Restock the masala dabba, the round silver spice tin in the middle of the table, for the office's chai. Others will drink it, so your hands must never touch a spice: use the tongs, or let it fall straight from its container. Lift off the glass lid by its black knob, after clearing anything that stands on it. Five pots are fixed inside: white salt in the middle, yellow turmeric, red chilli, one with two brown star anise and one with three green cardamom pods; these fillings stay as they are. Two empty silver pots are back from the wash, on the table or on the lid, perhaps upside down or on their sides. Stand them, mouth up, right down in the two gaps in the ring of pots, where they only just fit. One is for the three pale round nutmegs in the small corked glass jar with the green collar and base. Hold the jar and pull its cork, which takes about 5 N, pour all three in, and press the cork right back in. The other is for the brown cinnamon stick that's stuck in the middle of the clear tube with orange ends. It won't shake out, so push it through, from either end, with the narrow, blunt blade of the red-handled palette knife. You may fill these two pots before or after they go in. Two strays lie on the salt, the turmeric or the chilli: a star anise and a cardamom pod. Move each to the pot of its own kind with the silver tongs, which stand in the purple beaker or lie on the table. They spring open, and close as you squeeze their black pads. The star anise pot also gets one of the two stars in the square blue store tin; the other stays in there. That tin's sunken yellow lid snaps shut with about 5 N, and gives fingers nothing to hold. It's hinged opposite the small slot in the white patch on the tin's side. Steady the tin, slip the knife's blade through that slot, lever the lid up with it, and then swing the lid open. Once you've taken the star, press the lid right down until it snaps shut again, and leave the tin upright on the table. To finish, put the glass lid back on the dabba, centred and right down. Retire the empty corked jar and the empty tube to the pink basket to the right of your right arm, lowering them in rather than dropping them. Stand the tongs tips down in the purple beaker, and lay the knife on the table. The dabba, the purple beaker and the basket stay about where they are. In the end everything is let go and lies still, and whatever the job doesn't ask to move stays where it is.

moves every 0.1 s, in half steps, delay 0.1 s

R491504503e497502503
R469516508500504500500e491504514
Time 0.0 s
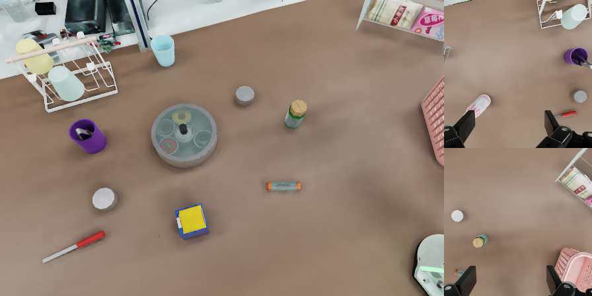C565 R595575391500600506596499529088e630530279 L344583317496600502599504516088e380533202

R433534518499508501500e479510530
R399552523499512501500e464518544
R371566523499514501500e453524552
R349578514499516501500e443532553
R330592504499520501500e432540553
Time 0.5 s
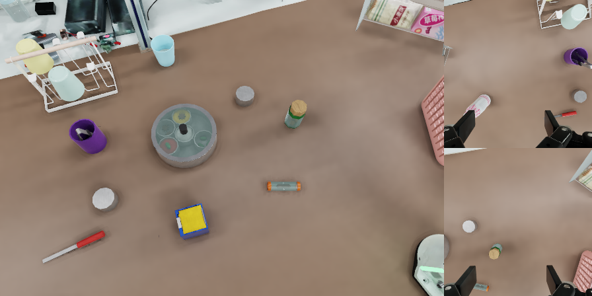C565 R567590395499600505598500518088e621535287 L344583317496600502599504516088e380533202

R316606493499522501500e420548550
R305618473497522503500e412556542
R302624453496522501500e406564533
R310630435497522500500e406568522
R320630419499522499500e408572509
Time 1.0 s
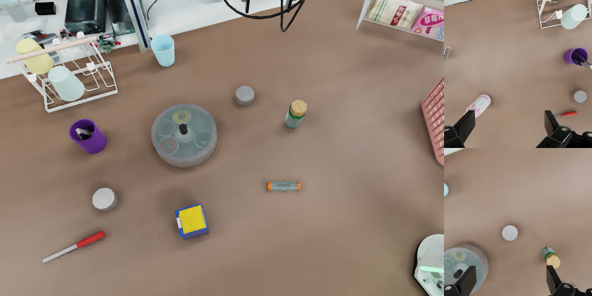C565 R516623385499600502600501497088e599549296 L344583317496600502599504516088e380533202

R334630405500522500500e412570496
R354622400500522500500e421570488
R375614401499520501500e429566482
R398600407497516500500e439562481
R423580422499512499500e453552481
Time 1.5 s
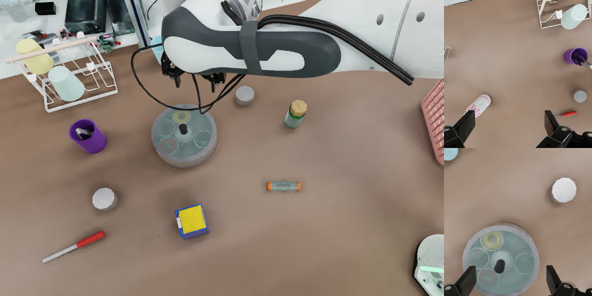C565 R479656357500600500598500479088e580566294 L344583317496600502599504516088e380533202

R447556440500510500500e468538484
R471530467500506500500e485518490
R493508493e496506499
R499496504
R499496501
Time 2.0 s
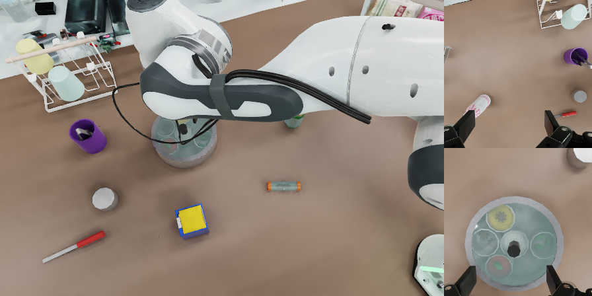C565 R471664349501600500597499475088e574573291 L344583317496600502599504516088e380533202

hold
hold
hold
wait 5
L507510504500504500500e501500501
L528538517500512500500e504502504
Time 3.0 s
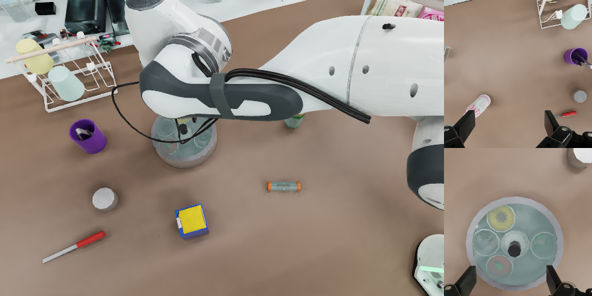C565 R471664349501600500597499475088e574573291 L344583317496600502599504515088e381533203

L559578534499524499500e511502509
L587618543499536499500e518504513
L609644542499544499500e523504514
L627662527501550499500e527502510
L641674507500554497500e531502509
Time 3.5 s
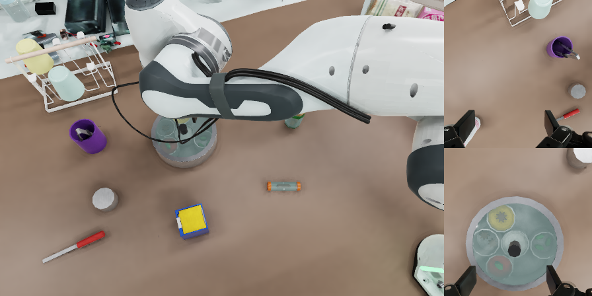C565 R471664349501600500597499475088e574573291 L368614326498600501598503479088e386534206

L649680483500556497500e534504509
L645676462499554499500e532506510
L632664440501552499500e532504507
L617646425501550499500e531504503
L597624419501544499500e530502502
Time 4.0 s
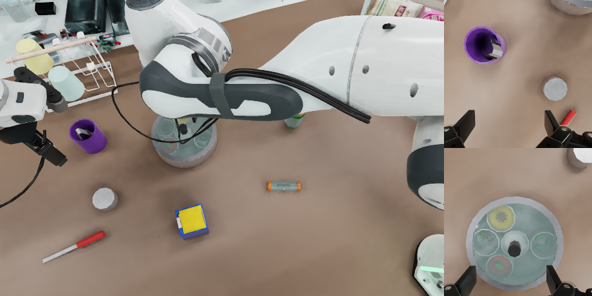C565 R471664349501600500597499475088e574573292 L406660314499600500574501433088e394536209

L574598424499536499500e525504503
L550568442500526500500e518504502
L526538466501514499500e511502500
L507512490e503500497
hold
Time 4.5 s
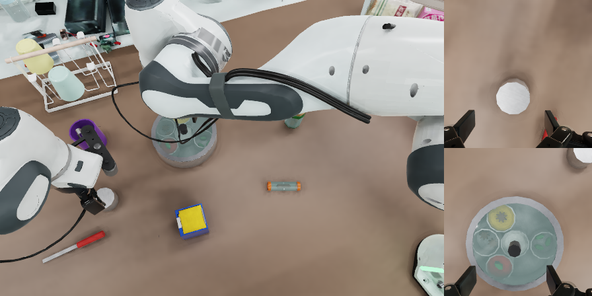C565 R471664349501600500597499475088e574573292 L418676301500600500559500419088e399536209

hold
hold
hold
R501520501501496501462 L503520497500496500490
R504540504501492501462 L503542497500494500490
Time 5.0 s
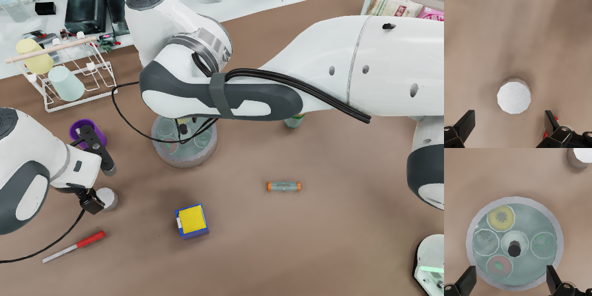C565 R471665349501600500597499476086e574574292 L418676301500600500560500420086e399537211

R503554506501494501464 L503558500500494500492
R501552504501494501475 L503556503500494500500
R500546503501496501485 L503548503
R501546501 L503548503
R500536503 L503540503
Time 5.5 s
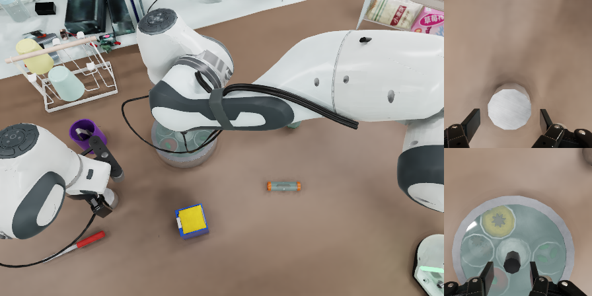C565 R472679350500600500598500480050e573576293 L418690300500600499563499422078e401542217

R499524501 L501528504
R499510501 L501512504
R499506501 L500508503
R499504501501500499460 L500504503500500500460
R500502500501500499460 L500504503500500500460
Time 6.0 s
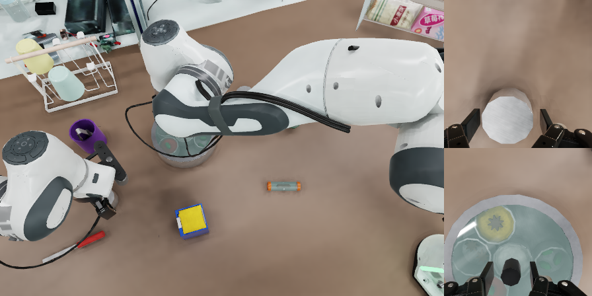C565 R472682350500600500598500480048e572579293 L418694300500600499563499422075e402544220

R501500501501500499460 L500502503500500500460
R501498501500500500463 L500502500500500500460
R501500501500500500473 L500504500500500500460
R501500501500500500475 L500504500500500500460
R500454500500500500475 L500464500500500500460
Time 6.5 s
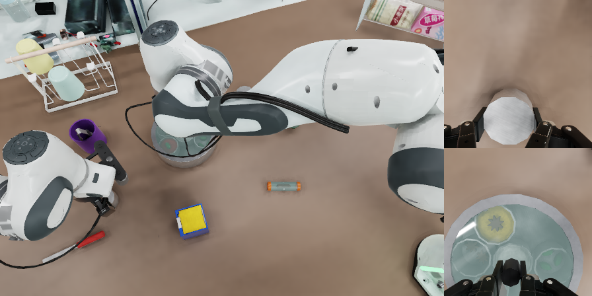C565 R472682350500600500598500480025e572578293 L418694300500600499563500422059e401543219

R500410500500500500475 L500424500
R503422500 L500400500
R504474499 L497418494
R501522501 L497450497
R497510503 L499474499
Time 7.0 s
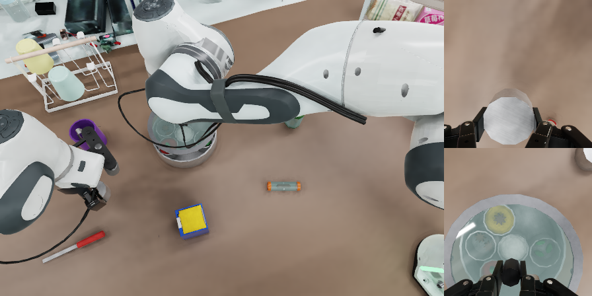C565 R472673350500600500598500480025e574574292 L419676301500600499563499422059e399537210

R499488501 L499470499
R501490499 L499468499
L499464499
R499504501 L499472499
L499482499
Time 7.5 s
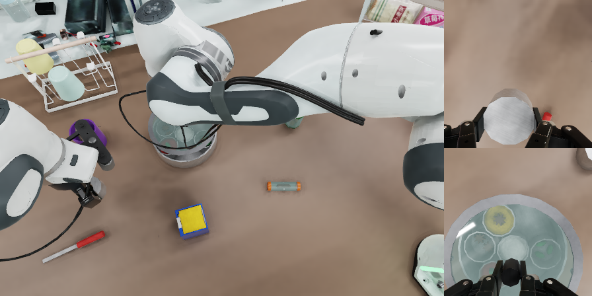C565 R472671350500600500598500480025e574574292 L419669300500600499563499422059e398534206

L499484501
L497480500
L499480499
L499482499
L500488500
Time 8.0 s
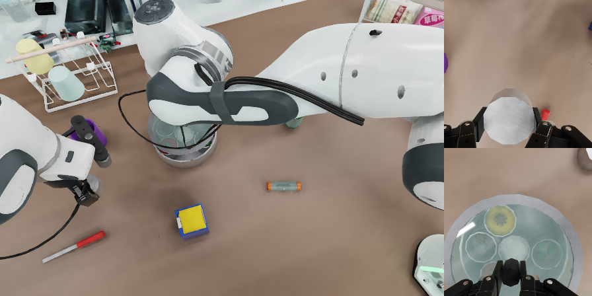C565 R472671350500600500598500480025e574574292 L419666301500600499563499422059e397533204

L499492499
L499496499
hold
hold
hold
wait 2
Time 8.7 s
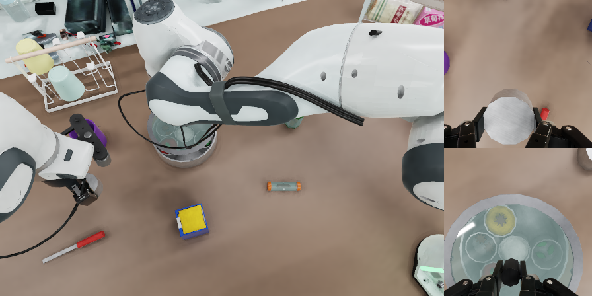C565 R472671350500600500598500480025e574574293 L419665300500600499563499422059e397533203

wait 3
R520500511
R538498524
R552498533
R552498530
R548502526
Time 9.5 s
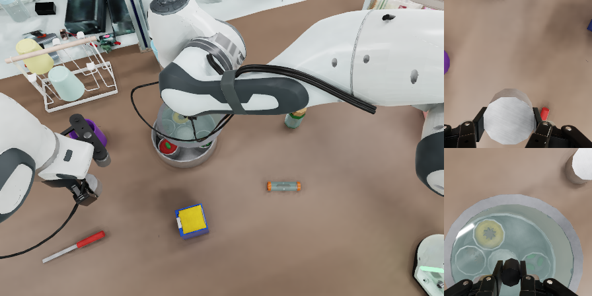C565 R481671356501600500598500480025e578569294 L418665300500600499563500422059e397533203

R548502526
R548500529
R549500527
R548502526
R548502526
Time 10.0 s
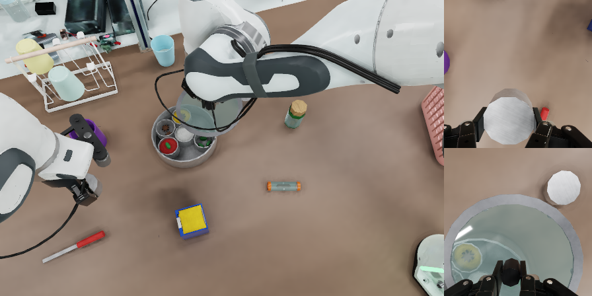C565 R494671365501600500598500480025e583563296 L418665300500600499563500422059e397533203

R546500527
R548500529
R549502527
R548502526
R548500526
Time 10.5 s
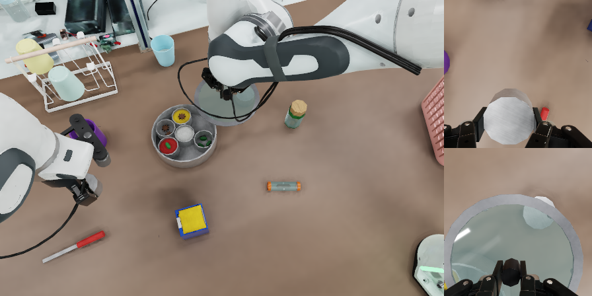C565 R506672373501600500598500480025e588560298 L418665300500600499563500422059e397533203

R546500527
R548500529
R548502529
R548500526
R548500526
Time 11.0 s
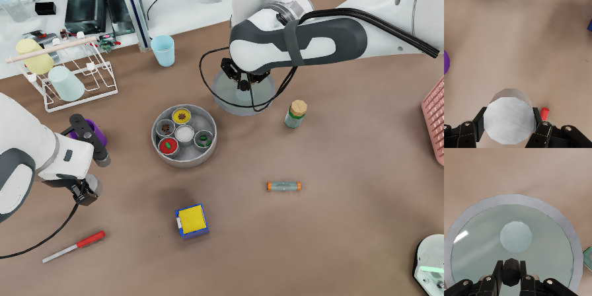C565 R519672381501600500598500480025e593557301 L418665300500600499563500422059e397533203

R546500527
R546502527
R546502527
R546500527
R546500527
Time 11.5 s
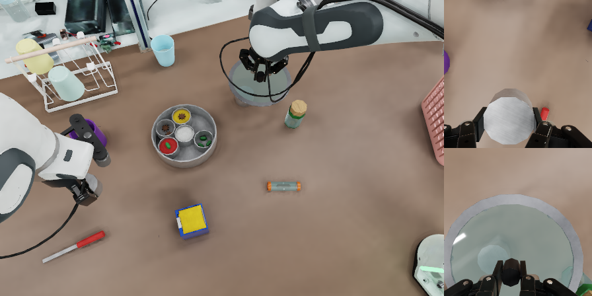C565 R532673390501600500598500480025e597556303 L418665300500600499563500422059e397533203

R546500527
R546500527
R546500527
R546500527 L521494510506500486490
R546502527 L542488520512500472490
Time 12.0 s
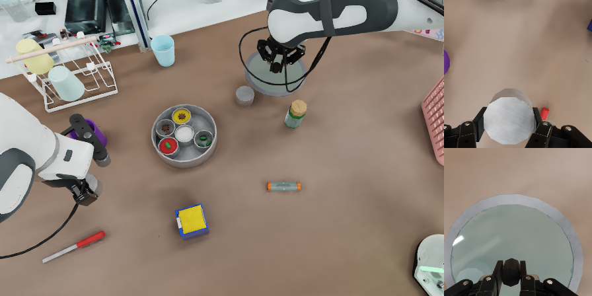C565 R544673398500600500598500480025e601555306 L420664301503600501563499422059e397533203

R546504527 L552484522512500463490
R546506527 L548486520510500465490
R537522523 L554484523510500465490
R528538520 L554486523513500465490
R513554510 L552486524513502465490
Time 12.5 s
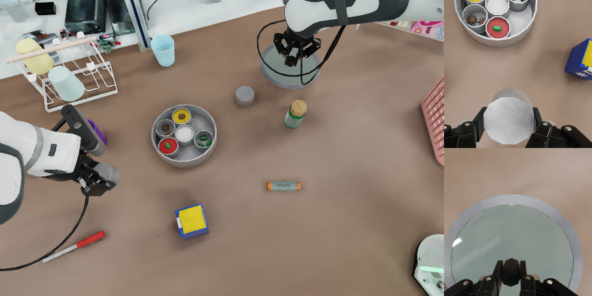C565 R556677405500600500598500480025e604557310 L433659307533594512561488422059e396533203

R504558504 L551486526513502465490
R497556500 L552484527512500466490
R497556500 L554484526512500466490
R497540500 L554484526513500465490
R497526500 L552482527513500462490
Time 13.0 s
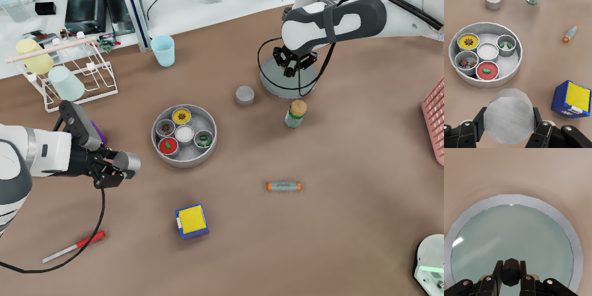C565 R557692405501600500598499480025e602563314 L446656313559578521556479420059e396534206

R497510500 L552482527513502465490
R497506500 L552482527513502465490
R497504500501500501525 L553482529513500465490
R497502500501500501525 L551482529513498465490
R499500499500500500525 L549480530513498465490
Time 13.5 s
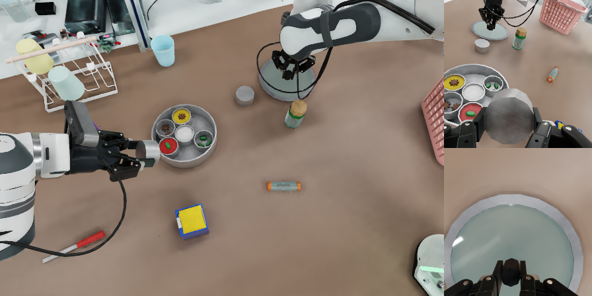C565 R556693406500600501598500480032e601564314 L459651319580553528548471417059e394538213

R500500497500500500517 L551480529513500465490
R500470497500500500508 L546482527514500466490
R500440497 L544482527513500468490
R503442494 L530486519509498477490
R504452496 L527486519509498480490
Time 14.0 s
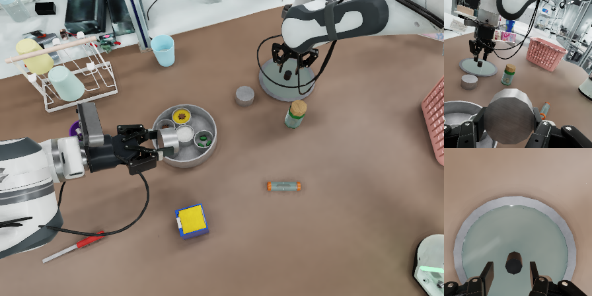C565 R556683405500600501598501480050e603560312 L471648324591527532540467414059e393544222

R504464499 L530482519510500479490
R501454499 L532484519509500477490
R503468497 L515494516504498487490
R503482497 L513490513504498490490
R503486500 L514486511506500489490
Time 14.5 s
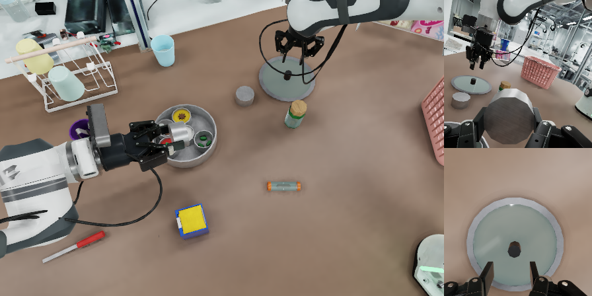C565 R556676405500600500598500480050e605555309 L476645327593513533536466413059e392549227

R501476501 L515490513506500486490
R501478499 L511496511503498489490
R501486499 L510490510503498492490
R501488499 L511488509504500493490
R501486499 L507492510506500492490
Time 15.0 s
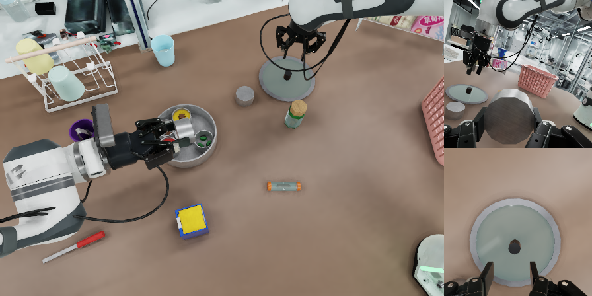C565 R556671405500600501598500480050e605554308 L480644328594505533533466412059e392552230

R503484500 L507496510503498492490
R503490500 L506494509503498492490
R501496499 L504490507
L499494507
L497496506
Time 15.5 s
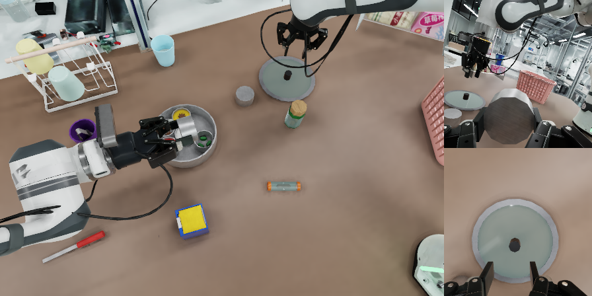C565 R556668405500600501598500480050e606553307 L481644329594501533531466411059e392553232

L501496504
L501496504
hold
hold
hold
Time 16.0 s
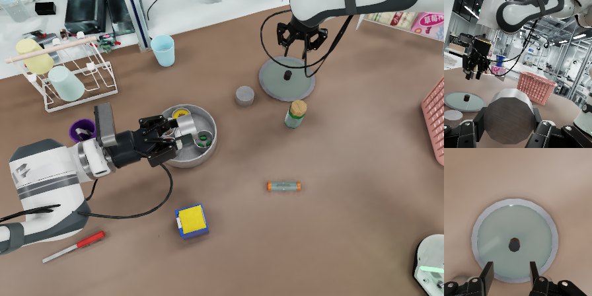C565 R556668405500600501598500480050e606553307 L481643330594500534532466411059e391554232

hold
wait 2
R486494483503494511462
R469488466505486523462
R462484453507484530464
R465486456507484530475
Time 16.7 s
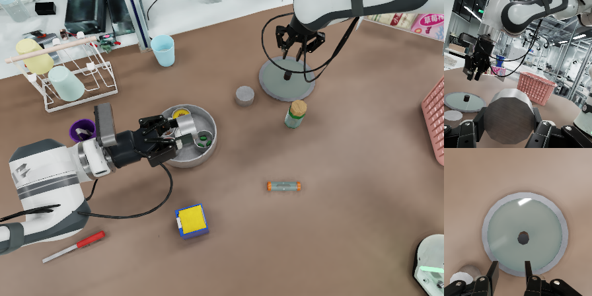C565 R551666400488599504598513488027e609548304 L481643330594500534531466411059e391554232

R464490460507484530485
R464488457507484527495
R464486457507484527500
R462484459507484530500
R464486460507484530500
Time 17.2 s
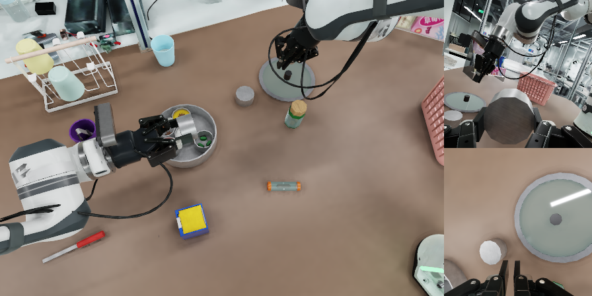C565 R541663389463593506593537504012e615541298 L481643330594500534531466411059e391554232

R464486460508484528500
R461482457508484528500
R462482459507484530500
R465484462507484530500
R462484461507484530500
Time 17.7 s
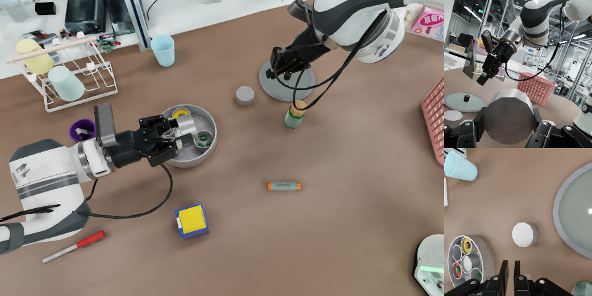C565 R532659378440580504579558521012e619538295 L481643330594500534531466411059e391554232

R462484459508484528500
R462480459508484528500
R464480460508484528500
R464482460507484530500
R464482460507484530500
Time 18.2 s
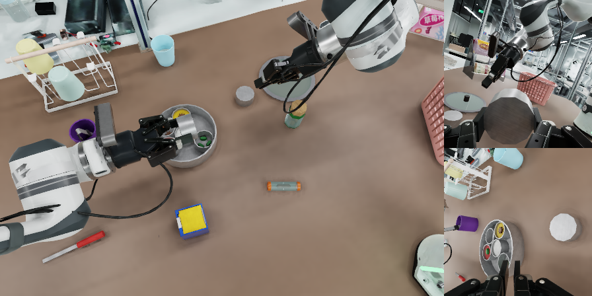C565 R522655367422563498558573536012e622538294 L481643330594500534531466411059e391554232

R464482463508486528500
R462482464508486528500
R462484461508484528500
R464484463507484530500
R464484463507486530500
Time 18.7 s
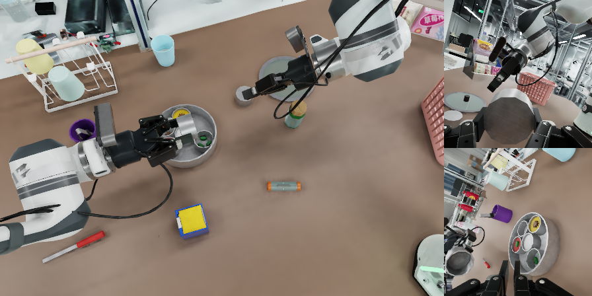C565 R513651355410542489532581548012e622539297 L481643330594500534531466411059e391554232

R462482461508486528500
R464482463507484527500
R464480466507484527500
R464482466507486530500
R465484467507488527500
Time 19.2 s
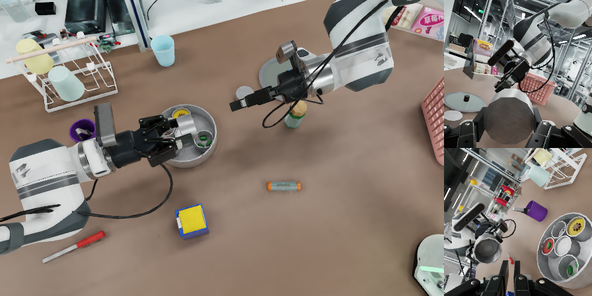C565 R503646343405518476501582557012e622543303 L481643330594500534531466411059e391554232

R471486473505490523500
R476486484506492517500
R486490491503494511500
R487494493503496509500
R487492493503496509500
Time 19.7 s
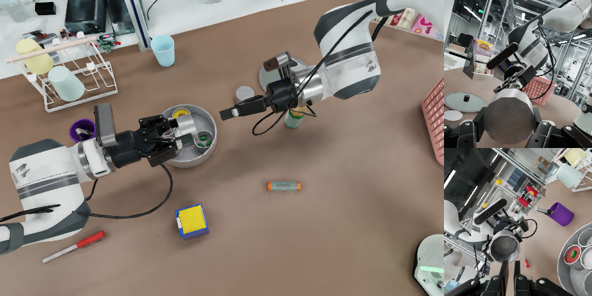C565 R499644339405509471489580559012e621547308 L481643330594500534531466411059e391554232

R486492491501494510500
R487494493501496510500
R490494496503496509500
R490494493503496509500
R487490493503496509500
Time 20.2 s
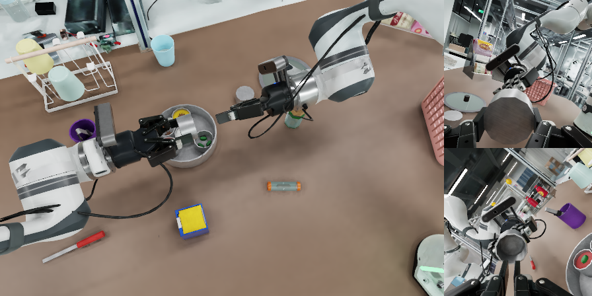C565 R496643335406503466481578560012e620549310 L481643330594500534531466411059e391554232

R490494498500498506500
R496498501
R499496504
R499496504
R499496504
R499496504
R500498503
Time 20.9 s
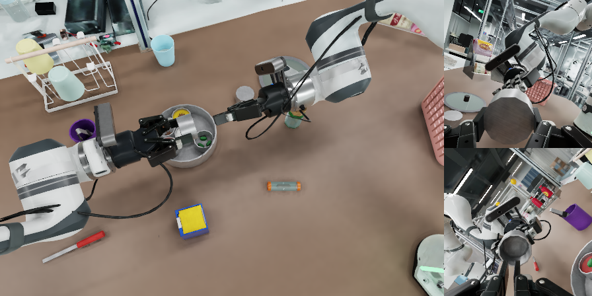C565 R495643335406501466479577560012e619551311 L481643330594500534531466411059e391554232

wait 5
R480500497501500501500
R460500491
R446504488503502500500
R452504488
R473500496
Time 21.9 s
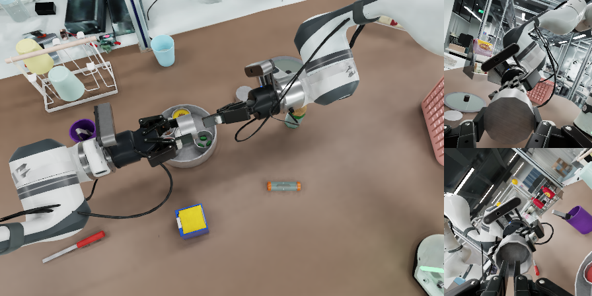C565 R487643332406501465478576561012e616552312 L481643330594500534531466411059e391554232

R480500497
R479500496
R475502491
R477502494
R487500498
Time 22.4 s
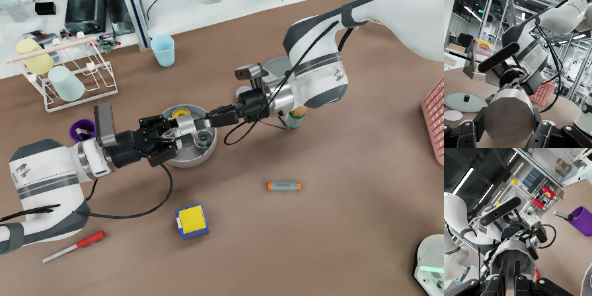C565 R482643331406501466478576561012e614554312 L481643330594500534531466411059e391554232

R489500500
R486500497
R484502496
R487502496
R492500500
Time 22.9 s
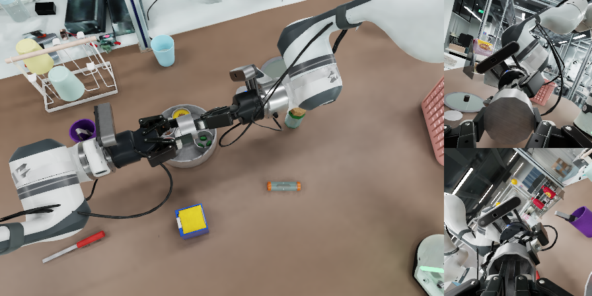C565 R479643330406500466478576561012e612555312 L481643330594500534531466411059e391554232

R494500500500502500533
R496502501500502500533
R497502500500500500531
R497500500500500500521
R499500499500500500517
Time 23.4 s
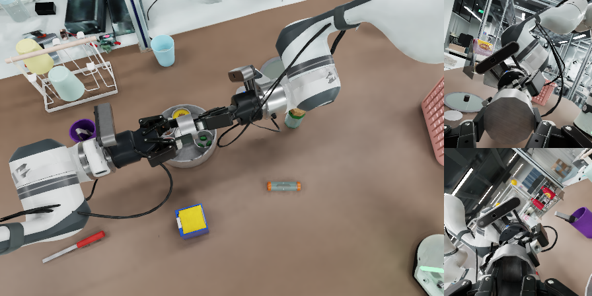C565 R478643330406500466478576561027e612555313 L481643330594500534532466411059e391554232

R500500500500500500517
R500500500500500500517
R499500499500500500517
R499500499500500500517 L500500500500500500521
R500500500500500500517 L500500500500500500521
R500500500500500500517 L500500500500500500521
R500500500500500500517 L497500500499500501514
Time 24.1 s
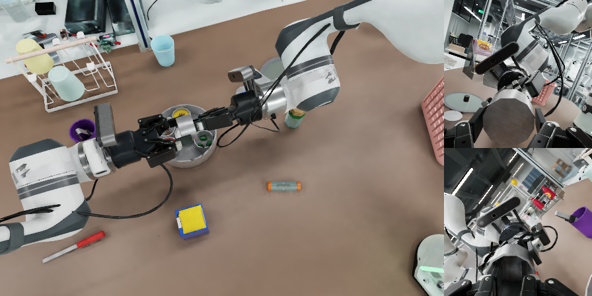C565 R478643330406500466478576561027e612554312 L481643330594500533531466411078e391553231

R517500509500500500517 L476502493
R534500514500500500517 L456500484
R537506520504498487517 L442498475499500499500
R527514521510496476517 L445498475494500497500
R504516518517496466517 L459500481482502493460
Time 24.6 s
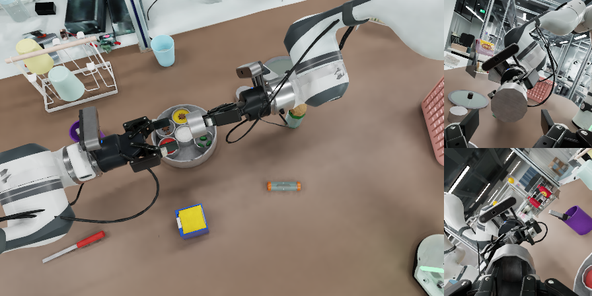C565 R484645334407509466484575564027e613552310 L471643327594500534532464412080e388551229

R496522518516496465517 L468498484470502490460
R497528520516496465517 L470500487468502490460
R498526524516494465517 L472500486466500488460
R500526525517496463517 L485498490482500493460
R497524523517496463517 L496498496496502499466
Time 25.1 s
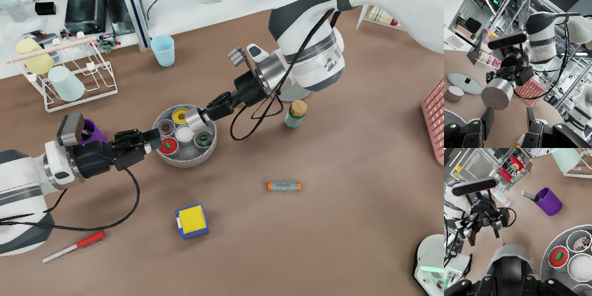C565 R483651340416544467505566575027e609548303 L464643324594500534527440425035e385549227

R498526521517496463517 L503500497500502500477
R500526525516496462517 L500500500500500500487
R500524528516496462517
R500526525516496465517
R500530528516496465517
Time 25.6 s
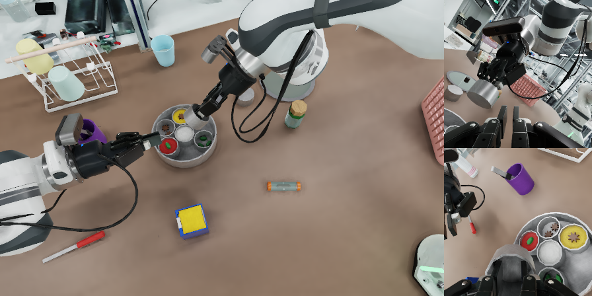C565 R483656345437573473521549584027e602549298 L464643324594500534527440424012e385549227

R500530528517496463517
R498526530516496462517
R498524527516498462517
R500526531517498463517
R500524531517496463517
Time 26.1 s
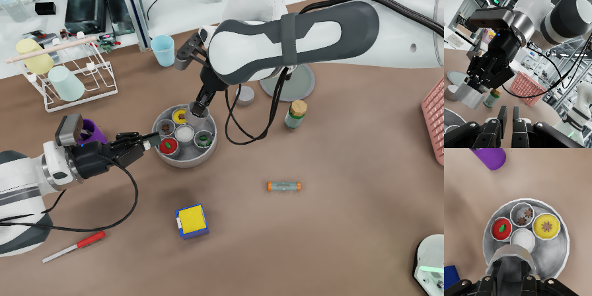C565 R483663352465592484531527591027e591555296 L464643324594500534527440424012e385549227

R500524528517496463517
R500524531517496463517
R498530530519498465517
R498530527514498469517
R500522520509498480517
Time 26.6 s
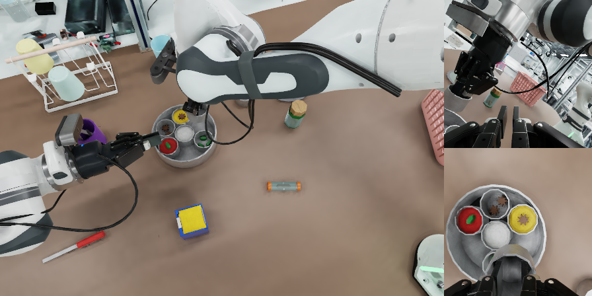C565 R482670358495600498532503595027e581565294 L464643324594500534527440425012e385549227

R503518514503500492517
R504516510503500497517
R503520503501500499517
R500520503501500499517
R501518504501500499517
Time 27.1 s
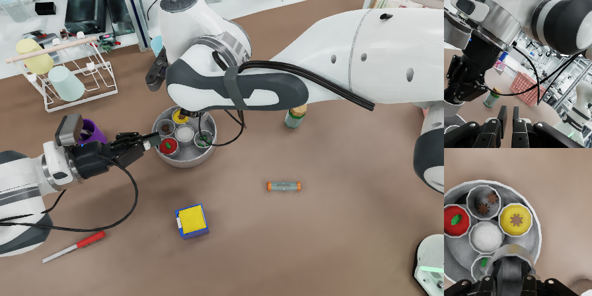C565 R482674359499600500532501595027e577571294 L464643324594500534527440424012e385549227

R500516506501500499517
R501516504501500499517
R501512504501500499517
R501506504500500500517
R501502504500500500517
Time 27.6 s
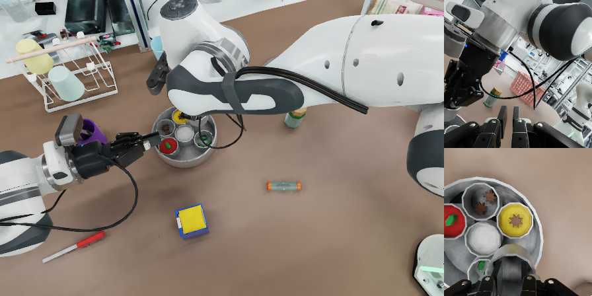C565 R482677359500600500532500595027e576573295 L464643324594500534527440425012e385549227

R501502504500500500517
R501502504500500500517
R503502503500500500517
R501502501500500500517
R500502500500500500517
R500502500500500500517
R500500503500500500517
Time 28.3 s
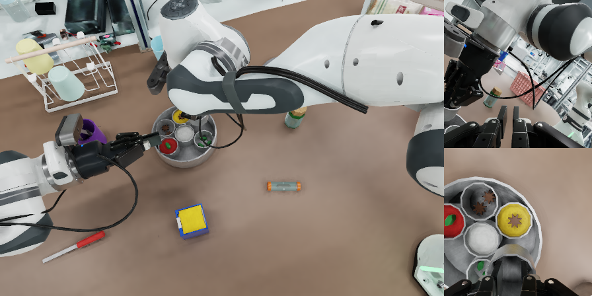C565 R483677359500600500532500595027e576573295 L464643324594500534527440425012e385549227

R499500501500500500517
R500500500500500500517
R501500499500500500517
R500500500500500500517
R500500500500500500517
R500500500500500500517
R501506499500500497517
R501510499500502497517
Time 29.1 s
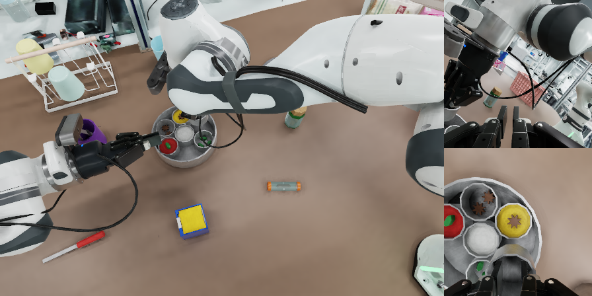C565 R483677360500600500532500595027e576573295 L464643324594500534527440425012e385549227

R499512499500502497517
R499512501500500497517
R499514501500500497517
R499512501500500500517
R500512503500500500517
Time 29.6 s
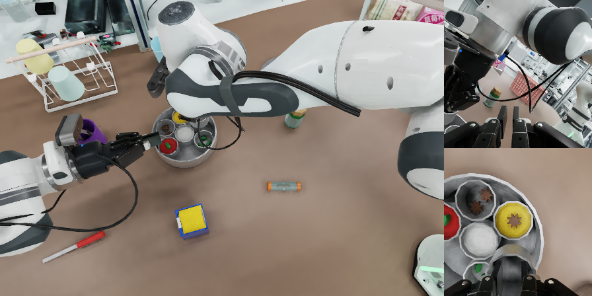C565 R483681359502600500532500595027e575576296 L464643324594500534527440425012e385549227

R503512503500500500517
R503510503500500500517
R501510501500500500517
R500512500500500500517
R500516500500500500517
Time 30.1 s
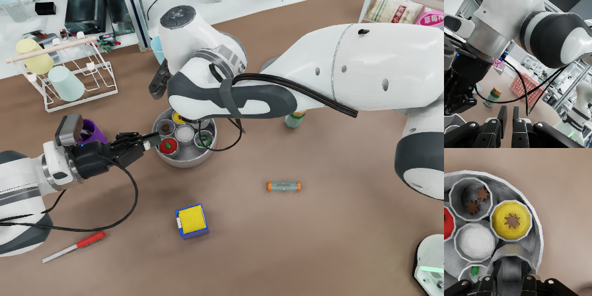C565 R483683360503600500533500595027e575577296 L464643324594500534527440425012e385549227

R499518501500500500517
R499516501500500500517
R497512500500500500517
R497512500501500501517
R497514500501500501517
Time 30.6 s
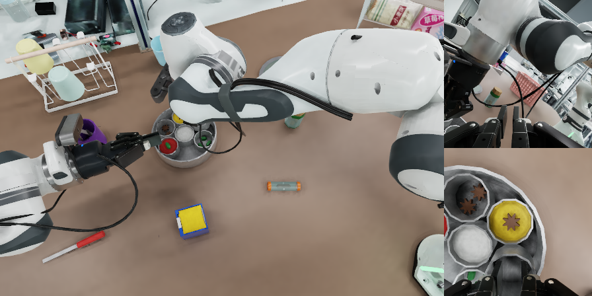C565 R483687360503600500532499595027e574579296 L464643324594500534527440425012e385549227

R499516501500500500517
R499516501500500500517
R499516501500500500517
R500514500499500501517
R497510500499500501517
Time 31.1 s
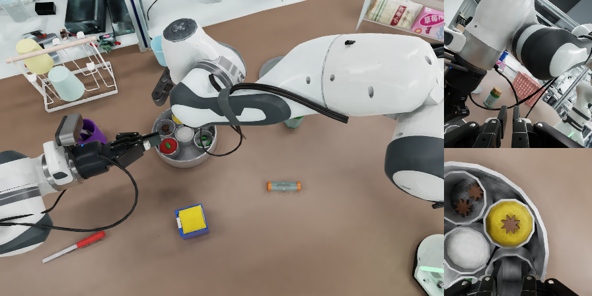C565 R483691360503600500532499595027e573580297 L464643324594500534527440425012e385549227

R497508500500500500517
R497508500500500500517
R499506499500500500486
R499502501500500500486
R499502501500500500486
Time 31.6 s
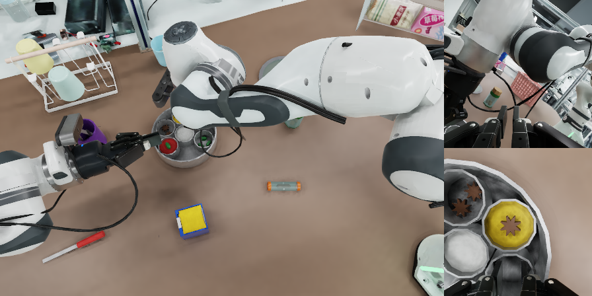C565 R483692360502600500532500595027e573581297 L464643324594500534527440425012e385549227

hold
R500502500500500500493
hold
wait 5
R500456500
R500412500
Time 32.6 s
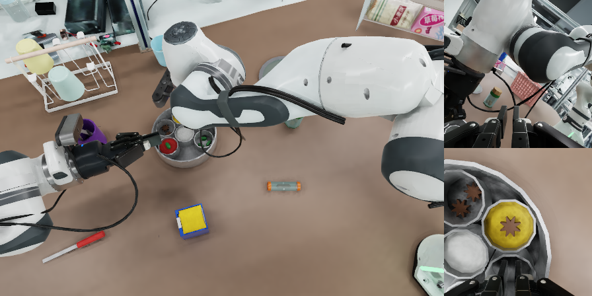C565 R483691360502600500533499595014e574579297 L464643324594500534527440425012e385549227

R520400511500500500540
R541428524499498499540
R551478534500498500540
R544490533500498500540
R541496527501498501540
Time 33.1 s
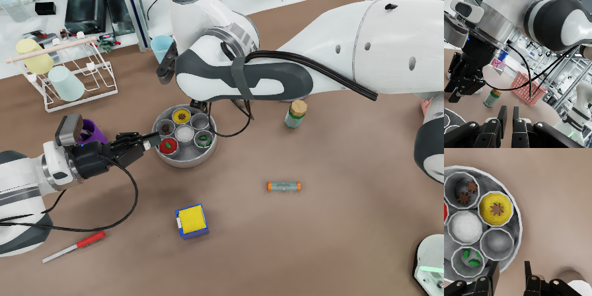C565 R491674366502600499532500595046e579570297 L464643324594500534527440425012e385549227

R542498529501498501532
R546502533501498501522
R544500530500498500512
R542502529
R541504530
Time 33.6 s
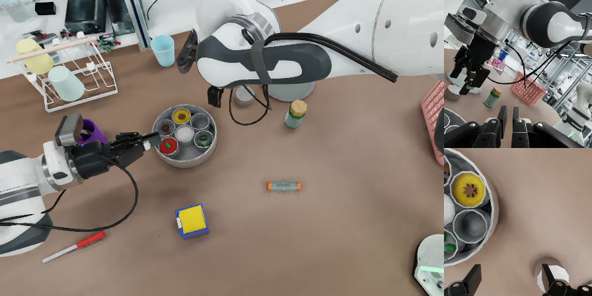C565 R502674375502600500531500595078e584565300 L464643324594500534527440425012e385549227

R542504531
R544504530
R525502514
R521502513500498503500
R520502514
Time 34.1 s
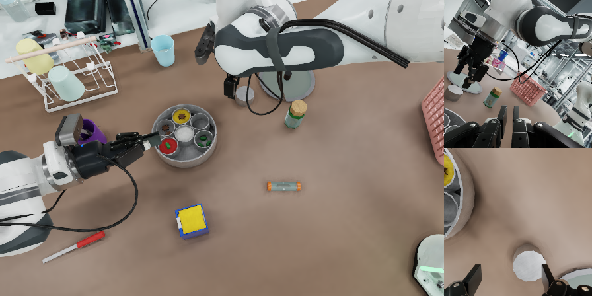C565 R510676381501600500530500595077e588564302 L464643324594500534527440425012e385549227

R528502520
R517500511
R507500501
R508500503
R515500510
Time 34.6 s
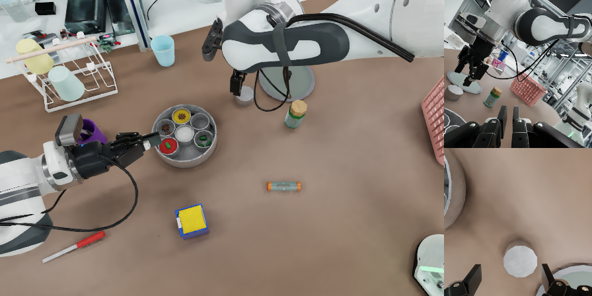C565 R516676385501600500530500595077e589563303 L464643324594500534527440425012e385549227

R515500510
R511500506
R510500504
R510500507
R507498504
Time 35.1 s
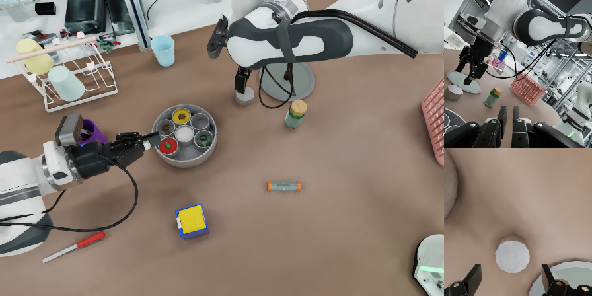C565 R518677387501600500530500595077e590563304 L464643324594500534527440425012e385549227

hold
hold
hold
hold
hold
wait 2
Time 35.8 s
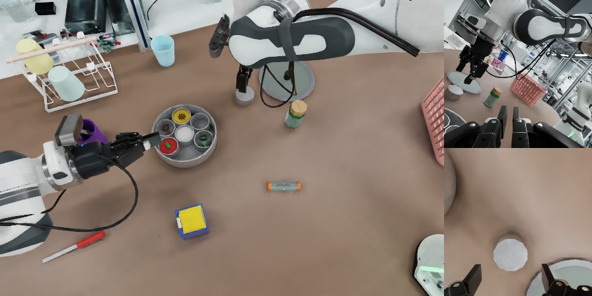C565 R519677387501600500530500595077e590563305 L464643324594500534527440425012e385549227

hold
R500520497
R501540493
R500554494
R499550496
R499544499
R500546500
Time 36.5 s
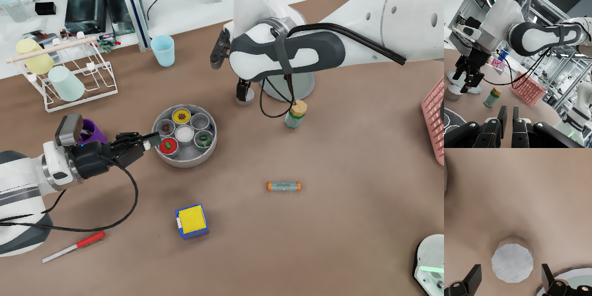C565 R519688385501600500530500596077e589566306 L464643324594500534527440425012e385549227

R499538501
R497528503
R497510503
R497506503
R497504503500500500460
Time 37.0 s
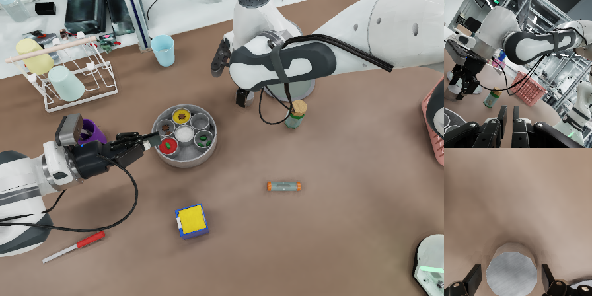C565 R519694385501600500530500595077e588569307 L464643324594500534527440425012e385549227

R497504503500500500460
R499504501500500500460
R499502501500500500460
R499502501500500500460
R499504501500500500460
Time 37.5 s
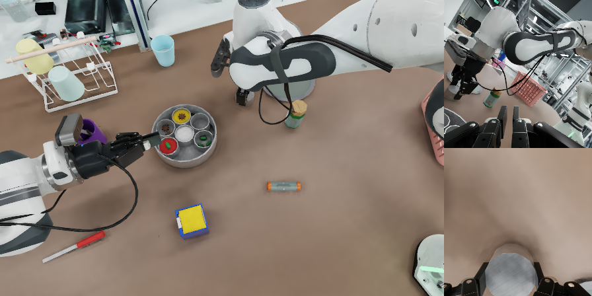C565 R519694385500600500530500596059e588568307 L464643324594500534527440425012e385549227

R499464501500500500460
R500422500
R503392497
R507394496
R507412499
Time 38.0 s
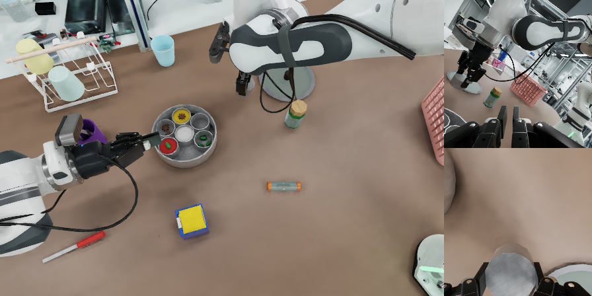C565 R518675386500600500529500596059e591562304 L464643324594500534527440425012e385549227

R504412499
R503442500
R504480499
R504512501
R503506503
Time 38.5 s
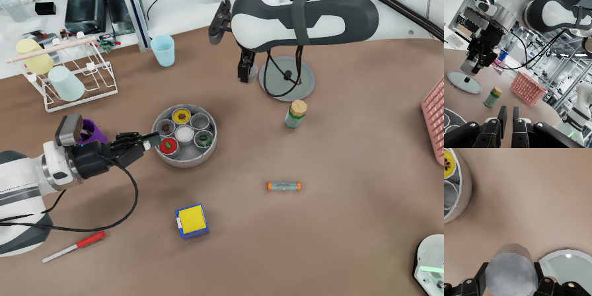C565 R519665385500600499529500596059e594557301 L464643324594500534527440425012e385549227

R501494501
R503494500
hold
hold
hold
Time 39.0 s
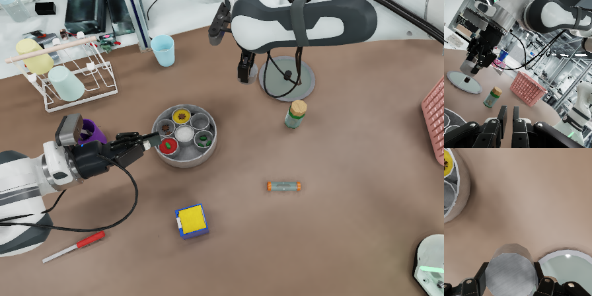C565 R519664386500600500530500596059e595556301 L464643324594500534527440425012e385549227

R487494482496500516490
R473488462490500530490
R468482450487500535490
R471484453488500534490
R464488454488500534490
R468488453487500535490
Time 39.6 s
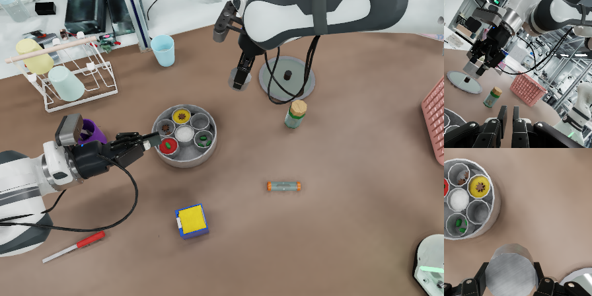C565 R511661374473596490528518594059e601550299 L464643324594500534527440425012e385549227

R469484454487500535490
R468482456488500537490
R466484454490500535490
R466484454490500535490
R466482454490500535490
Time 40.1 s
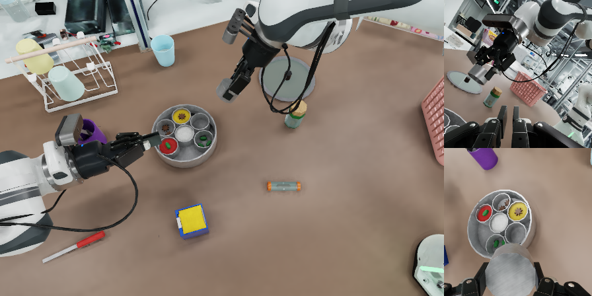C565 R502657362445581480519535592059e608546299 L464643324594500534527440425012e385549227

R469482457488500537490
R469482457487500535490
R469480457488500534490
R466480457490500535490
R466482457490502535490
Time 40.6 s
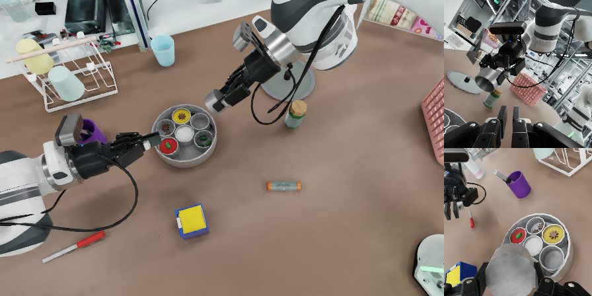C565 R494652350424558472505549587059e612545301 L464643324594500534527440425012e385549227

R468484459487502535490
R466482460487502535490
R466482460490500535490
R469484460490502535490
R482488479493502521490
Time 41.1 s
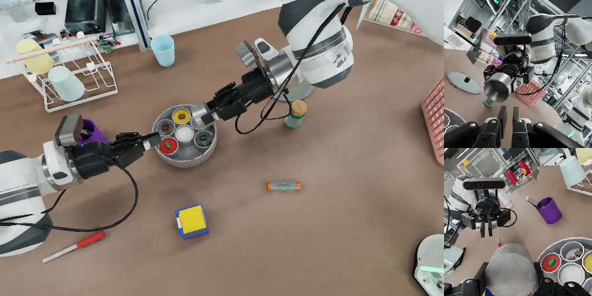C565 R486647338410529467489558581059e613547305 L464643324594500534527440425012e385549227

R483490483494502517490
R479482479494500520490
R476488473493500524490
R490500490496502513490
R493492496496502510490
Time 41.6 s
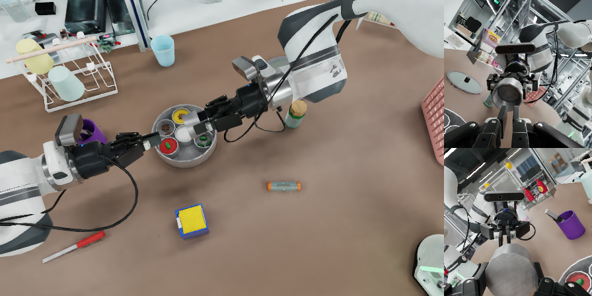C565 R482646333407513466480560578059e613551309 L464643324594500534527440425012e385549227

R489486491497502511490
R487492487497502511490
R493498493497502508490
R493492493497500508490
R490490493497502511490
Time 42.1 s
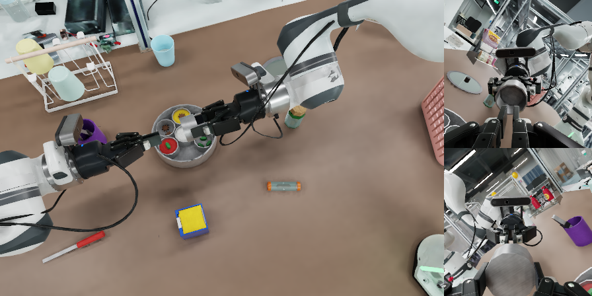C565 R479643329406504466475560576059e612553311 L464643324594500534527440425012e385549227

R490496493497502511490
R494500497499502507490
R497496503
R497494506
R499496504
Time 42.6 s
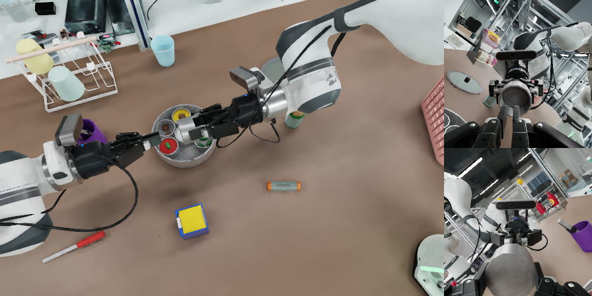C565 R478643328406500466473560575059e612555312 L464643324594500534527440425012e385549227

hold
hold
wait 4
L520500503
L538498507
L551500515
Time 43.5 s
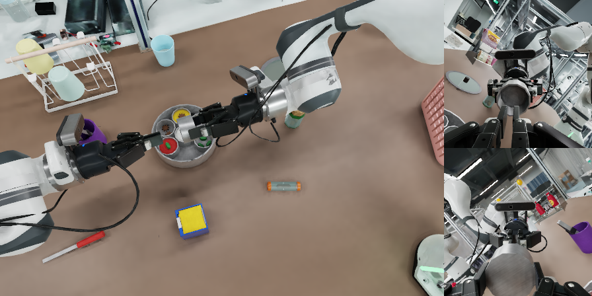C565 R478643329406500467473560576059e612554312 L469642324594500533527440424012e386550228

L545502517
L524504513
L518502510
L521500510
L527502510
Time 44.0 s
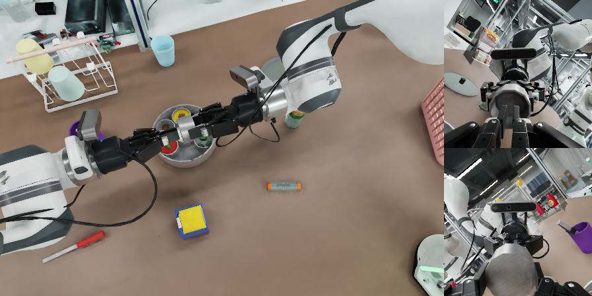C565 R478643329406500467473560576059e612554312 L475642326594500533527440424012e389551229

L521504510
L510502507
L508500506
L514502506
L515502507
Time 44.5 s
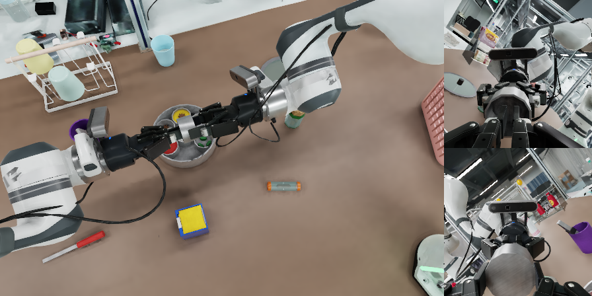C565 R478643329406500467473560576059e612554312 L479642328594500533527440424012e390552230

L511502509
L506502506
L504502504500500500533
L504502501500500500533
L503502503500500500530
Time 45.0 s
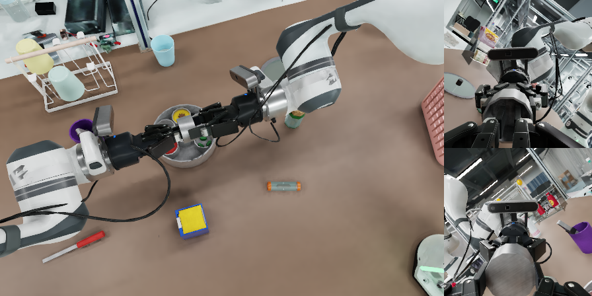C565 R478643329406500466473560576059e612554312 L481643329594500534527440424026e391553231

L503502500500500500520
L503502500500502500518
L503502500500502500518
L503502500500500500518
L503500497500500500518
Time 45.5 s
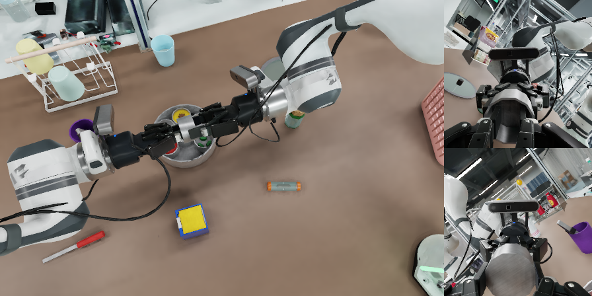C565 R478643329406500467474560576059e613554312 L481643329594500533527440425027e391553231

L503500497500500500518
L501500499500500500518
L501500499500500500518
R499498499500500500521 L501500499500500500518
R499498499500500500521 L501500499500500500518
R500498500500500500521 L501500499500500500518
R503502500500500500514 L499498501500500500518
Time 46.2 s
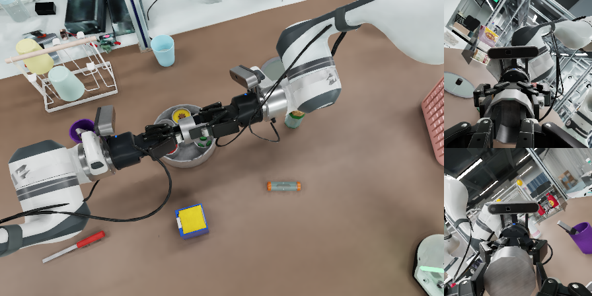C565 R478643329406500467473560576075e613554312 L482643328594500533526440424027e391553231

R527504507499500499505 L476498501500498500518
R548502515 L465498493500500500518
R562500520500500497500 L466506488497502511518
R559500517500500494500 L476512493494504523518
R552506516502504482486 L493516501493504532518
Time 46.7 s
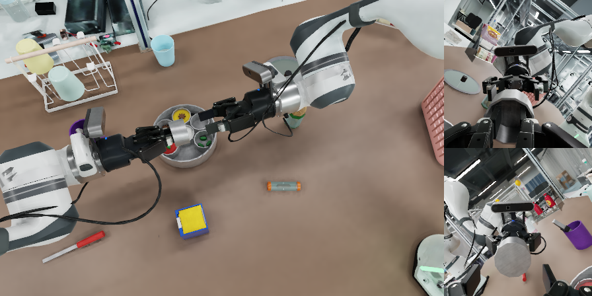C565 R489644333405502468476561575080e617550309 L475645327594509533531441425027e390551229

R552510519500508472486 L501520504491506534518
R554510520500512463488 L501526510491506534518
R551512517499512465500 L500524511493506535518
R551516520499512465500 L498524510491504537518
R551516520499510465500 L501520507491504537518
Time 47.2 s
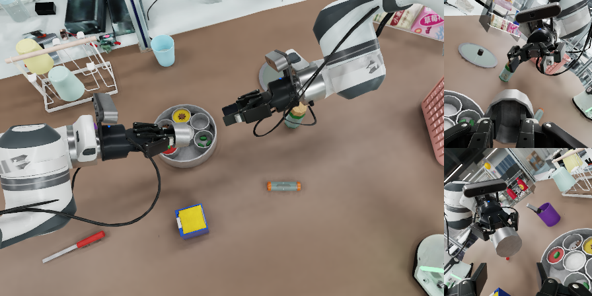C565 R502647339407530478503565576065e620540297 L475650329588540526545449427027e396547224

R554516523500510463500 L501522510493504535518
R552514522500512463500 L498524510493504535518
R554516520499512465500 L498524510491504537518
R552516519499510465500 L500524511490506535518
R554516523497510463500 L498524513491504537518
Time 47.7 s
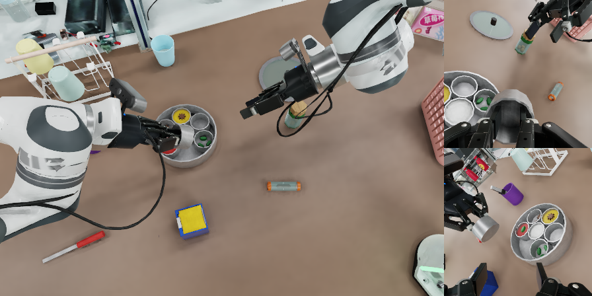C565 R516650346420558487531559574065e621534286 L476656330571568519557461428027e403547223

R554514523499512462500 L496526513491504537518
R552514522500512463500 L498524510491504537518
R555516522500512463500 L497522511491504537518
R556516523497512463500 L496524513491504537518
R556516523497512463500 L497522511491504537518
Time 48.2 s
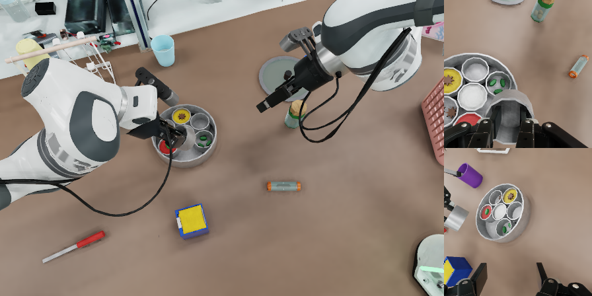C565 R529654353442581495557545568065e622532280 L475662332546588511564476427027e413551224

R555514522500510463500 L498522513491504537518
R554514523500510463500 L496522513494504537518
R555514525499512462500 L496520513494504537518
R556512526499512462500 L497520511493504538518
R549512524500512466500 L496524513493502532518
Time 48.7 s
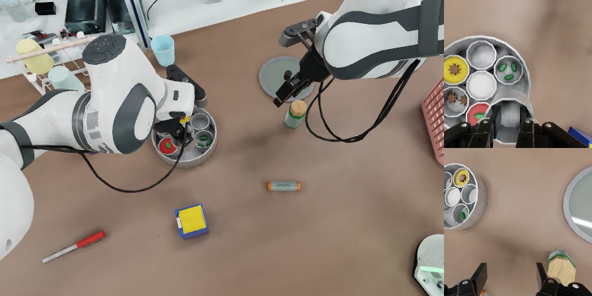C565 R544657359471596499576524561065e623532280 L474668333515599503566492425027e423559227

R539512520500510472500 L498524513494502525518
R532510516500506477500 L496524510497502520518
R518506510499504487500 L499510507500500511518
R514504509499504490500 L500510503500500503518
R517506509500502489500 L496514501499500501518
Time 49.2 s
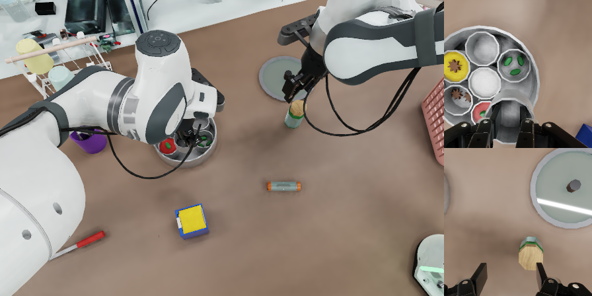C565 R551659362488599499583511555065e622533283 L475672335501600500565500424027e429568230

R518506510500502486500 L496518504500500500518
R514506509500504489500 L501516504500500500518
R513504507499504490500 L501514501500500500518
R515504507500502492500 L501514501500500500518
R515504507502502490500 L501514504500500500518
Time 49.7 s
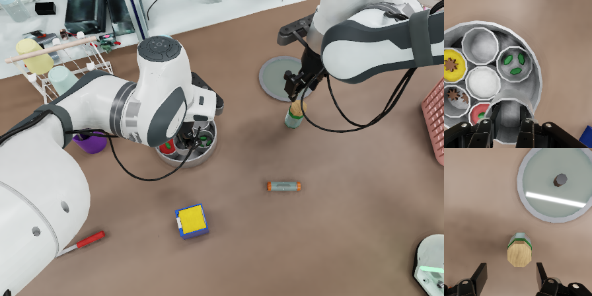C565 R555660364497600499585503553065e621533284 L474677335500600499565500424027e429569231

R510504504501502493500 L501510504500500500518
L500504503500500500518
L500500503500500500518
L500498503500500500518
L499500501500500500518
L499500501500500500518
L500500500500500500518
L500500500500500500518
L500500500500500500518
L499500501500500500518
L500500500500500500518
L500500500500500500518
L501506499500498500518
L503510497500496500518
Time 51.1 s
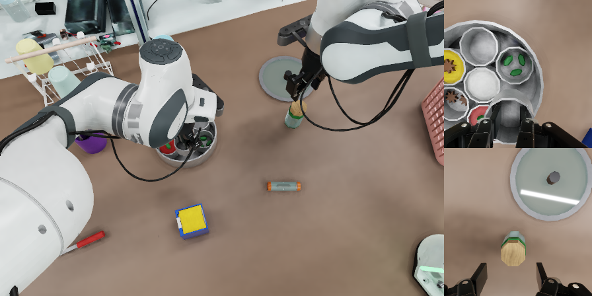C565 R556661364500600500585500552065e621534285 L474678335500600499565500424027e429570231

L504512496501496501518
L503512497501498501518
L500514497500500500518
L499512501500500500518
L500512500500500500518
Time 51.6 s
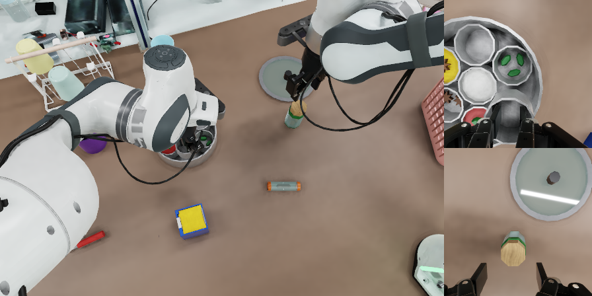C565 R556661364500600500585500552065e621534285 L474681334499600499567500425027e430571232

L503512497500500500518
L503508497500500500518
L501510499500500500518
L501512499500500500518
L500516500500498500518
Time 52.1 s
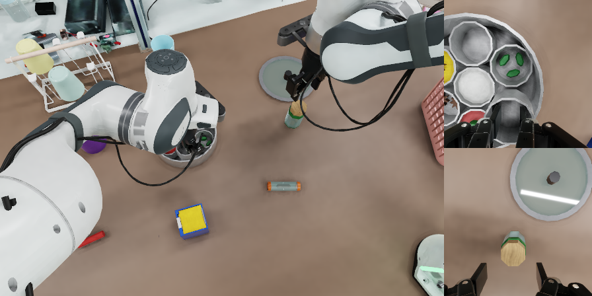C565 R556661364500600500585500552065e621534285 L475684334499600499566500425027e430572232

L501516501501498499518
L501514501501500499518
L501512499500500500518
L501514499500500500518
L501514501500500500518
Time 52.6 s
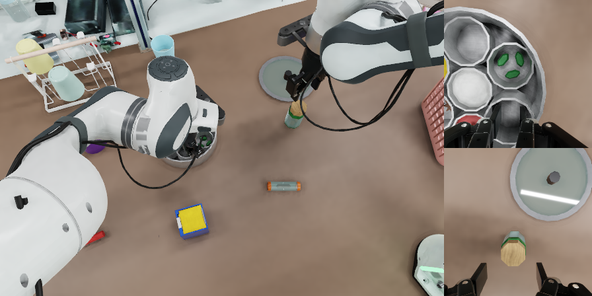C565 R556661364500600500585500552065e621534285 L475687334499600499567500425027e431574233

L501514501501500499518
L501514501501500499518
L500514500500500500518
L500516500499500499518
L501510501500500500518
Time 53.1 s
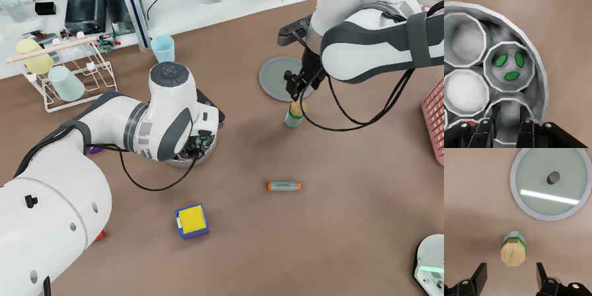C565 R556661364500600500585500552065e621534285 L474691334499600499567500425027e431576233

L501506501501500499518
L503504500500500500518
L500504500500500500487
L500504500500500500487
L500504500500500500487
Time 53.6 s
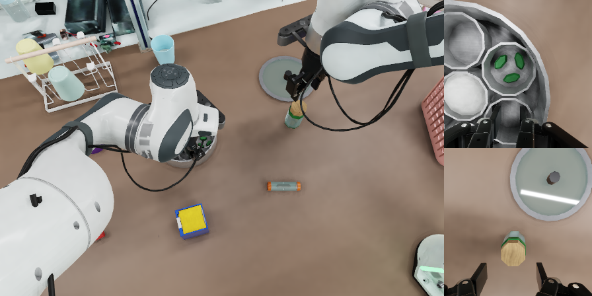C565 R556661364500600500585500552065e621534285 L475692334499600499567500425027e431577234

hold
L500502500500500500494
hold
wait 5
R500520500
R500540497
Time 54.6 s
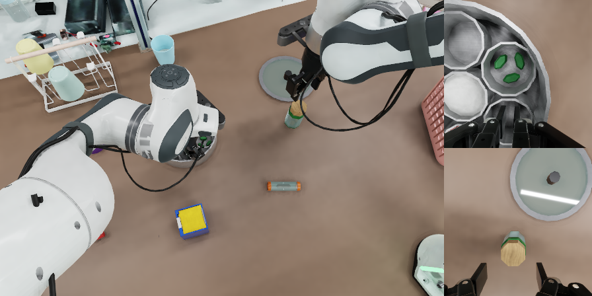C565 R556661364500600500585500552065e620534286 L475692334499600499567500425014e431577234

R500552497
R501548499
R501542499
R500546500
R500534500 L500470500
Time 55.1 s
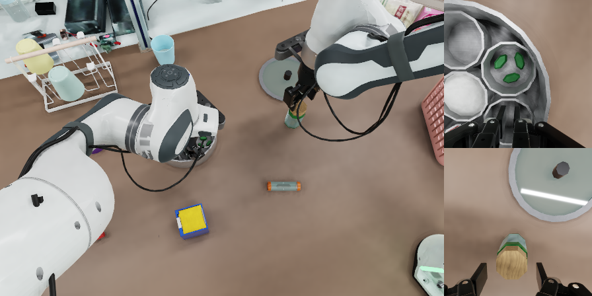C565 R556674364500600500585500553065e618537291 L475692334499600499566500425014e431575233

R500518503 L500440500
R500508500 L500422497
R499508499 L494430503506508492540
R500508500 L494442511510514482540
R501504501500502500460 L490444513513516473540
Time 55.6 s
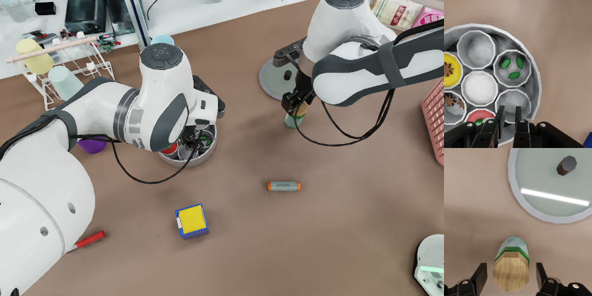C565 R556678364500600500585500552065e617539293 L475676336506600504562499422027e427567230

R500500500500502500460 L491442514514518472540
R499500499500502500460 L496448513514518472535
R499500499500500500460 L497450511514518472525
R500502500500500500460 L497446514514520472516
R500502500500500500460 L496444513514520472506
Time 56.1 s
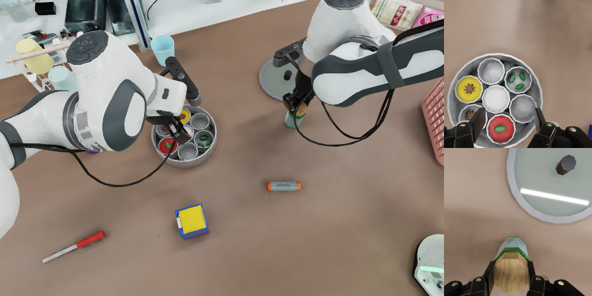C565 R556678364500600500585500552043e617538293 L473661341532594514548497412072e415555227

R500472500500500500460 L497444514514518472500
R500442500 L497444514514518472500
R501418499 L497444514514518472500
R500418497 L497442514514520472500
R500458497 L500466506509512483500
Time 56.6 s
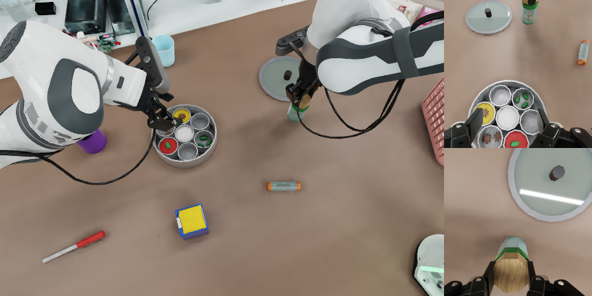C565 R556665364501600500585499552043e619535288 L472646345556581519532500405072e405550227

R499490499 L503488500503504494500
R500506497 L509500497
L506498500
R499494499
R499496499
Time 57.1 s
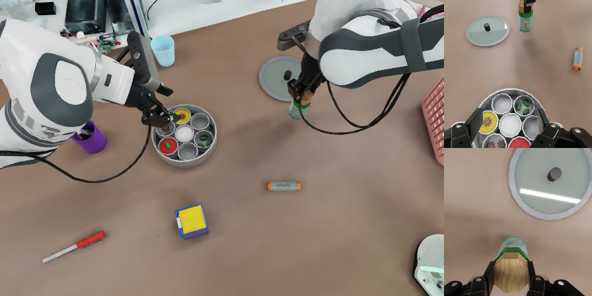C565 R556664364501600500585500552043e620534286 L472645345559579519530500405072e403550227

hold
hold
hold
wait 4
R476494496497502508490
R453490490493504515490
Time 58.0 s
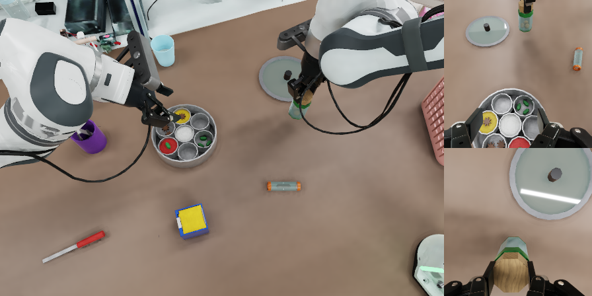C565 R555663364498600499586502551043e620534286 L472645345559579519530500405072e402550227

R442488490491506520490
R446492491490506518490
R445494492491504520490
R444492491491504520490
R445490490491504520490
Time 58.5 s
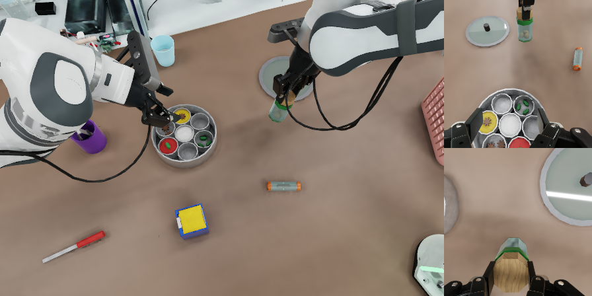C565 R540660360480598492586521546043e619535288 L472645345559579519530500405072e402550227

R446490491490504518490
R445492492490504518490
R444492491491504520490
R444492491491506520490
R445490490493506518490
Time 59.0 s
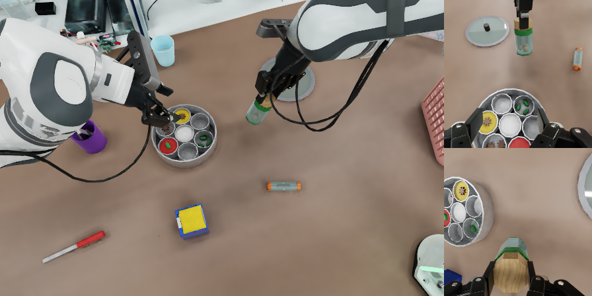C565 R526657358463592485583539540043e618537290 L472645345559579519530500405072e402550227

R444492491493504518490
R444492491491504520490
R445492492491506520490
R445490492491506520490
R444490491491504520490
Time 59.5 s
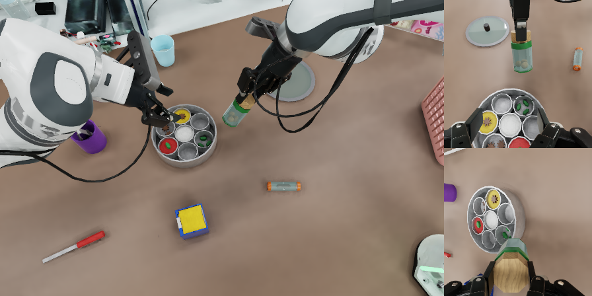C565 R510654354446582480576557532043e616539294 L472645345559579519530500405072e402550227

R444490491490504518490
R443492494490506518490
R444490491493506518490
R449490491494504517490
R458492494494504514490
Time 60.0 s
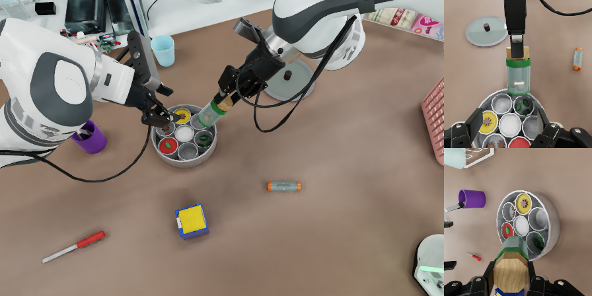C565 R498651352434572477567570525043e614542298 L472645345559579519530500405072e402550227

R466496497496502513490
R480500500497502508490
R484500498497502506490
R483496500497502506490
R480498497497502506490
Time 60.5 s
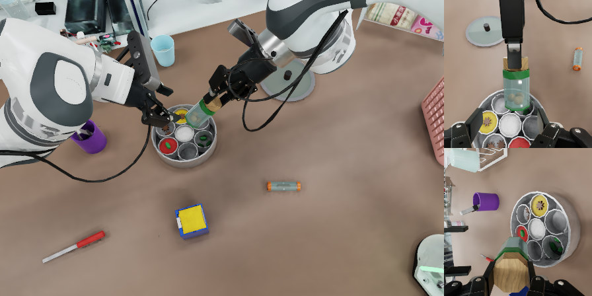C565 R492649351428566477562575521043e613544300 L472645345559579519530500405072e402550227

R482500498497502506490
R484500498497502506490
R483498500497502506490
R486500500497500506490
R489500500
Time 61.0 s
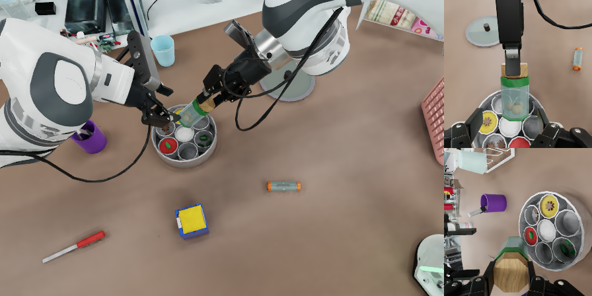C565 R488649350425562476559579519043e613545302 L472645345559579519530500405072e402550227

R496502501
hold
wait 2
L510514502499498499500
L521528502499496501500
L528536506
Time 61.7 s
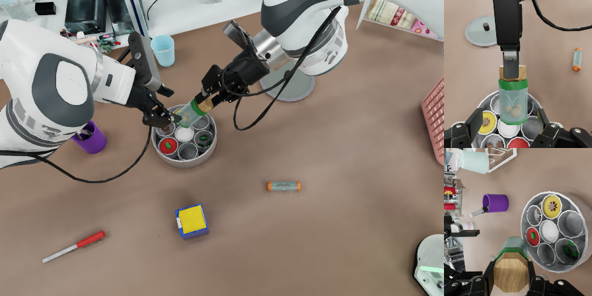C565 R488649350425561476558579518043e613546303 L474648345558579518531499405072e403551227

L528532506
L514516506500498500500
L508514506
L511514506
L514520506
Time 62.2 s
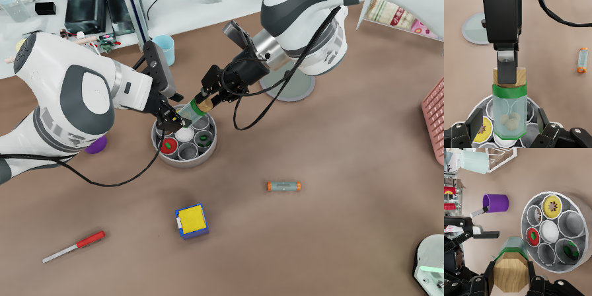C565 R488649350425561476558579518043e613546303 L478653346558579519532499405072e405554230

L513516507
L507506504
L506506503
L506510503
L510514504
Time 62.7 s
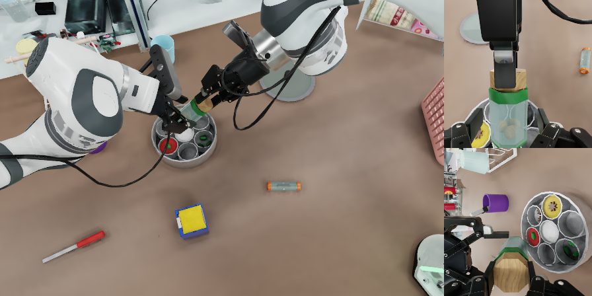C565 R488649350425561476558579518043e613546303 L480656347558579519532499405072e407556232

L507510504
L504506504
L501502501501498501460
L501502501501498501460
L501502501500500500460
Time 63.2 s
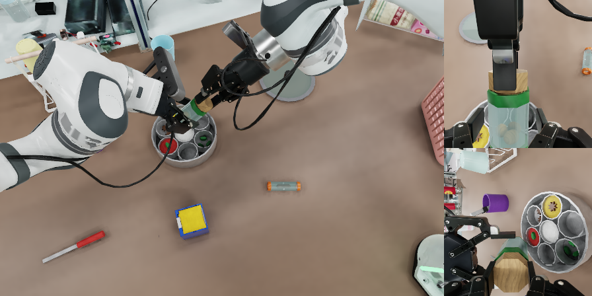C565 R488649350425561476558579518043e613546303 L482657347558579519533500405058e407558233

L500502500500500500460
L500502500500500500460
L500502500501500501460
L500502500500500500460
hold
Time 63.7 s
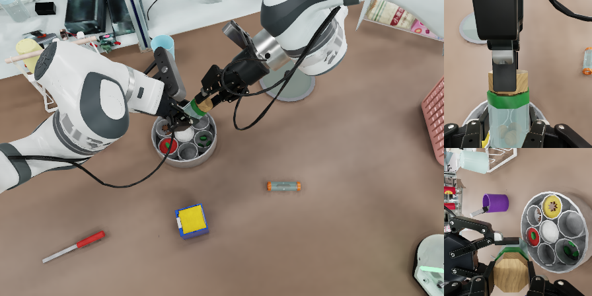C565 R488649350425561475558579518043e613546302 L482658347557579520532500405048e407558233

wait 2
R507494501
R511490503
R523480506
R530474507
R542466509 L487510493501516507490
R551464512 L470520490501530513490
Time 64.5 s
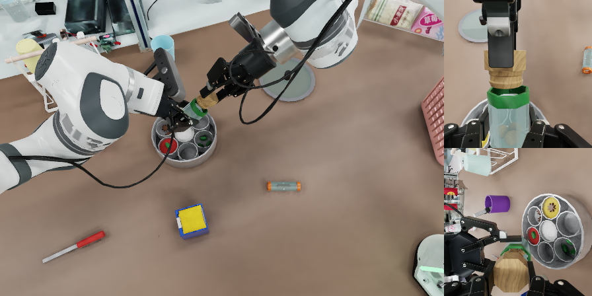C565 R493644353425561476558579518043e616543299 L481659346557580517528501404048e407559234

R555462513 L458530488498536513490
R554462512 L459528493498536513490
R532480505 L465528490500534514490
R511496497 L468526490501534516490
R497508494 L463528488500536514490
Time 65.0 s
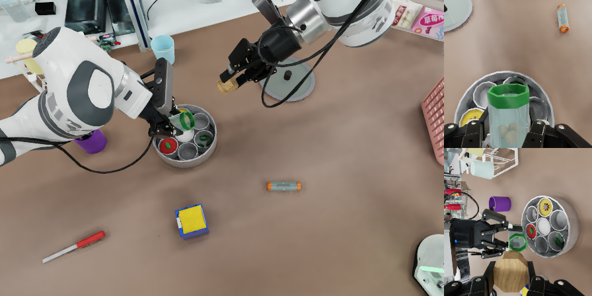C565 R503636355425561475558579518043e621538294 L470668342548588498491502400048e405564238

R499506499 L461528488500536514490
L462526493501534516490
L469526491503532517490
L479524496504528521490
L484522501508526526490
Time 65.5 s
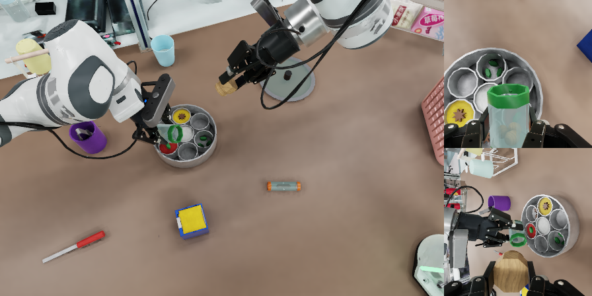C565 R503636355425561476558579518043e620538294 L462675340533594488463501407048e407568240

L494516506512522530490
L501514507515516533490
L503512509517510534490
L504510507518508533490
L500502503517504531490
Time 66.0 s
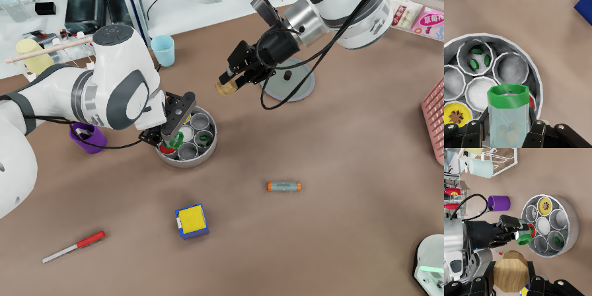C565 R503637355425561476558579518043e620538294 L462678341504600497449499414048e417570237

L500498500518500530490
L500496497518498530490
L501496499520498528490
L501498499517500528490
L500496500517500528490
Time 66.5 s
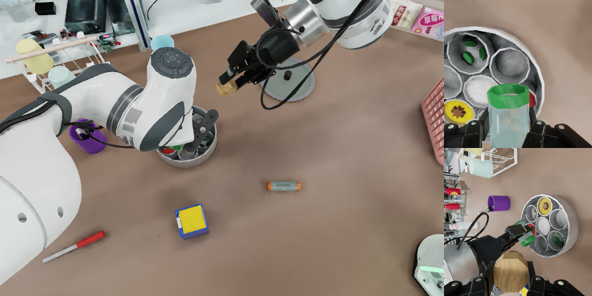C565 R503637355425561476558579518043e620538294 L464678340478597512449499414048e428570232

L501496499518500530490
L506494500518500530490
L506492497518498530490
L504492501520498528490
L506492500520500528490
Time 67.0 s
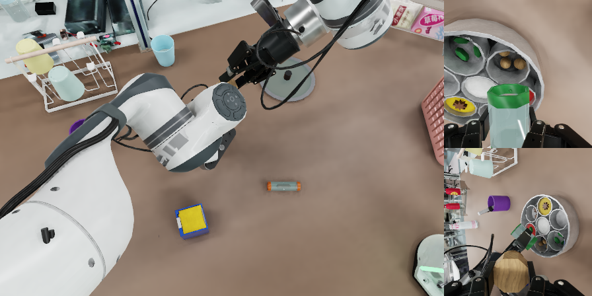C565 R503637355425561476558579518043e620538294 L465677339453584527450499414048e439574226

L506494497517500528490
L507492499518500530490
L507492501518500530490
L504494501511500517490
L500496503
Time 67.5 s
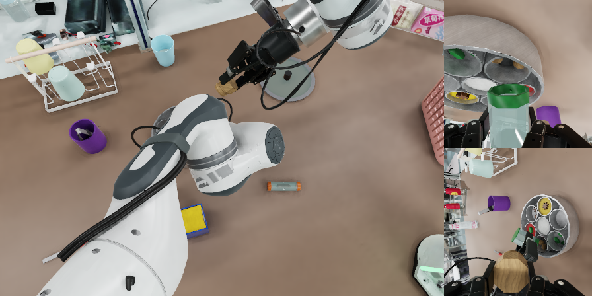C565 R503637355425561476558579518043e620538294 L468677337435566538449499414048e447581222

L491492508
L496496504
hold
hold
L494498503
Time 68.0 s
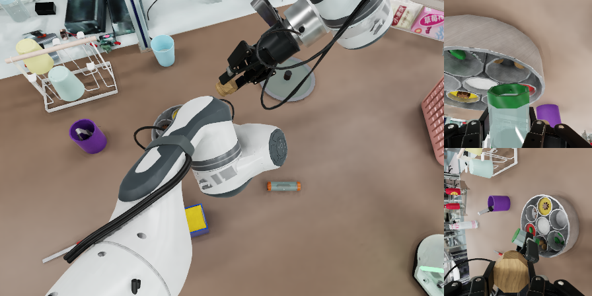C565 R503637355425561476558579518043e620538294 L467676338436567537449499414048e447582222

L497498503
hold
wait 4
L494492500492496486490
L490484501486492472490
L483474506481492463490
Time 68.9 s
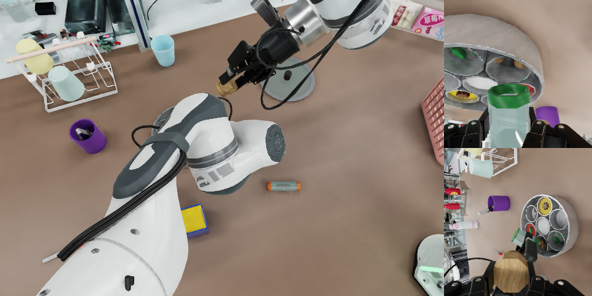C565 R503637355425561476558579518043e620538294 L466674339442574532452500412048e444579223

L486480503482492464490
L500490497483490466490
L504488501486488466490
L507486504490486465490
L510488507493486465490
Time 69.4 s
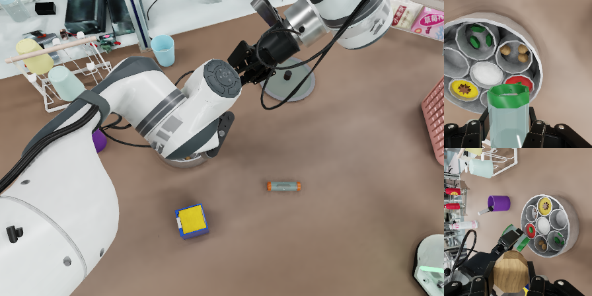C565 R503637355425561476558579518043e620538294 L465668340466593517462503407048e433569228

L517492503496484467490
L518492504496480467490
L521490504497480466490
L520490506497480466490
L520492506499480467490
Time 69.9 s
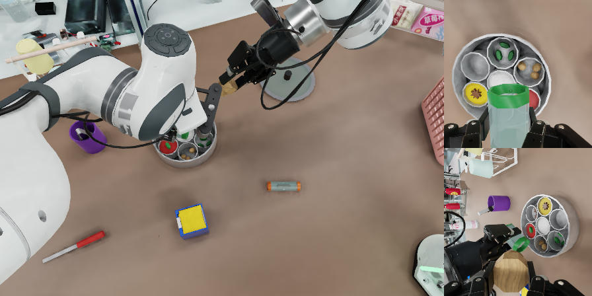C565 R503637355425561476558579518043e620538294 L469665342494599511481509402048e424564230

L520492506499480467490
L521490507497480466490
L517488506497482466490
L518488507497482466490
L520490506500480466490
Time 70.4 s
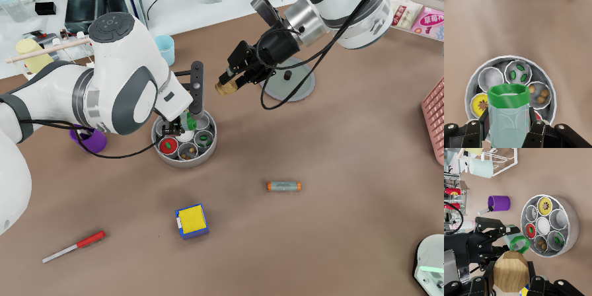C565 R503637355425561476558579518043e620538294 L474662344521597510503510401048e417561231

L521490507500480466490
L520488506499480467490
L518488507497480466490
L517488509497480466490
R482514496 L518488507499480465490
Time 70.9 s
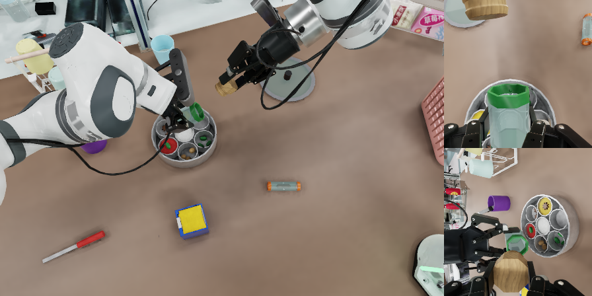C565 R503637355425561476558579518043e619539295 L479659346547587515524504403048e411558232

R465530490 L518488507500480466490
R451540490 L511492503500490480490
R455534491500500500490
R475516497
R482512498
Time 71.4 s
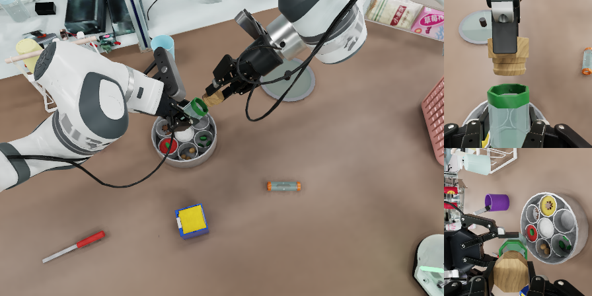C565 R493644352425561475558579518043e616543299 L482657347558579519532500405048e407558233

R482514496
R476518493
R479516496
R486508500
R492504500
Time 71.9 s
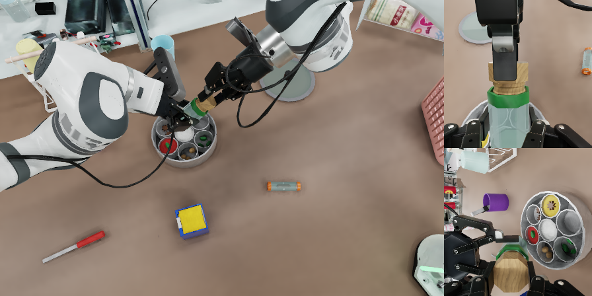C565 R489648351425561475558579518043e613545302 L482657347558579519532499405048e407558233

R492506500
R490508498
R486510497
R484510496
R489506497
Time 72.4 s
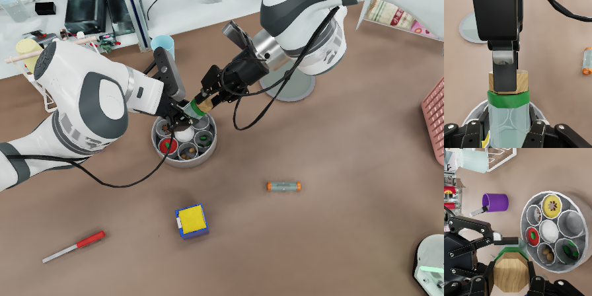C565 R487650350425561475558579518043e612546303 L481658347557580519533499405048e407558233

R493502496 L504496501
R494502497 L507496501
R494502497 L507496501
R494502497 L507496501
R494500497 L507494501
R494500497 L507494501
R494500497 L507494501
R494502497 L506496500
R499498499 L506496500
R501496499 L506496500
R506494500 L506496500
R506492500 L506496500
R503494500
hold
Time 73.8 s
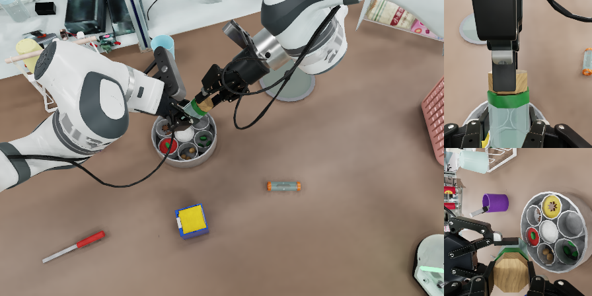C565 R488649351425561475558579518043e612546303 L482657348558579519532499405048e407558233

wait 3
R501498499
R503496500
R504496501
R504496501 L497502500
R504496501 L496504499
R503498500 L497504500
hold
hold
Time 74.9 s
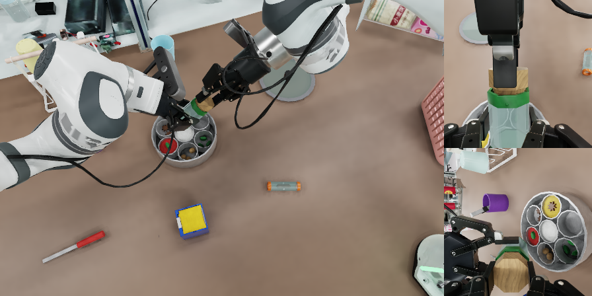C565 R488649351425561475559579518043e613546302 L482657347558579519532499405048e407558233

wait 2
R496502499
R492506497
R487510496
R483512494
R486508494 L503496500
R492504497 L503496500
R494502497 L503496500
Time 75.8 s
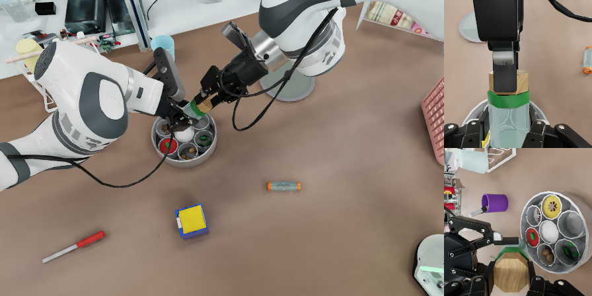C565 R487650350425561475559579518043e612546303 L481658347558580519532499405048e407558233

R494502497 L503496500
R494502497 L503496500
R494502497 L503496500
R494502497 L503496500
R494502497 L503496500
R497500497 L503496500500500500524
R500498500 L503496500500500500524
L503494500500500500524
L499500499500500500517
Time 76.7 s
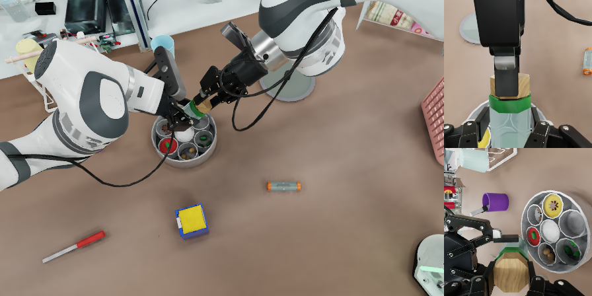C565 R487649350425561475558579518043e612546303 L482657348558579519532500405065e406557232

R503500503 L476480490499498501507
L461456483
L461448480497498500500
R523478506500502494490 L473476479490490498470
R542458512500504489490 L483502483487484498470
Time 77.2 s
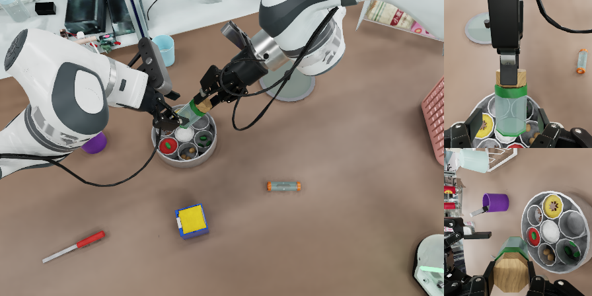C565 R488649351425562475559579518043e613545301 L475649345557580519537496407069e404551228

R555442510502504484490 L485504481487482498473
R534466503502502490490 L487494487492488500484
R531474503500502492490 L487498484492488500494
R540468509500504489490 L489504483487484501500
R554446512503506486490 L485504479486480500500
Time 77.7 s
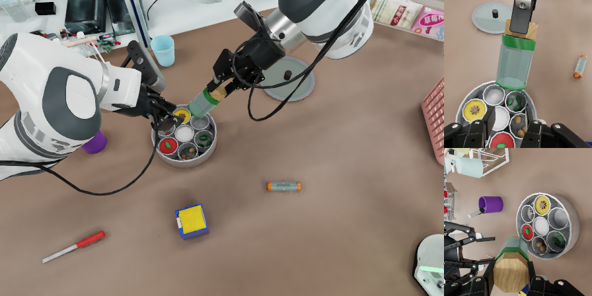C565 R499638354431570479568572516043e617538292 L471650341555581519549486414042e404548225

R534460503502504490490 L490500487492488500500
R534476503500502492490 L486504483490486501500
R545476512500502489490 L483506480484478501500
R545466512502504490490 L485502479486482503500
R549470502502504490490 L483500477484478501500
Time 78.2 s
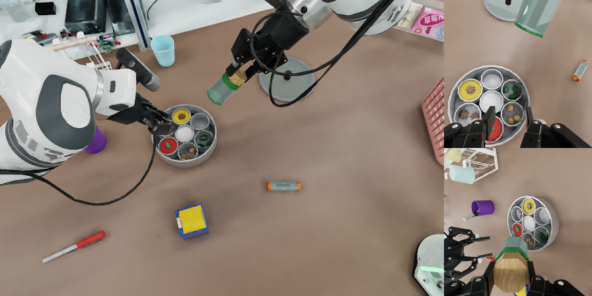C565 R510626356437576482575565515043e621533283 L468650336552584518563477425042e404546221

R555488502500504489490 L478506474479472501500
R572494508500504489490 L472508469479470504500
R572492505502502490490 L478504469479470504500
R571502501503502492490 L476506470480470505500
R569502502501502493490 L475508469480470505500
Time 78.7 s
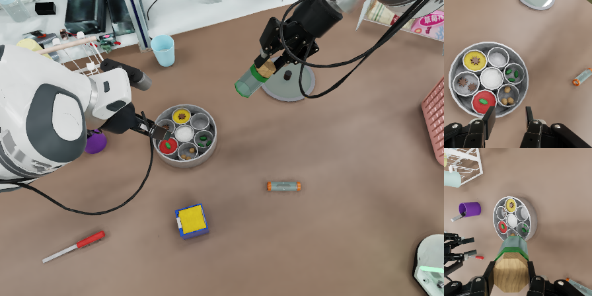C565 R527625357444582485581558513043e626530274 L462652329546588515581466451042e404542217

R571500503501502493490 L475506469479468507500
R571500503500502492490 L476506470480468508500
R568502503500502492490 L475508471483468508500
R571502503500502492490 L476510470483468508500
R571500503503502492490 L475508469483468508500
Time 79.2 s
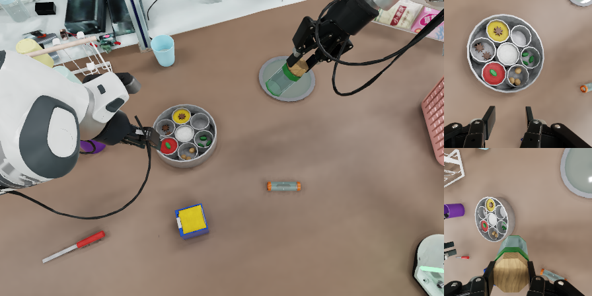C565 R545625359450585487585552511043e629528267 L456655322537592512593465485042e405539212

R569500502503502492490 L476506473483468508500
R569500502501502493490 L475508471484468510500
R571502503500502492490 L475510471484468513500
R572502505500504492490 L478510469484468513500
R568500503503502492490 L476510470486466511500
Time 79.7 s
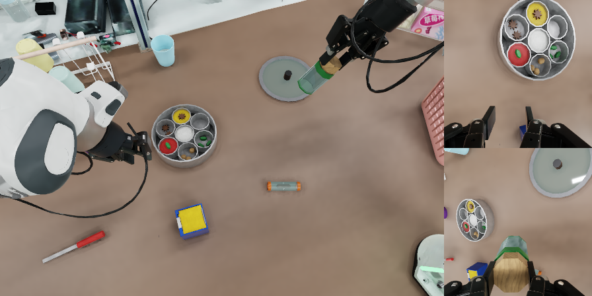C565 R564625360456589489589545509043e632527261 L450657315525596507595474519042e406537209

R569500502503502492490 L473510473487466513500
R569500502501502493490 L475510471489468514500
R571500503500502492490 L478510472489468514500
R571502503500502492490 L475512471489466514500
R571500503500502492490 L475512471490466515500
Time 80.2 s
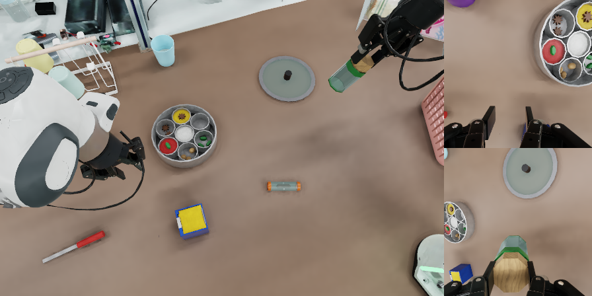C565 R582626361463592491592538507043e635527256 L444660308513599502586488550042e406536206

R568500503501502493490 L476510473491466517500
R569500505503502492490 L478512472493466515500
R571502503503502492490 L475512471493466515500
R569502502500502492490 L473514473494468517500
R569500502500502492490 L476512473496468518500
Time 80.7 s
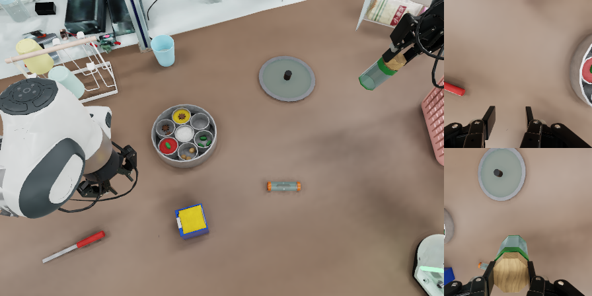C565 R601626362469595494595531504043e636527253 L438664301499600497566503575042e408536205

R569500505501502493490 L476514473497466517500
R569498505501502493490 L476514473497466517500
R571500503500502492490 L475516474498468518500
R569500505502502490490 L478516474498468518500
R569500505503502492490 L476518473500466520500
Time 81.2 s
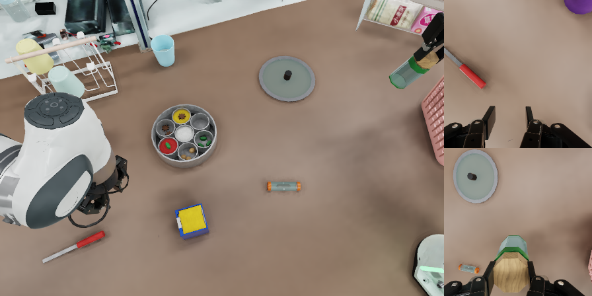C565 R619626363476597495597524502043e637527252 L432668294485599492538513592042e410536204

R571500503501502493490 L475516474500466520500
R571502503501502493490 L475514474503468520500
R569502505500502492490 L478516474503468520500
R568500506502502490490 L475518474503468520500
R569500508502502490490 L476518476504468521500
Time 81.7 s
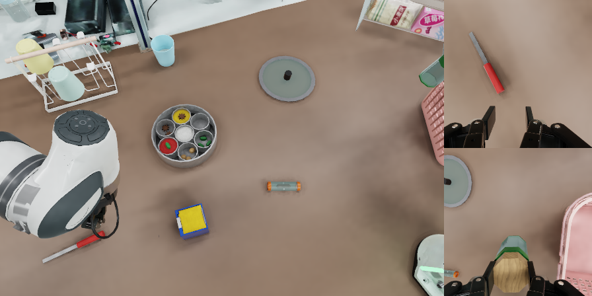C565 R638626364483599497599517499043e639527252 L426673286472595486504515599042e413537204

R569502508501502493490 L476518476507470521500
R572502508501502493490 L476516473508470520500
R571502509500502492490 L476518473508468520500
R569500508502502490490 L475518474508468520500
R569502508500502492490 L478518474508470520500
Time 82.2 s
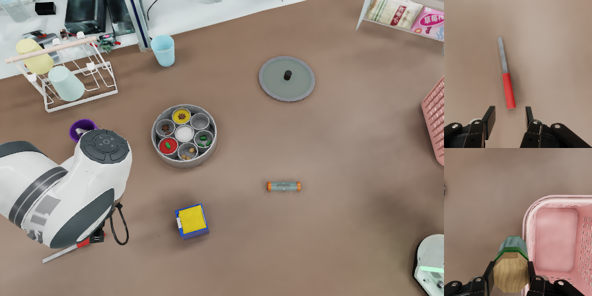C565 R656626365491600498600509497043e640527253 L420678279460590482472506596042e417539205

R572502508501502493490 L476518473508470520500
R541502507 L483508486504484513500
R534500506501500496490 L494502497
R535500505500500494490 L500496503
R548502506500502494490
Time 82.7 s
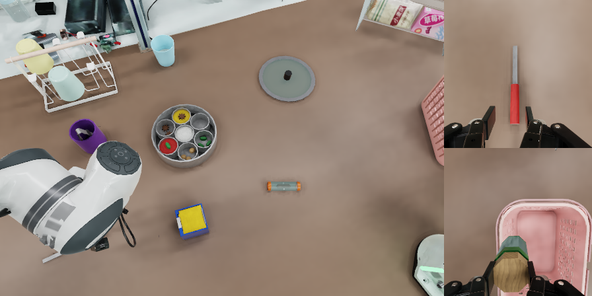C565 R670626366496600499600504495043e641527256 L417680276454587480460500592042e420540206

R528502506
R518502504500500497490
R520500503
R524500504501500496490
R521500504
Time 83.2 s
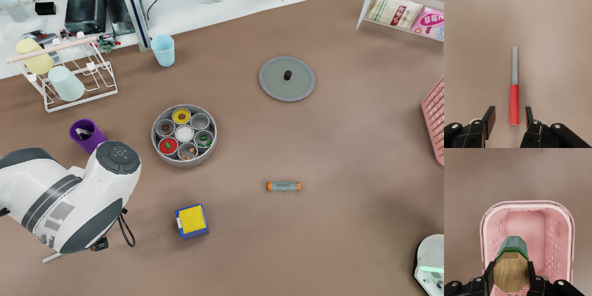C565 R676627366498600500600502494043e642527257 L417680276454586480460500592042e420540205

R516500504
R517502503500500497490
R518502504
R516502504
R510500504
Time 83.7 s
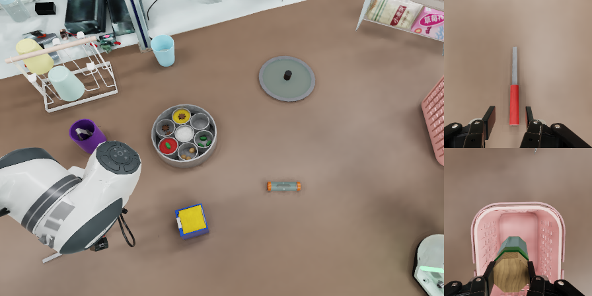C565 R679627367499600500600501493044e642527258 L417680276454586480460500592042e420540205

R506500503
Le510502496
Le510502496
hold
hold
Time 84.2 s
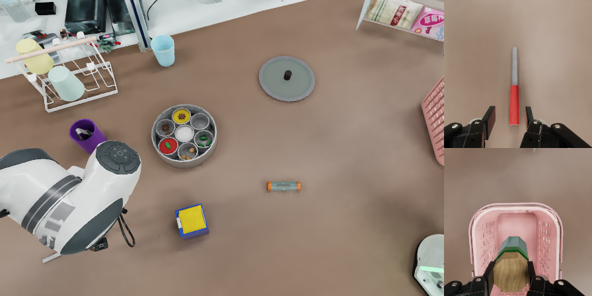C565 R680627367500600500600500494044e642527258 L417680276454586480461500592042e421540205

hold
hold
hold
hold
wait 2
R501524501500502500490
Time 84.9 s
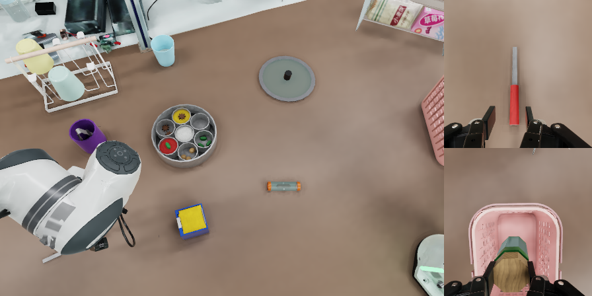C565 R680627367500600500600500494044e642527259 L417680276454586480460500592042e421541205

R503546506
R503562506
R501558504
R500552500
R499556499
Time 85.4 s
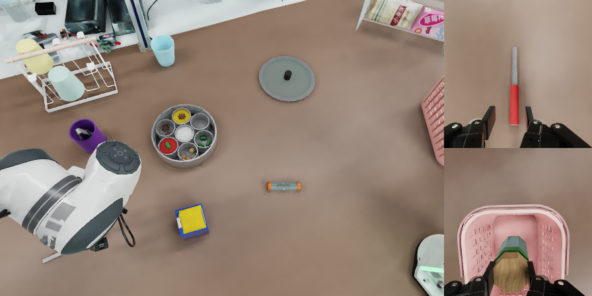C565 R681640368500600499600500493044e644527265 L417680276454586480460500592042e421541205

R500558500
R499556501
R499554501 L492518497
R497554500 L484536496500498500500
R497556500 L477548494
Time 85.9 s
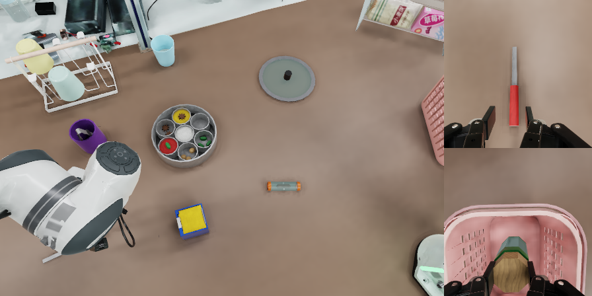C565 R680655368500600499600500493044e645528272 L415683276454586480460500592042e422542206

R500556500 L477544494
R500556500 L480538491
R500556500 L480540489
R499556501 L486534491
R500556500 L490524493
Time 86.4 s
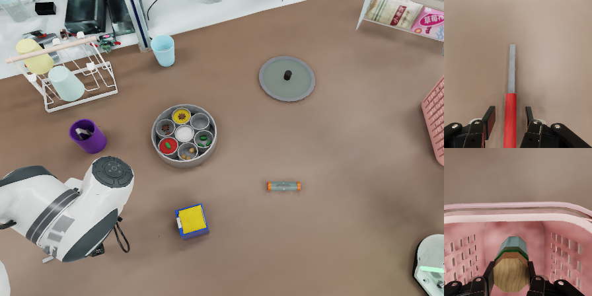C565 R680670368500600499600500493044e646531281 L410694274454586480459500591042e425545209

R500540500 L496510496
R500526500 L497506497
R499510501 L499504499500500497460
R499508499 L501502499500500500460
R499504499500500500516 L500502497500500500461e506502497
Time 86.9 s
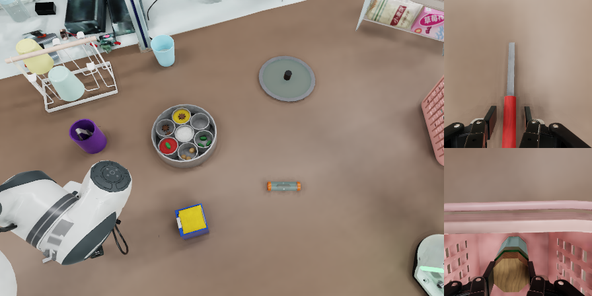C565 R681677368500600499600500493044e647533287 L409695273454587480460500591029e426546210

R499500499500500500516 L500500497500500500472
R499498499500502500516 L500500497500500500482
R501498499500502500511 L499502499500500500484
R500468497 L499502499500500500484
R500438497 L499502499500500500484
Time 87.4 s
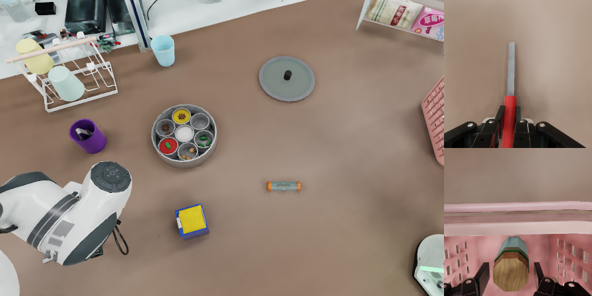C565 R681676368500600500600500493060e646532285 L409695273454587480460500591016e426546210

R497418497
R499456496
R500450497 L499472499
R501422499 L499442499
R500382500 L500416500
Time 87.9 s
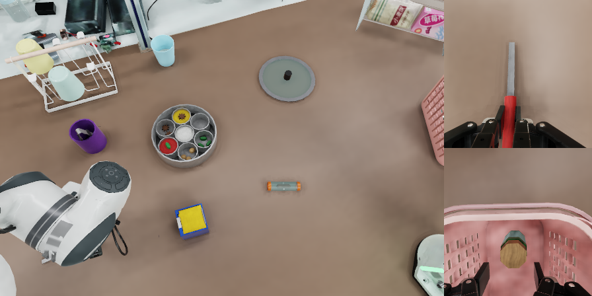C565 R681657368500600500600500493060e645529275 L409691273454587480460500591016e424544209

R497384494 L500418500
R500446497 L499458499
R500490500 L500488500
R501512499
R501504501
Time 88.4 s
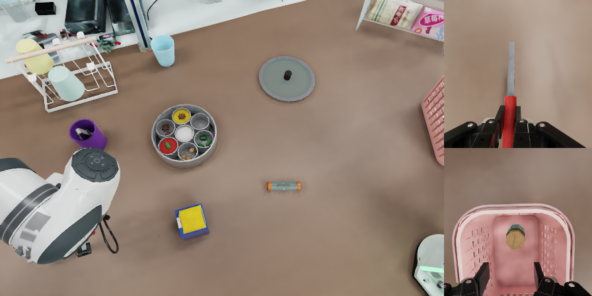C565 R680643368500600499600500493060e644527265 L409681273454587480460500592016e418538203

L503498503
L501498501
hold
hold
hold
hold
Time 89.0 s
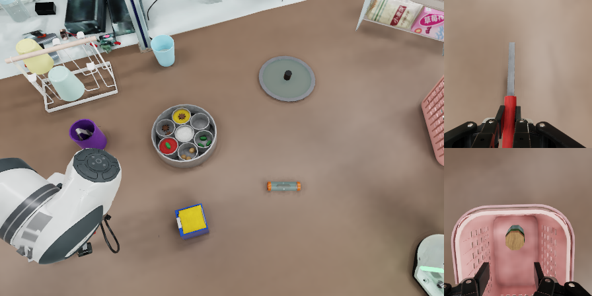C565 R681643368500600500600500493060e644527265 L409680273454587480460500591016e418539203

hold
R470500495499504501528 L500492508492512494490
R442500492496508504528 L500484517485524487490
R422500492494510506526 L500478523480528483490
R429500494494510506516 L500478520480528483490
R434500492494510506506 L503480517482528484490
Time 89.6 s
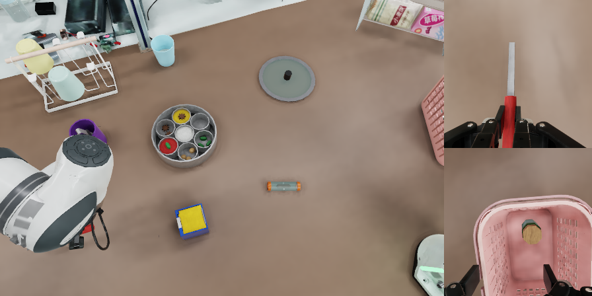C565 R667643366497600496599502486088e643527263 L409677277459588477479515597016e416538204

R429500491493510507500 L504482518483528483490
R429500491493510507500 L501482518485528481490
R432500494494512506500 L500482517485528481490
R431500495494512506500 L501482516486530483490
R428498492494510506500 L504482516486530483490
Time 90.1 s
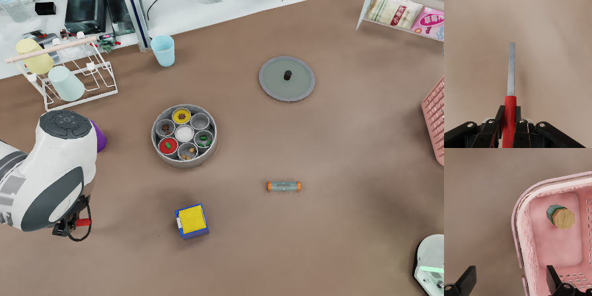C565 R649643364491599490597506476088e641527263 L409672282466591475510530595016e412538206

R428500492494510506500 L501484516486528480490
R431500492494510506500 L501484516487528479490
R431500492494510508500 L501484516490530479490
R431500492494510508500 L506484511492530480490
R431502489493510507500 L504486510490530479490
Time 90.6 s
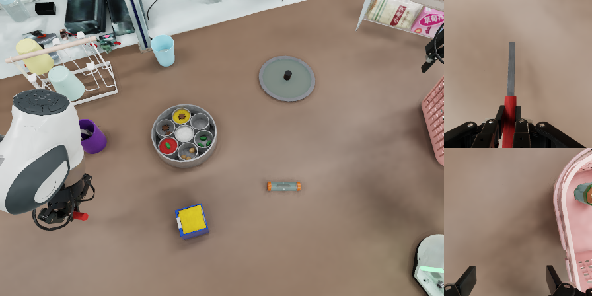C565 R631643361485598486594510466088e640527262 L410668286475593473542535584016e409537207

R431504487493510504500 L503488511490530479490
R432506485494512506500 L503490511493528479490
R432506482493512507500 L504490510495530480490
R434506478493512507500 L504490507496530479490
R434506478493512507500 L506490509497530477490
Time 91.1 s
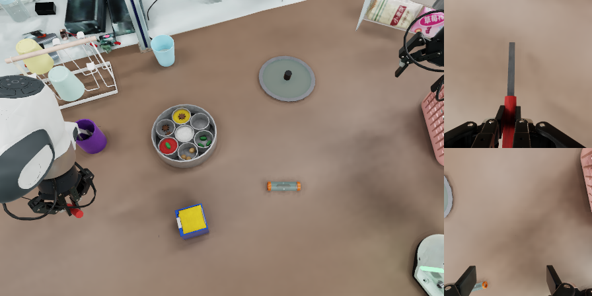C565 R614644357479596481589511456088e639527262 L411665288485595472569530565016e406536207

R435508474496510507500 L506492506499530479490
R437510473496510507500 L504494504499530479490
R438512468494512506500 L507498501502530479490
R438512468493512507500 L506498503503530477490
R441512468493512507500 L507498499503530477490
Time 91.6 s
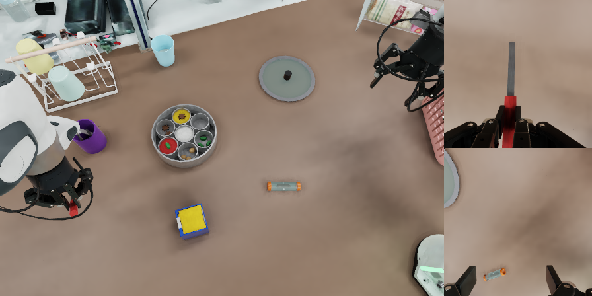C565 R597647348471593477584513447088e638527261 L413664290496597474590514542016e403535206

R439512467494512508500 L507498499504530479490
R439512467496512507500 L507500499507530479490
R438512466494512506500 L510502496507530479490
R439512467494512506500 L509502494507530479490
R439512467493512507500 L507502496509530480490
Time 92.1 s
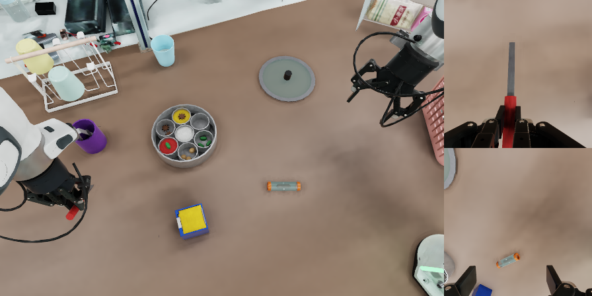C565 R582650339464590475577513437088e637527259 L415664289508597478599495514016e400533203

R442512467494512508500 L510504493511530480490
R439512467496512507500 L510504490513530482490
R439512467494512506500 L510506490513530482490
R438512466494512506500 L510506490514530480490
R441512468493512507500 L510508490516530482490
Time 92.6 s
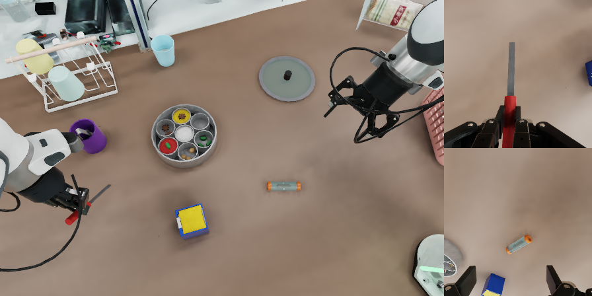C565 R566653329456586473569513429088e635527258 L418665287520597484596478484016e397532200

R441516468493512507500 L510510487517528483490
R439516470494512506500 L511510486519528485490
R438514471496512507500 L511510486519528485490
R439514467494512506500 L511510483519528485490
R441516468493512507500 L513510485520528486490
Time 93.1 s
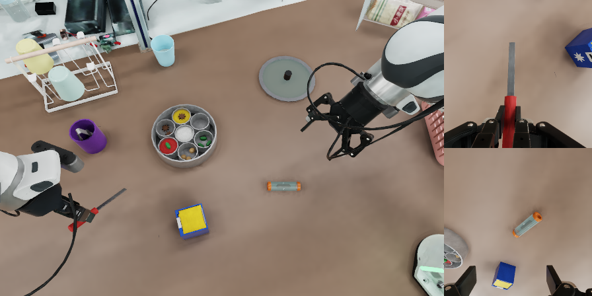C565 R551656320449582473560511421088e633527259 L422668284530595492584469455016e395530196

R438514468493512507500 L511512483521528487490
R438512468494514508500 L513512482523528486490
R438514468494512506500 L513514482523528486490
R441516468494512506500 L510514482523526489490
R438516471494512506500 L513514482524526490490
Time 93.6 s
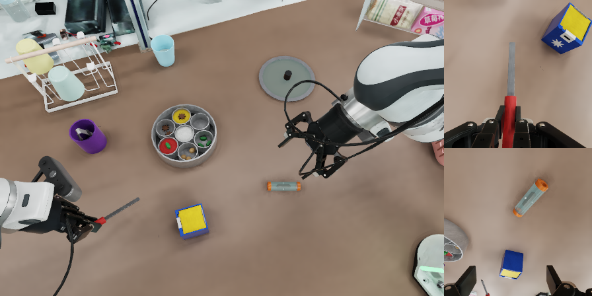C565 R536659311442577473551509415088e628527262 L425672279540592500565472429016e394529194

R438514471494512508500 L514512480526526489490
R438514468493512507500 L513514479526526492490
R439514470494512506500 L513516479527526493490
R439514470494512506500 L516516479527526493490
R438514468494514506500 L513516479527526493490
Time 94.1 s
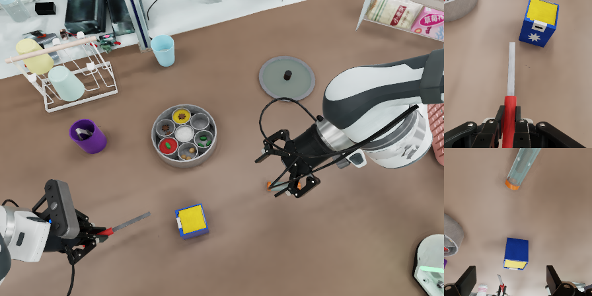C565 R520662302435572475541505409088e621529267 L429676274549587510542487410016e395529193

R439516470494512506500 L519520485526524495490
R438516468496512507500 L527524488523522495490
R438514468494512508500 L541526499514512497490
R441514468494512506500 L545524512
R465510484497508503500 L530514513
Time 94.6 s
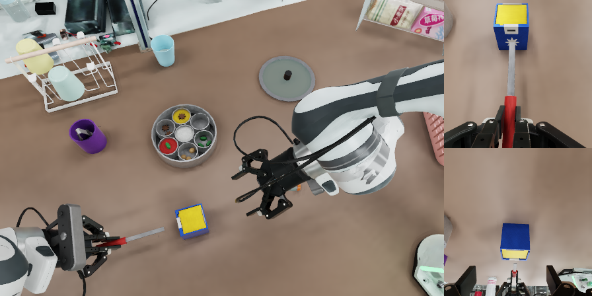C565 R505665292429567477532502405088e613532271 L438681272555582515528499404016e399531196

R468512490497506503500 L506506503
R469518488496508504500 L492496500
R463522483497506503500 L496496499
R479516490
R487510498
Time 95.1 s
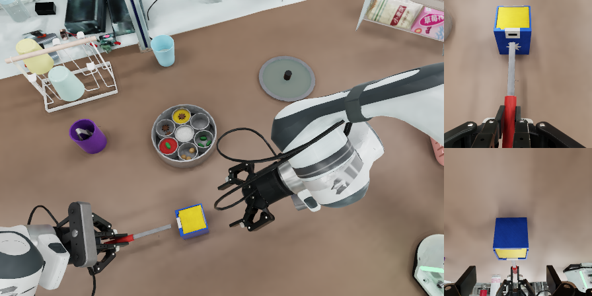C565 R498669288427565479528500404088e606535274 L439682272554583516528500404016e401532198

R490516501
R489524500
R489522500
R490514501
R492512500
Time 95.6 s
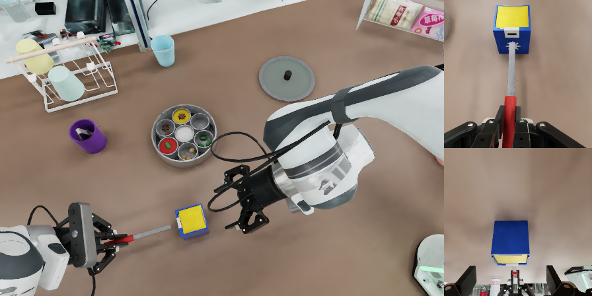C565 R496672288427565479528500404088e603538277 L439682272554583515528500404016e401532198

R492516500
R492516500
R493510501
R497504503
hold
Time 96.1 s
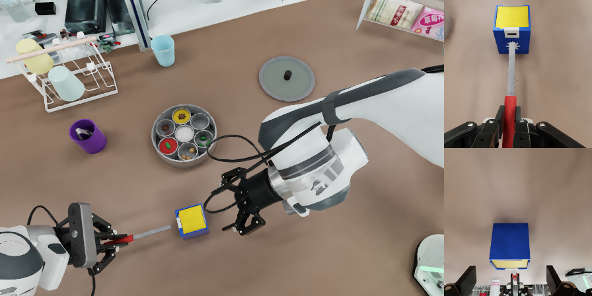C565 R495675288427565479527500404088e601539278 L439682272554583515528500404016e401532198

hold
hold
hold
R489520500
R479536498499502501500
R469548500
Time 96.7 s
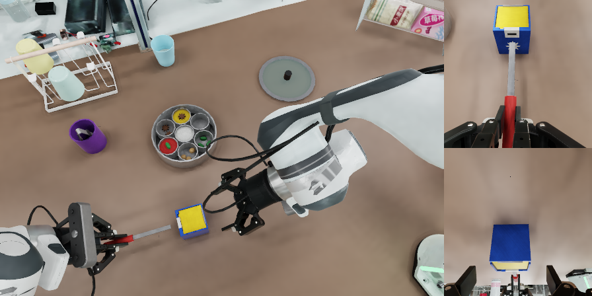C565 R493678287426565479527500404088e599541279 L439682272554583515528500404016e401532198

R469542500
R482520501
R483516497
R484518498
R480524497
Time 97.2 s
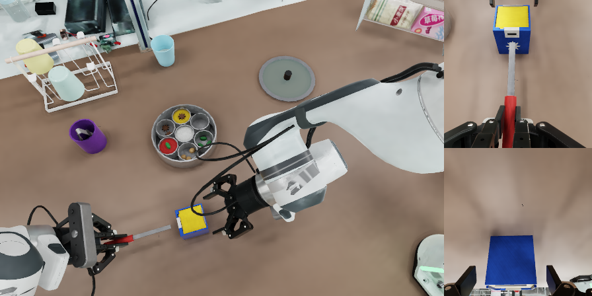C565 R488685287426564479527500404088e592547283 L439682272554583515528500404016e401532198

R487516498
R490506501
R490506501
R489512497
R487514498
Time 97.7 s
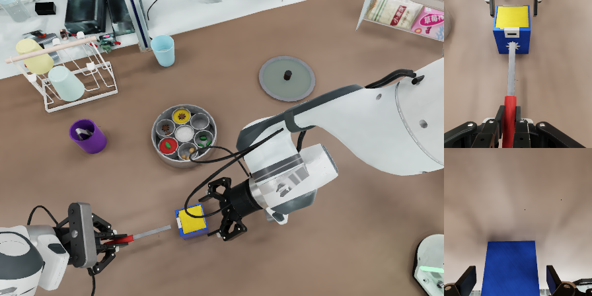C565 R485689286426564479527500404088e589550284 L439682272554583515528500404016e401532198

R489512500
R492510500
R494506500500502500460
R497502500500502500460
R499498501500500500460
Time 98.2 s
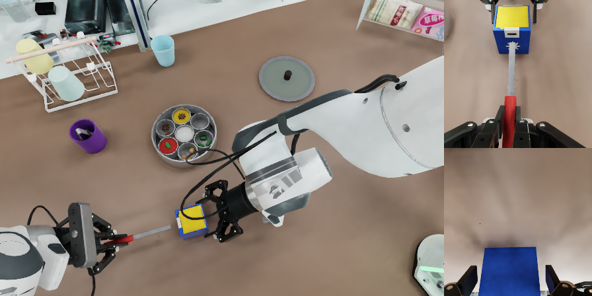C565 R483691286426564480526500403075e586552285 L439682272554583515528500404016e401532198

R499500501500500500460
R499500501500500500460
R499500501500500500460
R499500501500500500460
hold
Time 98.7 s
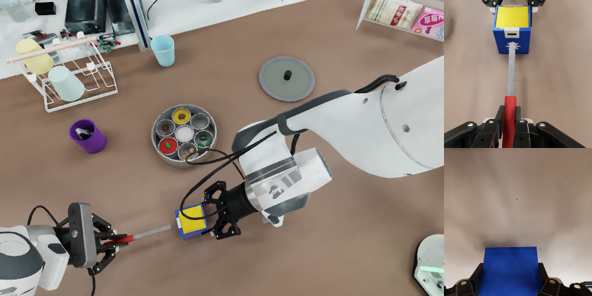C565 R483691286426564480526500403067e586552285 L439682272554583515528500404016e401532198

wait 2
L503500506
L507500510500504500490
L507500510
L508502506
L510502504
L516502504
L517502506
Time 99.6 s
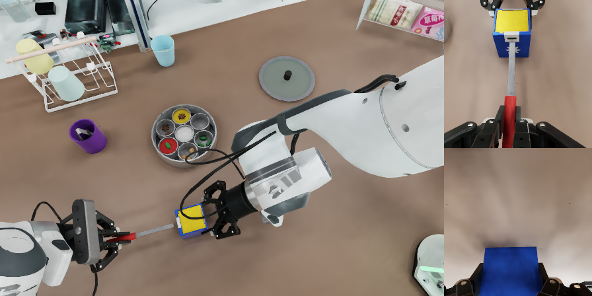C565 R483691286426564480526500403067e586552285 L441681274554583514526500403016e401532199

L515502507
L515502507
L511504506
L516502504
L514502506
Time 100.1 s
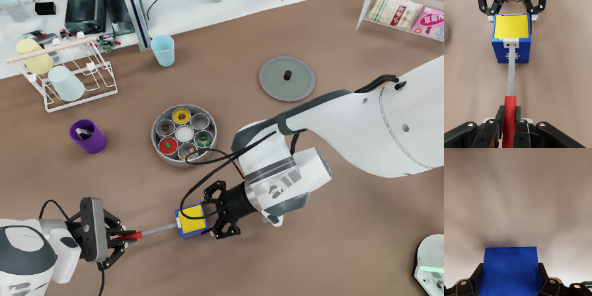C565 R483691286426564480526500403067e586552285 L445681275554583514526500403016e403533200

L515502507
L515502507
L511502506
L511502503
L514504506
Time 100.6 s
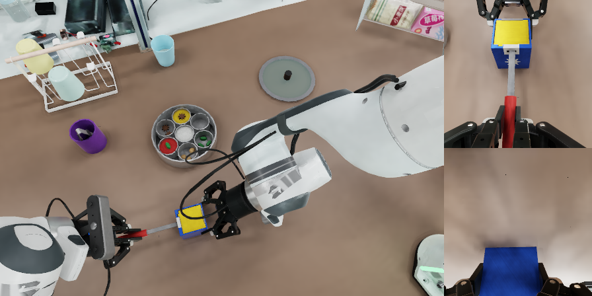C565 R483691286426564480526500403067e586552285 L447681275554583514526500403016e404533200

L518504507
L515504507
L510502504
L506506503503500492490
L503514503504500484490
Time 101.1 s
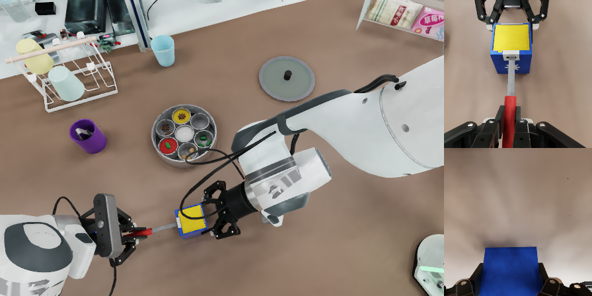C565 R483691286426564480526500403067e586552285 L451681276555582515526500403016e405534202

L500518503506500480490
L500516506504500482490
L504508504503500489490
L506508506504500487490
L507512504506498486490
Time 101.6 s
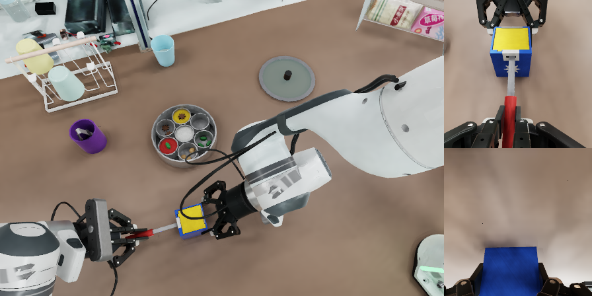C565 R483691286426564480526500403067e586552285 L451685276567572517526499403016e405537208

L507516504506498480490
L504514504506500483490
L508508506504500490490
L513502507
L517498509
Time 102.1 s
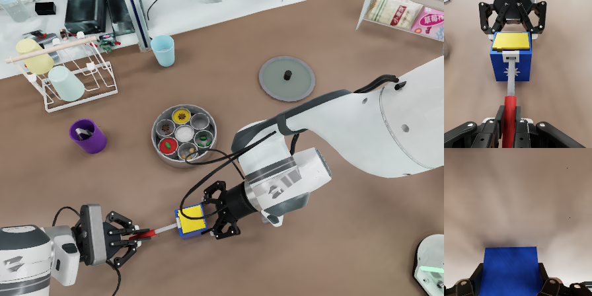C565 R483691286426564480526500403067e586552285 L452687277574565520526499404016e405539211

L517498509501500499490
L515498507
L510500504
L506500503
L501502504
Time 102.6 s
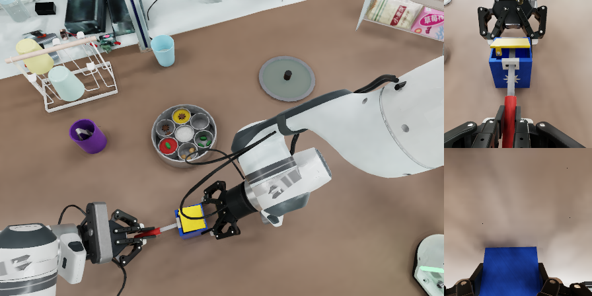C565 R483691286426564480526500403067e586552285 L455686277574564520526499403016e406539211

L501502504
L501502504
hold
hold
hold
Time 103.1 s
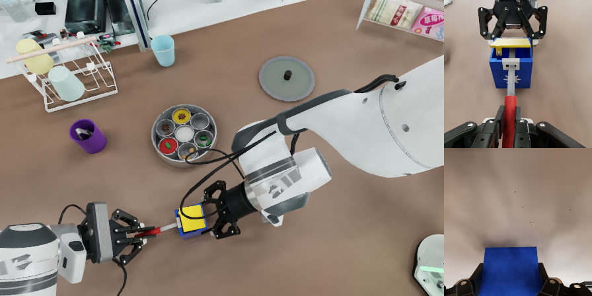C565 R483691286426564480526500403067e586552285 L455687278574564520526500403016e406538210

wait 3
L484492496496500516490
L466486491491500528490
L458480485494500525490
L458488483497500511490
L451498484497500506490
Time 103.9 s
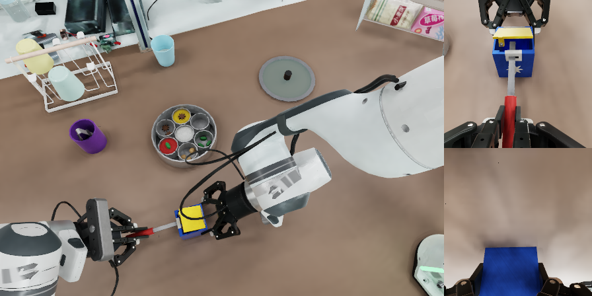C565 R483691286426564480526500404067e586552285 L446685276563576518527500404016e404535205

L455492488497502506490
L465482487497500506490
L470476487497500506490
L496470493
L517466500
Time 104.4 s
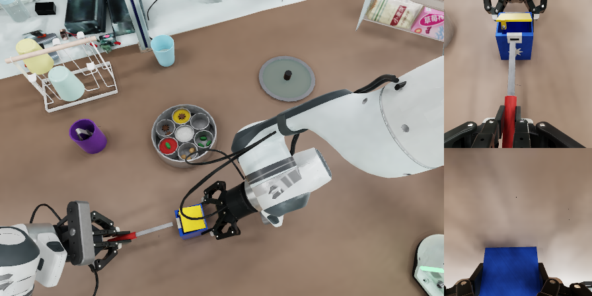C565 R483691286426564480526500403067e586552285 L440681274560579516527500404016e402533201

L537480506
L545494509
L545490512
L541474513
L538464513
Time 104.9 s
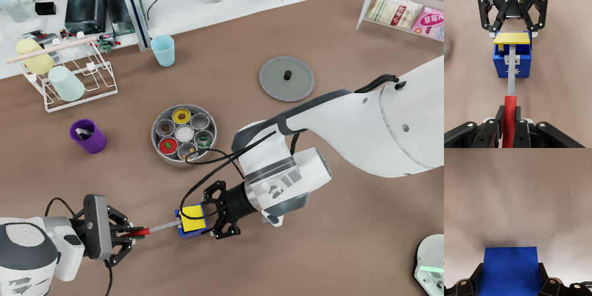C565 R483691286426564480526500403067e586552285 L452677277559579516526500404016e404532199

L540468509
L544482510
L547488510
L527496507
L506498503
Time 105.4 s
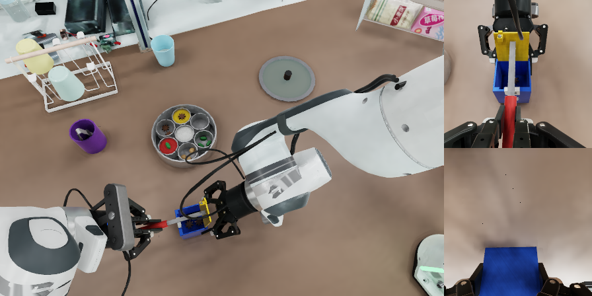C565 R483691286426564480526500403067e586552285 L462672280559579516526500403016e404532197

R499500499500500500521 L475484494
R499498499500500500521 L458472488
R500498500500500500521 L448462484
R501498501500500500514 L452464483
R520484506500500500505 L459472484
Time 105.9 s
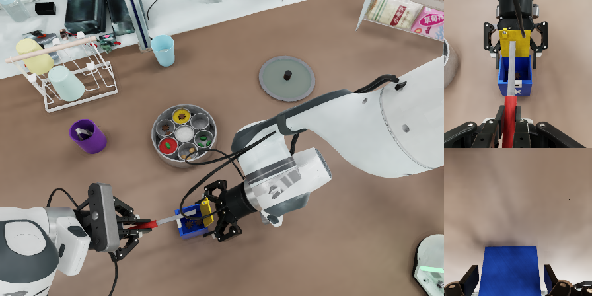C565 R483691286426564480526500403088e587551284 L454667278559579516527500404016e399529192

R534472509 L463476486
R540466509 L470478487
R521480502 L483486491
R516488499 L486490491
R516488502 L485490493
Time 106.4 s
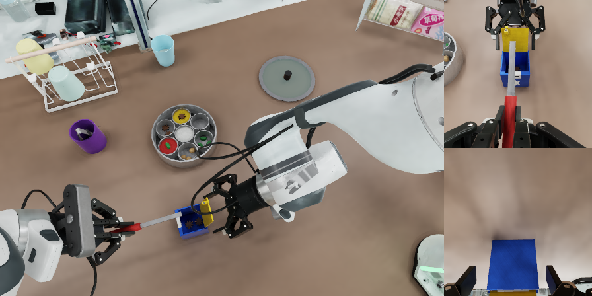C565 R489686288426564480526500403088e592546283 L448663276559579516527500404016e394528186

R520484503 L482488493
R516484502 L485488493
R513490499 L487492493
R511490500 L489492494
R513490502 L489490494
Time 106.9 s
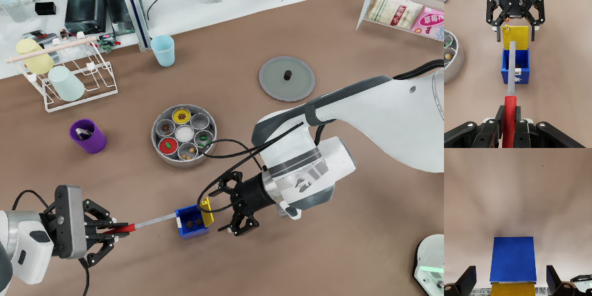C565 R493683289426564480526500403088e595544282 L445661275559579516527500404016e392527184

R513488502 L487490493
R508492500 L489492494
R504496499 L493496496
L497498497
L499498496
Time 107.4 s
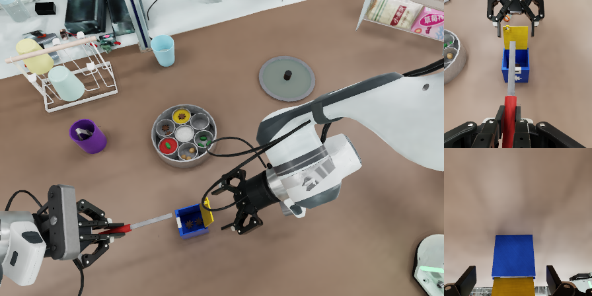C565 R494681289426564480526500403088e597542281 L444660275559579516527500404016e391527182

L497498497
L497498497
hold
hold
hold
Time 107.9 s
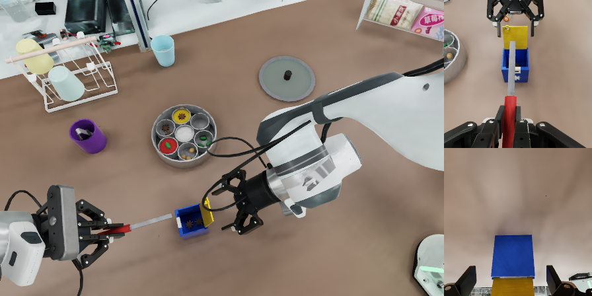C565 R494681289426564480526500403088e597542281 L443659275560579516526500404016e390527182

hold
hold
R523496509499500484467 L498494521497498506490
R545494517499502470467 L498488544496496513490
R554482523499502465469 L499484559494494517490
R551484517497500466480 L501488555493494518490
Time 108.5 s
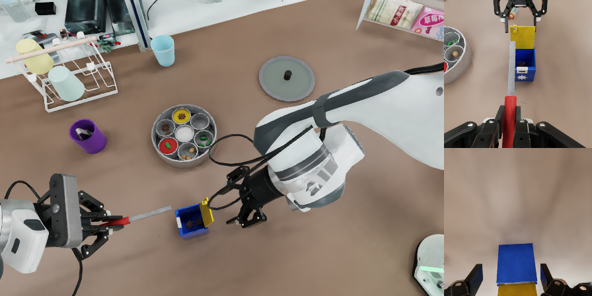C565 R501680292437575481524495403065e600540279 L443657282553583515529499404016e392527184

R556494520497500466490 L497488554493494518490
R555492525497502466500 L495484555493494518490
R555490522500502466500 L497486554491494517490
R556492520502502467500 L500486554493494515490
R556494520503504472500 L500486554493494515490
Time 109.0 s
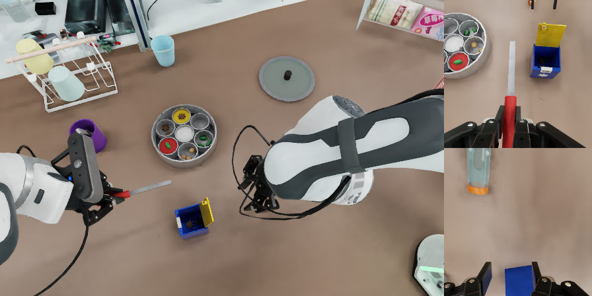C565 R515678298462590480520487403054e608535274 L442653295539591512535498406016e396529190

R556494523504506473500 L497486554493494518490
R554494523506506475500 L497484554493494518490
R552496522509506475500 L498484555493494515490
R554500523510506479500 L500486554493494515490
R555500525511506480500 L500486557493494518490
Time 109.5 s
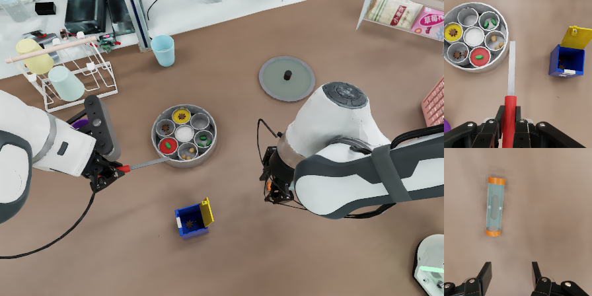C565 R530678304483598487512489401054e613532270 L441649309525597508541498409016e400532199

R554500523513506482500 L501484555493494518490
R552498522513508482500 L501484555493494515490
R552498522513508482500 L498486555493496515490
R552500524513506482500 L500484554493496518490
R530498516509504489500 L504490533496496510490
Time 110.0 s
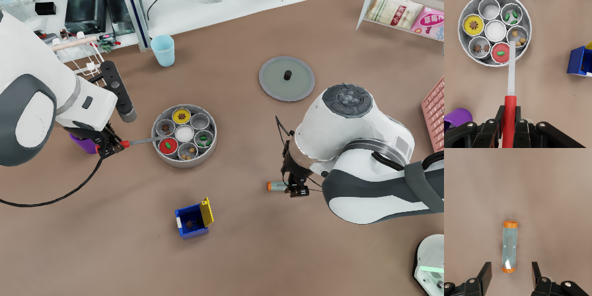C565 R544679310499600499505499400054e617530269 L440645322509600503545499411016e406538209

R506498503 L504492530497496508490
R494496497 L498492530497496508490
R496496499 L503490537494498511490
R497498500 L507496521497500506490
L501496516499500504490
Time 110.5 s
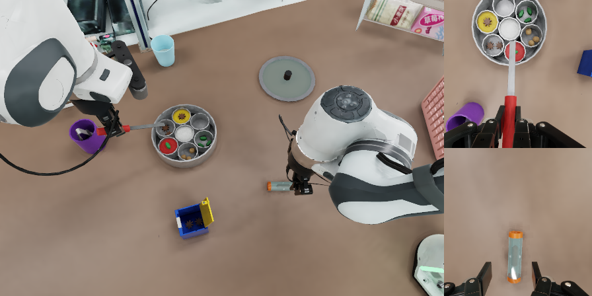C565 R545679310501600500504500400054e618530269 L441643329502600500548499412016e410543216

L498494516499498504490
L501494518497498506490
L504498518497500506490
L504498516499500504490
L504494516499498504490
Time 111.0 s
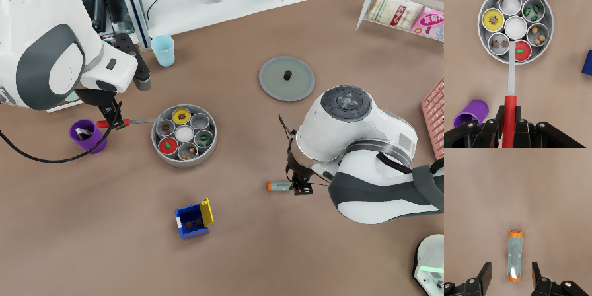C565 R545678310500600500504500400054e618530269 L440641333498600498549500413016e412547220

L501496516
L503500511
L501500504
L506500500
L506500500
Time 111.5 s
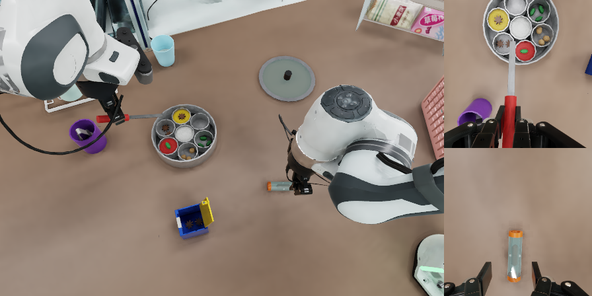C565 R545678310500600500504500400054e618530269 L440641335496600498550500414016e413548222

L506500500
L504502499
L503502500
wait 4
R500518497500504500500
R500538497500510500500
R497552497501510501500
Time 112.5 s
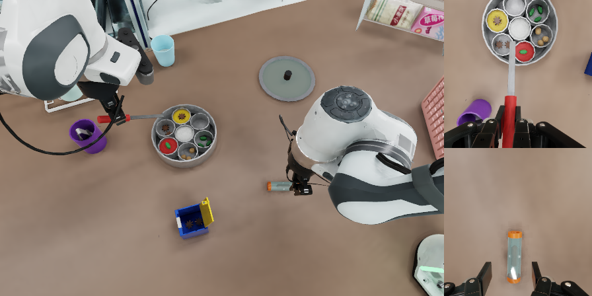C565 R545681310501600500501500400054e616531270 L440641335497600498550500413016e413549222

R497552500501506501500
R499546501
R499546501
R497538503
R496528501
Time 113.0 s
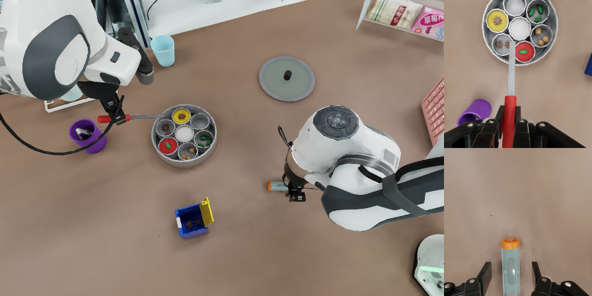C565 R545694309500600500498500400054e607535275 L440641335497600498550500413016e413549222

R499514501
R499508501e485504490
R499504501500502500460e487502487
R496504499500500500460
R499504501500500500460
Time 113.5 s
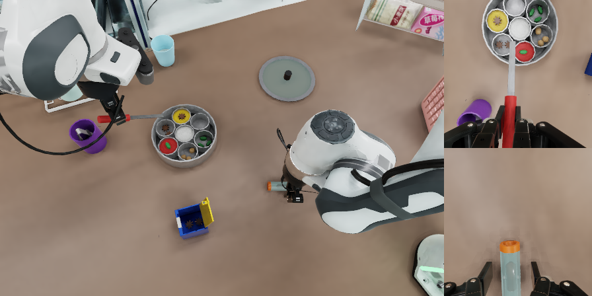C565 R545695309500600500498500400042e604536275 L440641335497600498550500413016e413549222

R501504504500500500460
R499502501500500500469
R499504499500500500475
R500468500500500500475
R500434500500500500475
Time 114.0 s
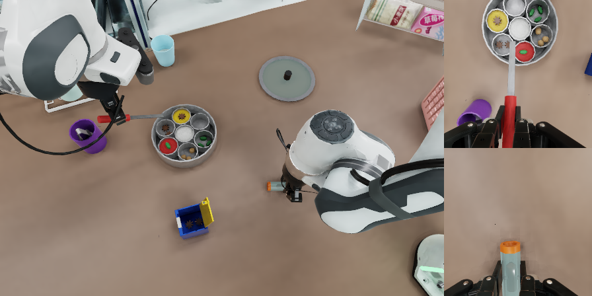C565 R545695310500600500498500400025e607535273 L440641335497600498550500413016e413549222

R501404499
R507406496
R506418497
R504420499
R503450500
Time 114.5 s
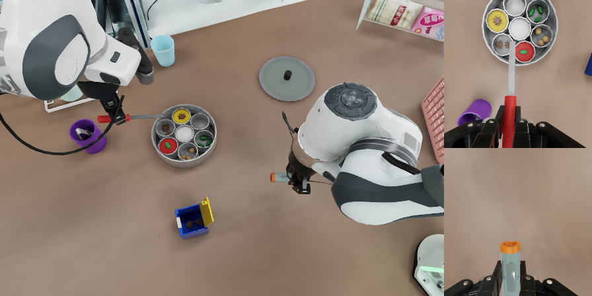C565 R545672310500600500498500400025e621529267 L440641335497600498550500413016e413549222

R504484499
R503508500
hold
R500496500
R501496499
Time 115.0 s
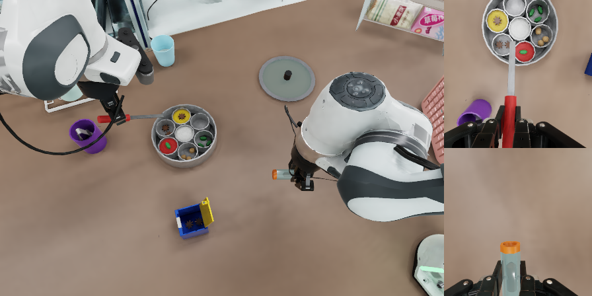C565 R545670310500600500498500400025e625528265 L440641335497600498550500413016e413549222

hold
hold
hold
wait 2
R497500503e497500503
R484498510499498501490e489502506
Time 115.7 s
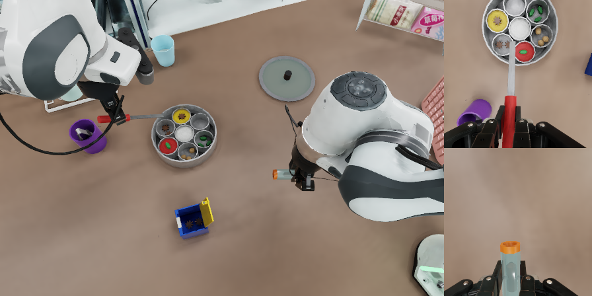C565 R545669310500600500498500400025e624528265 L440641335497600498550500413016e413549222

R467498521496494504490e474506514
R452500531493492504490e459510521
R439500538490492507490e447516529
R427500543489488508490e443520533
R418500547487486513490e440526539
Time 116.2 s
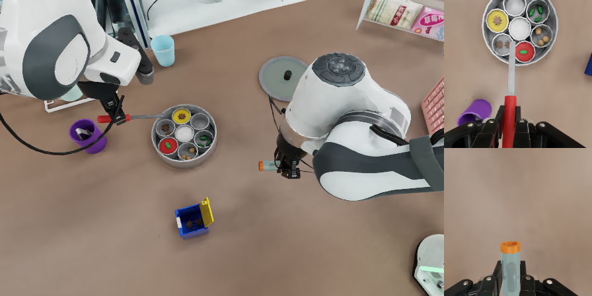C565 R533668318495600495506495400025e616531270 L440641335497600498550500413016e413549222

R409504553486486514490e435532545
R403506553486482517490e433538549
R399508554487480521490e436544552
R398510559488482525490e439550555
R399510557488482528490e443554556
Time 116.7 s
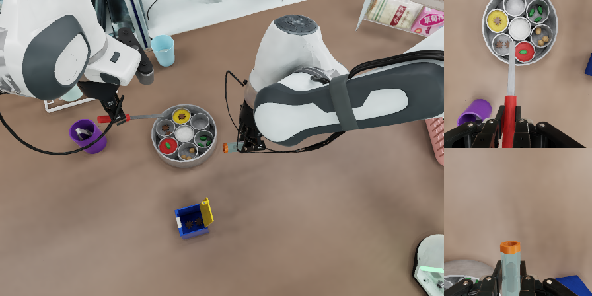C565 R509670332480597483523488403025e601541282 L440641335497600498550500413016e413549222

R401510556490480530490e447558555
R403510556491482531490e451560553
R410510554494484531490e460562551
R419508549495484530490e467558546
R429506545497486528490e473554541
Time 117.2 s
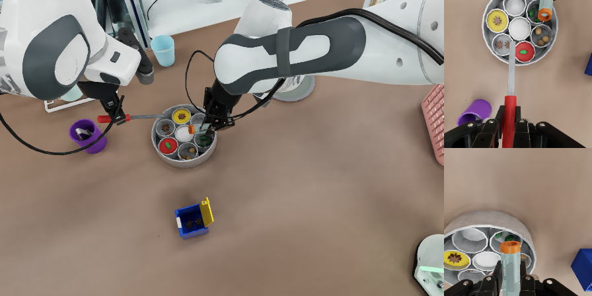C565 R484672348458586473543492410025e590555294 L440641335497600498550500413016e413549222

R442504541498490527490e478548535
R454504534500492523490e486540528
R466502522500494517490e490530521
R477500514498496510490e494520514
R490502504e497510506
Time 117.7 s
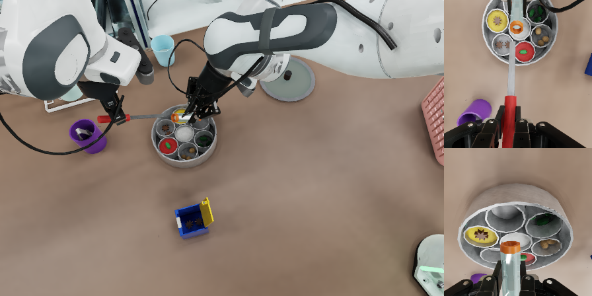C565 R475672354448580470549499413025e586563300 L440641335497600498550500413016e413549222

hold
hold
hold
hold
hold
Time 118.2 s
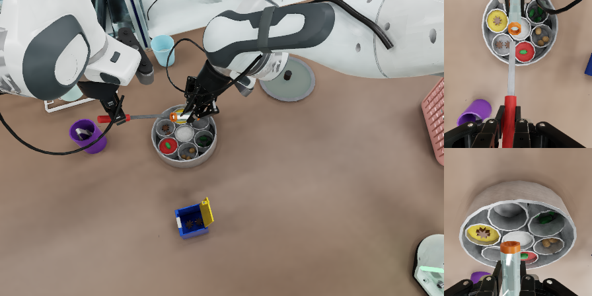C565 R475672354448580469549499413025e586564301 L440641335497600498550500413016e414549222

hold
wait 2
R497514503 L503516500500500503490
R497526503 L506530503
R496536504 L507542504499498504490
R496534504 L504538504
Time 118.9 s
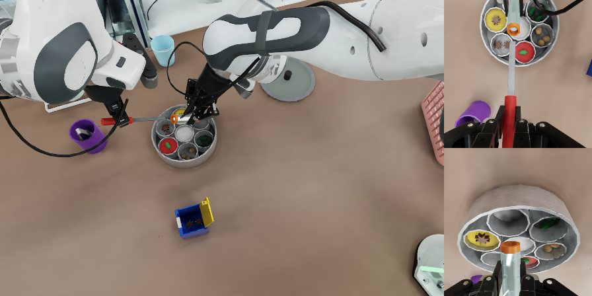C565 R475677354448580469549498413025e585566301 L441647335495600497550500413016e415551223

R496516504 L510528507
R499502501 L515524510501500501490
R497494500 L520520511
R500496497 L520518511
L521516513
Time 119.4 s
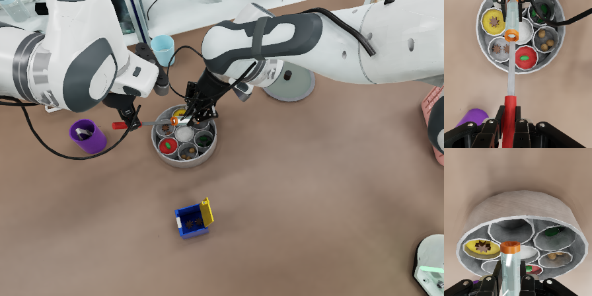C565 R474679355447579470549499413025e584569302 L445653337494600498550501413016e418556227

L524518513
L528522514
L528524517
L524520516
L521516513
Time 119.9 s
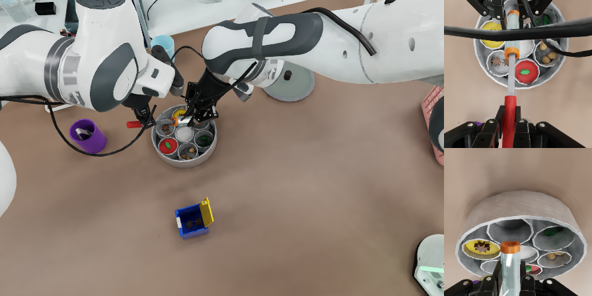C565 R475679355447579469549499413025e584568302 L452659341493600498550501413016e421562231

L518514510
L518514510
L518514510
L520514511
L520514511
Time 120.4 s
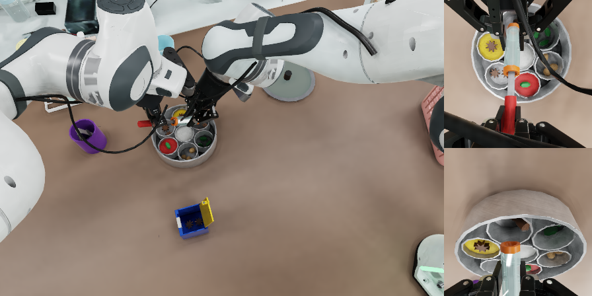C565 R475679355447579469549499413025e584568302 L457663344493600498550501413016e423568234

L518516510
L510508507
hold
L476478487
L458462474
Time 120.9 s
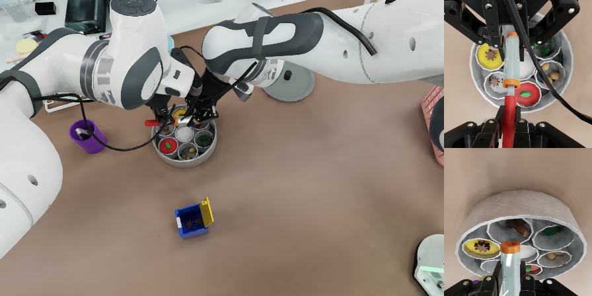C565 R475679355447579470549499413025e584568302 L458664345494600497550501414016e423570235

L458464474
L463468477
L466478480
L462472478
L476478484
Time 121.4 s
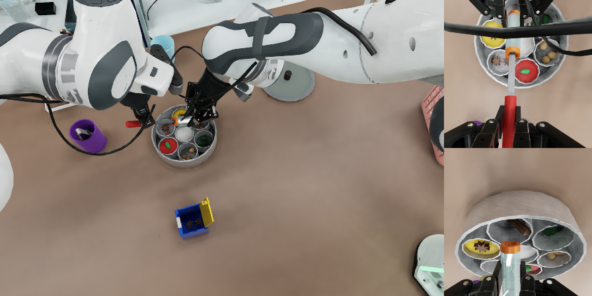C565 R475679355447579469549499413025e584568302 L448655339494600497550501414016e419560230

L483490489
L485492490
L480484489
L483482489
L486492491
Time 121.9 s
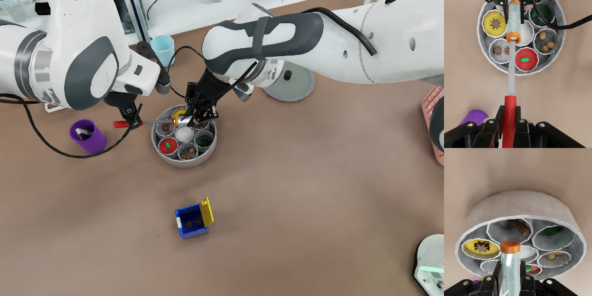C565 R475679355447579469549499413025e584568302 L444651337494600497550501414016e417554226

L489494491
L487492493
L487490493
L489492494
L494496494
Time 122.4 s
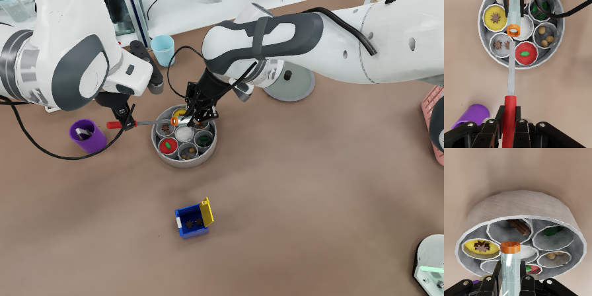C565 R475679355447579469549499413025e584568302 L442650336494600497550501414016e415552224

L497498497
hold
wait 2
R521480502504494499490 L492510489500508497490
R544460505509488494490 L486518477500514492490
R558442502509486494490 L480524472500516489490
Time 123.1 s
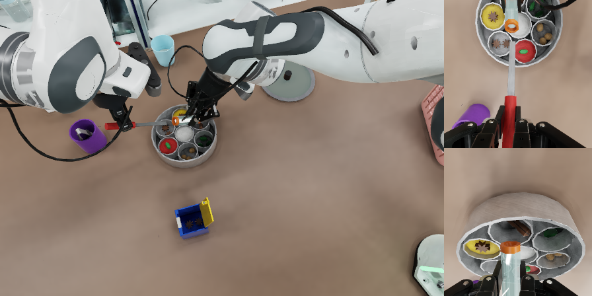C565 R478676356450581470552501415025e585566301 L440651333496600497546500411016e414550223

R537462497506492497490 L489512483500510492490
R537474497506492497490 L493514484500510492490
R545470500509486494490 L492518480500514489490
R557444503509486494490 L482524473500516489490
R538458499504492496490 L487512482501510493490
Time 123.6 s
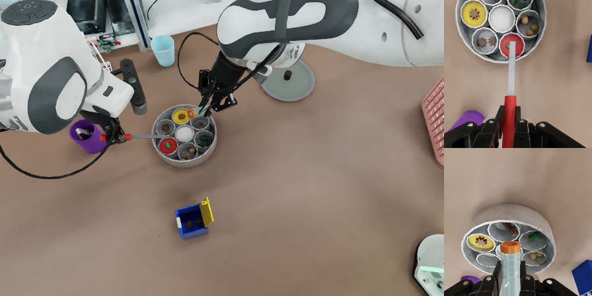C565 R491663357457585470562504421025e592555297 L435657328504600498533496406016e409546220

R537472497504490496490 L494512483500510492490
R542472500507486496490 L492516480500514489490
R554446503509486494490 L480524474500516489490
R540458498506492497490 L489512483501510493490
R537470497506490497490 L496512482500510492490
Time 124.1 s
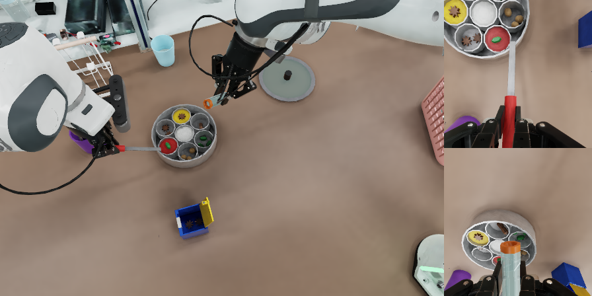C565 R500653357462588471569506428025e598548293 L433661323510599497523495403016e406543218

R544472502507488496490 L490516479500514489490
R557450503509486494490 L479524473500516489490
R561450496507486496490 L478526469500520486490
R561468496507488496490 L483530463500524483490
R564482496507490496490 L476534462502524482490
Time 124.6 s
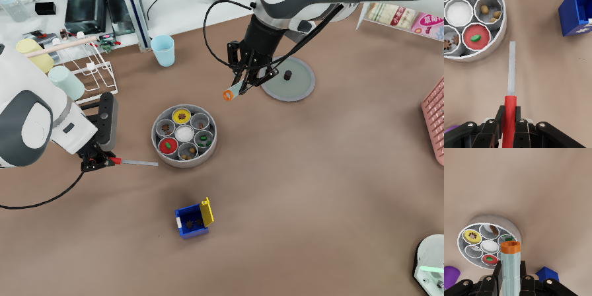C565 R513645358469591474577507437025e605541289 L428667316521598494505493400016e402542217

R565482495507490496490 L475534460502524482490
R567488491506490497490 L479530462502526482490
R568496492504492499490 L476532464500526483490
R568502492503494497490 L478532463500524483490
R567500494504494499490 L479532462500524483490
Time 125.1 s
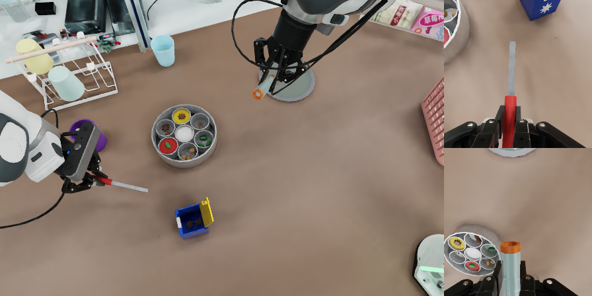C565 R532642357475594476582507443025e615535283 L421677305534593487477495403016e395542219

R564500491504492499490 L478532463502524482490
R567500491504492499490 L478532463500524483490
R567500491506492497490 L485536467499522484490
R565500492506494497490 L493540470500520486490
R565502492504494499490 L511544480500510492490
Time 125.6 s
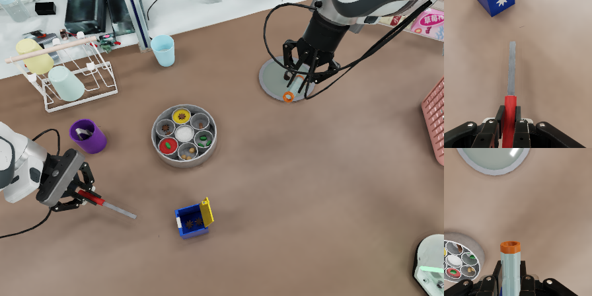C565 R547642356478595478585507448025e622531278 L416685297542588480459499409016e392544222

R567502494504492499490 L521548487
R567502494504492499490 L524536493
R565500489504494499490 L516524496
R565500489504494499490 L504510499
R565502492506492497490 L504506499
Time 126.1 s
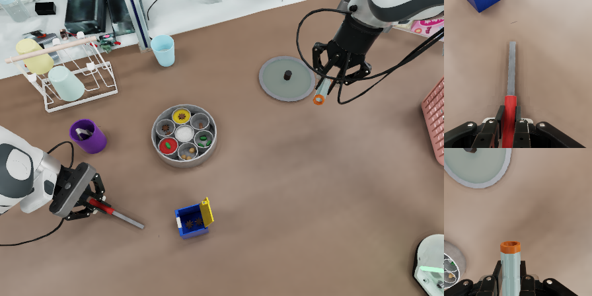C565 R565642354481596479588507453025e630529273 L420694294543588479458499409016e392548226

R564502493506492497490 L503504500501500499526
R565502492504494499490 L503500500501500499526
R567500491504494499490 L500498500500500500525
R567500491504492499490 L500498500500500500516
R559502492506492497490 L487472507500500503507
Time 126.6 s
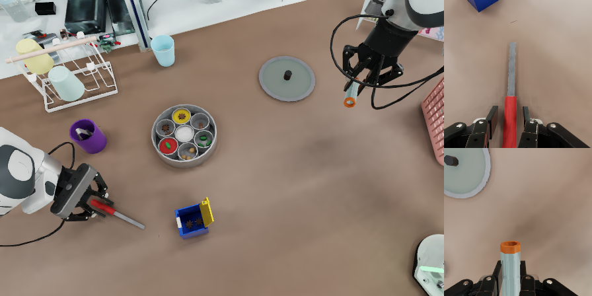C565 R582642353485597482591507459025e638527267 L420694295543588480458500409042e392547225

R555502493504494499490 L477446514500502506500
R540502495504496499490 L476442513500502506500
R547500493504494499490 L489462514500508517506
R557502492504492499490 L497482517501514530506
R568500492504494499490 L503476525503516537500
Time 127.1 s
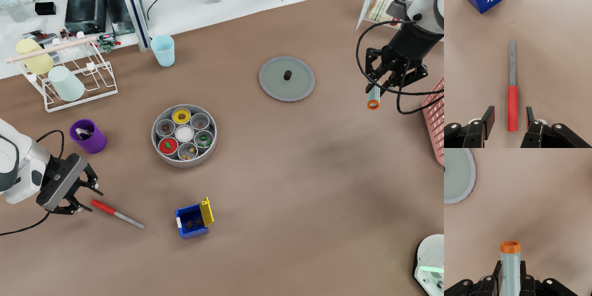C565 R595643352487598484593506464025e644527261 L416684299530593479453495412048e394544221

R567500491504494499490 L497472523504514535500
R561500491504492499490 L489474520504514535500
R564502491504492499490 L494474523504514535500
R568502492506492497490 L496474524508514534500
R564502491506492497490 L493476527510514533500
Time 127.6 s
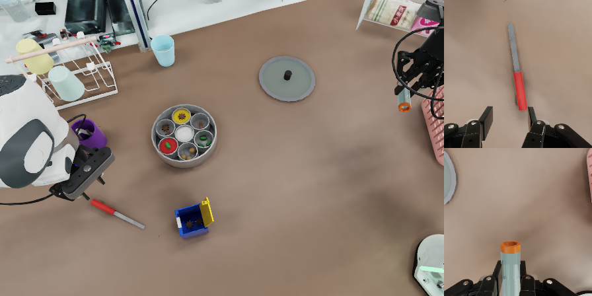C565 R613643351490599487595506469025e649527255 L416676305497598482444484419048e402543218

R564502491504492499490 L493480524515514530500
R564502493504492499490 L496478527518514530500
R565500492504492499490 L494480525524514527500
R562500489506492497490 L493482524525514526500
R564500491506494497490 L494486523527516521500
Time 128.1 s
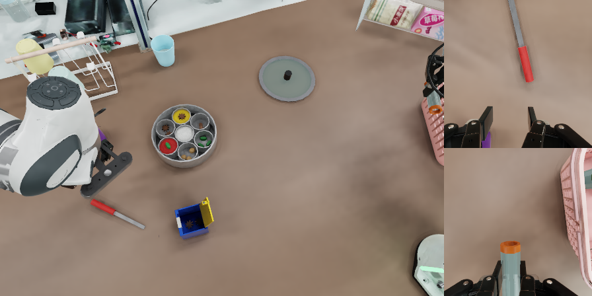C565 R632643349493599491597504476025e654529248 L415671313469595505437483425048e407541214

R562502492504494499490 L493486524530516519500
R564502493504492499490 L494486525531514517500
R564502493504492499490 L493486524531514517500
R562502492506492497490 L496486524530514516500
R562502492506492497490 L496486524531516517500
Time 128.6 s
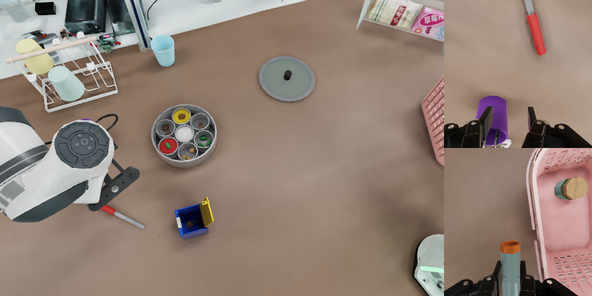C565 R647643348495600493598503481025e656530242 L415668319459585531429491430048e410539210

R562502492506492497490 L493486524531516517500
R562500492504492499490 L497484525531514517500
R564502493504492499490 L496486527530514516500
R562502495504492499490 L497486528531516517500
R534500497504496499490 L498494516520510509500
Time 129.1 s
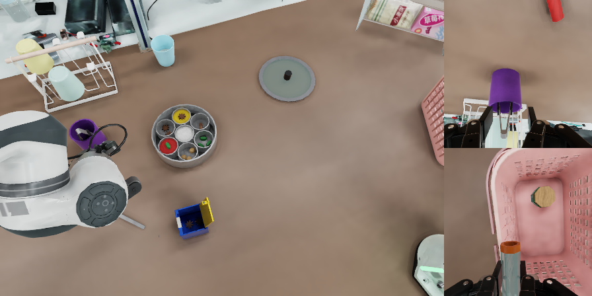C565 R664643347498600497599502487025e658531239 L413664325453566558420497440048e414539208

R528500497503496497490 L498492513517508509500
R531502497503494497490 L494488517518508510500
R541502496503494500490 L498488518521510510500
R524502496 L503498509511506506500
R513500499 L499496504
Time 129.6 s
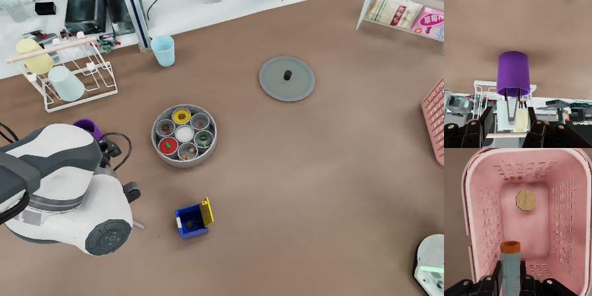C565 R673643346498600498599501490025e658531237 L414662328454554570416500445048e417541208

R514500500503496497490 L496496501
R521500499
R517502497
R511502497
R511500500
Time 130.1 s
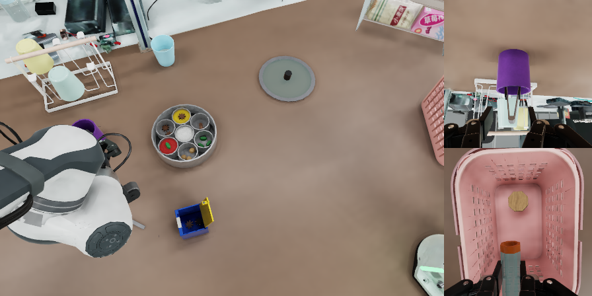C565 R677643345500600499600500491025e658531237 L413662328454554570416500445048e417541208

R514500500501496499490
R513502499
R504502499
hold
hold
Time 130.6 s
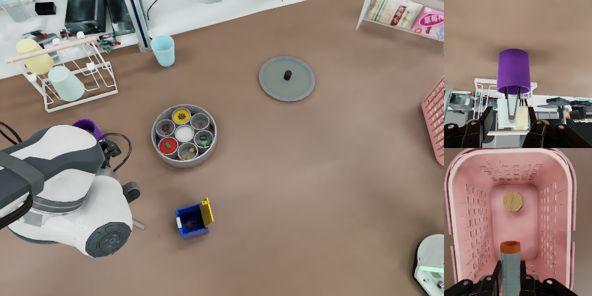C565 R679643345500600500600500493025e658531238 L413662328454554570416500445048e417541208

hold
R499526501
R499550501
R501566501
R499560504
R497554503
R497556503
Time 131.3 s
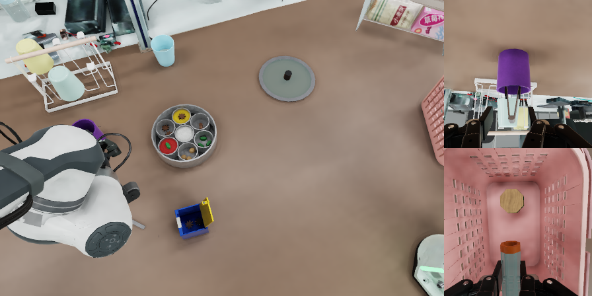C565 R679657345501600499600499493025e657529247 L413662328454554570416500445048e418541209

R499558501 L491510514500500500494
R499558504 L483518528501502499494
R497558503 L477526539
R497558503 L480528539500502497500
R499558501 L483524537
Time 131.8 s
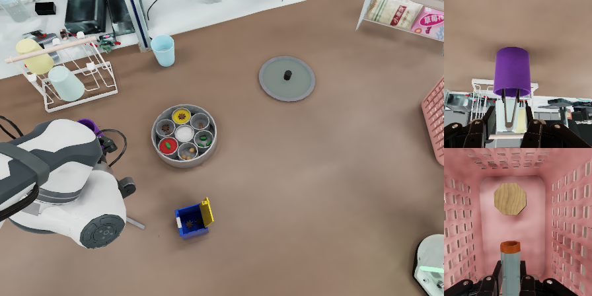C565 R679672345501600499600499493025e653528262 L409666334454554571416500446042e419545213

R500558503 L483526537500502497500
R500558503 L481528535
R497558503 L483530534
R497560503 L488522528
R499560504 L493518521
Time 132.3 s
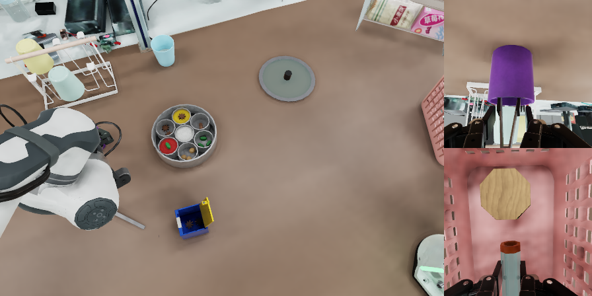C565 R679687345500600499600499493025e643531281 L404672342455554571416501446042e421550220

R500542506 L496508513
R500526503 L497506508
R500510503 L500504506500500500486
R500508500 L501504504500500500486
R499506501501500501515 L501506501500500500489
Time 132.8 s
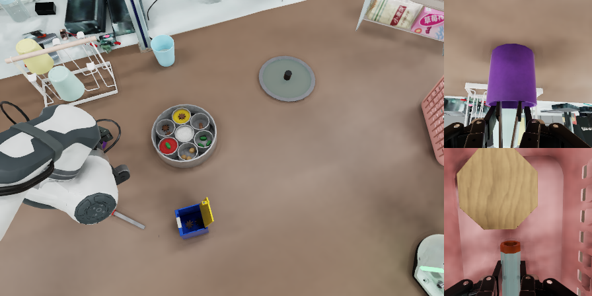C565 R679694345500600500600500493025e638535293 L403673344456554571415501447029e421552222

R499502501501500501515 L501506501
R500500500500500500515 L501506501
R500498500500500500509 L500506503
R499468501 L500506500
R501438499 L500506500
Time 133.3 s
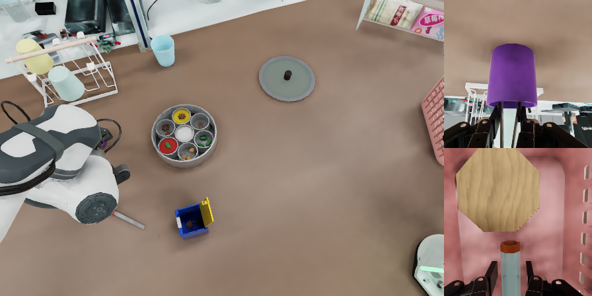C565 R679693346501600500600499493040e640534289 L403673344455554572415501447028e422553222

R494428497 L500506500
R496434490 L500496497
R503434494 L500486497
R499434499 L501480496
R500432497 L500468497
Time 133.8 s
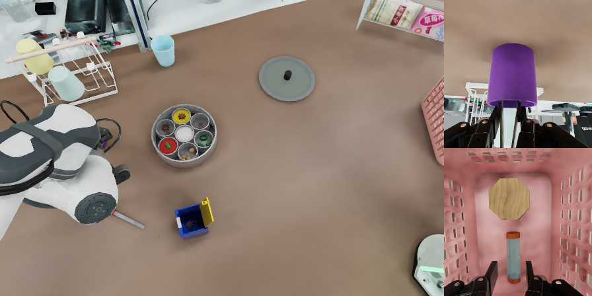C565 R679674346499600501600501493040e653529265 L404671344456554572415501447028e421551221

R500434497 L499466496
R497436500 L500466497
R501424496 L500444497
R500412494 L499418499
R499398496 L497398497
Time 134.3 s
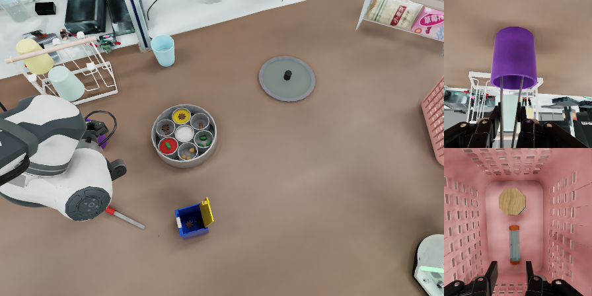C565 R679656346499600501600501493040e659530246 L404659344456554572415502447028e417546216

R501398496 L496400493
R500446497 L497446494
R499486499 L501486496
R496510499 L499510499
hold
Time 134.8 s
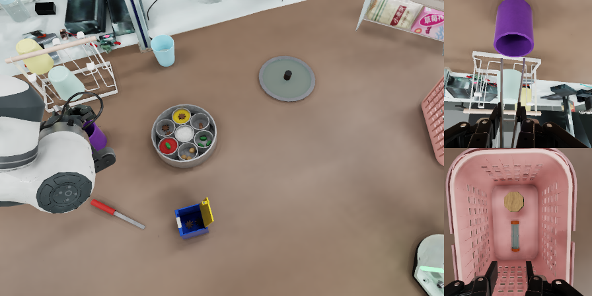C565 R679643345500600500600500493040e661533235 L404647343456555571415501447028e411539209

L499492501
L499494499
hold
hold
hold
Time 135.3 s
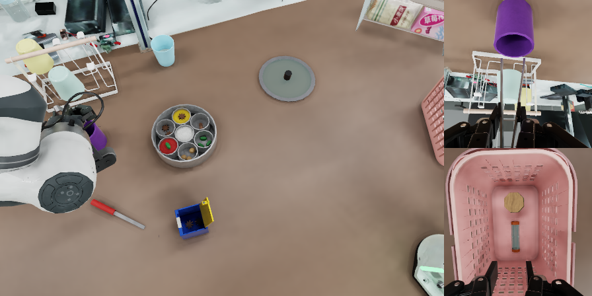C565 R679643345500600500600500493040e661532236 L404646344456554571415501447028e411539209

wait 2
L501500499500500497500e499498499
L504498496501494493500e497498497
L510498490502488487500e497496494
L517498483503480483500e497494491
L524498476504476479500e494492489
L527500468502470476500e494490486
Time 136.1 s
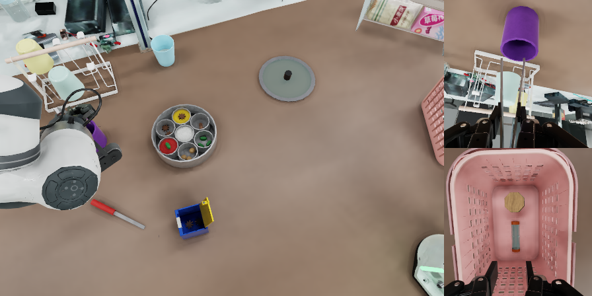C565 R679643345500600500600500493040e661532236 L407645340454558567424513436028e411538207

L529502461500466472500e492490483
L532506452499464470500e490488482
L537508441497462469500e489488480
L542512428493460467500e489488477
L549514421489460466500e489488477
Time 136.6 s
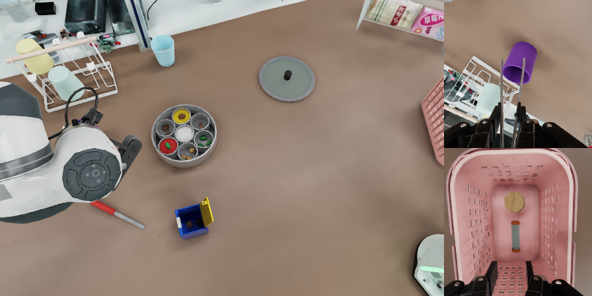C565 R679643345500600500600500493040e661532236 L416647326452573549457529415028e409535202

L553516414488458467500e489488477
L560516407483460469500e490490479
L564514403482462470500e490490479
L564512403480464472500e489490477
L564510403480468474500e490490479
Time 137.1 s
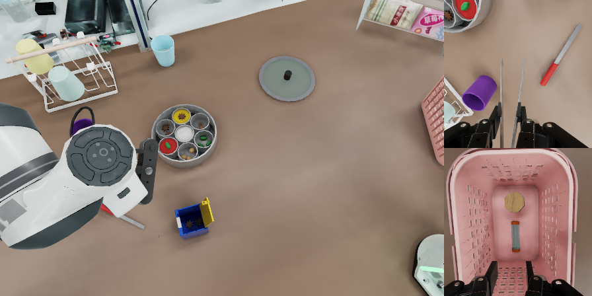C565 R679643345500600500600500493040e661532236 L434652298465592518503520402028e406532196

L563506407480472477500e492492480
L559502414480476480500e490492482
L553498426483480483500e493494484
L544498440486484486500e494496489
L530498456489488491500e494496491
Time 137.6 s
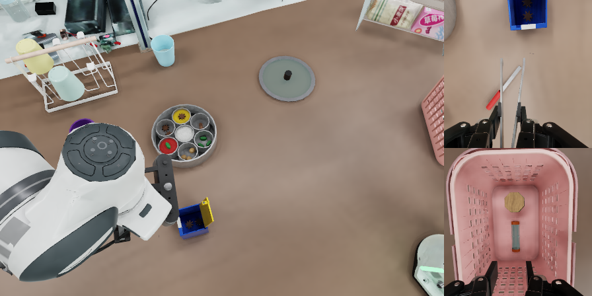C565 R679643345500600500600500493040e661532236 L447652279478597498522504403028e404530192

L517498475493492496500e499498496
L506498494e500500500
hold
L500498503
hold
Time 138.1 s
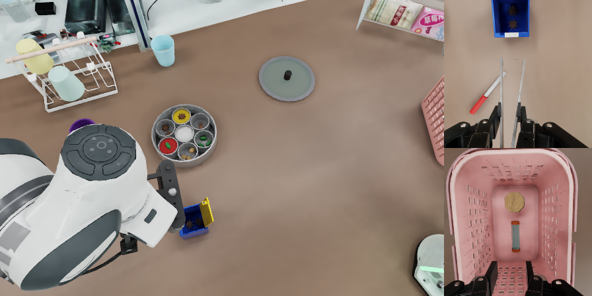C565 R679643345500600500600500493040e661532236 L449652276480598495526500403028e406531193

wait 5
L521498507498500510500
L541496513496500521500
L559496517494500528500
L556496517493500527500
L547490519494498525500
L548488517494498525500
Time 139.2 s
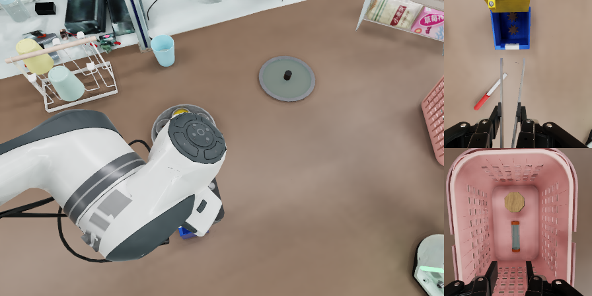C565 R679643345500600500600500493040e661532236 L461651279460591490526501403028e420539201

L552492516493500527500
L552494516493500527500
L547504516494500523500
L542516515496500518500
L523538509498500510500
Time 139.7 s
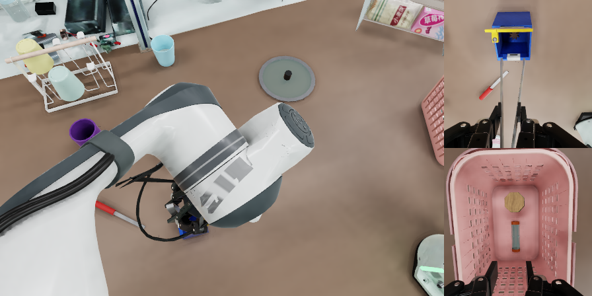C565 R679643345500600500600500493040e661532236 L473651282441579485526501403028e436553211

L508548506
L497552500
L500552500
L503556500
L503558500
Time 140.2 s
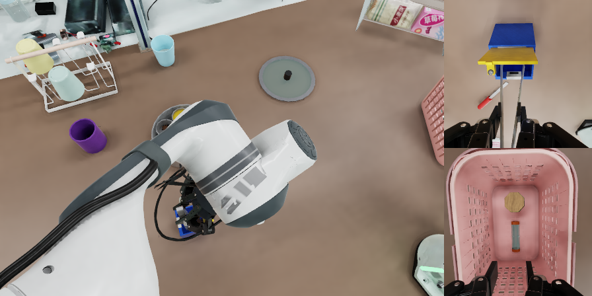C565 R679643345500600500600500493040e661532236 L474665283440578485525501403028e440561214

L500542500
L500528500
L503512500
L504508499
L503506500499500499494
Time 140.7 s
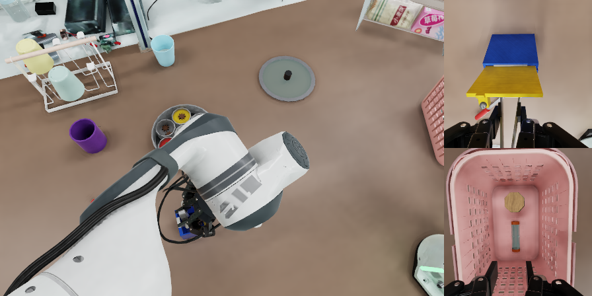C565 R679643345500600500600500493040e661532236 L474671283440578485525501403028e442563215

L503504500499500499494
L501504501499500499495
hold
L503490500
L503478500
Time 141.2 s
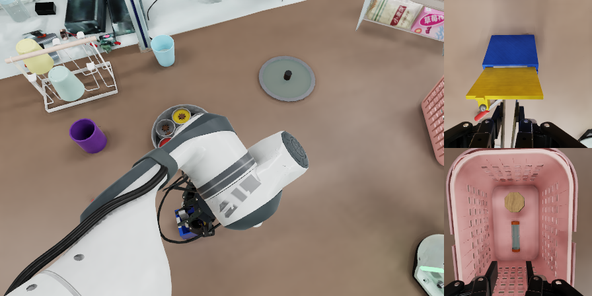C565 R679643345500600500600500493040e661532236 L474671283440579485526501403024e441563215

L501448499
L499426499
L499402499
L497392500
L499434499
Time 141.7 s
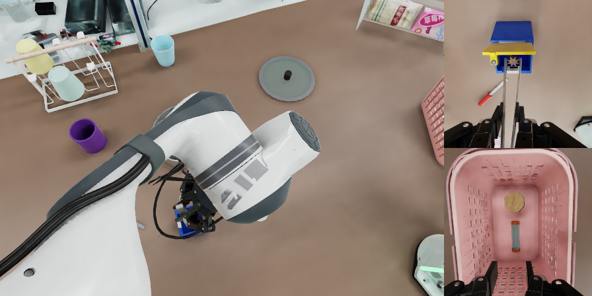C565 R679643345500600500600500493040e661532236 L474651283441579484526500403024e439558213

L499480499
L497514500
L499506501
L499492501
L499496499
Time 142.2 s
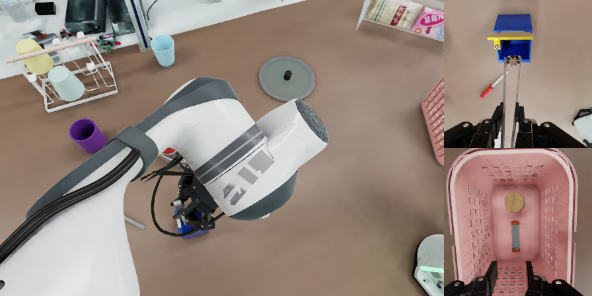C565 R679643345500600500600500493040e661532236 L474648283441579485526501403024e438557212

L499504499
hold
hold
hold
hold
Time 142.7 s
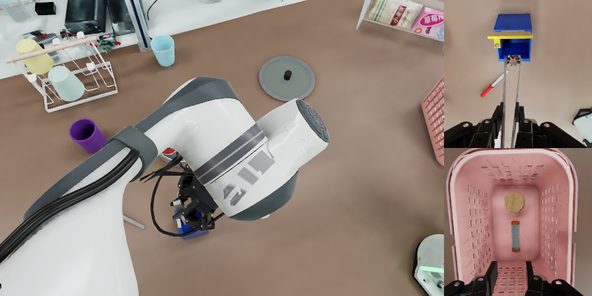C565 R679643345500600500600500493040e661532236 L474649283440579485526501403024e438557212

hold
R480500511500496500510 L493502521500510500500
R459500521500494500510 L488504545500520500500
R445502529500492500508 L484508558500524500500
R450504526499494499500 L485508556500524500500
R453500526500494500500 L487506555500524500500
R452498528500494500500 L487504555500524500500
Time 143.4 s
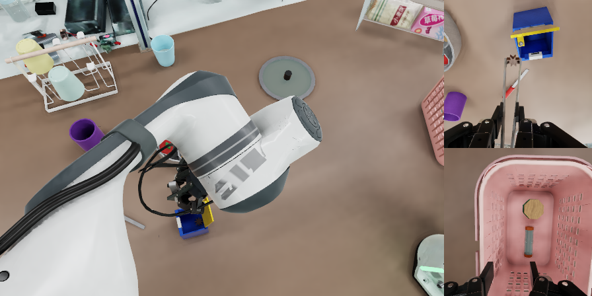C565 R667643351500600500600500500050e660531241 L471650296438579497505500400024e438558214

R452500528500494500500 L484506555500524500500
R452502528499494499500 L485508556501524499500
R450502526500494500500 L485508554501524499500
R450502526500492500500 L485506554500524500500
R453502526500492500500 L484504552500524500500
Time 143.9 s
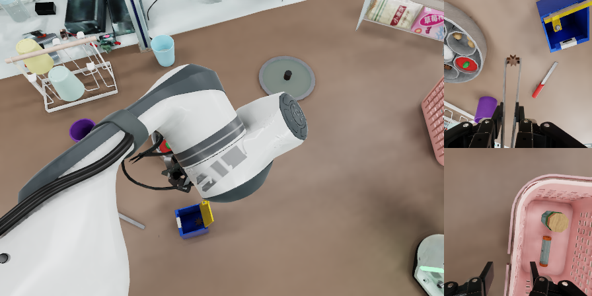C565 R653643357499600500600501507050e658529247 L467651310439578511482500402024e436558215

R452500528499494499500 L487506552501524499500
R450500529500494500500 L487508552501524499500
R450500529500494500500 L485506554500524500500
R452502528500494500500 L485504554500524500500
R452502528499492499500 L487506555500524500500
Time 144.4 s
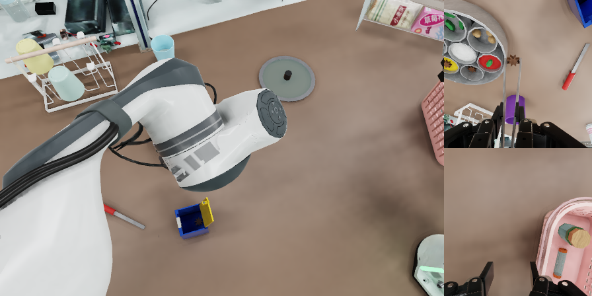C565 R640643364499600500599501513050e654528255 L463652325443578525461500408024e433557218

R450502526500492500500 L485508554500524500500
R450500526500494500500 L485508554499524499500
R452500528500494500500 L487508555500524497500
R450502529499492499500 L487506555501524499500
R450502529499492499500 L488506554500524500500
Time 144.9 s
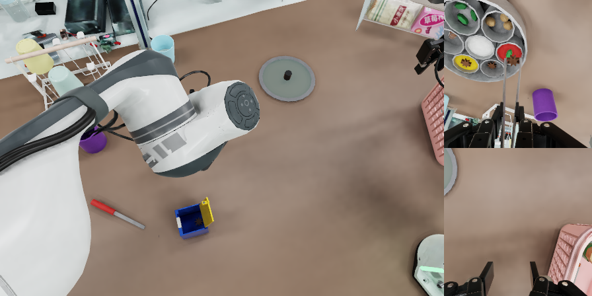C565 R627643370500600500598500520050e648527263 L459653339450579537441500419024e430558221

R450500526500494500500 L488508551500524500500
R452500525500494500500 L487508555501524499500
R450502526500492500500 L487506555501524499500
R470502518 L494504531499514499500
R474500517500496500500 L496504527499512499500
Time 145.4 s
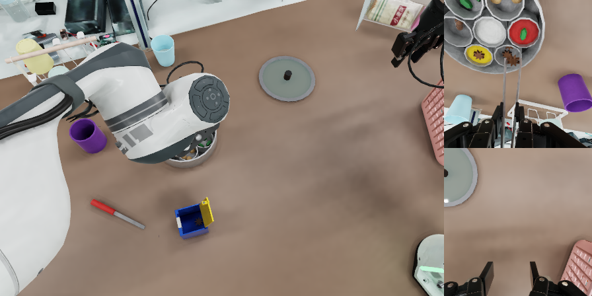C565 R615643376500600500596500527050e641528270 L456655352458579546426500432024e426559225

R477500514 L498504530500514500500
R467500518500496500500 L491506537501514499500
R480504511 L494504523501508499500
R487502510 L503500506
R489500508500498500500 L504498499
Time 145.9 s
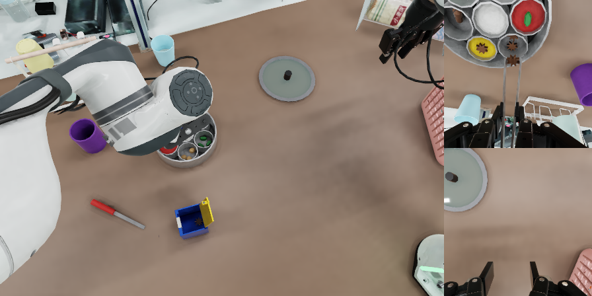C565 R610643379500600501596500529050e637528273 L455655357463579549420500439024e425560227

R483500511
R483502508
R486502508499498499500
R487500507
R486500508
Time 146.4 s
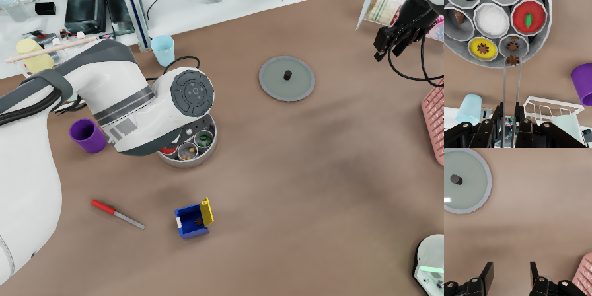C565 R606643381500600500595500531050e636528274 L455655357463579549421501439024e425560227

R491502506
R497502503
hold
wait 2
R483514511500496500500 L501522499
R463524519500492500500 L503542497
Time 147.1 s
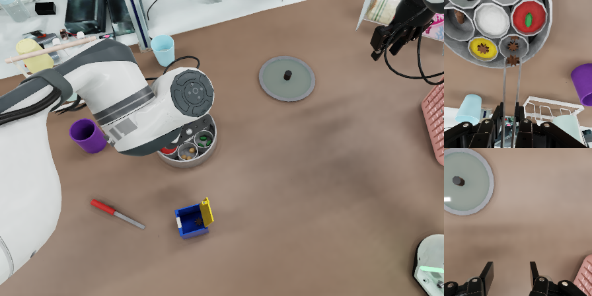C565 R603644382500600500595500533050e632530277 L455658356462579549421500439024e425561227

R452534525500492500500 L504552499
R455530525500494500500 L503542503
R462526524500494500500 L500530503
R460526522500494500500 L501530504
R455530522500494500500 L503518503500500500504
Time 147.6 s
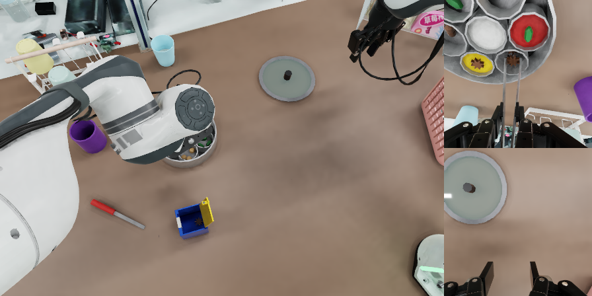C565 R593651387500600500593500538050e624533284 L455667356463579549421500439024e426564229

R456530524501494501500 L501504504
R459528524501494501500 L501496501
R460526522500494500500
R457526522500492500500 L503470500
R457528522500492500500 L504440504500504500500
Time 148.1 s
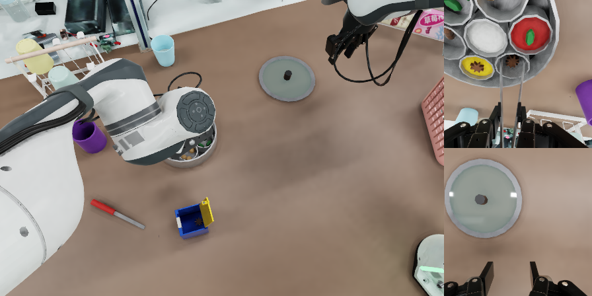C565 R581659393500600500590500543050e615538291 L456667356463579549421501439028e426565230

R476518515 L503446503
R474518517500496500500 L514484511497510500500
R467520518 L532514524497520500500
R455530522500494500500 L541506539501526499500
R456532524500494500500 L536498537501526499500
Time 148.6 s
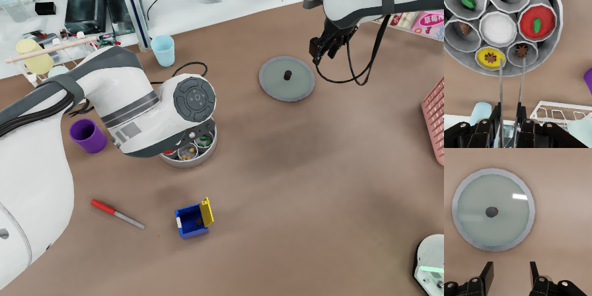C565 R572665397501600500588499547050e608544297 L461660361470579553413500451028e425565230

R459526527500494500500 L536502534500524500500
R460526525500492500500 L538506536500524500500
R462526521500494500500 L524504524500514500500
R466522517500496500500 L507500507
R474514514500496500500
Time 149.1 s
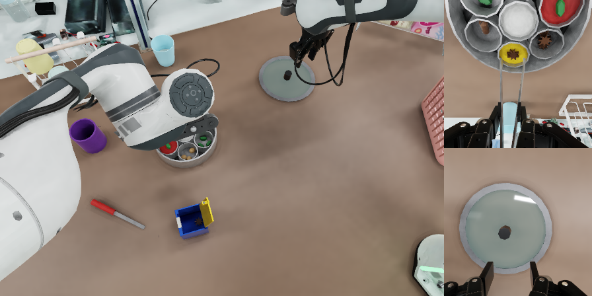C565 R562672402501600500585499552050e602552303 L468660367478579558407500464028e425569233

R486506508
R490508507
R490508507499498501500
R486510508
R487508510
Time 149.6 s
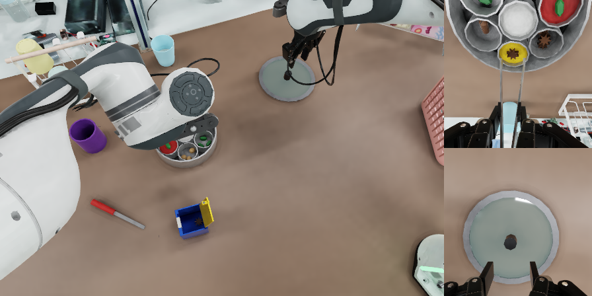C565 R558675404501600500584500554050e600555305 L468660367478579558407500464028e425569233

R489506508501498501500
R489506506
R489508506
R494504506
R499500504
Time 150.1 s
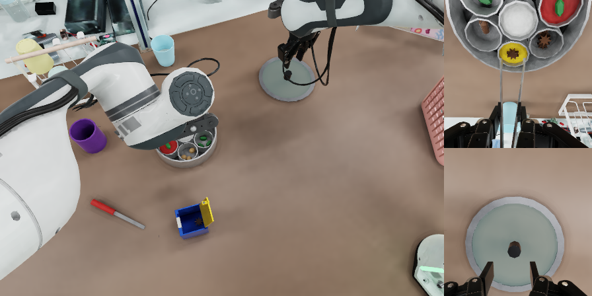C565 R556677405500600500584500555050e598557306 L468660367478579558407500464028e425569233

R501498501
hold
hold
hold
hold
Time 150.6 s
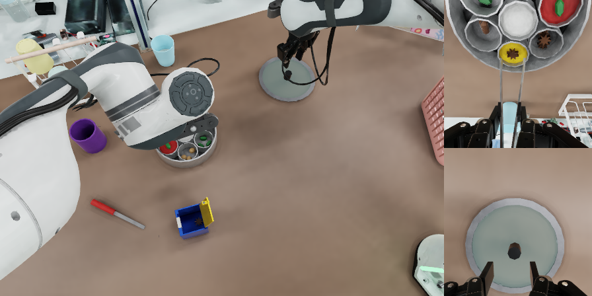C565 R556676405500600500584500554050e598558307 L468660367478579557407500464028e425569233

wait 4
L499510501500492500500
L497520500499486499500
L503526503500490500500
L503524506
L499514504
L501506504
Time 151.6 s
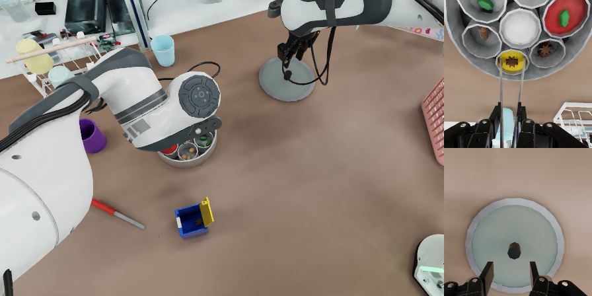C565 R556676405500600500584500554050e599558307 L467666367475580555409500458028e427572234

L501500504503500500494
L500500503503500500494
L500502503503500500495
hold
L500492503
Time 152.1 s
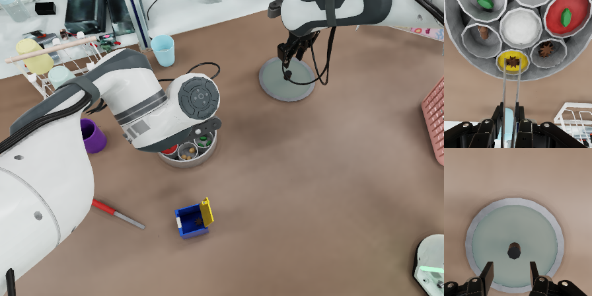C565 R556676405500600500584500555050e599558307 L468666367475579556409500458024e427572234

L500484503
L499466501
L499458499
L500474497
L500494497
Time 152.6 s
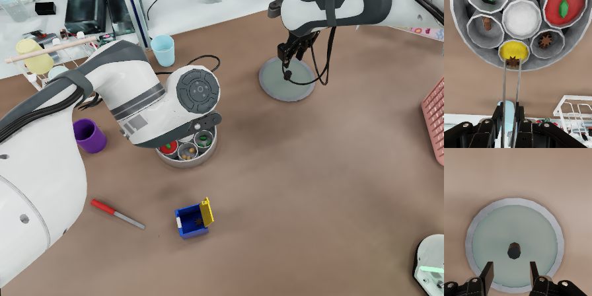C565 R556676405500600500584500555050e599558307 L468658367475579557409501458024e426570233

L500508500
hold
hold
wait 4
L485500487
L471500473
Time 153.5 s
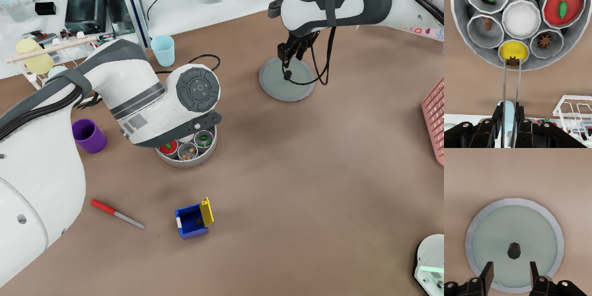C565 R556676405500600500584500555050e599558307 L467659367475579556409500458024e425568232

L459498464
L462498464
L464502466
L464504466
L476516476
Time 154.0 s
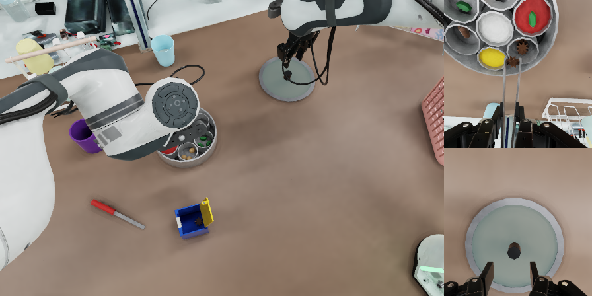C565 R556676405500600500584500555050e599558307 L457660358475579556409500459024e422561229

L490530487
L500536497
L499530501
L497508503500500500504
hold
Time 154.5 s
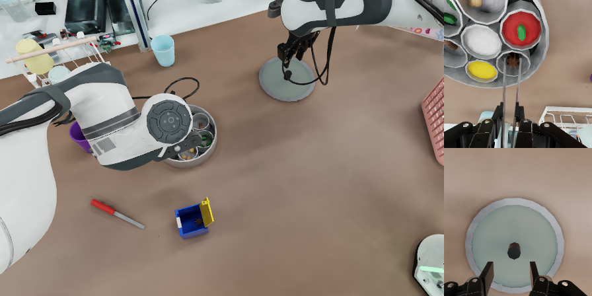C565 R556676405500600500584500555050e599558307 L456667357475579556409501459024e422560228

L500496500
L499498496
L499474493
L499446490
L502456473500492500500
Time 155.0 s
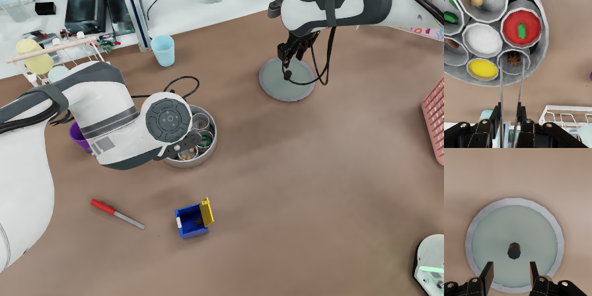C565 R556676405500600500584500555050e599558307 L457661356475579556409501459028e422559227

L503490458499488501500
L509514455499488501500
L505502468501490501500
L499494476501492501500
L499498484
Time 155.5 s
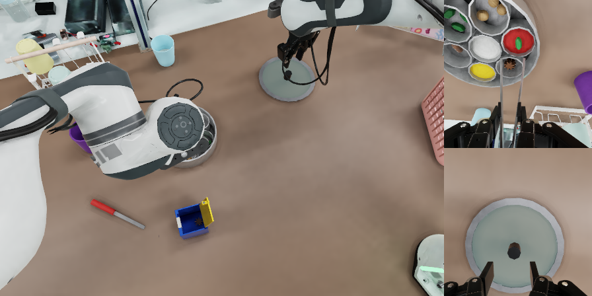C565 R556676405500600500584500555050e599558307 L458660347470579553413500450028e423554222

L500500486501496501500
L499498487503496500500
L500500483501496501500
L502500484500496500500
L499500487500494500500
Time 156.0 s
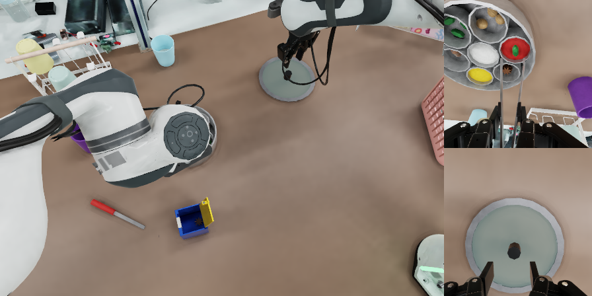C565 R556676405500600500584500555050e599558307 L458660344468579552415500447028e424553220

L500498486
L500498489
L500498494
hold
hold
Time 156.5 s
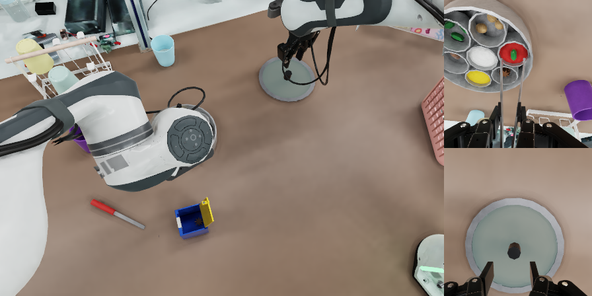C565 R556676405500600500584500555050e599558307 L458660342467579551416500446028e424552220

hold
L500508500501504501500
L500518500501510501500
L500526500501508499500
L499524501
L501514504
L503508503
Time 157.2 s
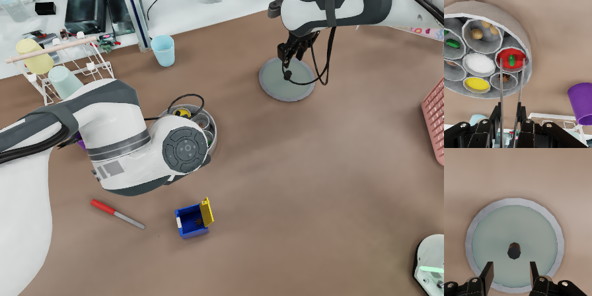C565 R556676405500600500584500555050e599558307 L458665342469579553414500450028e424553220

L503504503500500500491
L501502501500500500491
L501502501500500500493
L500500503
L501492504
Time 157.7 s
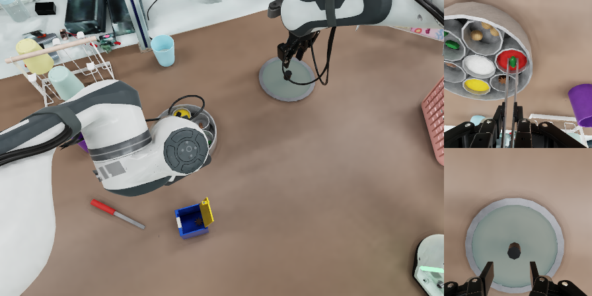C565 R556676405500600500584500555050e599558307 L458665342469579553414500450021e424553220

L503482503
L500468500
L500460497
L497474497
L497496497
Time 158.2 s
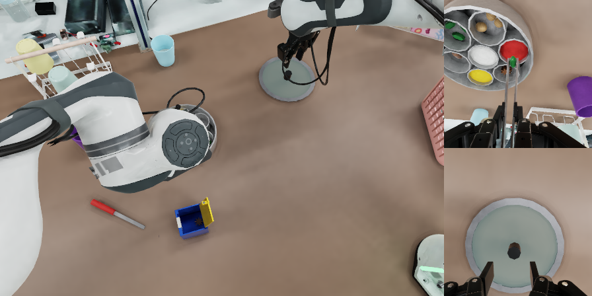C565 R556676405500600500584500555050e599558307 L459658342469579554414501450020e423551219

L499508499
hold
hold
hold
hold
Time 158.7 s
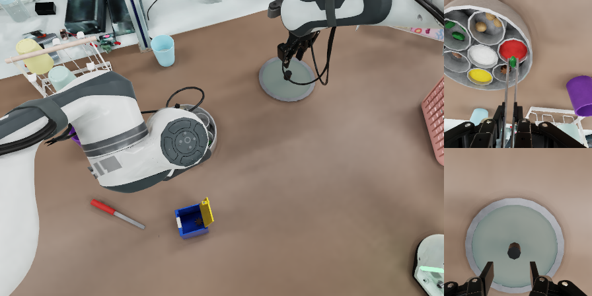C565 R556676405500600500584500555050e599558307 L458659342469579553414500450020e423551219

hold
L523500503
L544502507
L555502510
L552502510
L549498513
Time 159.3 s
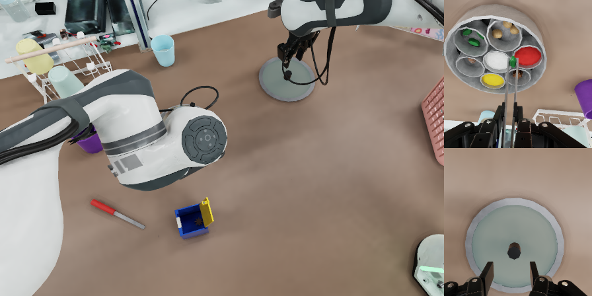C565 R556676405500600500584500555050e599558307 L468659343470579553413501450020e427555221

L551498512
L552502510
L551502509
L548504512
L545508512
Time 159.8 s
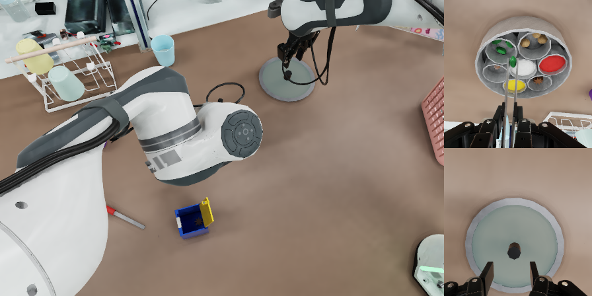C565 R556676405500600500584500555050e599558307 L482660346470579553413501450020e432562223

L527522507
L508532503
L497534503
L500530503
L501514501503500500507
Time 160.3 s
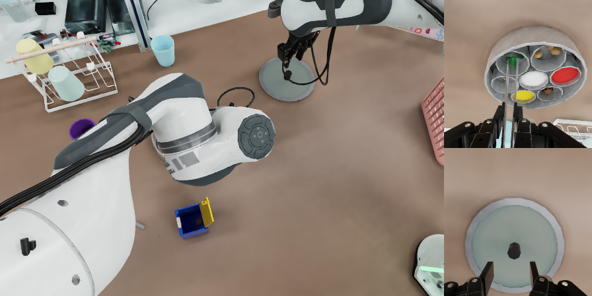C565 R556676405500600500584500555050e599558307 L485667346469579552414500450020e435568225

L501502501503500500507
L500494503501500501506
L500496500
L500456500
L500416500
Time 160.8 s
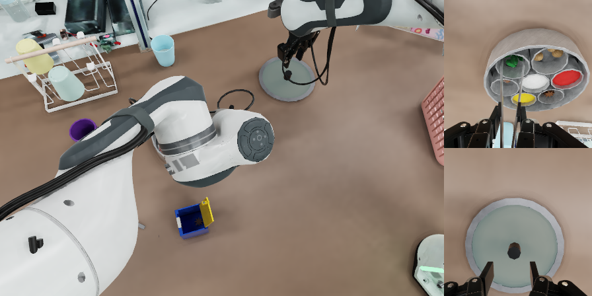C565 R556676405500600500584500555050e599558307 L485666347470579553413501450028e435567225

L497390497
L497400494
L500454497
L500490500
L500512500
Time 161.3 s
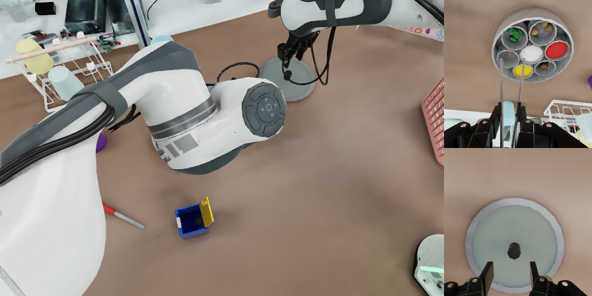C565 R556676405500600500584500555050e599558307 L485646346469579553414500450028e432560221

L501504501
L500496503
hold
hold
hold
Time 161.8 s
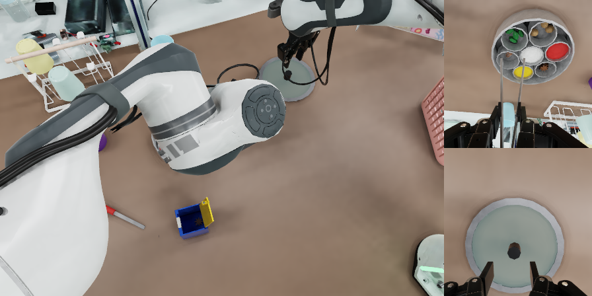C565 R556676405500600500584500555050e599558307 L485647347469579553414500450028e431560222

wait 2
L474498508e489492503
L409494530501494501500e462476507
L321490549503490500500e425454509
L259490549501488499500e395436505
L235496519500490497500e386430489
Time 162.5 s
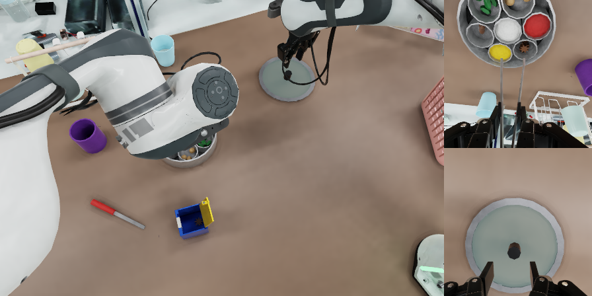C565 R556676405500600500584500555050e599558307 L451645356464578551418500443028e420554222

L247500488500490497500e390434474
L281504463500490497500e406444464
L333506456499492499500e430458465
L408504467e461476474
L473502484e489490489
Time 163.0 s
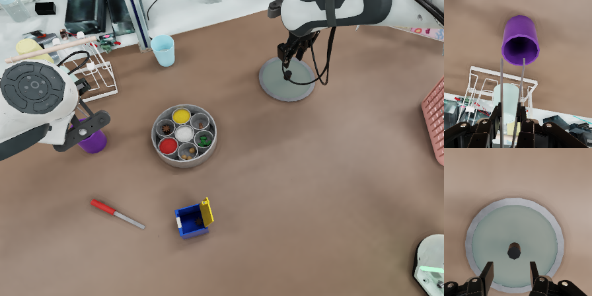C565 R556676405500600500584500555050e599558307 L399646349461579547423500437028e399542217

L504500496
L506498500
hold
hold
hold
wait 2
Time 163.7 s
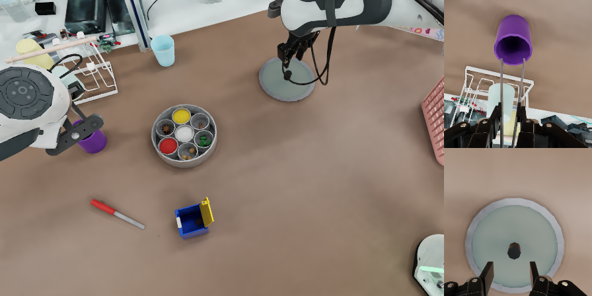C565 R556676405500600500584500555050e598558307 L400646349461579548423500437028e398541217

hold
L500524500
L501548501
R500520500499498499500 L503564503
R499540501 L501558504
R499554504 L499550504
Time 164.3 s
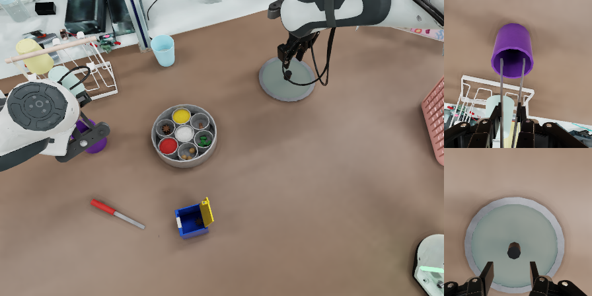C565 R557680405501600500583499555050e598559307 L400657349461579547423500437028e400544221

R496550507 L500552503
R499544504 L501556504
R497544503 L501554504
R497538503 L501538504
R496528504 L500524503
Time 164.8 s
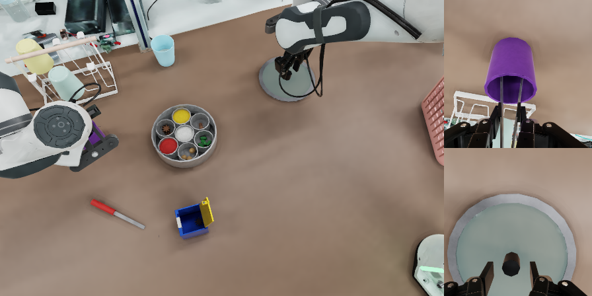C565 R557692405501600500583499555050e596564311 L400671349461579547423500437028e401550227

R496512504 L500510503
R497508503 L501508501
R496506501500500503460 L501504501501500499518
R497504500500500503460 L500500503501500499518
R499504501500498500460 L500498503501500499515
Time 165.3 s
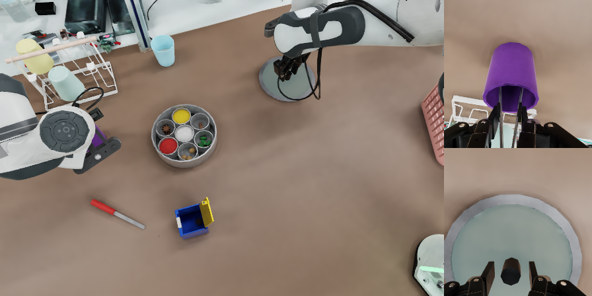C565 R556694406501600500583499555037e595566311 L400672349461579547423500436040e402550227

R499502501500498500463 L500498500500500500506
R499502501500500500473 L513476485
R499502501500500500475 L524452471
R499502501500500500475 L524446465
R499464501500500500475 L517440469
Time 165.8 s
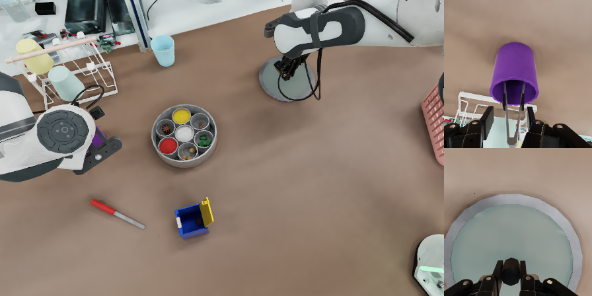C565 R556694406501600500583499556025e596564311 L404664345461578548423501436046e401546222

R499428501 L513434476
R501396499 L507410485499500499460
R503398494 L502402490500500500460
R504452493 L497450497499500499460
R503490497 L500494497497500500467
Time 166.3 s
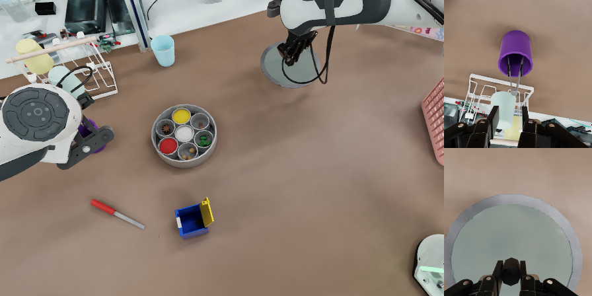C565 R556674406500600500583500556025e599558307 L405644342461578549423501436022e400538212

R504508499 L501514496497500500478
L500502500500500500488
R500494500 L499494501
R501494499
hold
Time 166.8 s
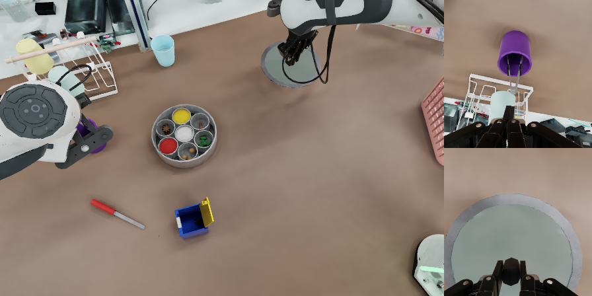C565 R556675406501600500583499556025e599558307 L405646342461579548423500436000e399538212

hold
hold
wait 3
L513502499499500499500e503500500
L545506492494504497500e510502502
L591512481487506493500e523506503
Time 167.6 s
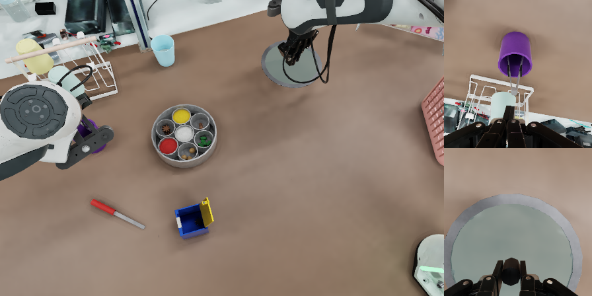C565 R556675406501600500583499556025e599557307 L409646341463580547422501438000e401538212

L632518466479510490500e534508503
L663522446472514488500e541510505
L683526424466518486500e544512502
L699528403463522483500e547512499
L702526383462524481500e550512496
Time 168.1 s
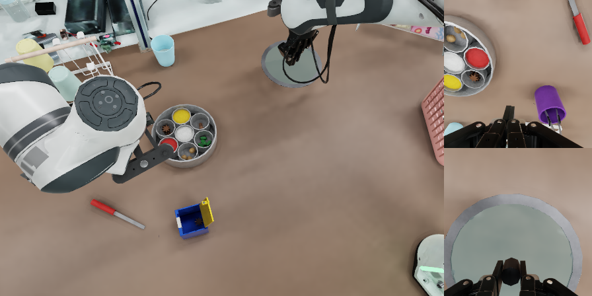C565 R556675406501600500583499556025e599557307 L454653324479593530413496451000e410540212

L691524372461526480500e547512493
L674516369462526481500e542512492
L645508380466524483500e535510493
L608504402475520486500e526508495
L561500443486512491500e516504496
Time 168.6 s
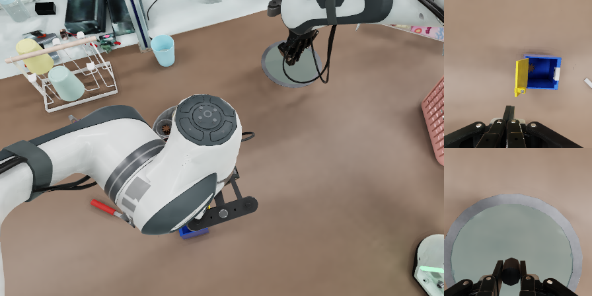C565 R556675406501600500583499556025e599557307 L496656292499600502404499473000e419543210

L519500482494504497500e504502499
hold
hold
hold
hold
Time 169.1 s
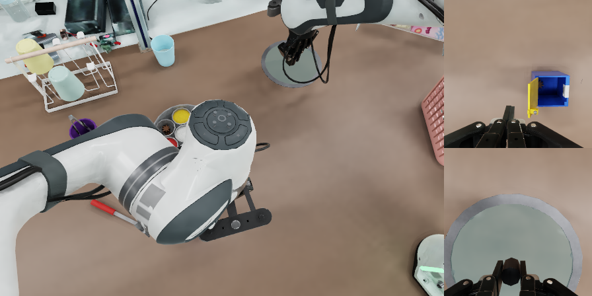C565 R556675406501600500583499556025e598557306 L498656289500600500403500474000e421543210

hold
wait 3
R480500489 L499524499
R461500474 L497546500
R448500464 L497560500
R454500467 L496556501
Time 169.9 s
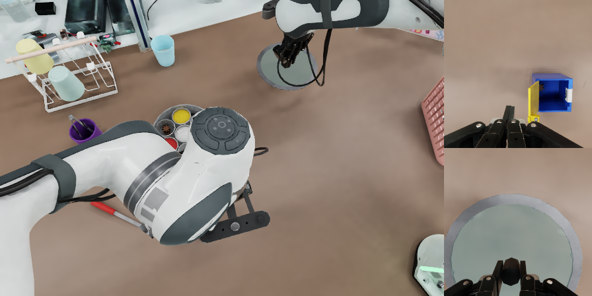C565 R548675400501600500583499556025e596557304 L498666289500600499403500474000e421544211

R459500473 L475530494
R458500471 L456514490
R452500468 L445500487
R454500470 L445496484
R455500471 L448502484
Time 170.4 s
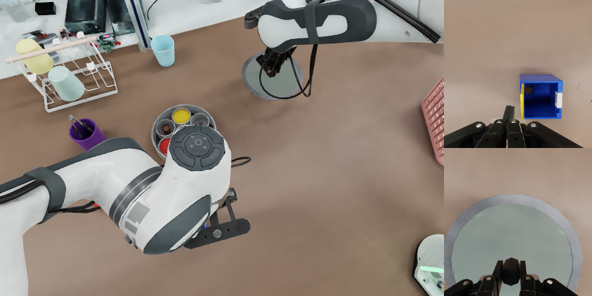C565 R537675393501600500583499556025e593557301 L488669287499600499403499474000e419543210

R456500473 L448504484
R455500471 L452516485
R455500471 L455524485
R455502471 L470536490
R454502473 L486538494
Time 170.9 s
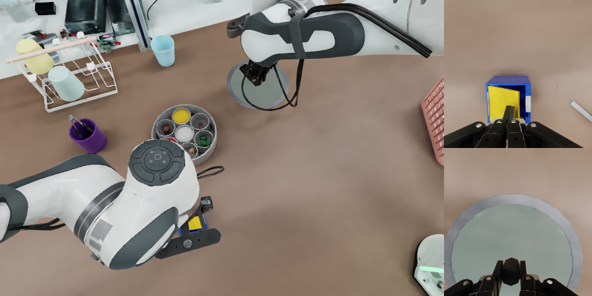C565 R526675385501600500583499556025e590557298 L476673284499600499403499474000e415540208

R454502473 L499530499
R452500471 L500522500
R454500470 L499512501
R455502471 L499510501
R455502471 L499512501
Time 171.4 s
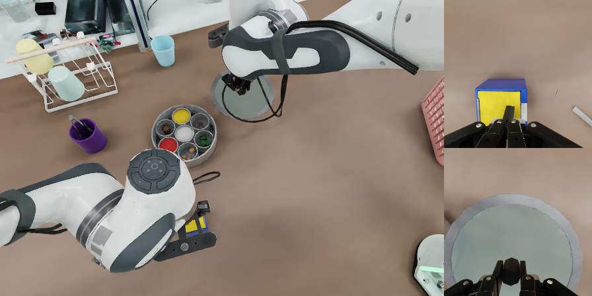C565 R512675376501600500583499556025e586560295 L476679283500600499403500474000e416541210

R454502473 L500510500
R454500473 L500504500
R454502473 L500504500
R459502476 L500474500500500500540
R465502478 L500444500500500500540
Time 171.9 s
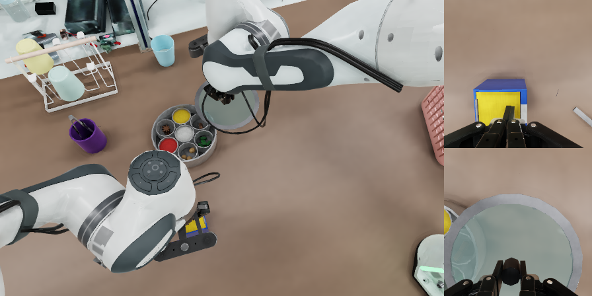C565 R502675369501600501583499556025e582562293 L476678284500600500403500474003e415540209

R470500481 L499426499500500500540
R470500481 L497428494500500500540
R468502481 L499438496500500500540
R468502481 L499436499500500500540
R463502477 L499460499500500500540
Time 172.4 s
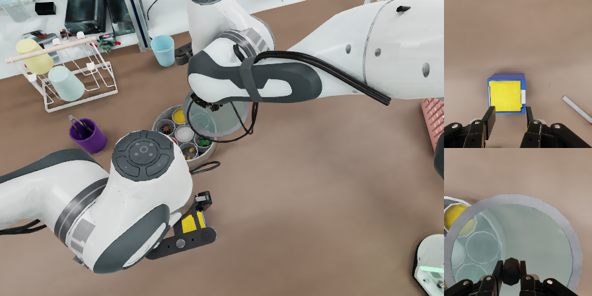C565 R494675363501600501583499556025e579565291 L476660284500600500403500474051e411536203

R456500473 L497492497500500500536
R451502470 L500512497500500500526
R452502471 L501504501500500500517
R456502473 L500498500500500500507
R456500473
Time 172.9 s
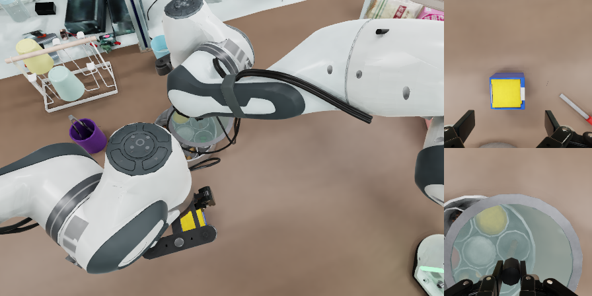C565 R482675356501600501583499556025e575570290 L476658283500600500403500474088e410535201

R472502483
R476502487
R479502490
R473500484
R479502487
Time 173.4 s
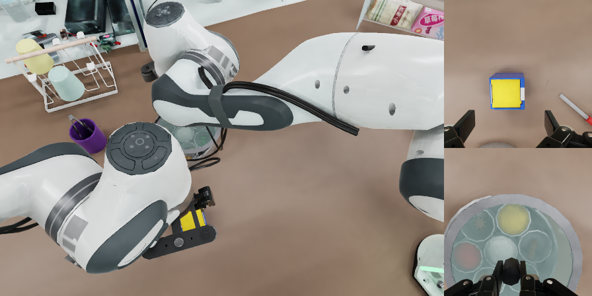C565 R475674351501600501583499556025e572574289 L476659283500600500403500474088e410535201

R487508493
R492512497
R493516496
R492514497
R492514497
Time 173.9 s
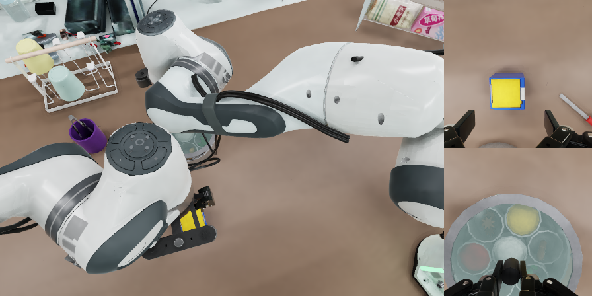C565 R473677349501600501583499556025e571577289 L476659283500600500403500474088e410535201

R492512497
R496508499
hold
hold
hold
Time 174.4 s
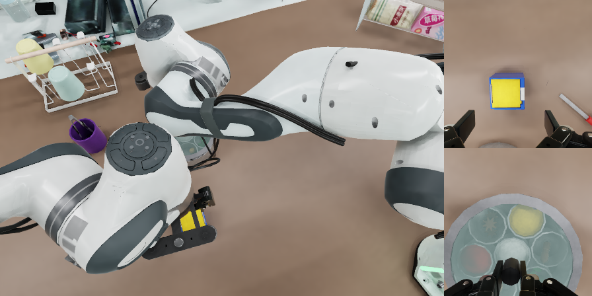C565 R473678349501600501583499555025e570578289 L476659283500600500403500474088e410535201

hold
R499506501499500501490
R496512501
R497512503
R497512500
R499510499
R499514499
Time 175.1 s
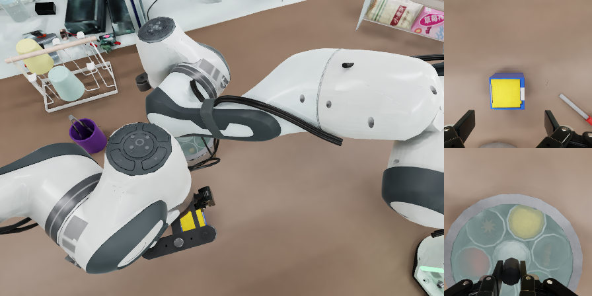C565 R472680349501600500583499555025e570579289 L476659283500600500403500474088e410535201

R497518500
R497512500
R497504500
R499504499
R499504499
R499504499
R499504499
R497504500
R497504500
R500504500499500501540
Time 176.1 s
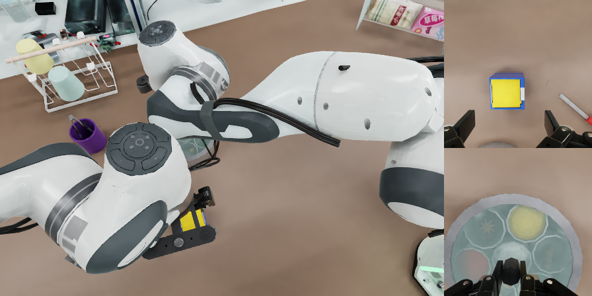C565 R472682349500600500583500555025e570580289 L476659283500600500403500474088e410535201

R500504500499500501540
R500502500500500500540
R501498501501500499540
R501446501501500499540
R504402501500500500534
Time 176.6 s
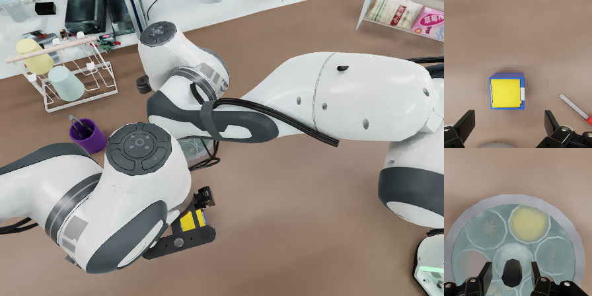C565 R472681349500600500583500556063e570579289 L476659283500600500403500474088e410535201

R506372500500500500525
R507382499499500499515
R503446500501500499505
R501490501
R501512501
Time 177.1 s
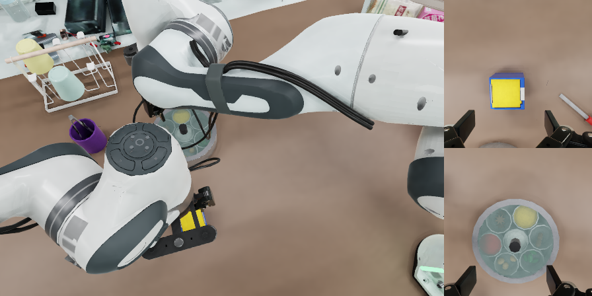C565 R472658349500600500583501556088e573571288 L476659283500600500403500474088e410535201

R501504501
R501496501
hold
hold
hold
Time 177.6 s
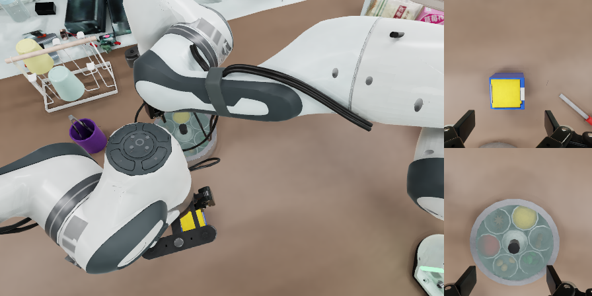C565 R472659350500600500583500556088e573571288 L476659283500600500403500474088e410535201

hold
hold
hold
hold
hold
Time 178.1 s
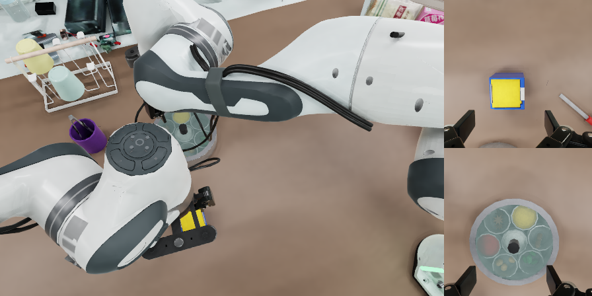C565 R472659349500600500583500556088e573571288 L476659283500600500403500474088e410535201

hold
hold
hold
hold
hold
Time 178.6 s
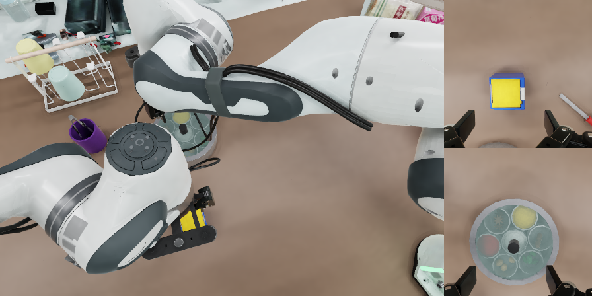C565 R472659350500600500583500556088e573571288 L476659283500600500403500474088e410535201

done
